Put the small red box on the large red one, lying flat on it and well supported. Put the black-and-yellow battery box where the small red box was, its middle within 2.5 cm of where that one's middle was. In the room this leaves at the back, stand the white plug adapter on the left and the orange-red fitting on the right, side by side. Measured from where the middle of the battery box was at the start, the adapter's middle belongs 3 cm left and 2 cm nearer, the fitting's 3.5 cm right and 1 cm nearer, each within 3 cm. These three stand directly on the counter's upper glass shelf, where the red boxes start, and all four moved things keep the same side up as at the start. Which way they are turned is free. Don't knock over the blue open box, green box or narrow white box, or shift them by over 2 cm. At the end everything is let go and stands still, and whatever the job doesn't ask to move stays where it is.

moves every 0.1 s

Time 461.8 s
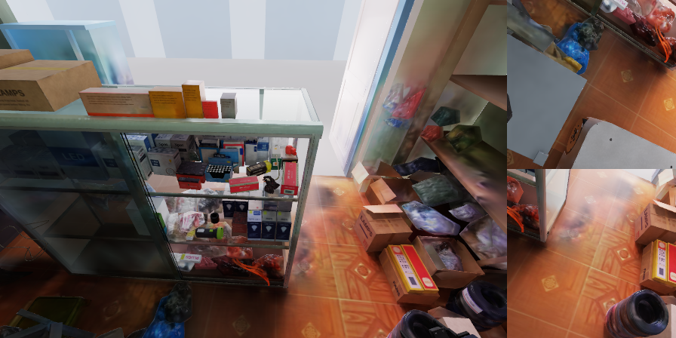C538 R604665297499560580595476519082e629627154 L389657264499582557588474539082e407612137 E500538

B504500494
R504502499 L498501499 B507499488
R504502499 L498501499 B511498484
R502502500 B513497481
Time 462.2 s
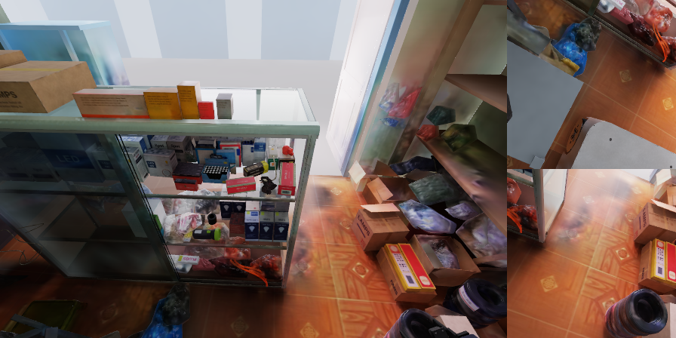C538 R605666299499560580595476519082e630628156 L391659267499582557588474539082e409614140 E500538

R502502500 B513497480
R502501500 B513497480
B513497479
B514496479
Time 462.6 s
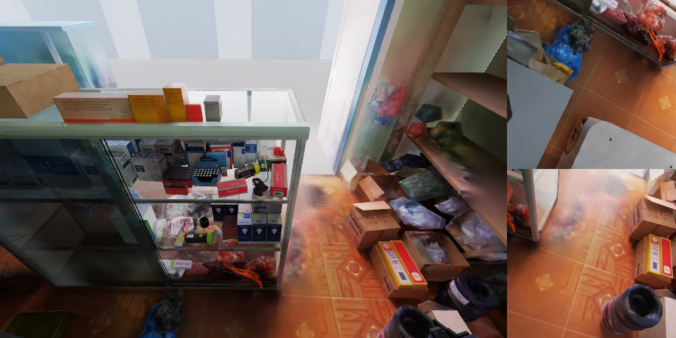C538 R604666298498560580595476520082e631628156 L390659262498582557587474541082e410613136 E500538

B514496479
B514496479
B514497479
B513497479
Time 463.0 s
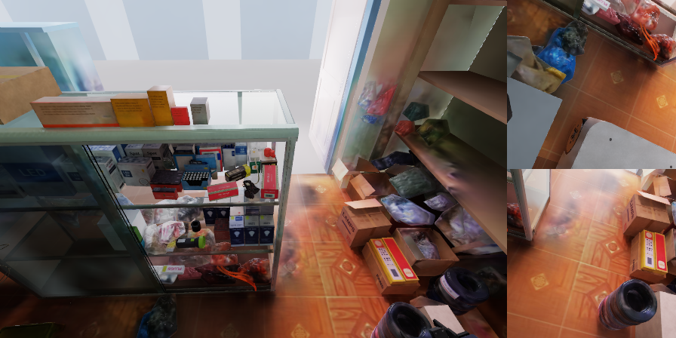C538 R606664299498560580595476520082e632626157 L391656264498582557588474540082e411611138 E500538

B513497479
B513496479
B514496480
B514496480
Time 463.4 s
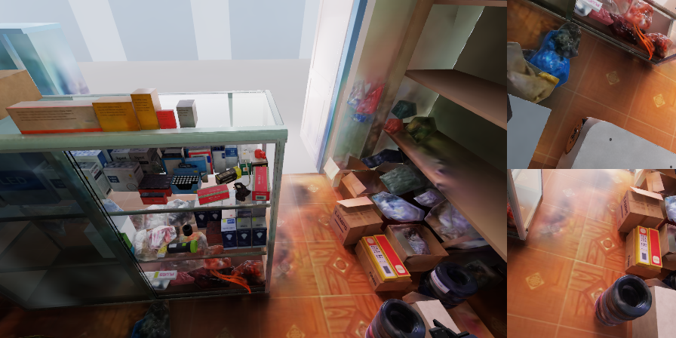C538 R606664298498560580595476520082e633626156 L391656262498582557587474541082e412611136 E500538

B514497480
B514497479
B514497479
B514496479
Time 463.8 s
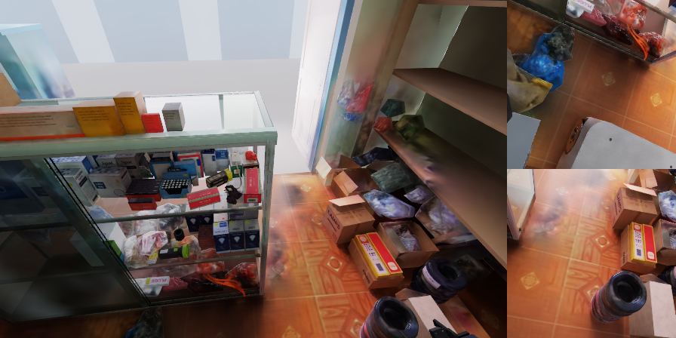C538 R605666300498560580595476521082e632628157 L390658263498582557587474541082e411613137 E500538

B514496479
B514496479
B514497479
B513497479
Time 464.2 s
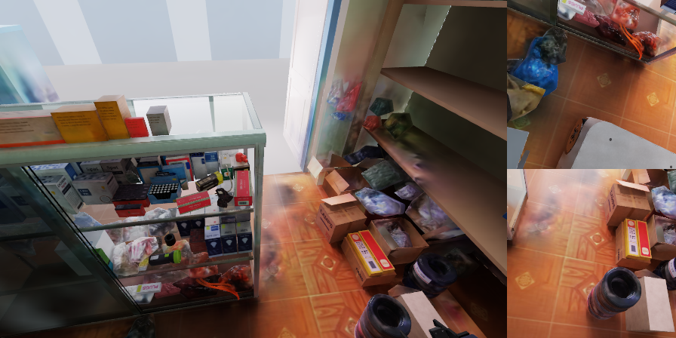C537 R604662296499560580595476519082e629624154 L389654263499582557588474539082e408609137 E500538

B513497479
B513497480
B514497480
B514496479
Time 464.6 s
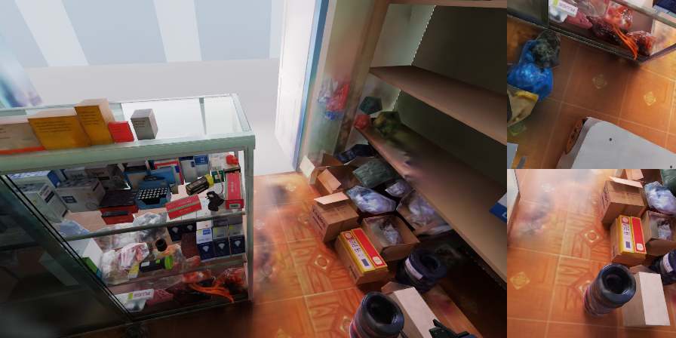C538 R606662299499560580595476519082e632624156 L392654265499582557588474540082e411609139 E500538

B514496479
B514496479
B514497479
B514497479
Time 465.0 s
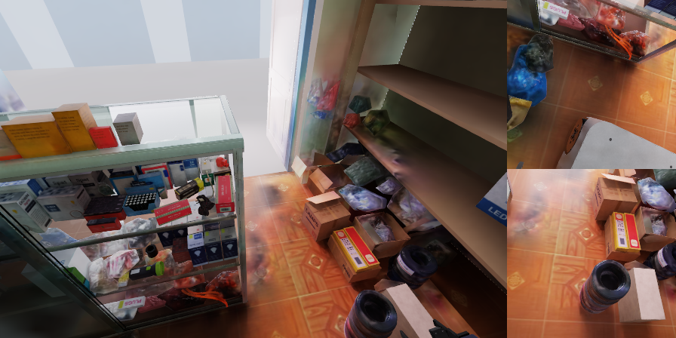C538 R603665293499560580595476519082e628627151 L389657260499582557588474539082e407612134 E500538

B514497480
B514497480
B514497479
B514497479
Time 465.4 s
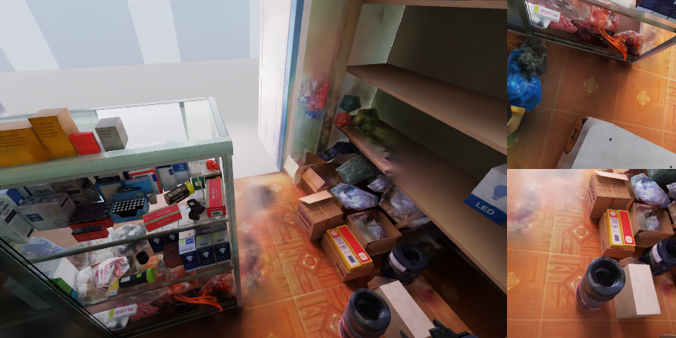C538 R605666291500560580596476518082e629627148 L390658260500582557588474538082e407612133 E500538

B514497479
B514496479
B514496479
B514496480
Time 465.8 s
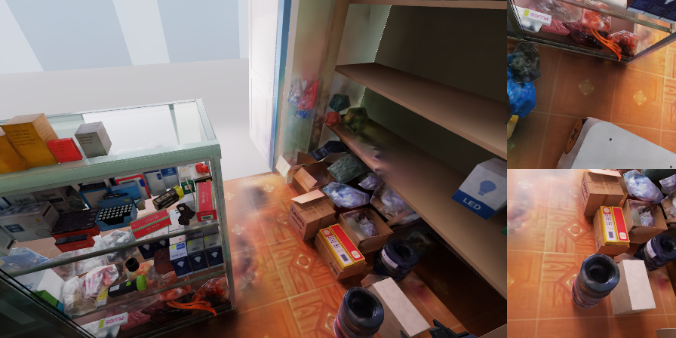C538 R602662298498560580595476520082e629624156 L388654262498582557587474541082e409609136 E500538

B514497480
B513497479
B513497479
B513497479
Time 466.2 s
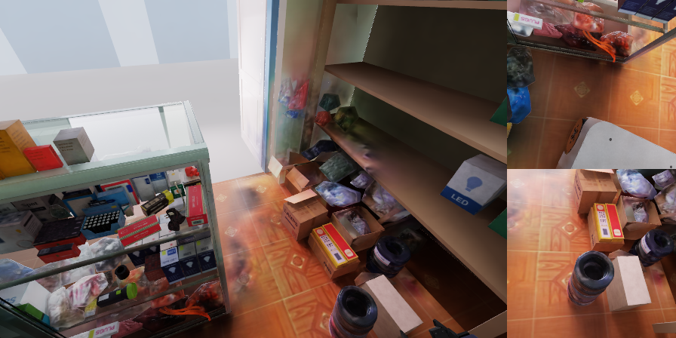C538 R602663295499560580595476519082e627625152 L387655261499582557588474540082e406610135 E500538

B514497479
B514497479
B514497480
B514497479
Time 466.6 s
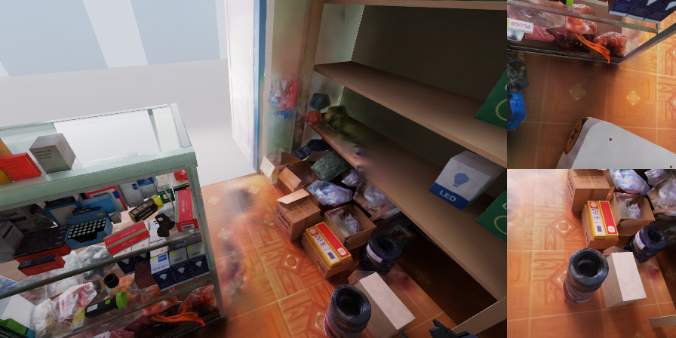C538 R606665299498560580595476520082e633627157 L392657263498582557587474541082e413612137 E500538

B514497479
B514497479
B514497479
B514497479
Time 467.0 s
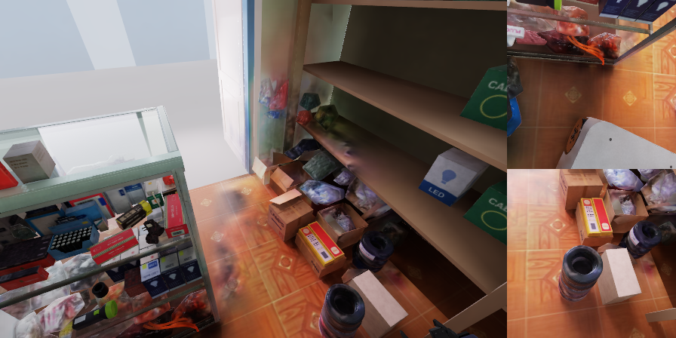C538 R603665292499560580595476519082e629627150 L389657258499582557588474540082e408612131 E500538

B514497479
B510497485
B507498491
hold
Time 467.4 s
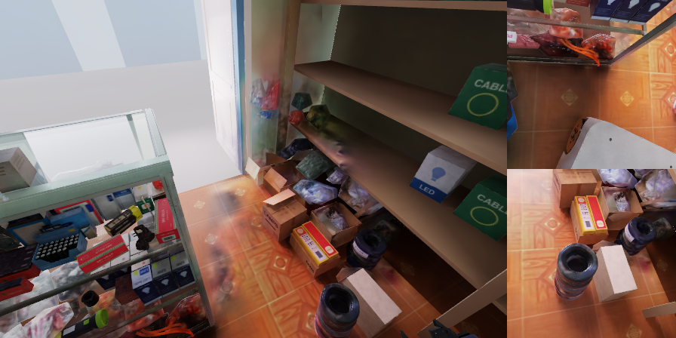C538 R606665301499560580595476519082e632627159 L392657267499582557588474540082e411612140 E500538

hold
hold
hold
hold
E675529
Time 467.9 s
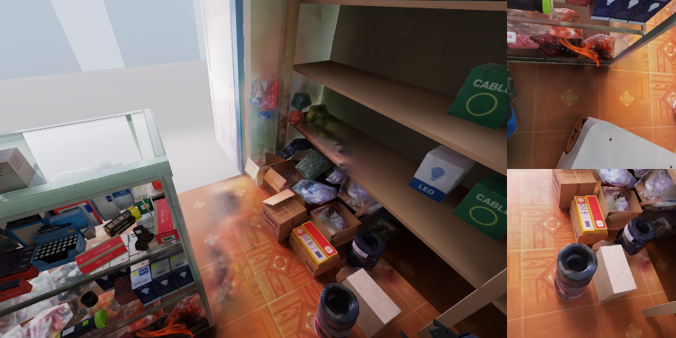C538 R604664297499560580595476519082e629626154 L389656263499582557588474539082e408611137 E504539

E675529
E627510
E558501
E513501
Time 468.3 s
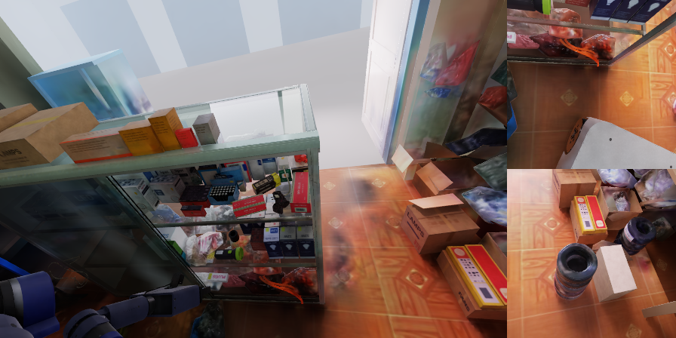C538 R625667230541560568591476466082e570629096 L425659316529582549596474487082e374614199 E535544

hold
hold
L505498507503502499500e500504504
L520493528511507498500e500516514
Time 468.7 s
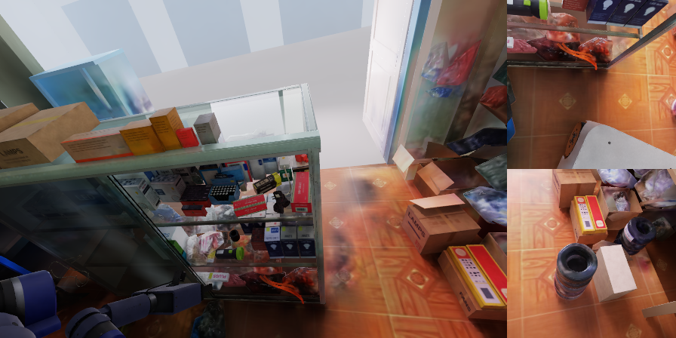C538 R625667230542560568591476465082e570629096 L427658319532579552595473483082e374616201 E535544

L538484551521512497500e501531529
L550473566529515496500e503539540
L554462572533515496500e505542549
L551453569534514497500e506540554
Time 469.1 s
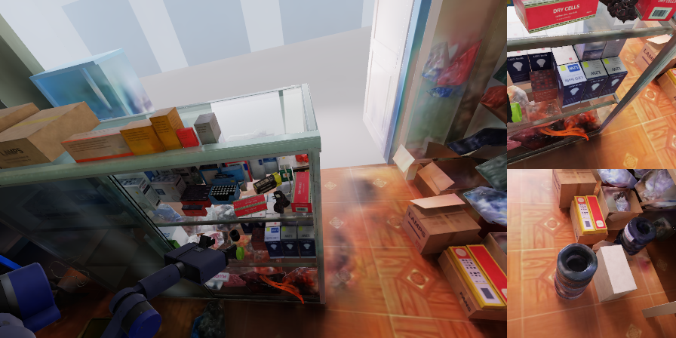C538 R625667230542560568591476465082e570629096 L449645347549549572586484452082e375631217 E535544

L544450560532512498500e507534552
L533456545525508498500e507525543
L519471526516504499500e505514527
L507488510506501500500e502505510
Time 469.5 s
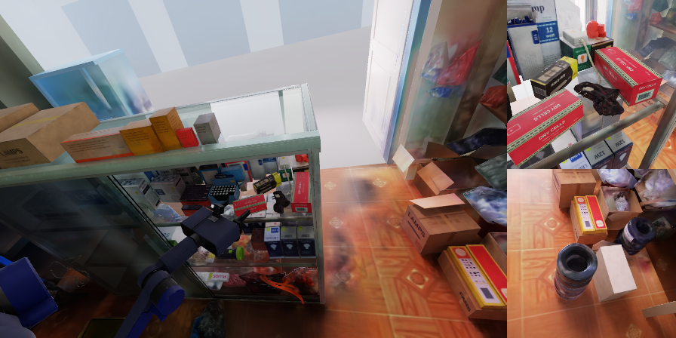C538 R625667230542560568591476465082e570629096 L460629363558524578581499441082e378640233 E535544

L501498502
hold
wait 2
L499503501e498500501
L497510503499501502500e496500504
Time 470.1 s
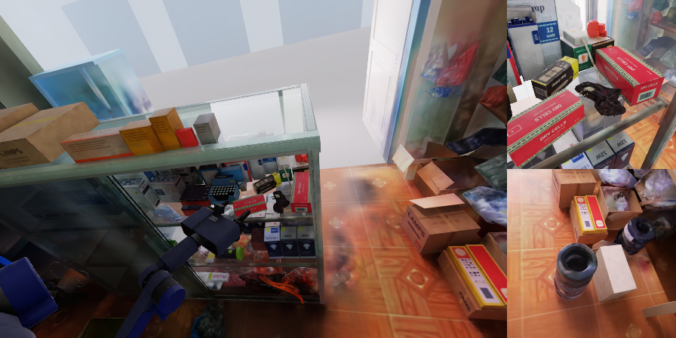C538 R625667230542560568591476465082e570629096 L460630363557524578581500441082e377641234 E535544

L494518506497503504500e495502509
L490526509495504506500e493503512
L488530510495504507500e491503515
L486531511495505507500e490502516
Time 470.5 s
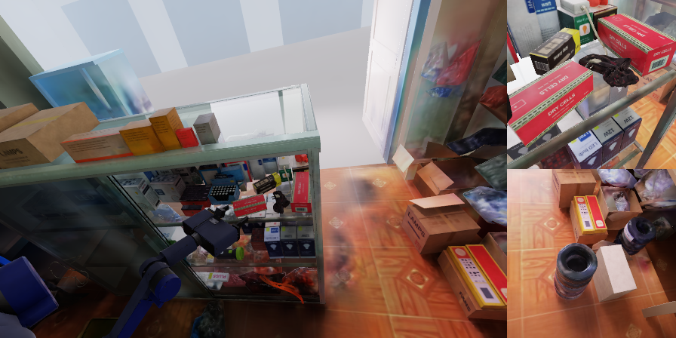C538 R625667230542560568591476465082e570629096 L456642367559535572576504436082e374641239 E535544

L484531511494506507500e490502518
L483528511494507506500e489502520
L482524511495508504500e489501520
L483518510496508503500e489501519
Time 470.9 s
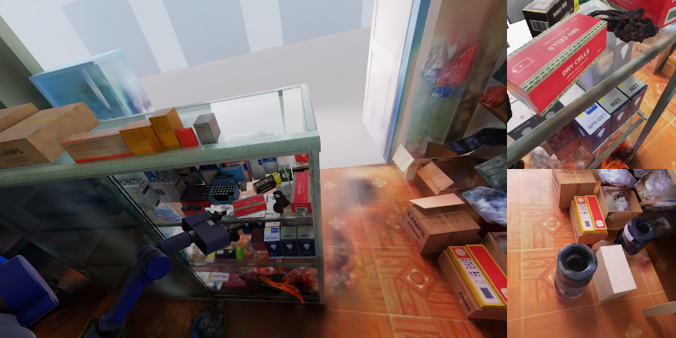C538 R625667230542560568591476465082e570629096 L449655371564546562568505427082e369642247 E535544

L485512509497508502500e490500519
L487507508498508501500e491500517
L489502506499507500500e492499515
L491499505499506499500e493499512
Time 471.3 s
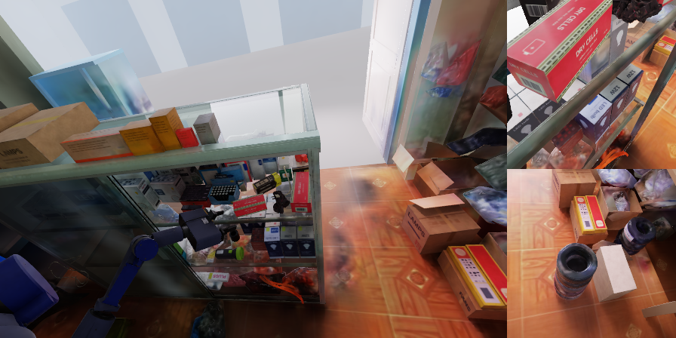C538 R625667230542560568591476465082e570629096 L443657374570548553559504419082e366642254 E535544

L493498504500504499500e495499509
L496498503e497500505
Le499500502
hold
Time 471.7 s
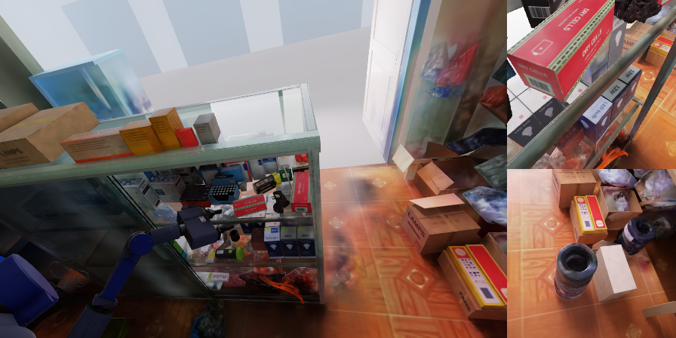C538 R625667230542560568591476465082e570629096 L442657375571548551557503418082e364642257 E535544

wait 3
L501502502499502500500e499501507
L502508509498506500500e502503520
L503511519498510500500e507506535
L505507526498513498500e511506547
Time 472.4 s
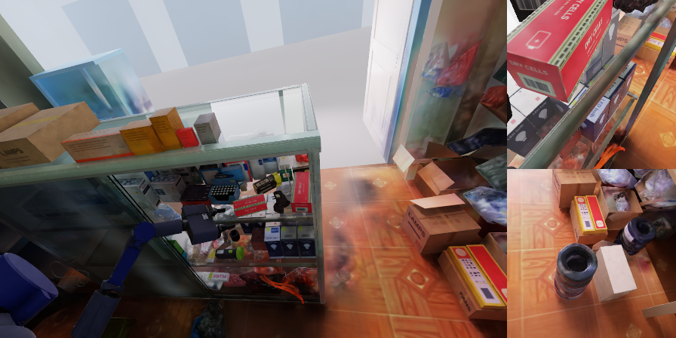C538 R625667230542560568591476465082e570629096 L443661380577549541546501411082e366643267 E535544

L507496529499514495500e512504553
L506484529501514491500e512500553
L505475526503514489500e511497549
L504472521504511490500e509495539
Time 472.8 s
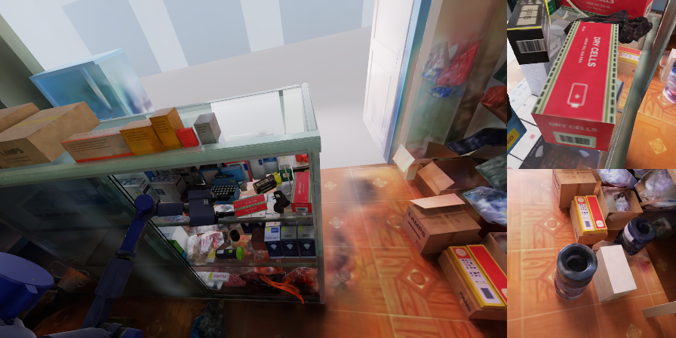C538 R625667230542560568591476465082e570629096 L445655391589538524526499404082e371644287 E535544

L502479513503506494500e505496524
L500491505501502498500e502498509
L500498501
L500500501
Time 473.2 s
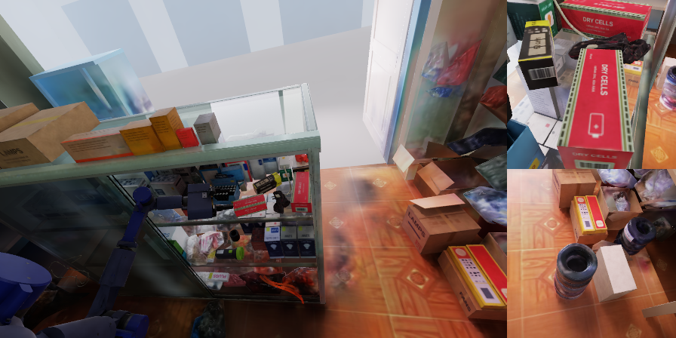C538 R625667230542560568591476465082e570629096 L446651393591534522523500403082e372643293 E535544

hold
hold
hold
L505503500500502502500
L511506501500504504500
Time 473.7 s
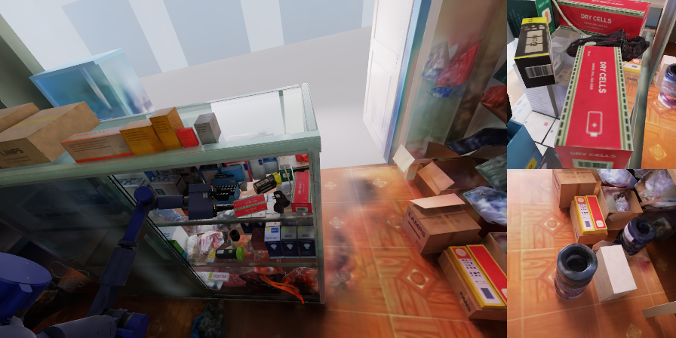C538 R625667230542560568591476465082e570629096 L447652393591536520521500402082e372643294 E535544

L512507502499504505500
L512507502499504505500
L510506502500504504500
L510505502500504504500
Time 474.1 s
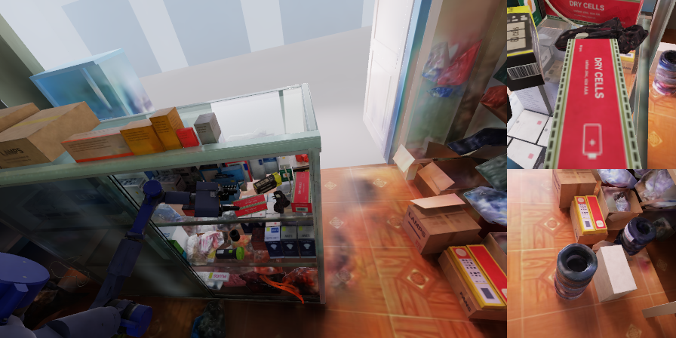C538 R625667230542560568591476465082e570629096 L452655394590542514515501401082e374641300 E535544

L511506502499504504500
L512507503499504505500
L512507502499505505500
L510505502500504504500
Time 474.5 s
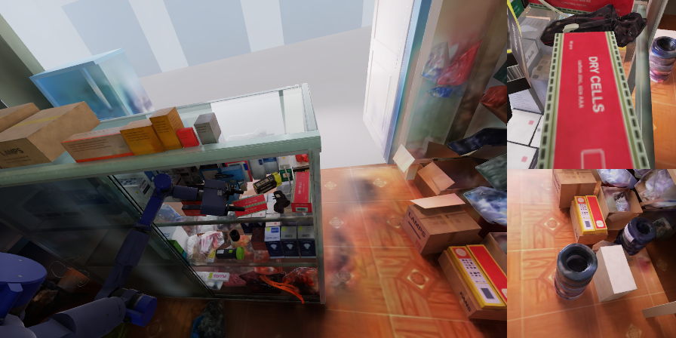C538 R625667230542560568591476465082e570629096 L457658394587549507508500400082e376639305 E535544

L509507502500502504500
L508510501500502505500
L508510501500501506500
L508509501499501505500
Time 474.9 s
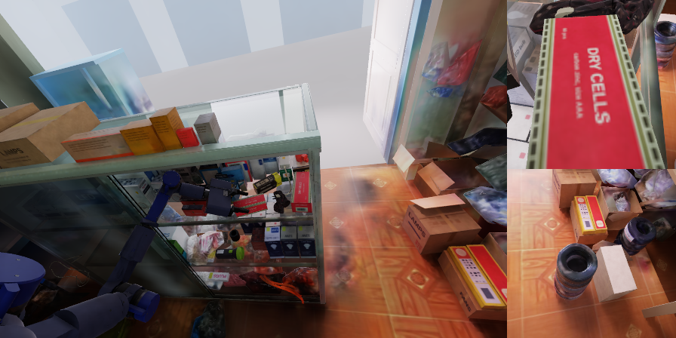C538 R625667230542560568591476465082e570629096 L460662395583556505505501400082e378638309 E535544

L508510501500501505500
L508511502500501505500
L508511501499502505500
L508509502499501505500
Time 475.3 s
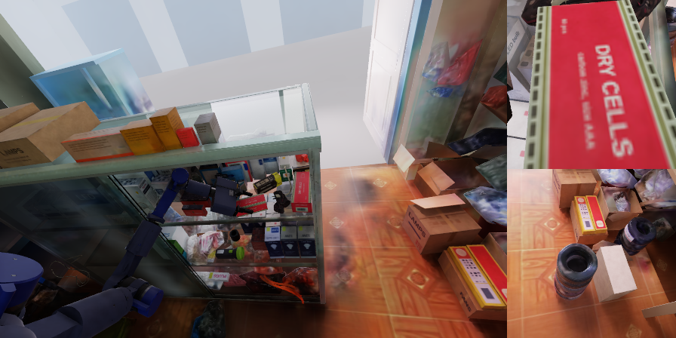C538 R625667230542560568591476465082e570629096 L464666396579562503503501400082e380637312 E535544

L505504501500500503460
L501501500500500500460
L500501500500500500460
L500500500500500500460
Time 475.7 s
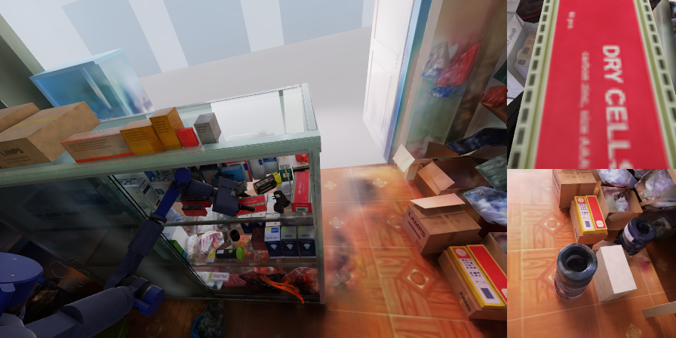C538 R625667230542560568591476465082e570629096 L464667396578563503503501400053e381637312 E535544

L500500500500500500460
L500500500500500500460
L500500500500500500460
L500495500
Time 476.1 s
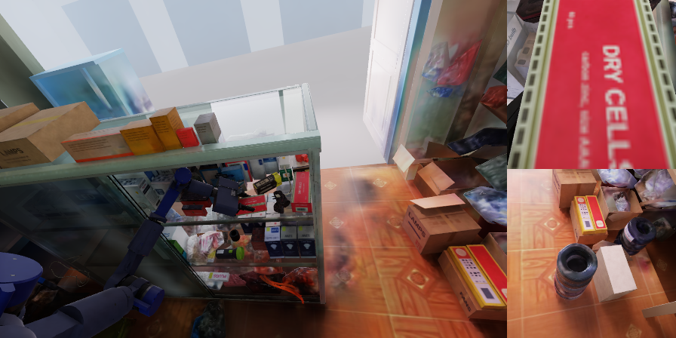C538 R625667230542560568591476465082e570629096 L464667396578563503503501400053e381637312 E535544

L500490500
L502488499500498496490
L504486498501496493490
L504486497502496492490
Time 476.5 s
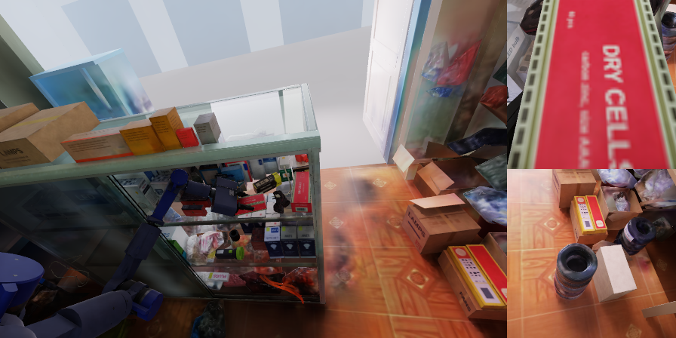C538 R625667230542560568591476465082e570629096 L464663395581559506507501400053e380639309 E535544

L504487497502496492490
L504487497501495492490
L505487497501495491490
L504487497501496491490
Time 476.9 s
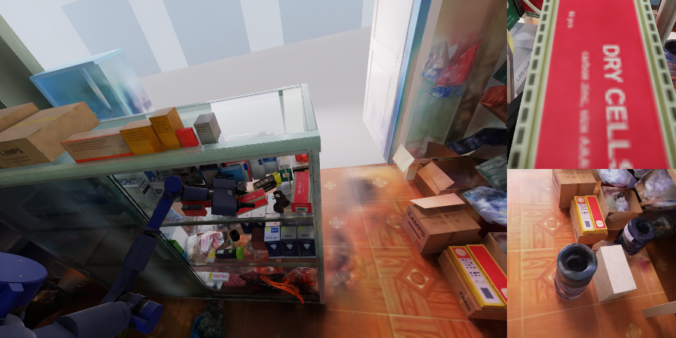C538 R625667230542560568591476465082e570629096 L466658393587548513514501401053e381642302 E535544

L504487497501496492490
L504487498502496492490
L504486497502496492490
L504486497501495492490
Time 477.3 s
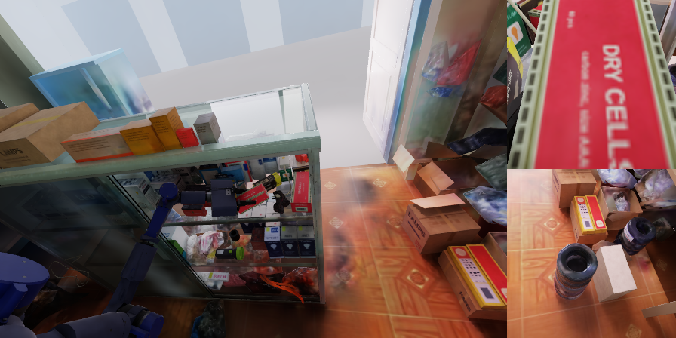C538 R625667230542560568591476465082e570629096 L468652392591537519520501402053e382645296 E535544

L504487497501495492490
L502493498501498495490
L501498499
hold
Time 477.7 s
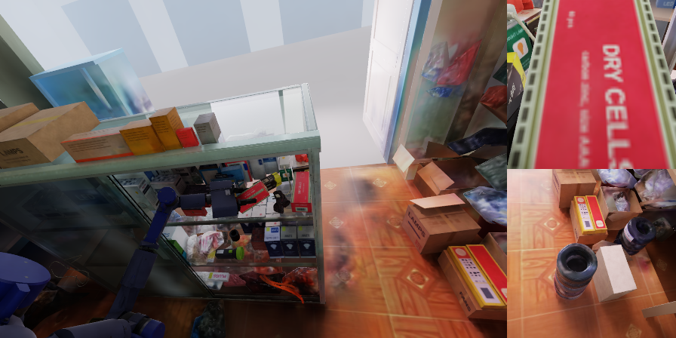C538 R625667230542560568591476465082e570629096 L469649392592531522523500403053e384646292 E535544

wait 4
L502501501499499501490e502500500
L507504502498498502490e506502500
L513508504498496503490e512503499
L519510506497494504490e518504498
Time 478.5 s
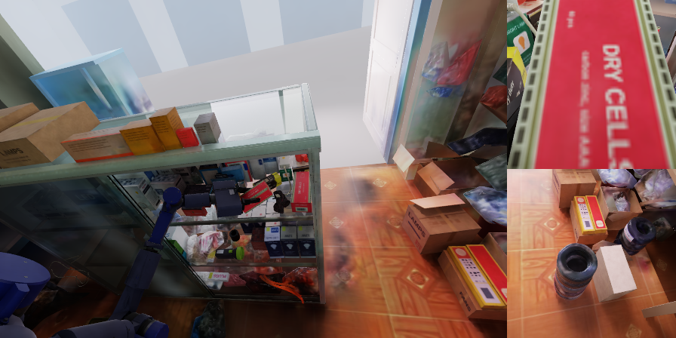C538 R625667230542560568591476465082e570629096 L473652393590535526528498404053e388647292 E535544

L524509507496493505490e523504499
L528506509497491505490e527504499
L531501510498490505490e530504498
L532494510499489504490e532503498
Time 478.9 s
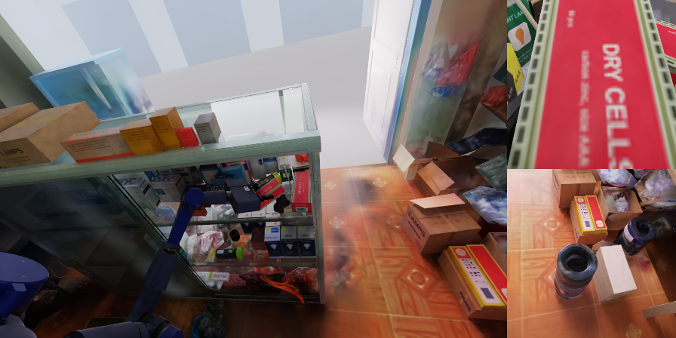C538 R625667230542560568591476465082e570629096 L485654397582543537543496410053e399649291 E535544

L532487512501488502490e532502497
L531481511502489501490e532501497
L529475509503489500490e531499497
L526471508504489498490e528499496
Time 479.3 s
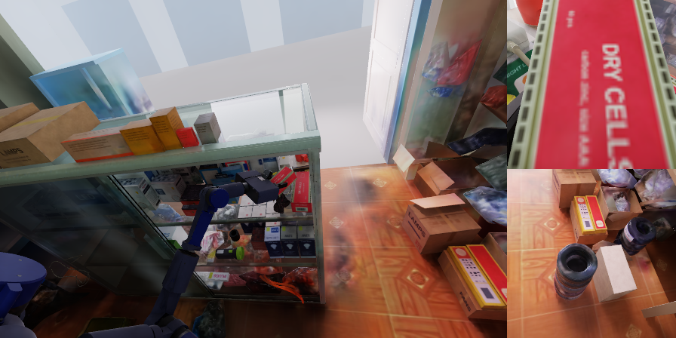C538 R625667230542560568591476465082e570629096 L497645402574543552558499419053e412649290 E535544

L523470506504491497490e525498496
L519472504504493497490e521498498
L514478503503495498490e515498498
L507487502502497499490e509499499
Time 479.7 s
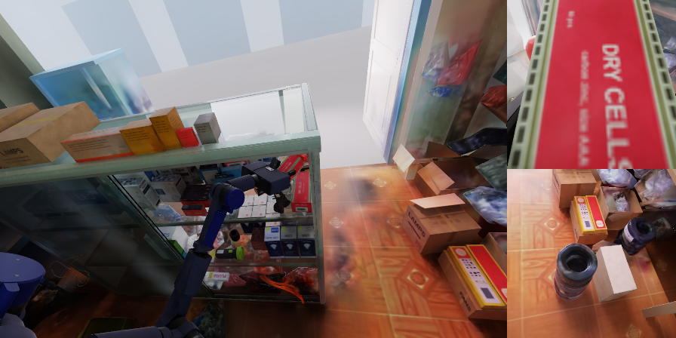C538 R625667230542560568591476465082e570629096 L505634404570537561566500424053e420648289 E535544

L502495501e503500499
hold
hold
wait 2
L503505500498498502490
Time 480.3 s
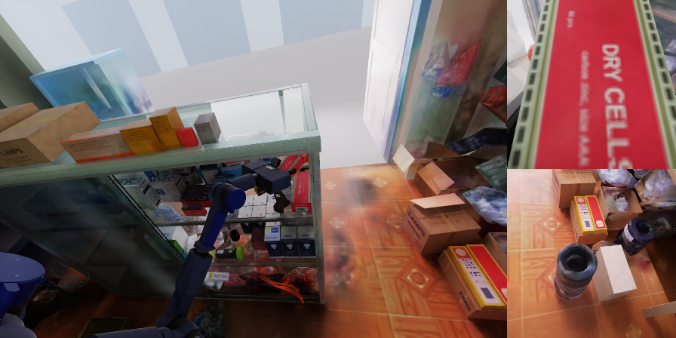C538 R625667230542560568591476465082e570629096 L505634404569538562567500425053e422648289 E535544

L505511501496496504490
L507512501495496504490
L507512501496496504490
L505509500497497503490
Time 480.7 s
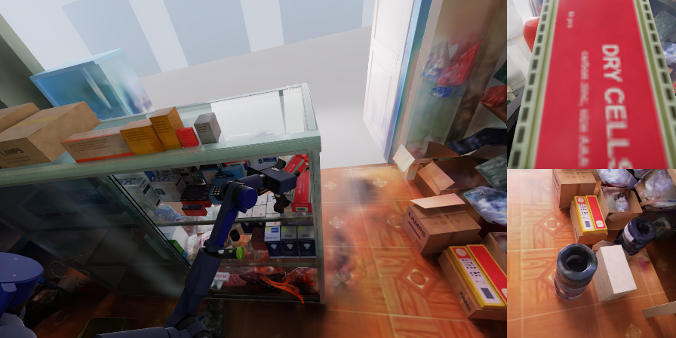C538 R625667230542560568591476465082e570629096 L507639404563545563571499430053e428647288 E535544

L505509500496498503490
L506511501496497504490
L506512501496496504490
L507512501495496504490
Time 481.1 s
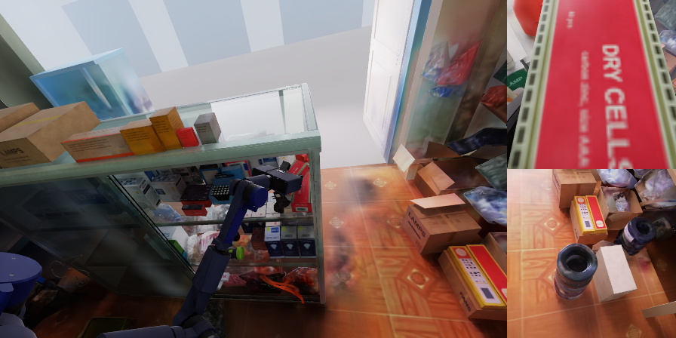C538 R625667230542560568591476465082e570629096 L510644404557553563575499434053e432645289 E535544

L505509501496497503490
L505508501497497503490
L506511501496496504490
L507512501496496505490
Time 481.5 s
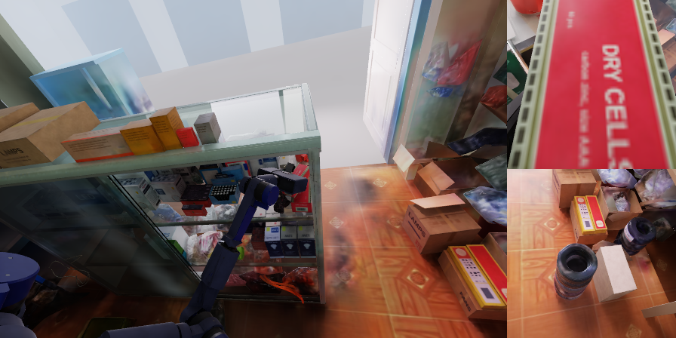C538 R625667230542560568591476465082e570629096 L512649405550560563578499438053e437643290 E535544

L507512501496496505490
L505509501497497503490
L502505501
L500505500
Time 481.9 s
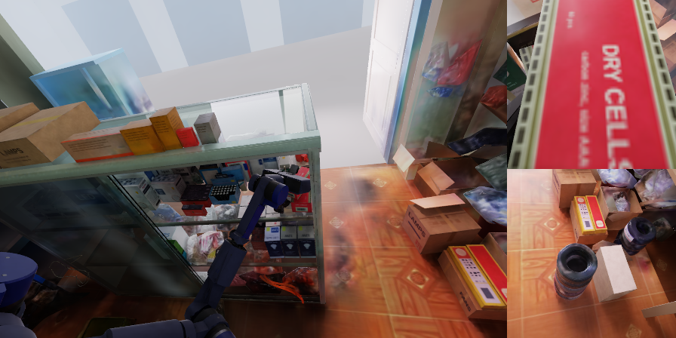C538 R625667230542560568591476465082e570629096 L514653405546564562580500441053e440642291 E535544

L500507500
L500508500
L499506499499500500521
L499502500499500500521
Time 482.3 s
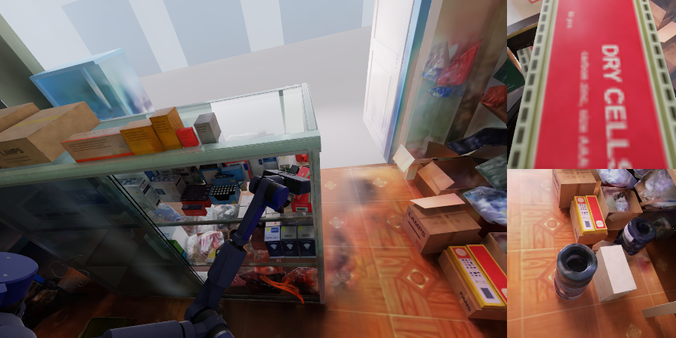C538 R625667230542560568591476465082e570629096 L514653405546563563580500441065e440642290 E535544

L500501500500500500515
hold
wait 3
L499494499502500499500
L498488499504500498500
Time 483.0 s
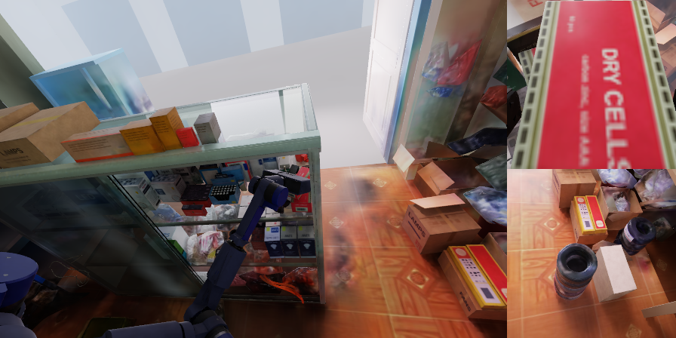C538 R625667230542560568591476465082e570629096 L514652406547561564581500441073e440642290 E535544

L499487498504500497500
L499491498502500498500
L498492498503503498500
L497488499505505496500
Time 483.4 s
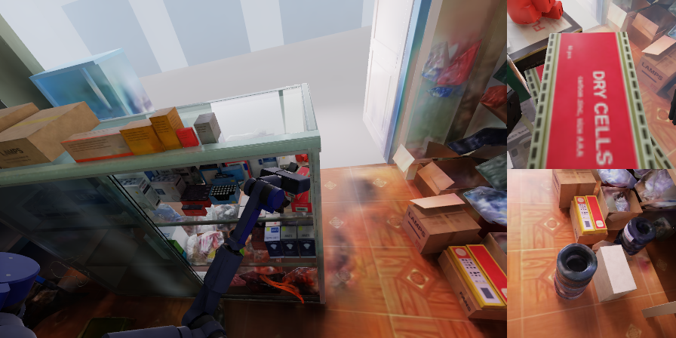C538 R625667230542560568591476465082e570629096 L514646404552555565579500438073e438644288 E535544

L495488500505504495500
L496490499504504496500
L496489499504504496500
L495487499504504496500
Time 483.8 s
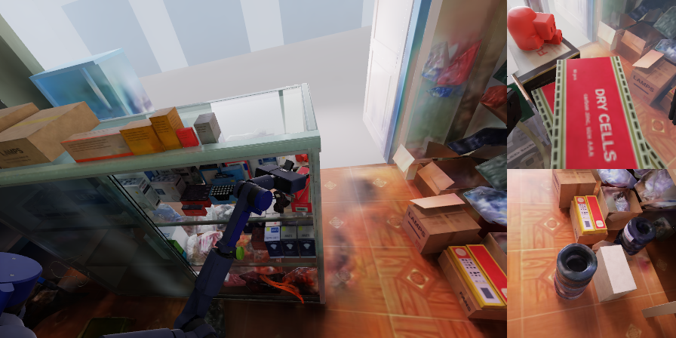C538 R625667230542560568591476465082e570629096 L512641404559547565574499433073e432646287 E535544

L495487499504505496500
L496490500504504496500
L496490499505504496500
L496488499505505496500
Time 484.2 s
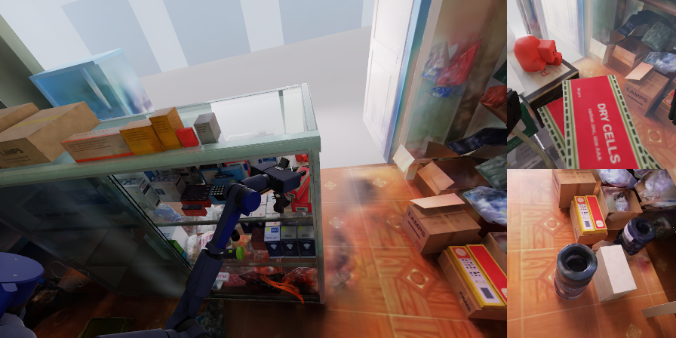C538 R625667230542560568591476465082e570629096 L511636404566539564569499428073e426647288 E535544

L495487499504505496500
L495489499504504496500
L497495500502502498500
hold
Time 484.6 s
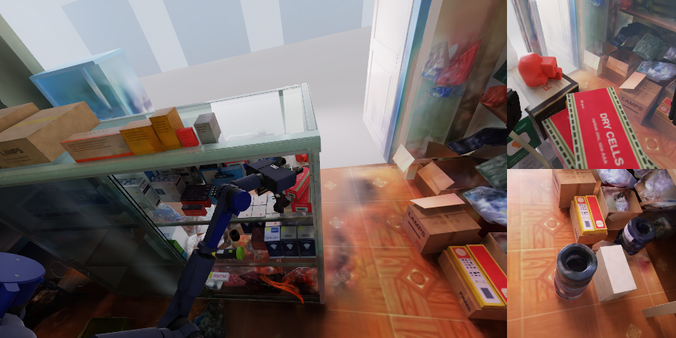C538 R625667230542560568591476465082e570629096 L509632404571533562566500425073e421648289 E535544

hold
hold
L490507504500499501500e498501499
L466523515498498503500e490502498
L440538524496498504500e482504499
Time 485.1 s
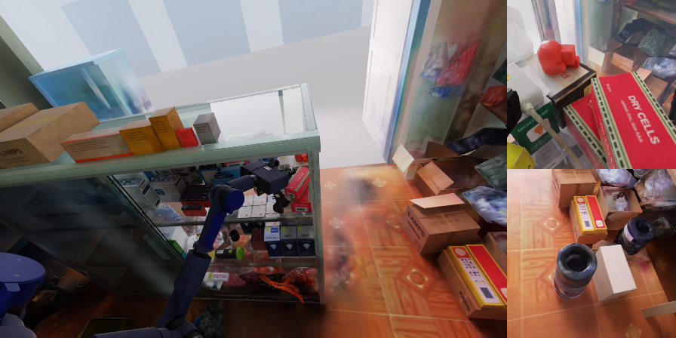C538 R625667230542560568591476465082e570629096 L499638408569536563567501426073e419649288 E535544

L427541525496497503500e478504498
L432534520497497502500e480503497
L455521512e487502499
L483508504e495501499
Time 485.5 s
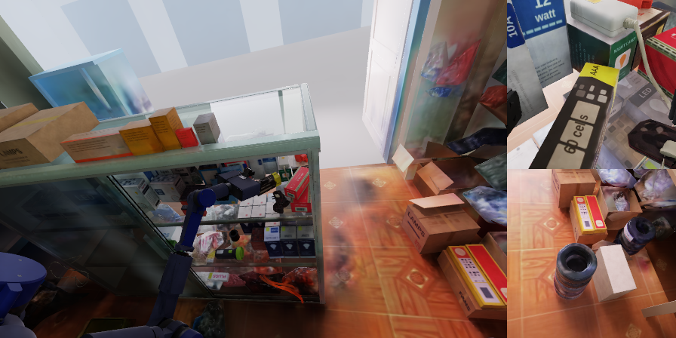C538 R625667230542560568591476465082e570629096 L475650416566540564570501428073e412650288 E535544

L497502500
hold
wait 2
L504504503497501502500
L508507506495503504500
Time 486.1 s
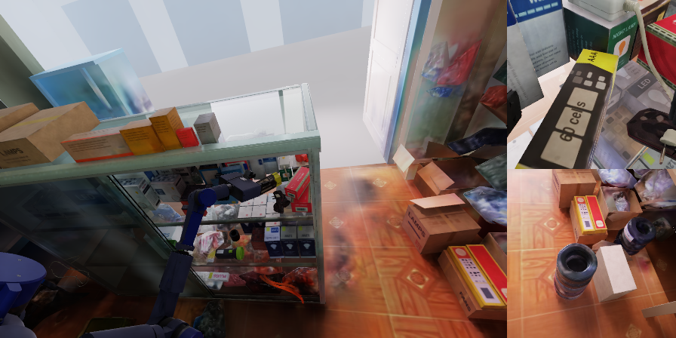C538 R625667230542560568591476465082e570629096 L476653416566544561568499427073e412649290 E535544

L509506508496504505500
L507506506497503505500
L507506506496503505500
L509507507495503505500
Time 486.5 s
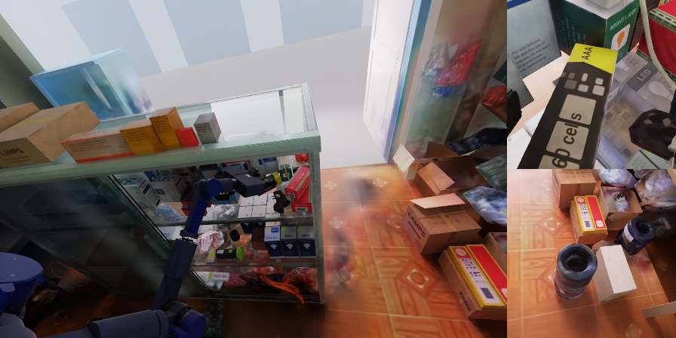C538 R625667230542560568591476465082e570629096 L480656419565552555564500423073e413647298 E535544

L509507508496503505500
L507506506496503504500
L505508505496503504500
L505510504497503505500
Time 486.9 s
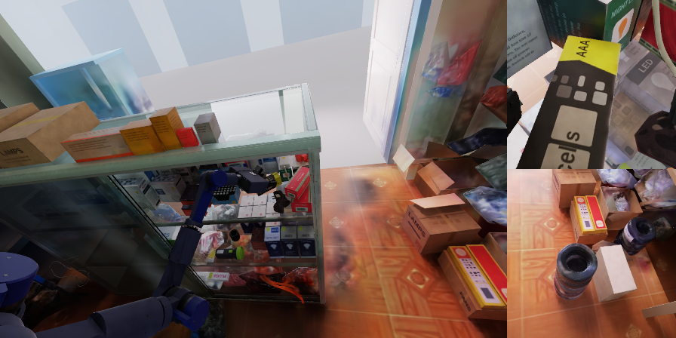C538 R625667230542560568591476465082e570629096 L483660421564560548561500420073e414644306 E535544

L505511504497503505500
L505512504497503505500
L505511504497503505500
L505512503496503504500
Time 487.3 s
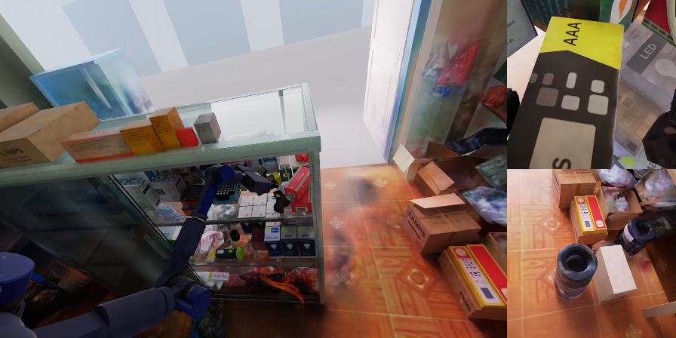C538 R625667230542560568591476465082e570629096 L485665422561567542557500418073e416641311 E535544

L505512503496503504500
L506511504497503505500
L503505503499501503460
L501500501500500501460
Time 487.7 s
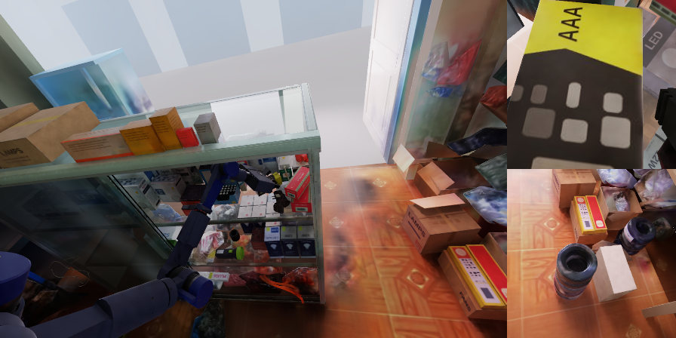C538 R625667230542560568591476465082e570629096 L487669424559572538554500416050e417638315 E535544

L500500500500500500460
L500500500500500500460
L500501500500500500462
L500500500500500500461
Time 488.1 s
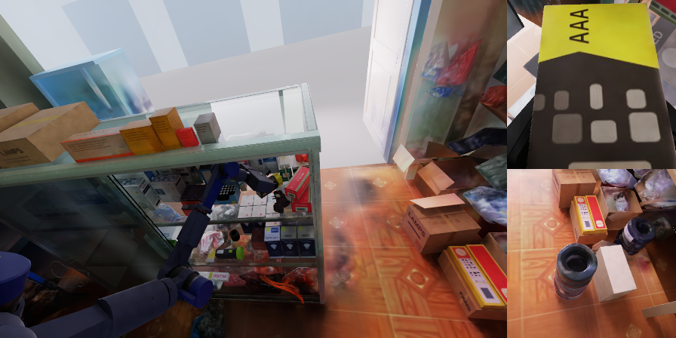C538 R625667230542560568591476465082e570629096 L487669424559572538554501416039e417638316 E535544

L500500500500500500461
L500494500
L500488500
L500490500
L498490500503498496490
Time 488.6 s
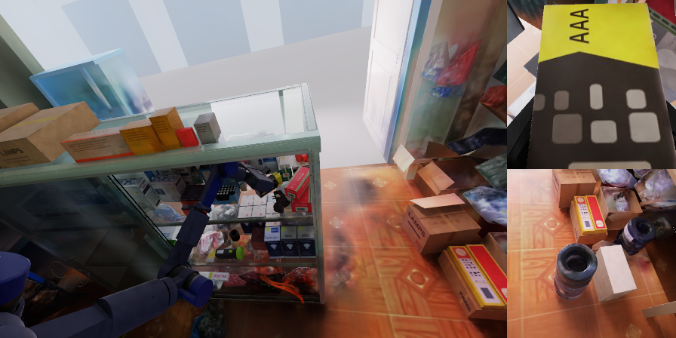C538 R625667230542560568591476465082e570629096 L487666423559571538554500416039e417639315 E535544

L495488499506495493490
L495491498505496493490
L496491497505496493490
L495488498506495492490
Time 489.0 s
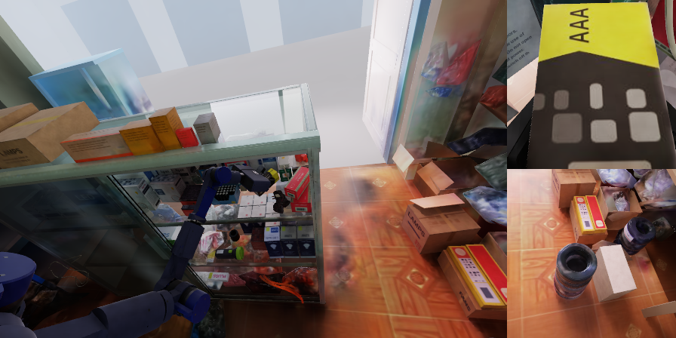C538 R625667230542560568591476465082e570629096 L484661423563561548560501420039e415643307 E535544

L496491497505496494490
L496491497505496494490
L495488498506495492490
L495490498506496493490
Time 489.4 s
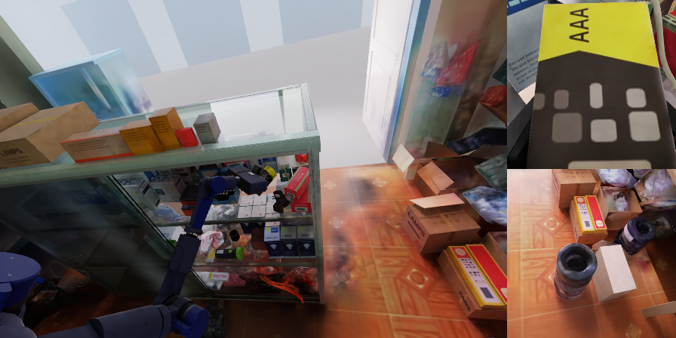C538 R625667230542560568591476465082e570629096 L482656422565550557566501425039e414646299 E535544

L496491497506496493490
L495488497506495492490
L496490498505496493490
L498496499502498497490
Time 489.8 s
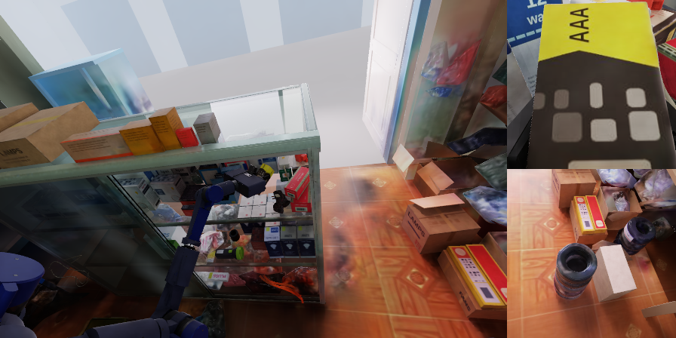C538 R625667230542560568591476465082e570629096 L480652421566539564570500429039e414649292 E535544

hold
hold
hold
hold
L499501497499500501490e500500498
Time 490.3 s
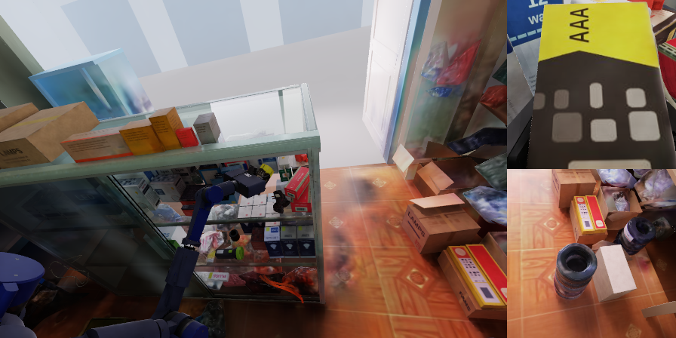C538 R625667230542560568591476465082e570629096 L480652421566539565570500429039e414649291 E535544

L496505489497501504490e500501496
L490511480494502507490e498502494
L483515473490502510490e497502493
L477515468489501512490e498502493
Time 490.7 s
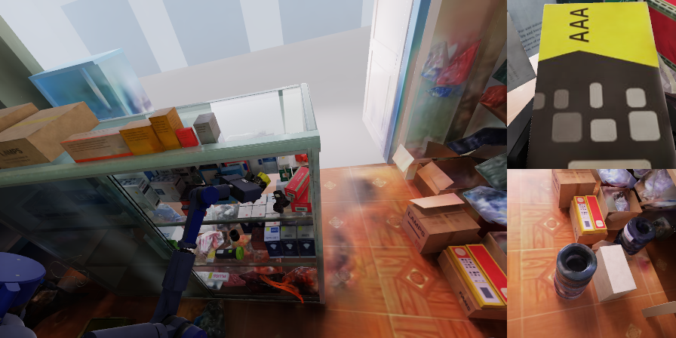C538 R625667230542560568591476465082e570629096 L474657411561554558569500427039e414649289 E535544

L473514467489500512490e498502492
L472514469489499511490e498502493
L476510475492499509490e498501494
L485506485495499505490e499501496
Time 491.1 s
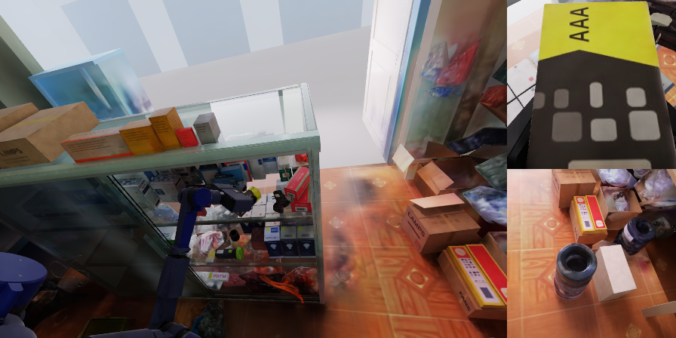C538 R625667230542560568591476465082e570629096 L463662399552570550569500428039e413650286 E535544

L494502494e499500499
hold
hold
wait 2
L503506501499503501490
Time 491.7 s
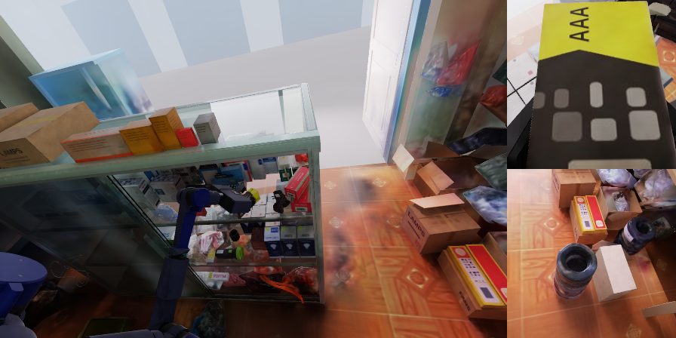C538 R625667230542560568591476465082e570629096 L463662398552571548569499428039e413650286 E535544

L506511503499505502490
L507511504499505502490
L505508502499504501490
L502505501
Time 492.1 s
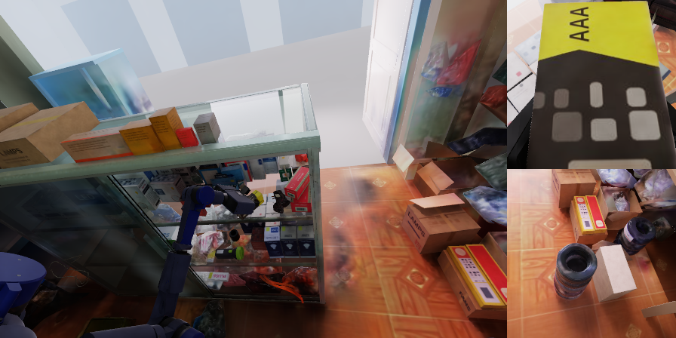C538 R625667230542560568591476465082e570629096 L466667399553573544564499423039e412650289 E535544

L500506501
L500509500
L500511500
L500507500500500500521
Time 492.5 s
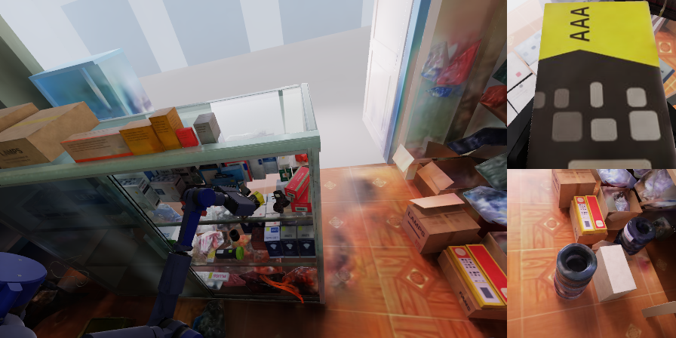C538 R625667230542560568591476465082e570629096 L466669400553572545564500423041e412650288 E535544

L499502499500500500521
L499501499500500500516
hold
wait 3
L499494499501500499500
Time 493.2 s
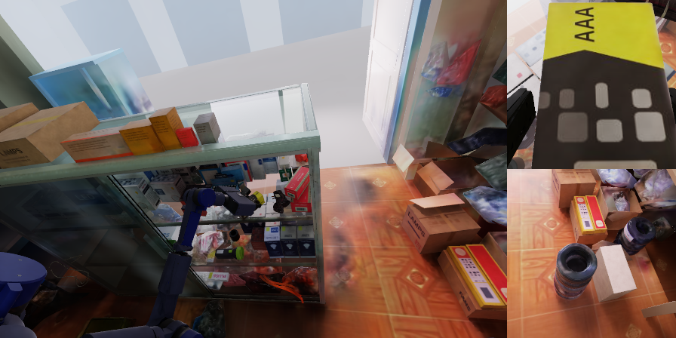C538 R625667230542560568591476465082e570629096 L466668400553571545564500423059e412650288 E535544

L499488499
L499487499502500498500
L498487499502500498500
L498492499
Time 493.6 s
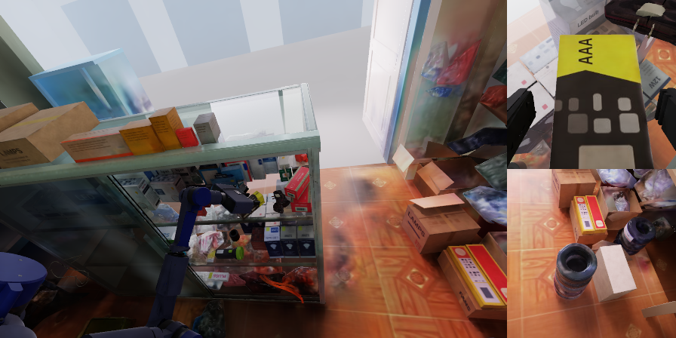C538 R625667230542560568591476465082e570629096 L465663400555569547564501423059e412650287 E535544

L499492500503497497500
L500488501505495495500
L500487500505494495500
L499487500505494494500
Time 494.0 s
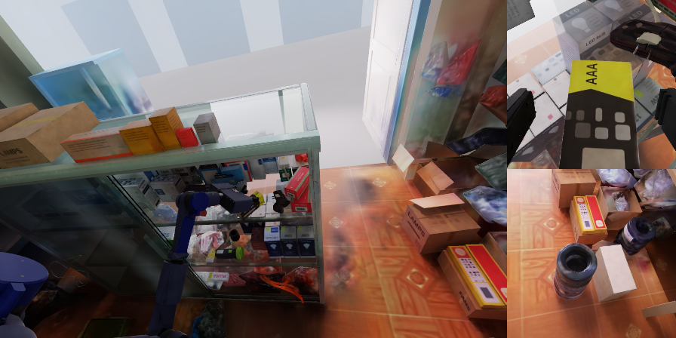C538 R625667230542560568591476465082e570629096 L465658400556562555569501428059e413651282 E535544

L499487500505494494500
L499487501505494495500
L500493500503497497500
hold
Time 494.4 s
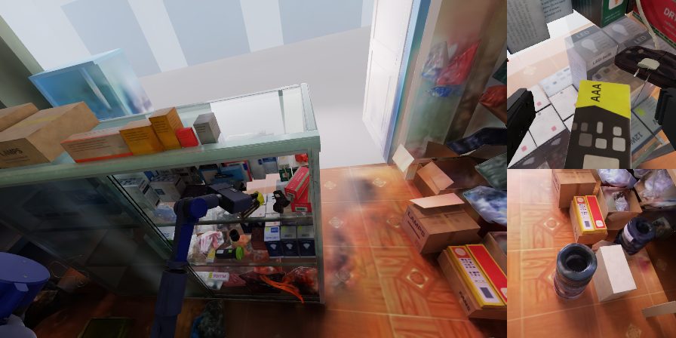C538 R625667230542560568591476465082e570629096 L465654400556555562574501433059e416651277 E535544

hold
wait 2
L504499503e501500503
L517496513502500498500e502499509
L532492523505501495500e502498516
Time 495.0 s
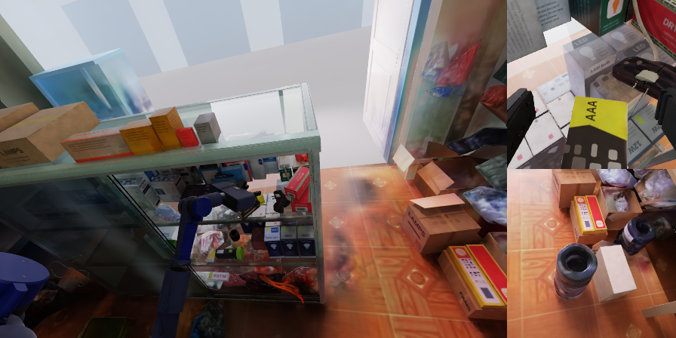C538 R625667230542560568591476465082e570629096 L470653404557552563574500433059e416651279 E535544

L545487530507501494500e503496523
L552484535508501493500e503494529
L555483536509502492500e503492532
L553483534509501492500e504491532
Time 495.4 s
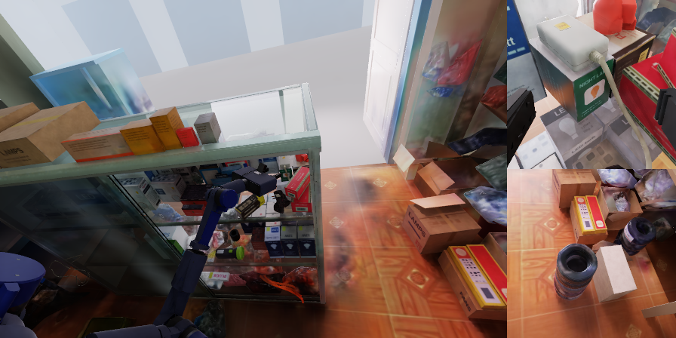C538 R625667230542560568591476465082e570629096 L493646418564537568573500431059e418648291 E535544

L548484531509501492500e504490531
L541486527508501493500e503490529
L532488522506501495500e503490525
L522491516505501496500e502492518
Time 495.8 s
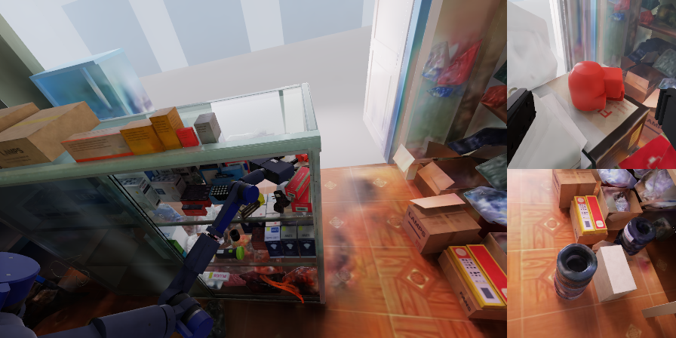C538 R625667230542560568591476465082e570629096 L509641428568523570572500430059e419644302 E535544

L512495510503500497500e501496510
L504499504e500498504
hold
hold
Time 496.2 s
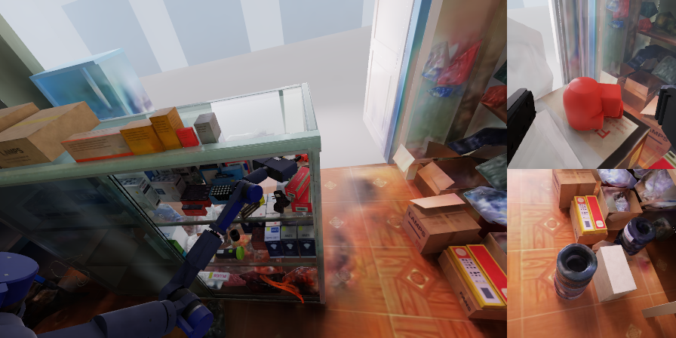C538 R625667230542560568591476465082e570629096 L512640430568521570572500430059e420643305 E535544

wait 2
L503503503496500505500
L506507507491501509500
L507506510490501510500
L507506510491501510500
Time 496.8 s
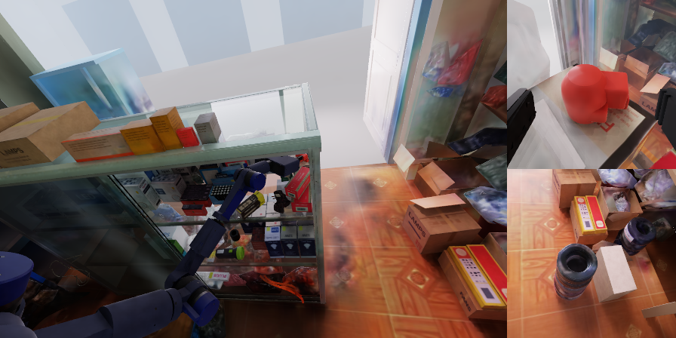C538 R625667230542560568591476465082e570629096 L514643433565538566571500429059e424639311 E535544

L508506509493501507500
L508506508495500505500
L508508507496500505500
L508508507496501504500
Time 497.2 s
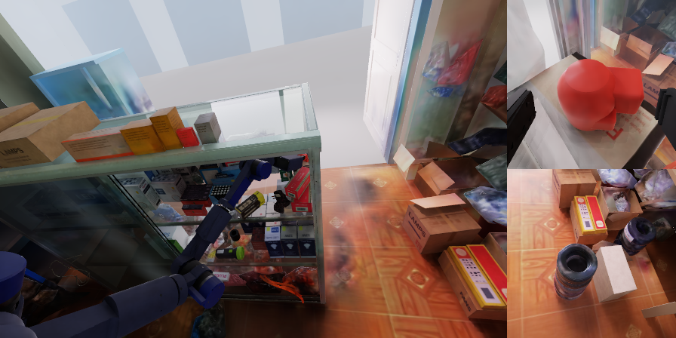C538 R625667230542560568591476465082e570629096 L517647436562548562570501429059e428634318 E535544

L505505505497500502500
L505504505497500503500
L506508506496501505500
L508507507495500505500
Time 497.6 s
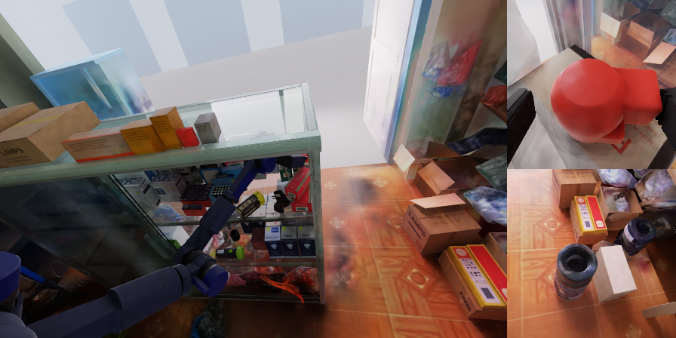C538 R625667230542560568591476465082e570629096 L519650439559556559570501429059e431630323 E535544

L508507508495500504500
L506503505498501502500
L502500502500500501460
L500501500500500501460
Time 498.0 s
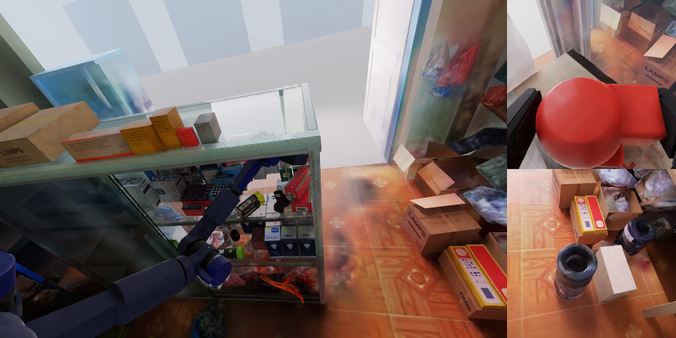C538 R625667230542560568591476465082e570629096 L521651441557559557570501429051e434626326 E535544

L500501500499500500460
L500500500499500500460
L500500499500500500460
L500497499
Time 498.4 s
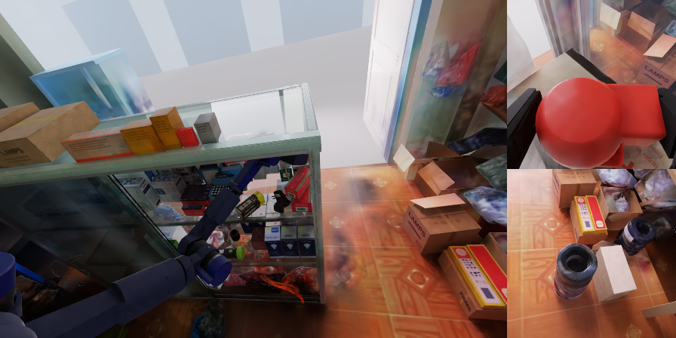C538 R625667230542560568591476465082e570629096 L521651441557559557570501429050e434626326 E535544

L501494500
L498490499505498496490
L496487497509496492490
L497493496507497493490
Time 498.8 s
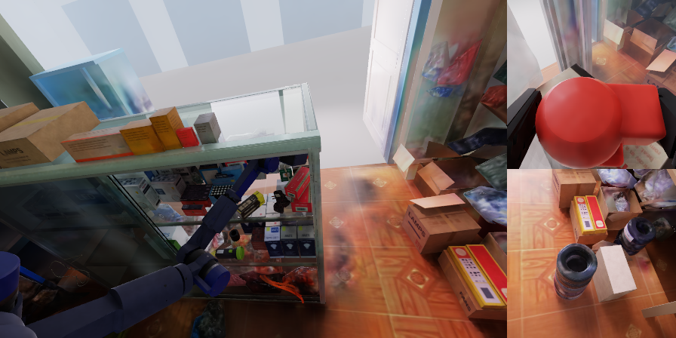C538 R625667230542560568591476465082e570629096 L520647440559551563572501431050e433630321 E535544

L496494496507496493490
L496489496510495492490
L497493496508497494490
L496493496507497493490
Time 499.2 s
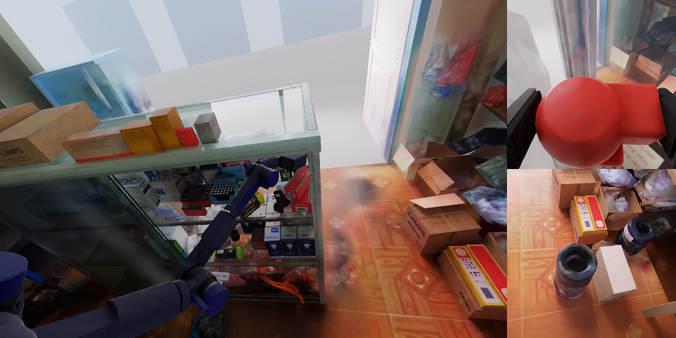C538 R625667230542560568591476465082e570629096 L519643439560535572576502435050e431636313 E535544

L496488496509496491490
L497492496507497493490
L499498498503498497490
hold
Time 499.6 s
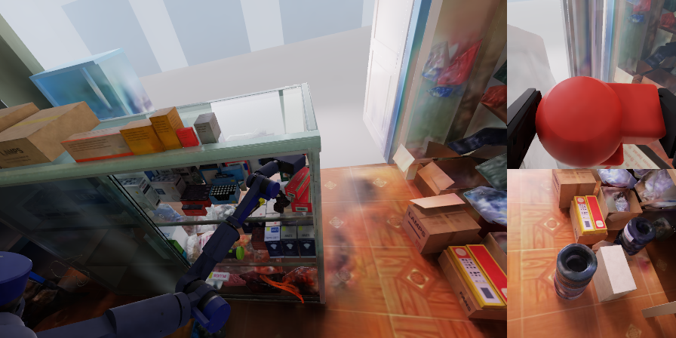C538 R625667230542560568591476465082e570629096 L518641437559525577579501439050e432639306 E535544

hold
hold
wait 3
L493499497e495502498
L477496489498499501490e484508492
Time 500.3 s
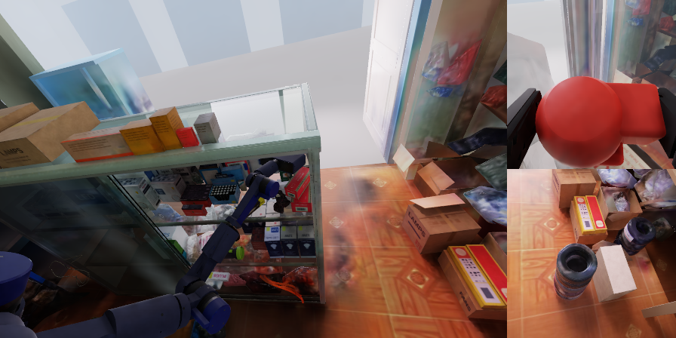C538 R625667230542560568591476465082e570629096 L516638436559524577579500439050e430640305 E535544

L461493479496499502490e474514484
L451492470496499503490e466516478
L452490463496500503490e464515476
L460491464497501503490e468511479
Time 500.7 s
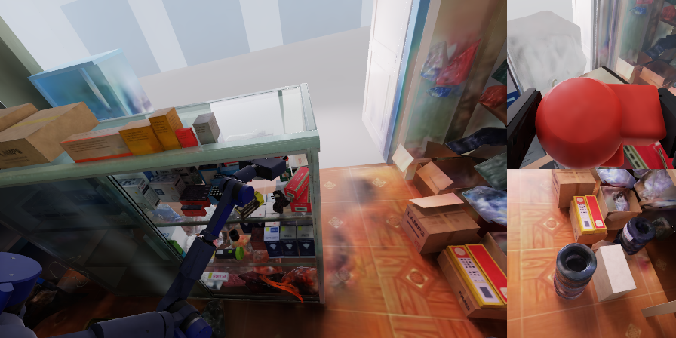C538 R625667230542560568591476465082e570629096 L496634423558531576580499440050e418646297 E535544

L475495476e479507486
L491499490e492502494
L498500498
hold
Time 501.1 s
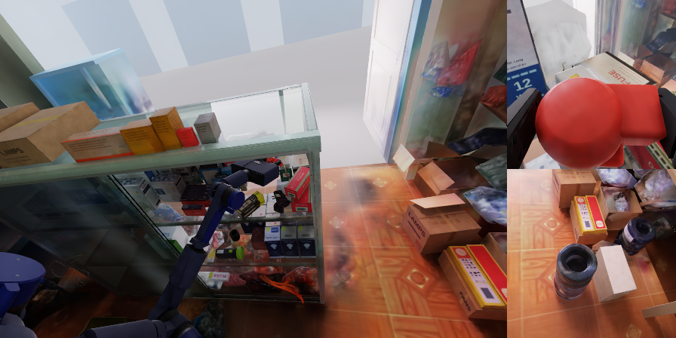C538 R625667230542560568591476465082e570629096 L492634419557533575579500439050e413648294 E535544

hold
hold
L496528503495501504490e493499506
L485577506485504512490e481497514
L478583505484504513490e479496515
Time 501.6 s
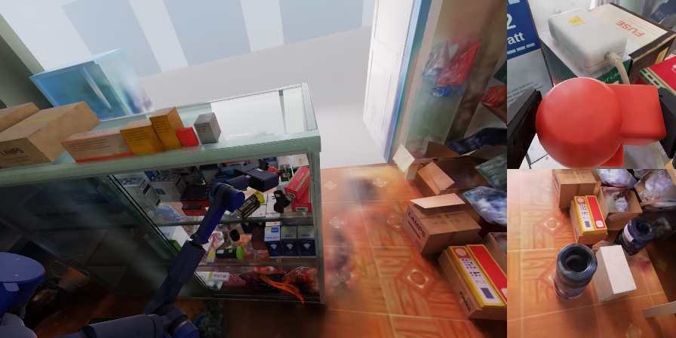C538 R625667230542560568591476465082e570629096 L489653420556548568577500436050e409647297 E535544

L486538502493501506490e489498507
L497506500
hold
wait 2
L502505502498502501490
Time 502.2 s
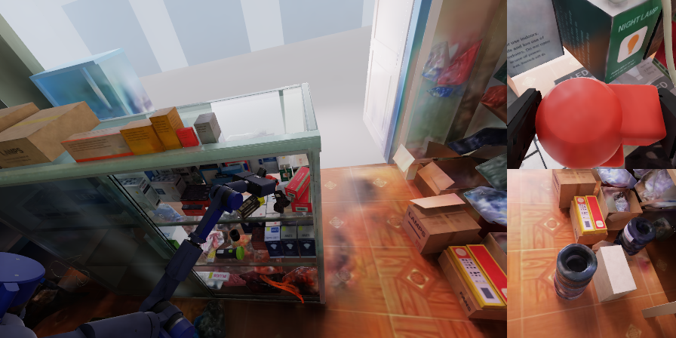C538 R625667230542560568591476465082e570629096 L486660420555553565576500435050e406646299 E535544

L505511504497505502490
L505512505497505502490
L502506503498503501490
L503506503499503502490
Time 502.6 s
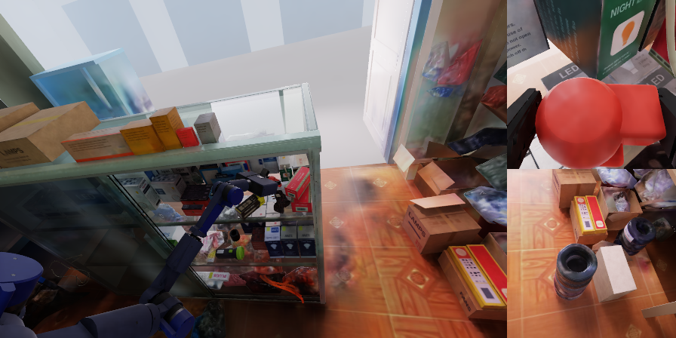C538 R625667230542560568591476465082e570629096 L488663422557556560572500431050e405644304 E535544

L504511504498504502490
L505511505497505502490
L503506504498503502490
L501504502
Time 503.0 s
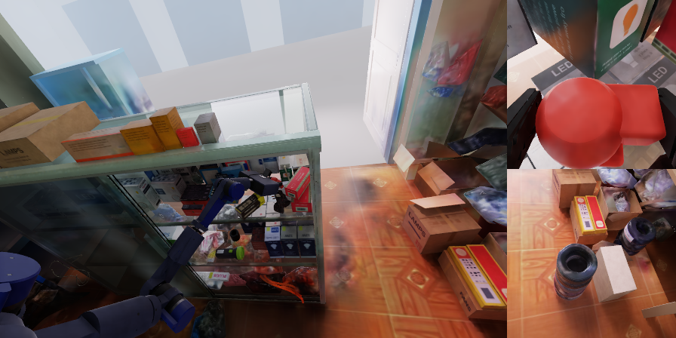C538 R625667230542560568591476465082e570629096 L490667423559560555569500427050e405642308 E535544

L500506500
L500506500
L500505500
L500503499500500500517
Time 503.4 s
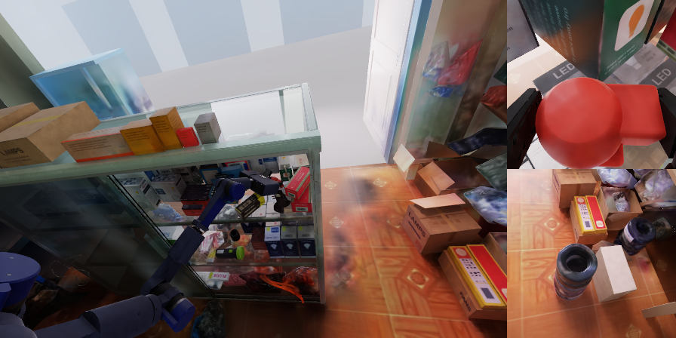C538 R625667230542560568591476465082e570629096 L490667424559559556569500427052e406642308 E535544

L500502499500500500517
L499502500500500500512
hold
hold
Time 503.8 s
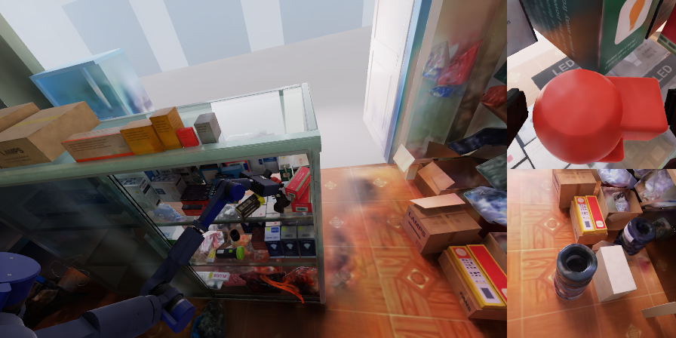C538 R625667230542560568591476465082e570629096 L490668424559559555568500427066e405643308 E535544

hold
L499494499501500498500
L499488498503500497500
L499487498504500496500
L498489499503500497500
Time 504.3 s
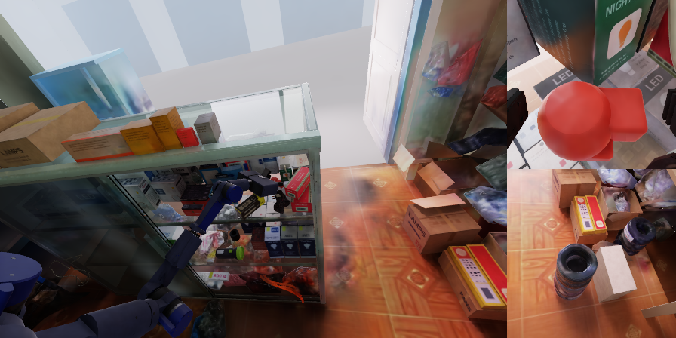C538 R625667230542560568591476465082e570629096 L490664423561554557568500427066e405644305 E535544

L498492499502495498500
L499493499502491498500
L499494499502490498500
L499493499502490498500
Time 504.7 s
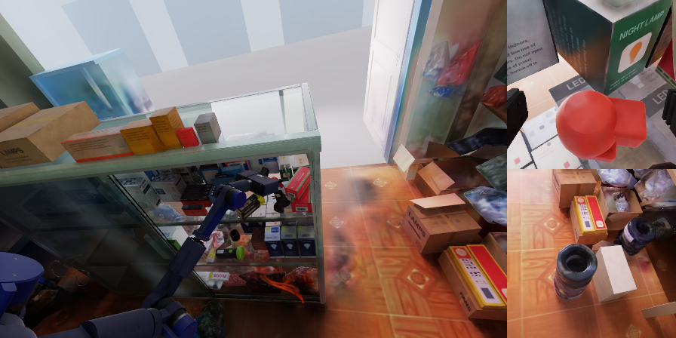C538 R625667230542560568591476465082e570629096 L488661423555551567577500437066e408646300 E535544

L500496499501495499500
hold
hold
hold
L498500496501499500500e498502495
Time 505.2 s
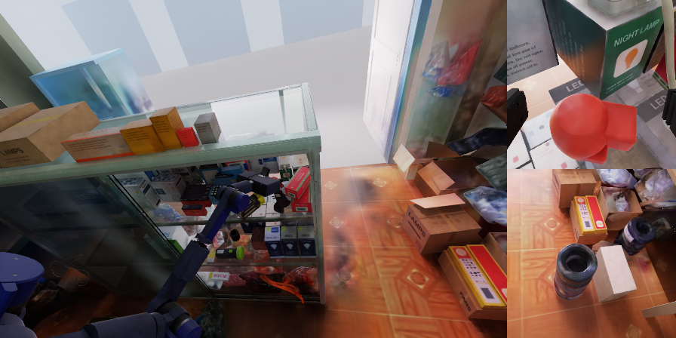C538 R625667230542560568591476465082e570629096 L489660423553550569579499439066e410647296 E535544

L494499486502498501500e492505485
L489498472503498502500e484507474
L484495460504497502500e477509463
L481490449504496501500e472508454
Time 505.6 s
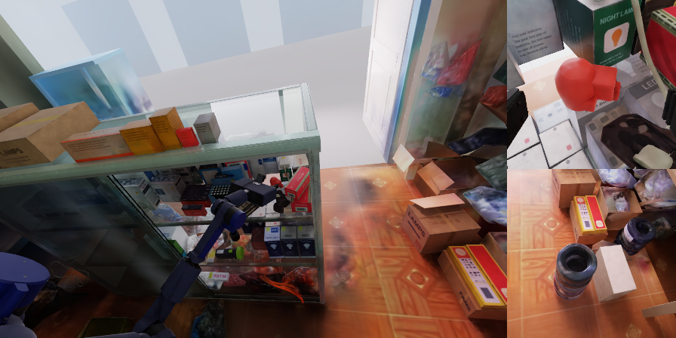C538 R625667230542560568591476465082e570629096 L483656410549546574582504443066e403650285 E535544

L480483442505496500500e468505449
L479478438505496499500e466500446
L479473439504496496500e468496447
L479470445504496495500e471493451
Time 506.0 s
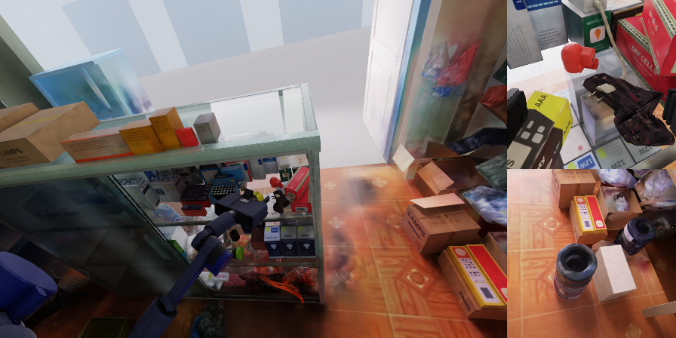C538 R625667230542560568591476465082e570629096 L474645384546538580586504449066e389650263 E535544

L481471453503497495500e475491458
L484476465501497496500e481491469
L490486480501498497500e489494482
L496496492e495497492
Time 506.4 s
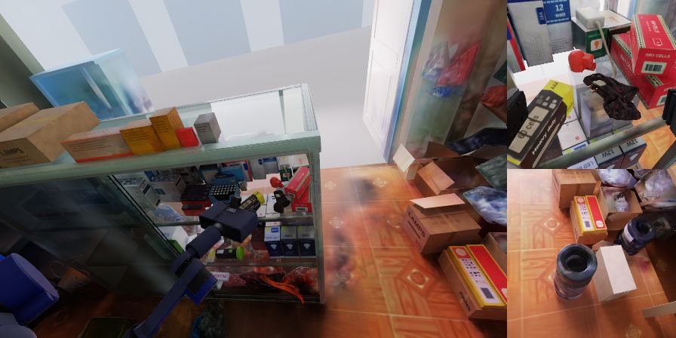C538 R625667230542560568591476465082e570629096 L468636372545534583588500452066e382647252 E535544

L499500498
hold
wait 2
L497506507498497502500e504502506
L486521524496490505500e511506518
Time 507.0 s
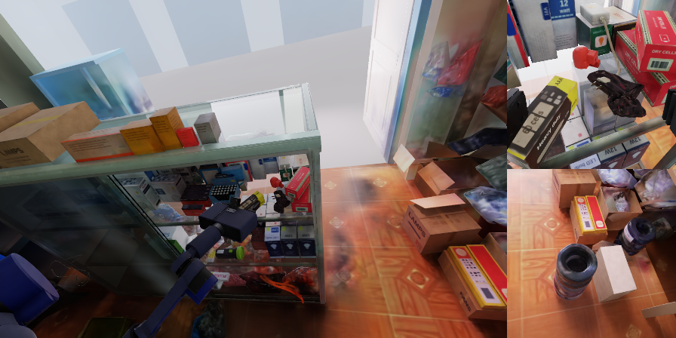C538 R625667230542560568591476465082e570629096 L466639374541536584590501456066e384647254 E535544

L470534544495480508500e519508531
L455537557495471510500e526509542
L444526560497466509500e531507549
L440512555501464508500e531504550
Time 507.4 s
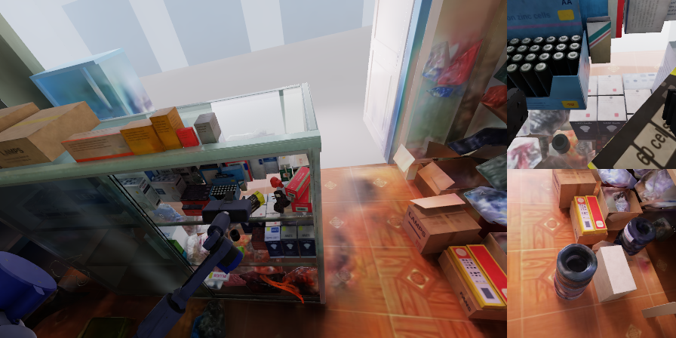C538 R625667230542560568591476465082e570629096 L446653397495545589599511500066e394650270 E535544

L444499544504466506500e529500547
L456490531505473504500e523498538
L475490517504484503500e514497523
L492495506502494501500e506499509
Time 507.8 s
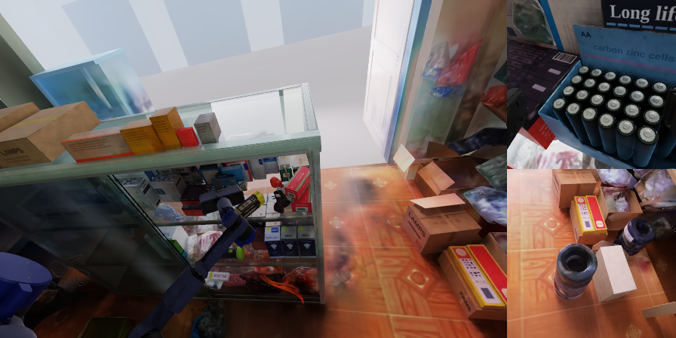C538 R625667230542560568591476465082e570629096 L430651409464539585593515533066e403650284 E535544

L499499501
hold
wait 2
L494501501500497500500e502500503
L478503504501488501500e508498511
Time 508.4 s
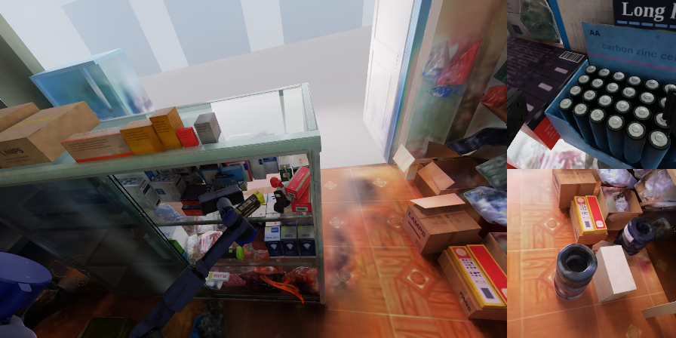C538 R625667230542560568591476465082e570629096 L427652409459539582591515539066e404649286 E535544

L461504505502477501500e515496521
L452500502505469501500e521493530
L450494496508465503500e524490534
L455487489510464504500e526487535
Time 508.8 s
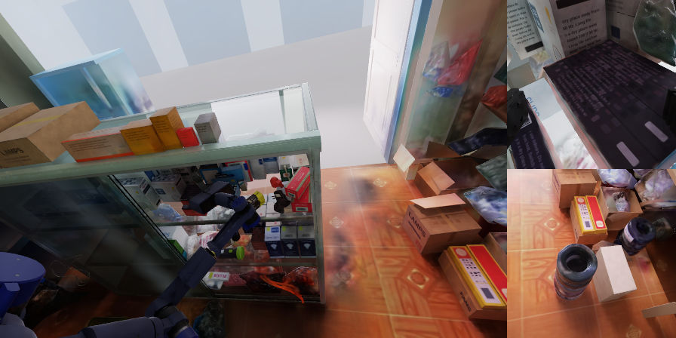C538 R625667230542560568591476465082e570629096 L405651408423530556561512578066e412646298 E535544

L466482483512466505500e526485534
L479481481512471506500e523485530
L489483483510478505500e518487524
L496488490506487503500e511491515
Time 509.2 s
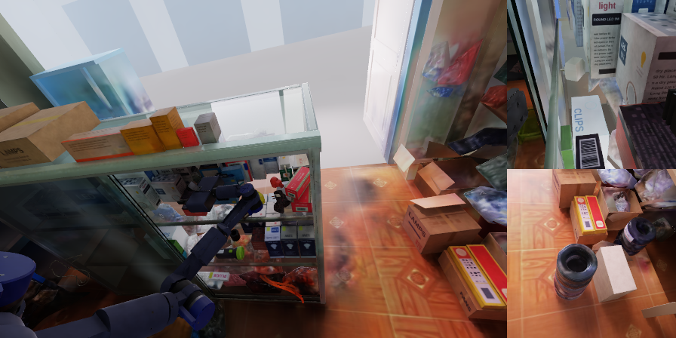C538 R625667230542560568591476465082e570629096 L396644401405517526526501597066e420641308 E535544

L499495497502496501500e504496506
hold
hold
hold
hold
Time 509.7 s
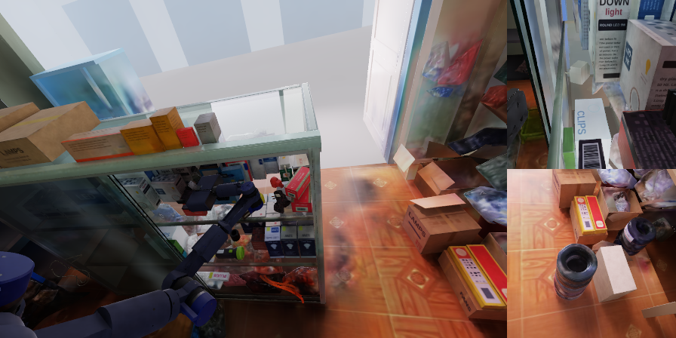C538 R625667230542560568591476465082e570629096 L396643400404517524524500597066e421640310 E535544

L500501500500500501460
L501501500500500500460
L500500500500500500460
L500500500500500500464
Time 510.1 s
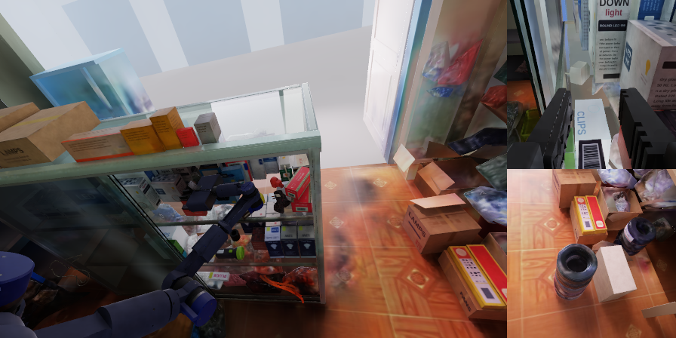C538 R625667230542560568591476465082e570629096 L396643401404516524524499597014e421640310 E535544

L500500500499500500477
L500500500500500500494
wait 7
L500501500499500500500e500499501
L497501501497500500500e500499501
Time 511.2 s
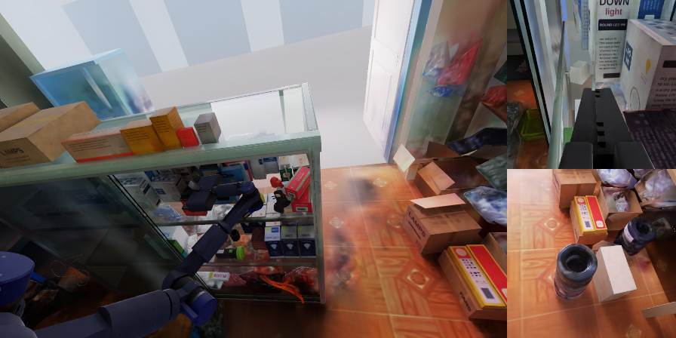C538 R625667230542560568591476465082e570629096 L396643400404517523524501597000e421640310 E535544

L494502501494500500500e499500501
L492503501491500499500e497500502
L489504502488501499500e495500502
L486505502486501499500e494501501
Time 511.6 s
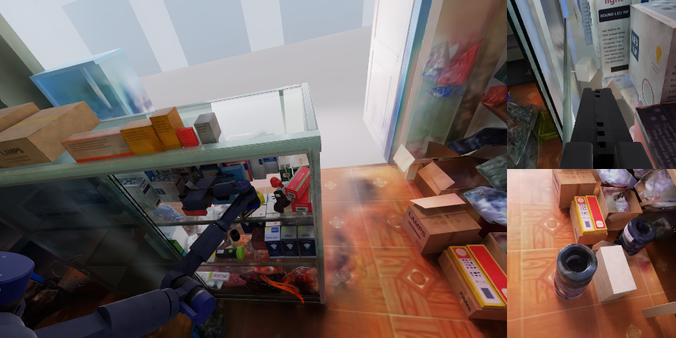C538 R625667230542560568591476465082e570629096 L393645401405521521525516595000e420640310 E535544

L483506502485501499500e494501501
L482505503483502498500e493501501
L481506502481503497500e492501501
L479506502481504497500e491501501
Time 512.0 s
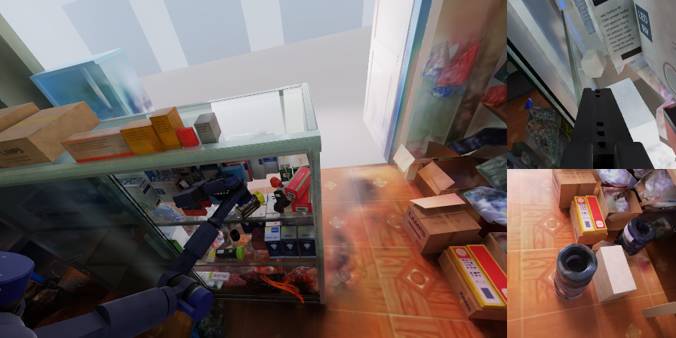C538 R625667230542560568591476465082e570629096 L385647402406529518530541586000e417641311 E535544

L479506502480505497500e490501501
L478506502480505497500e491500502
L477506503480506497500e491500502
L477506502479507497500e490500502
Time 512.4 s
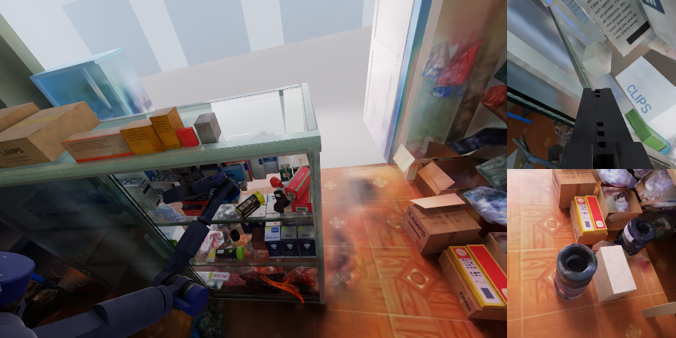C538 R625667230542560568591476465082e570629096 L375650403409539516539565565000e413641312 E535544

L478505501480507497500e490500502
L478504502481507496500e491500503
L479504502481508496500e491500502
L480503502482509497500e491500501
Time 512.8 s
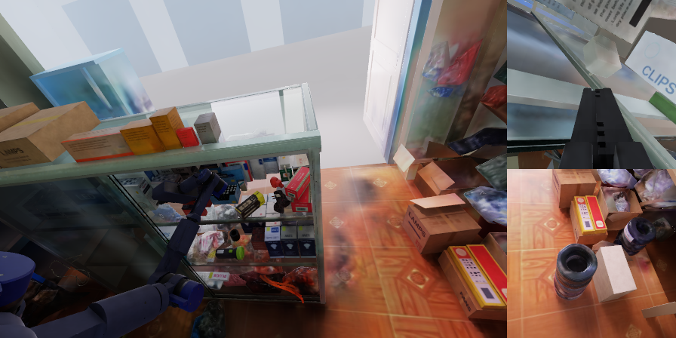C538 R625667230542560568591476465082e570629096 L366652404413548514549579537000e409641312 E535544

L480503501484509497500e491500501
L481502501485509497500e491500501
L483502501486508497500e492500502
L484501501487508497500e493499502
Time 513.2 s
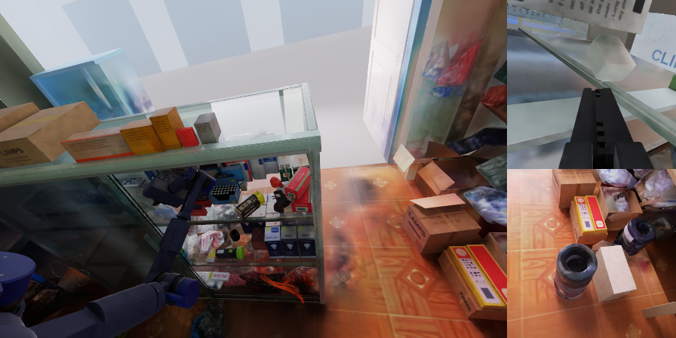C538 R625667230542560568591476465082e570629096 L358653404417555513556582511000e406641313 E535544

L485500501489508498500e494500501
L488500501491507498500e494500500
L490501500492506498500e495500501
L492500501494505499500e496500501
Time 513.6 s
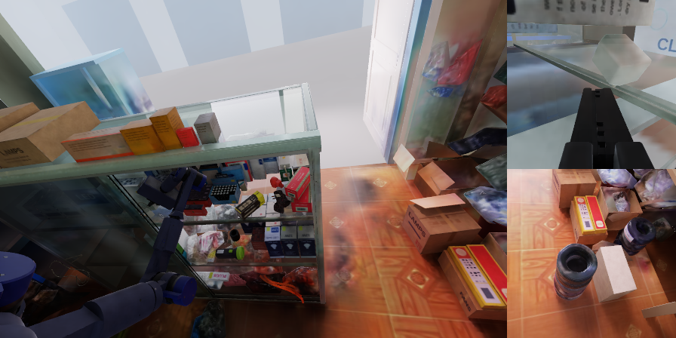C538 R625667230542560568591476465082e570629096 L353653405420559514558581493000e403641313 E535544

L494500501496503499500e498500501
L497500500497502499500e499500501
Le499500500
hold
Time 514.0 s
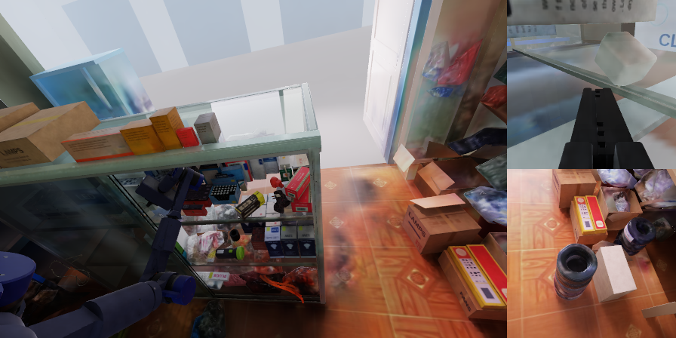C538 R625667230542560568591476465082e570629096 L351653404421560514559580489000e402641313 E535544

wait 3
L495503501501501501500
L490507502
L488508502500501501500
L488507502500502501500
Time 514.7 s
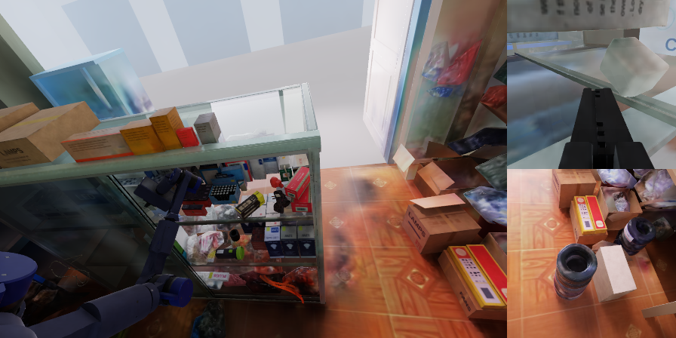C538 R625667230542560568591476465082e570629096 L347655406421559517558581489000e400641312 E535544

L489506501
L489506501500501502500
L489507502
L489508502500502501500
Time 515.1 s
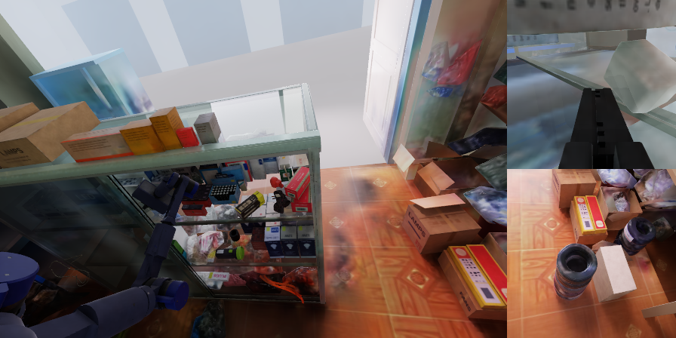C538 R625667230542560568591476465082e570629096 L343658406420557518556582488000e397642310 E535544

L489506502
L489506501501501501500
L494504501
L496505500500501501500
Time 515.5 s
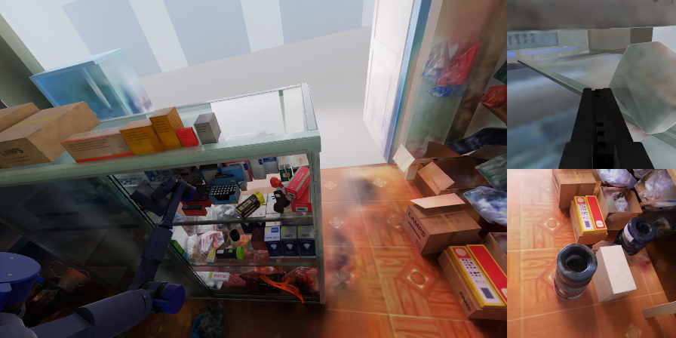C538 R625667230542560568591476465082e570629096 L339661407420556520554583487000e395643308 E535544

L496507501500502502500
L496508501
L498508500
L500507500
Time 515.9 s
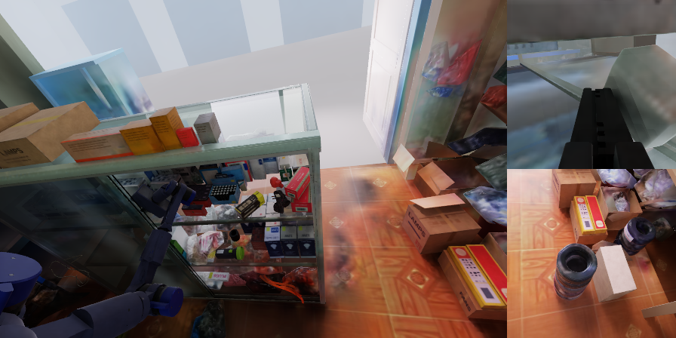C538 R625667230542560568591476465082e570629096 L337662408419554522552584487000e393643307 E535544

L500506500
L501504500
L503503500
L505502499
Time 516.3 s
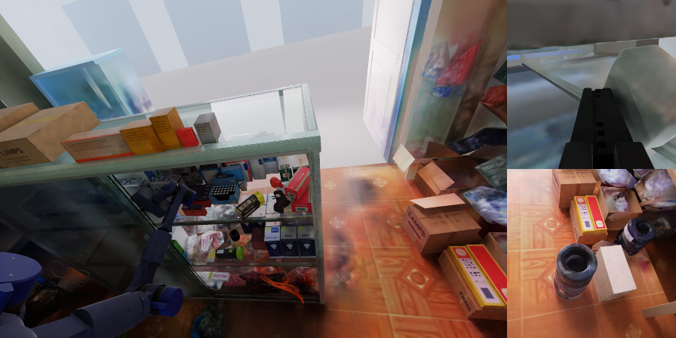C538 R625667230542560568591476465082e570629096 L337663408418553522552585488000e393643307 E535544

L506502499500499498500
L506503499
L505502499499500498500
L505503499499500498500
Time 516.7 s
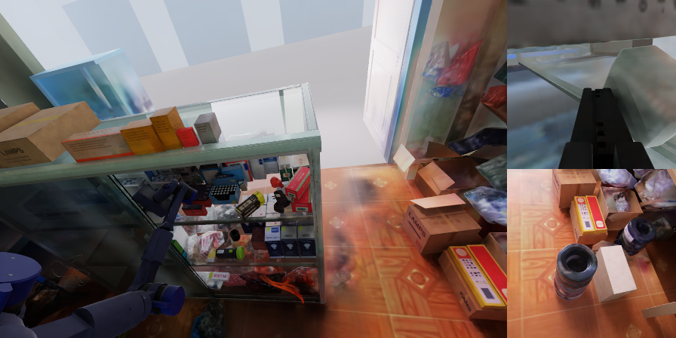C538 R625667230542560568591476465082e570629096 L339663408419555521553584488000e395643308 E535544

L505503499499499498500
L504502499
L504502499
L504503499500500498500
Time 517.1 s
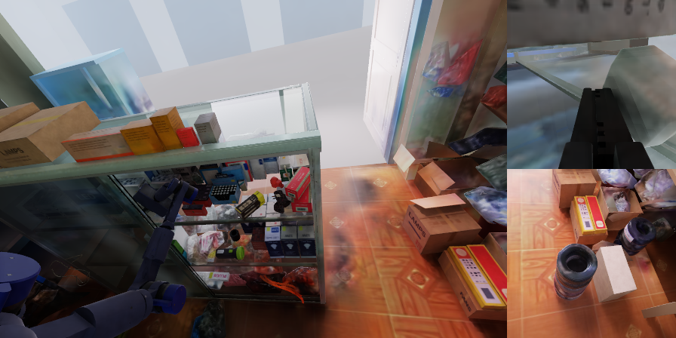C538 R625667230542560568591476465082e570629096 L340663408420556520555583488000e396643308 E535544

L504503499
L504502499499499498500
L504502499
L504503500
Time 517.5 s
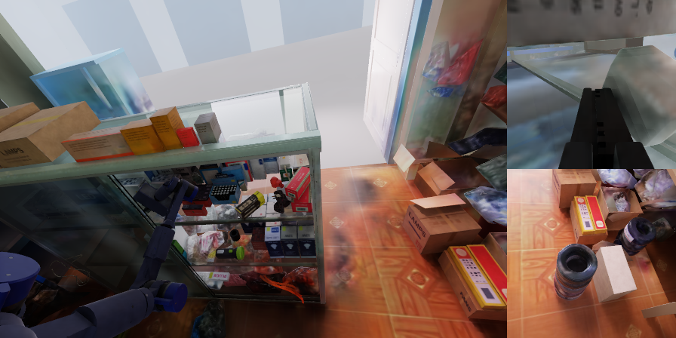C538 R625667230542560568591476465082e570629096 L342663407420557519556582488000e396643309 E535544

L503503500
L503502499500500498500
L504502499
L504503499499499499500
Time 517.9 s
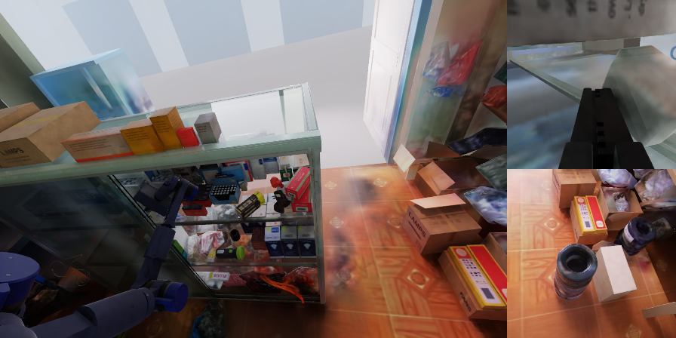C538 R625667230542560568591476465082e570629096 L342663407421558519557581488000e397643309 E535544

L503503499
L502502500
L502502500
L502503499
L501503499
L501502500
L502502500
L501503499
L501503499
L502502500
L501502500
L501503499
L502503499
L501502500
L507502498499499496500
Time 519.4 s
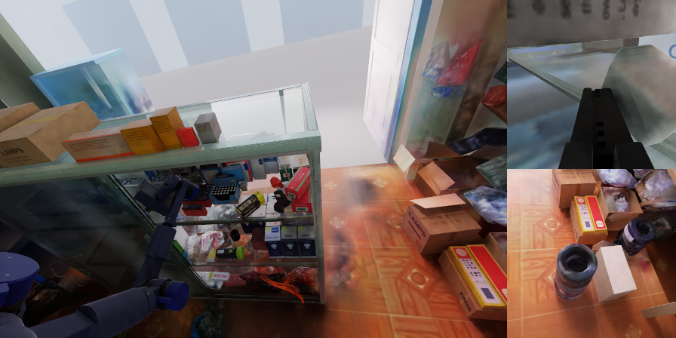C538 R625667230542560568591476465082e570629096 L343663407421559518558581488000e398642310 E535544

L513503497499498493500
L516503497499498492500
L514502498498498494500
L514503497498498494500
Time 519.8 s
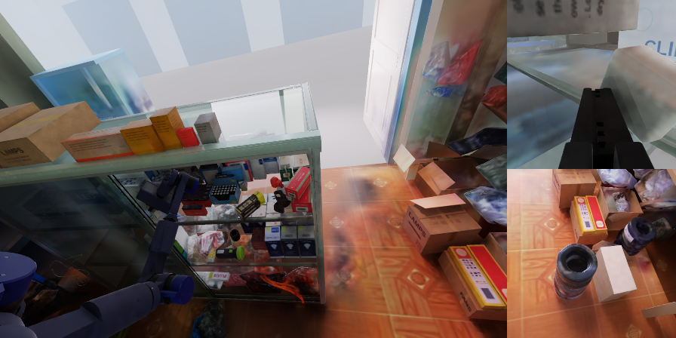C538 R625667230542560568591476465082e570629096 L348663406427566515566575489000e402641313 E535544

L515502497499498493500
L516502497499497493500
L513502498499498494500
L514502498499498494500
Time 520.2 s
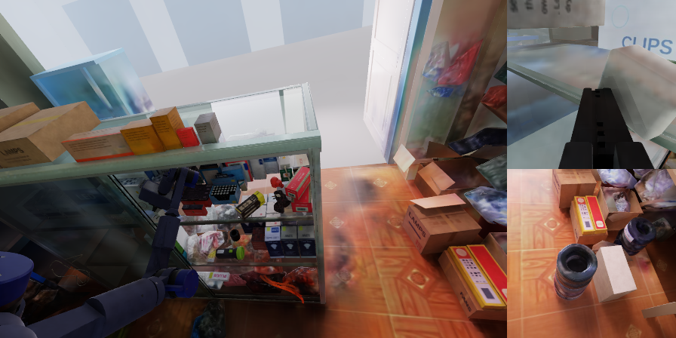C538 R625667230542560568591476465082e570629096 L354663405432573511572568491000e405640315 E535544

L515502497499497493500
L516502497499498493500
L513502498499498494500
L507497499500499500500
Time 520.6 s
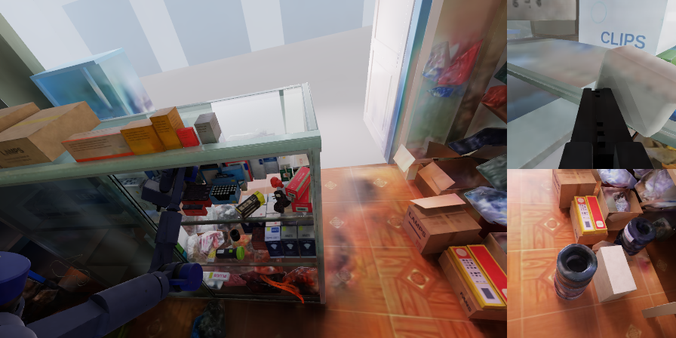C538 R625667230542560568591476465082e570629096 L359663404438578508578563492000e408639317 E535544

L503491500501500506500
L502490499500501509500
L503488499501502509500
L503488499501503509500
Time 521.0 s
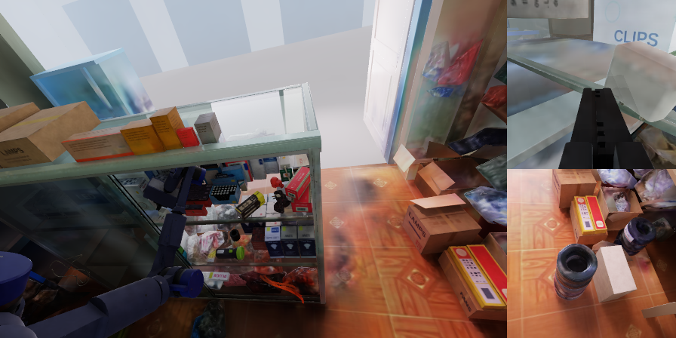C538 R625667230542560568591476465082e570629096 L360659403430570510570571491000e409640315 E535544

L503488500501503509500
L505491499506499506530
L506494497512495503530
L507494497513495503520
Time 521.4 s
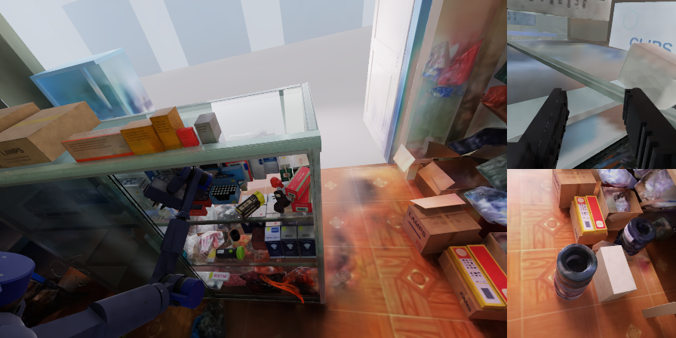C538 R625667230542560568591476465082e570629096 L362655402424563515564577503028e410642311 E535544

L507494498513496503500
L507494498513496503500
L507494497513496503500
L507494497513496503500
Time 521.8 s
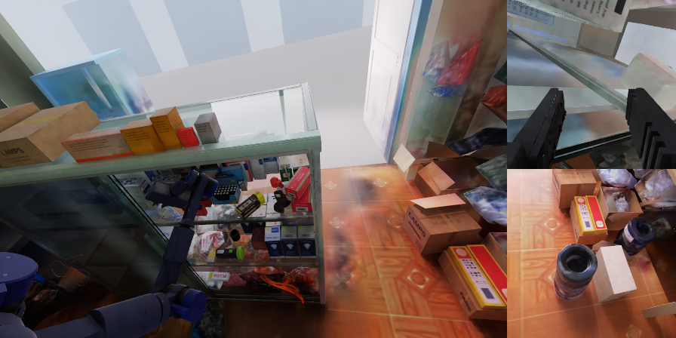C538 R625667230542560568591476465082e570629096 L365652401420555522559577523029e412644306 E535544

L507494497513495503500
L507497498514494500533
L506499498515494497533
L505500498514495496519
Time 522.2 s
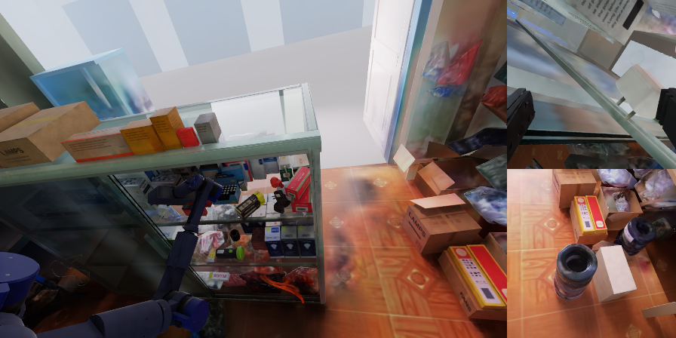C538 R625667230542560568591476465082e570629096 L368651400418551527557568545061e414646302 E535544

L505500498514495496500
L505500498514494496500
L505500498513494497500
L503500499508497498500
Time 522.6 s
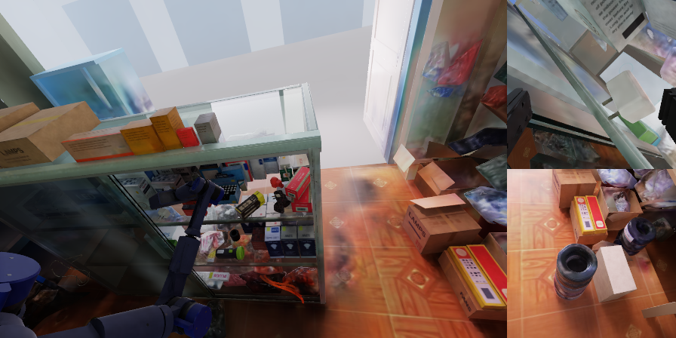C538 R625667230542560568591476465082e570629096 L370650400419550530556554563062e416647298 E535544

L503500499508497498500
L504500499510496497500
L504500499509497498500
L503500499509496497500
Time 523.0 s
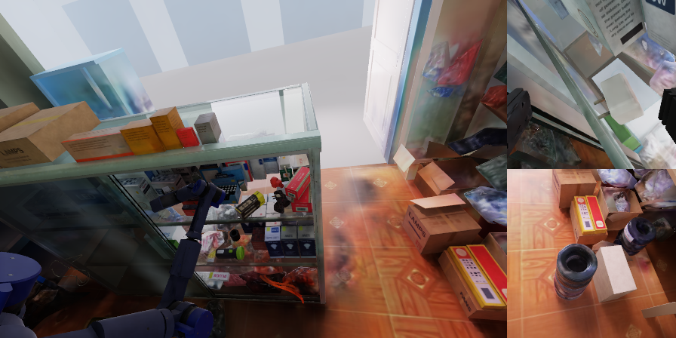C538 R625667230542560568591476465082e570629096 L371651399419549532554542573062e417647296 E535544

L502501499509495495500
L502501500508496496500
L503501500508497497500
L503501500508496496500
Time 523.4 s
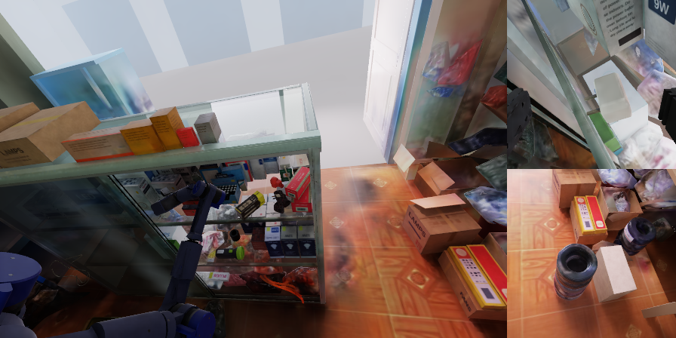C538 R625667230542560568591476465082e570629096 L372651399420550533551529581062e419647295 E535544

L502502499508496496500
L501501499505497498500
L502501500505497498500
L502501500508496496500
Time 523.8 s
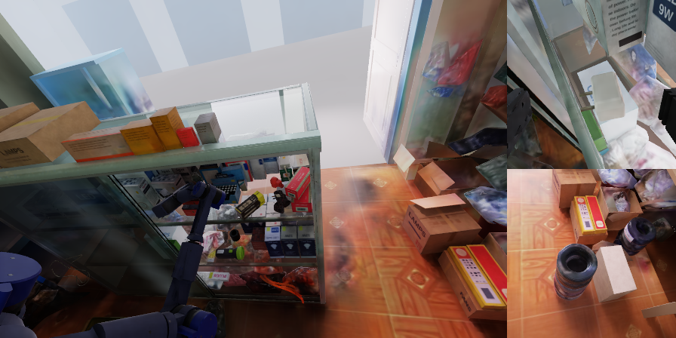C538 R625667230542560568591476465082e570629096 L372652398420550534548518586062e420647294 E535544

L502501499508496496500
L502500500505498498500
L502501500505498498500
L502501499508496497500
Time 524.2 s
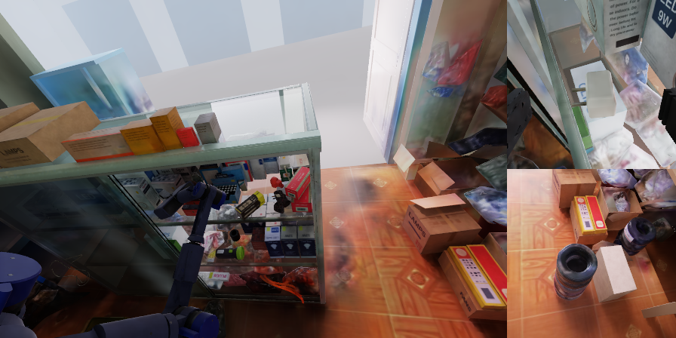C538 R625667230542560568591476465082e570629096 L373652399421550535544507590062e422648293 E535544

L503501499509496496500
L502501500505498497500
hold
hold
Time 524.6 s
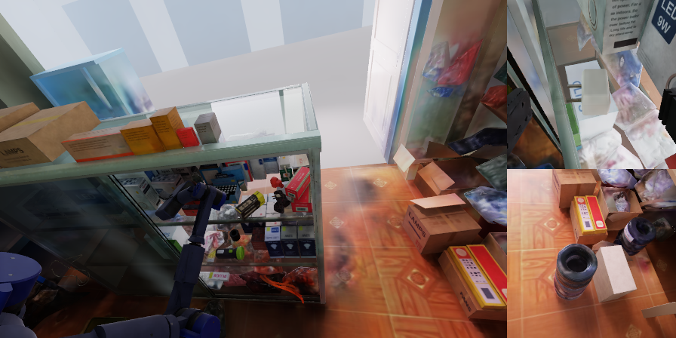C538 R625667230542560568591476465082e570629096 L374652398422551536541499591062e423648292 E535544

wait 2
L496504502499499499500
L492507504498499497500
L491508505498499495500
L490508505498499495500
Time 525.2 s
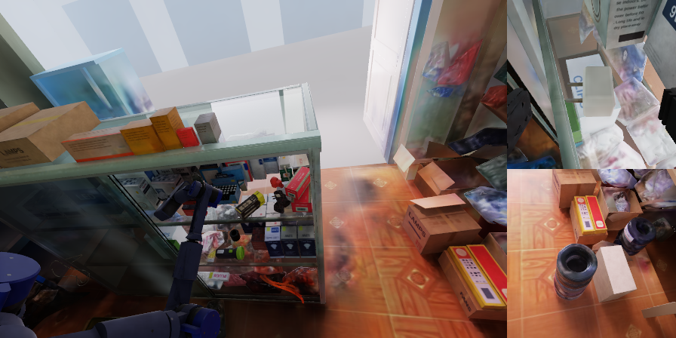C538 R625667230542560568591476465082e570629096 L371655399424556533540500592062e422647294 E535544

L494505503499500497500
L494505504499499497500
L491508505498499496500
L490508505498499496500
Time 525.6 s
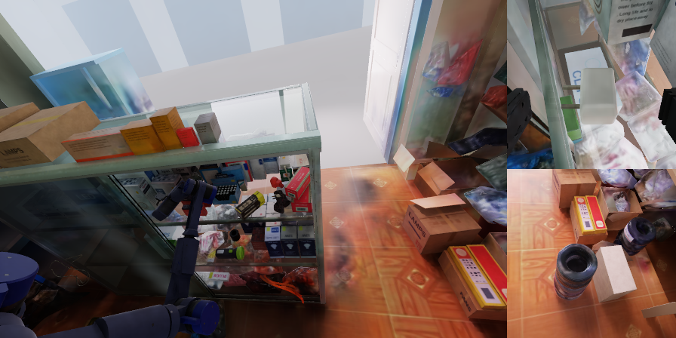C538 R625667230542560568591476465082e570629096 L367658401427560531539500592062e421646298 E535544

L490508504498499496500
L494504503
L495506503499500497500
L494510503498500496500
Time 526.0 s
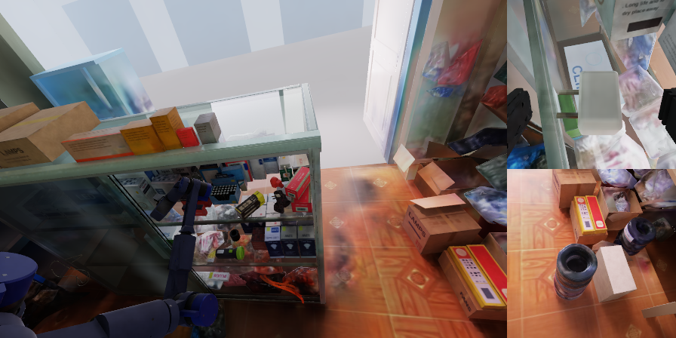C538 R625667230542560568591476465082e570629096 L364661403430565529538500592062e420646300 E535544

L493511504498500495500
L493511504498500495500
L493511503498500496500
L493511503498500496500
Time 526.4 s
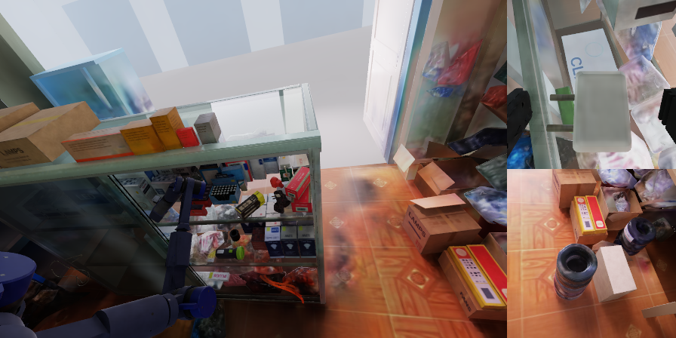C538 R625667230542560568591476465082e570629096 L361666404434570527539500592062e419645303 E535544

L493511504498500495500
L496506503499500497500
L499501501500500499460
L500501500500500500460
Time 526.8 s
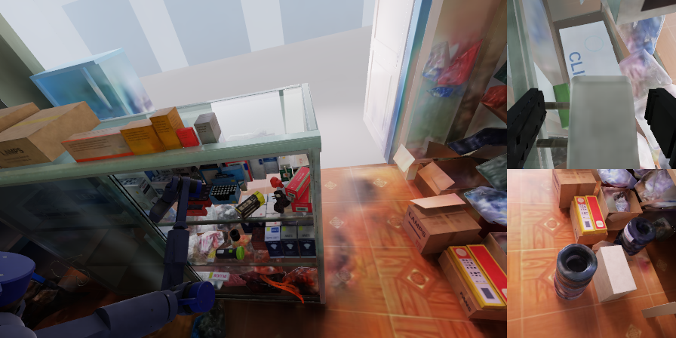C538 R625667230542560568591476465082e570629096 L360668405437573526539500592040e418645305 E535544

L500501500500500500460
L500500500500500500468
L501500500500500500473
L500500500500500500473
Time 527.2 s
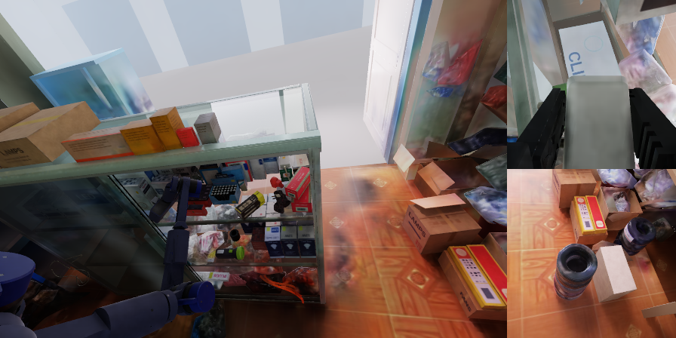C538 R625667230542560568591476465082e570629096 L360668405437573526539500592027e418645304 E535544

L500500500500500500473
L501497500
L500493500
L501489500502502503490
L502486500503504506490
L501486499503504508490
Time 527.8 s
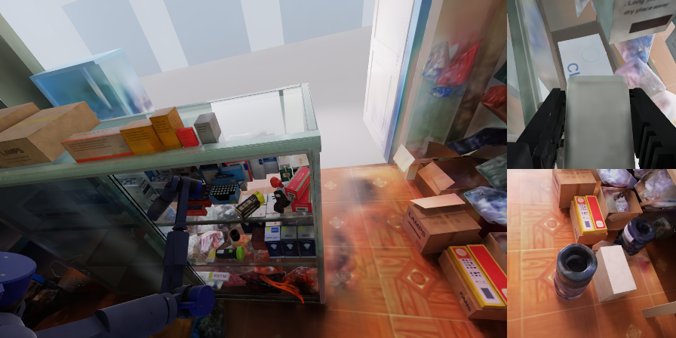C538 R625667230542560568591476465082e570629096 L360663405434568531542500591027e417645303 E535544

L501493499502502505490
L501493499502502504490
L501488500503504506490
L502487499504505507490
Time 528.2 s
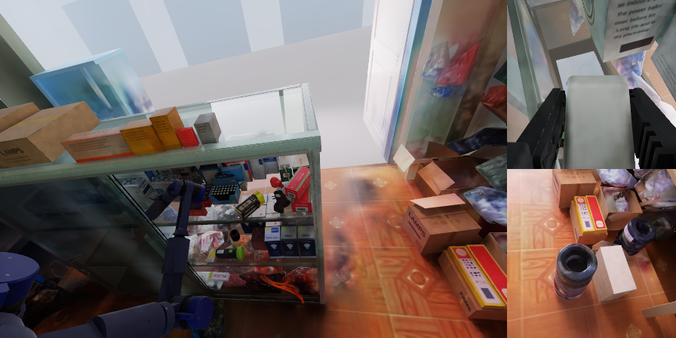C538 R625667230542560568591476465082e570629096 L360658405430561537546500589027e416647298 E535544

L501493499502502504490
L501493499502502504490
L502487500503504507490
L502486499503504508490
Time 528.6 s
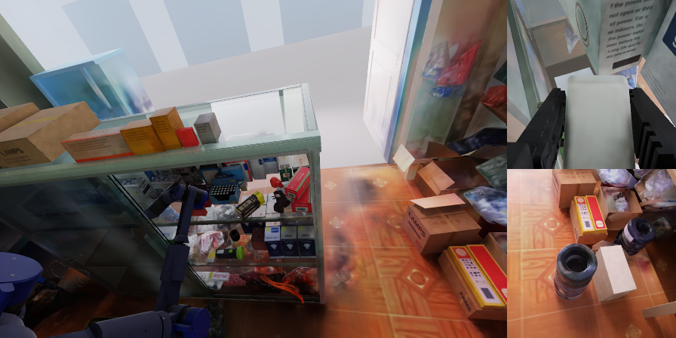C538 R625667230542560568591476465082e570629096 L361654405427553542550500586027e415648294 E535544

L500493499502502504490
hold
hold
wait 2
L508497503501502500490e500500499
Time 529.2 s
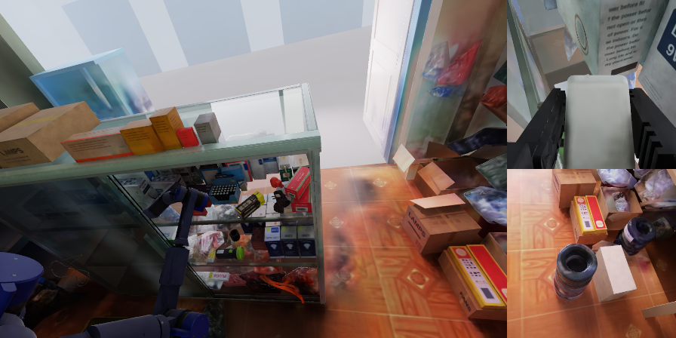C538 R625667230542560568591476465082e570629096 L361652405426551544552500586027e414649292 E535544

L530489510502507501490e500500498
L557481516503513501490e501500498
L580477517504518501490e503499497
L597476512504521502490e504499496
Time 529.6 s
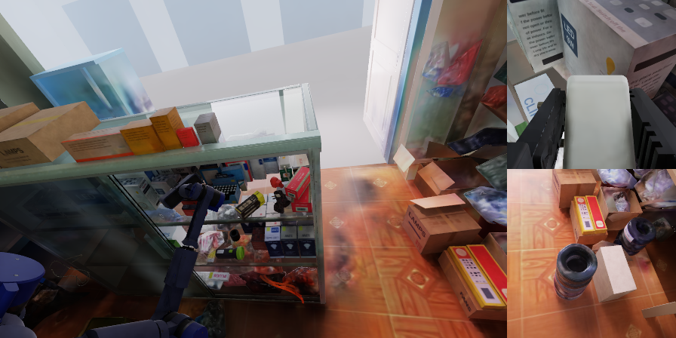C538 R625667230542560568591476465082e570629096 L389643411437546562569497572027e415649291 E535544

L605477504503522502490e505499496
L604481494502522501490e505499496
L593485487502520500490e504499496
L572490485501516500490e503499496
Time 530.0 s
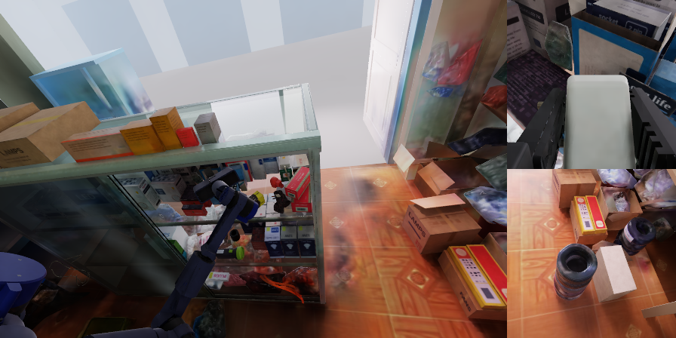C538 R625667230542560568591476465082e570629096 L432635408459543581588495547027e417648290 E535544

L543495489501509500490e502500497
L516499496500503500490e501500499
L502500499
hold
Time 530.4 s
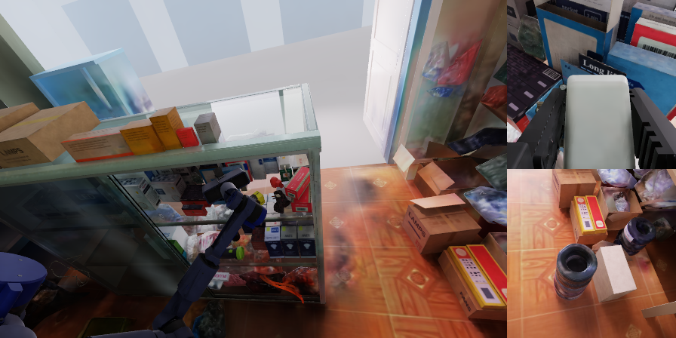C538 R625667230542560568591476465082e570629096 L439635406464543583591495542027e417648290 E535544

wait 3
L513505506499503500490e501499505
L543517518495510500490e506494518
L569529528491516500490e512489531
L576533530490517499490e514485537
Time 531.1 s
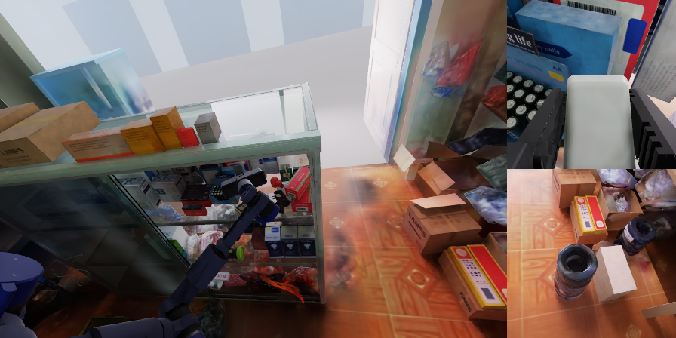C538 R625667230542560568591476465082e570629096 L461645413478552583596498526027e421645297 E535544

L565530525491514499490e513485534
L539518515494509500490e508489522
L514505506498503500490e503495509
L502500502
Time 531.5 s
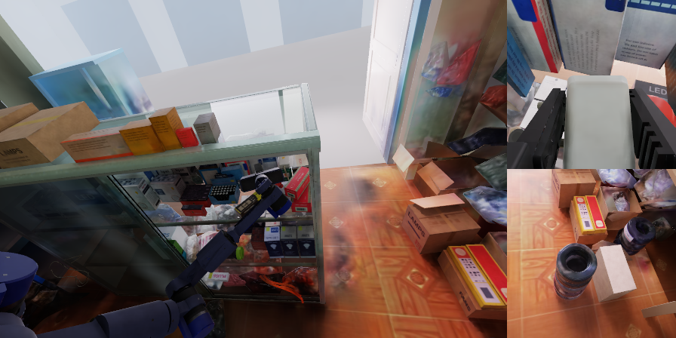C538 R625667230542560568591476465082e570629096 L475651419487558581599500516027e424641306 E535544

hold
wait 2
L498506501498500500490
L497512502495500499490
L497514502495500499490
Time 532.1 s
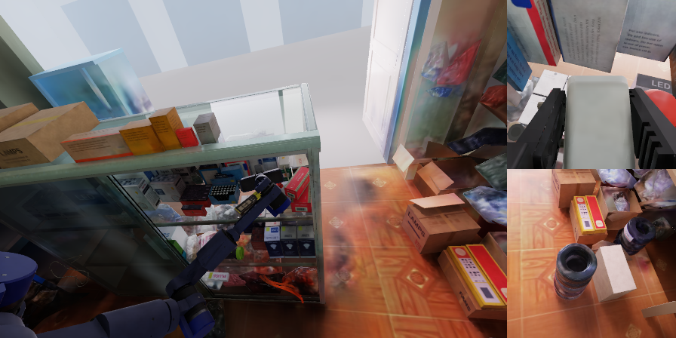C538 R625667230542560568591476465082e570629096 L475655419488561578599500516027e424641306 E535544

L497513502495500499490
L497513502495501499490
L498508502497500499490
L497508502497500499490
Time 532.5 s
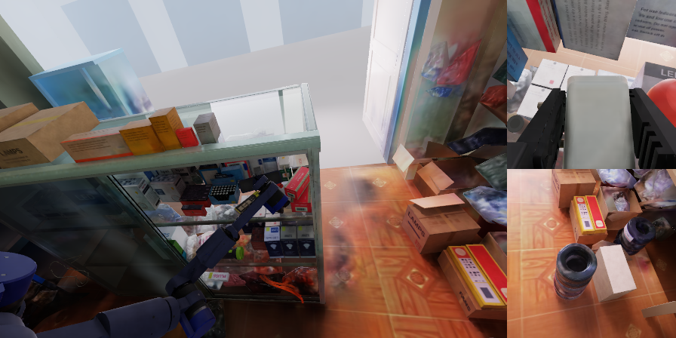C538 R625667230542560568591476465082e570629096 L473659420489566574599499515027e424641307 E535544

L497511502495501500490
L497514502495500500490
L497513503495500499490
L497512502495500499490
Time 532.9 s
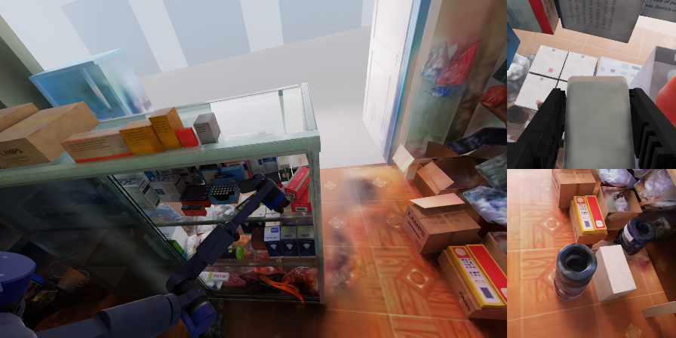C538 R625667230542560568591476465082e570629096 L472665421490572569599500515027e424640308 E535544

L498507501
L499505501
L500505501
L500505500
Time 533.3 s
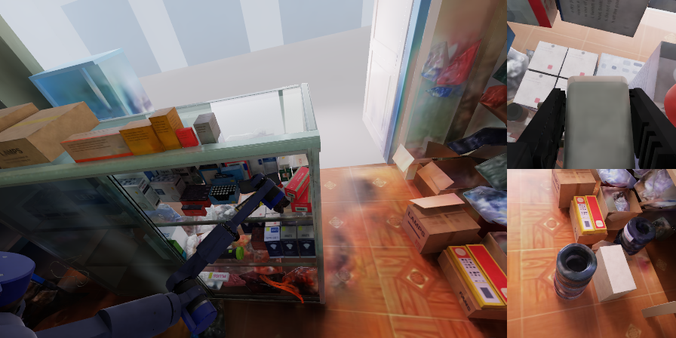C538 R625667230542560568591476465082e570629096 L472667421490573568599500515027e424640309 E535544

L500505500
L500503500500500500517
L500501500500500500517
L500500500500500500512
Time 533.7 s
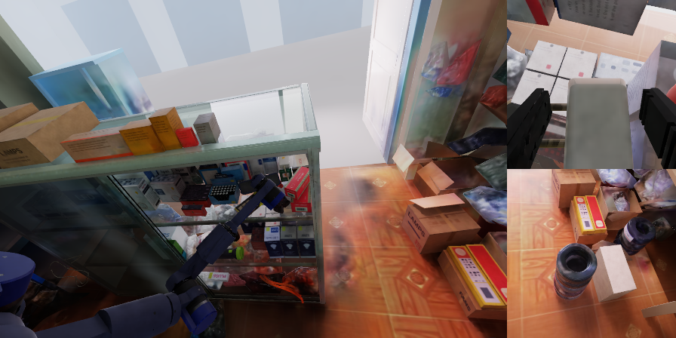C538 R625667230542560568591476465082e570629096 L472668422490573568599499515043e424640309 E535544

hold
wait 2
L500495499
L500490498501500500500
L501487498505506500500
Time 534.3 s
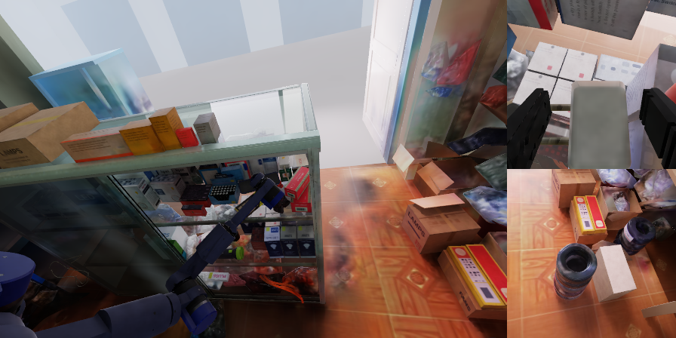C538 R625667230542560568591476465082e570629096 L472665421492571570599499513043e423640308 E535544

L501486498508512500500
L498494499504507500500
L498494499504507501500
L501488498507512501500
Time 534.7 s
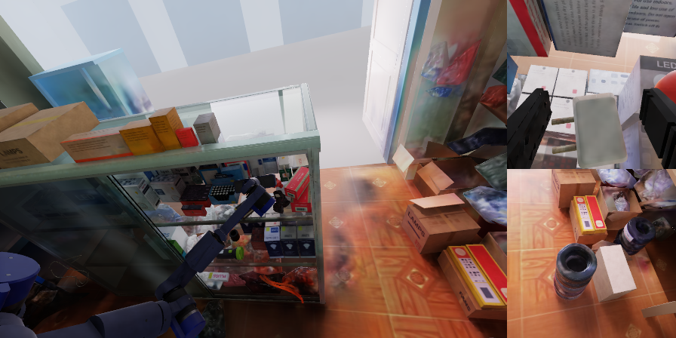C538 R625667230542560568591476465082e570629096 L472660421502565576600499498043e416643305 E535544

L500493498504508500500
hold
hold
hold
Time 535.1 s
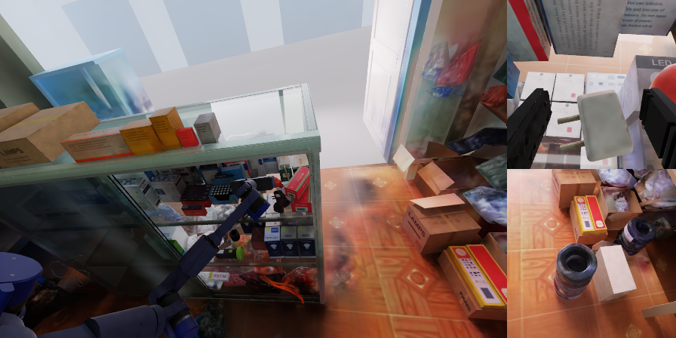C538 R625667230542560568591476465082e570629096 L472660420505563577600499494043e411644303 E535544

hold
L499499498501500500500e496501497
L496497491504503500500e487505489
L493494481507506500500e473509478
L491492469508508500500e462509469
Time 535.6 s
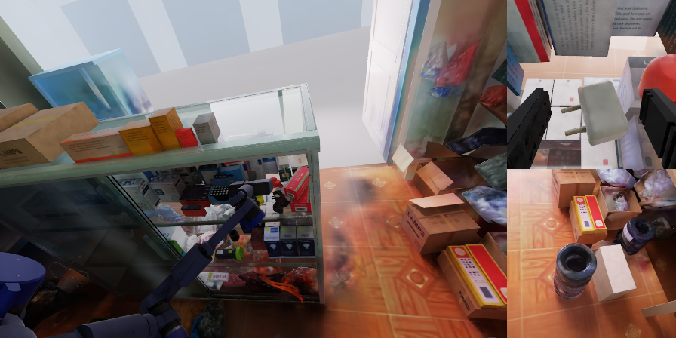C538 R625667230542560568591476465082e570629096 L470657414511557582599499488043e403646297 E535544

L491487458510511500500e454508462
L493483449510513499500e448504457
L495479443509514499500e447499456
L498475439509515498500e448494456
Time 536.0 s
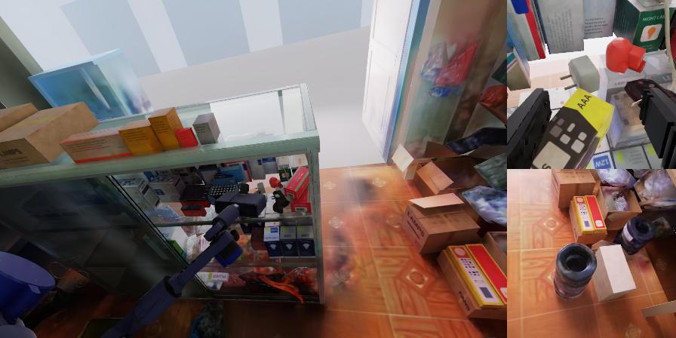C538 R625667230542560568591476465082e570629096 L468647392529543586595500468043e383647280 E535544

L499474440508514497500e452489460
L499475447505512497500e460487467
L500480459503509498500e470488476
L499488476502505499500e482492486
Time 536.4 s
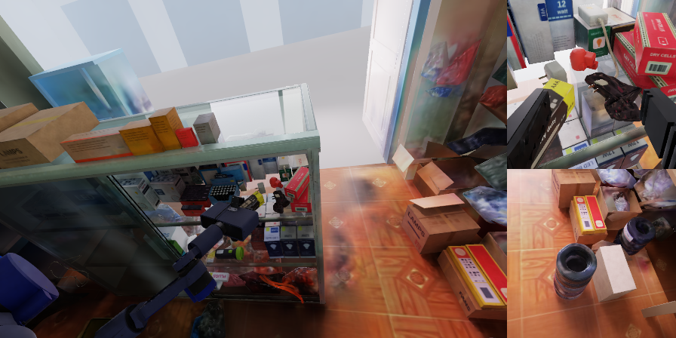C538 R625667230542560568591476465082e570629096 L468637373544535583589499454043e368643268 E535544

L499496491e493497494
L500500498
hold
hold
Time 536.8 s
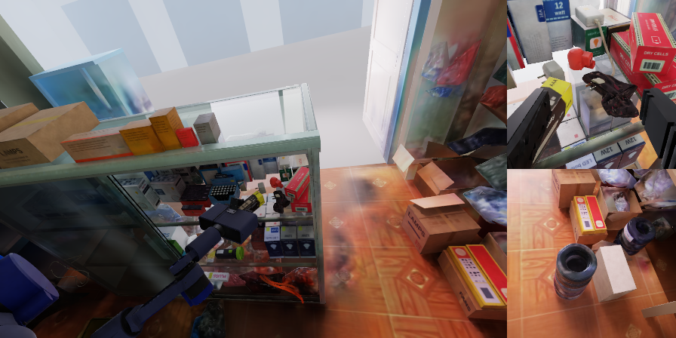C538 R625667230542560568591476465082e570629096 L468636371545535583588500453043e366642267 E535544

hold
hold
hold
hold
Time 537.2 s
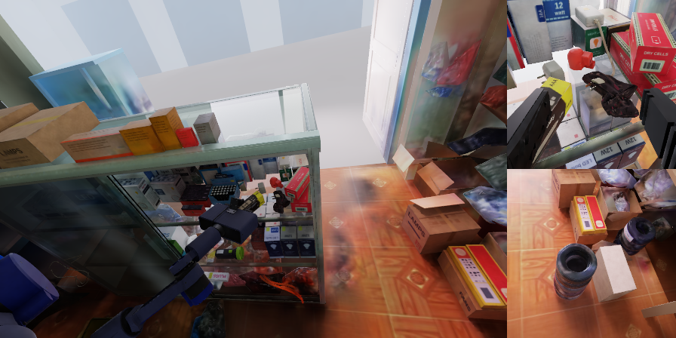C538 R625667230542560568591476465082e570629096 L468636371545535583588499453043e366642267 E535544

hold
hold
hold
hold
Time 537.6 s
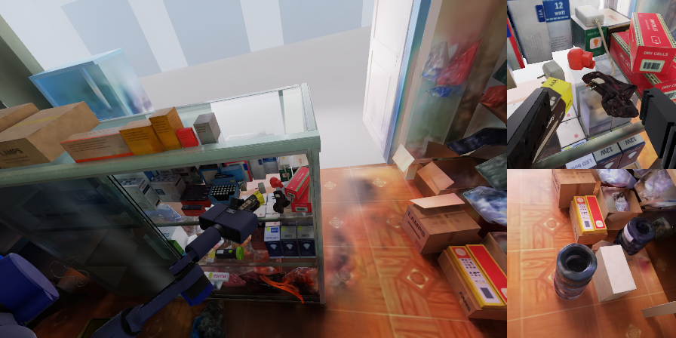C538 R625667230542560568591476465082e570629096 L468636371545535583588499453043e366642267 E535544

hold
hold
hold
hold
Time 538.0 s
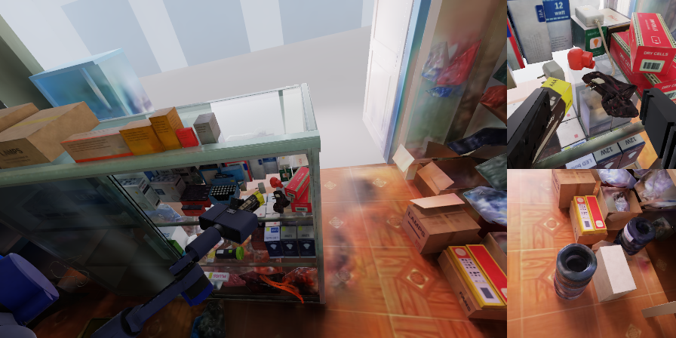C538 R625667230542560568591476465082e570629096 L468636371545535583588500453043e366642267 E535544

done
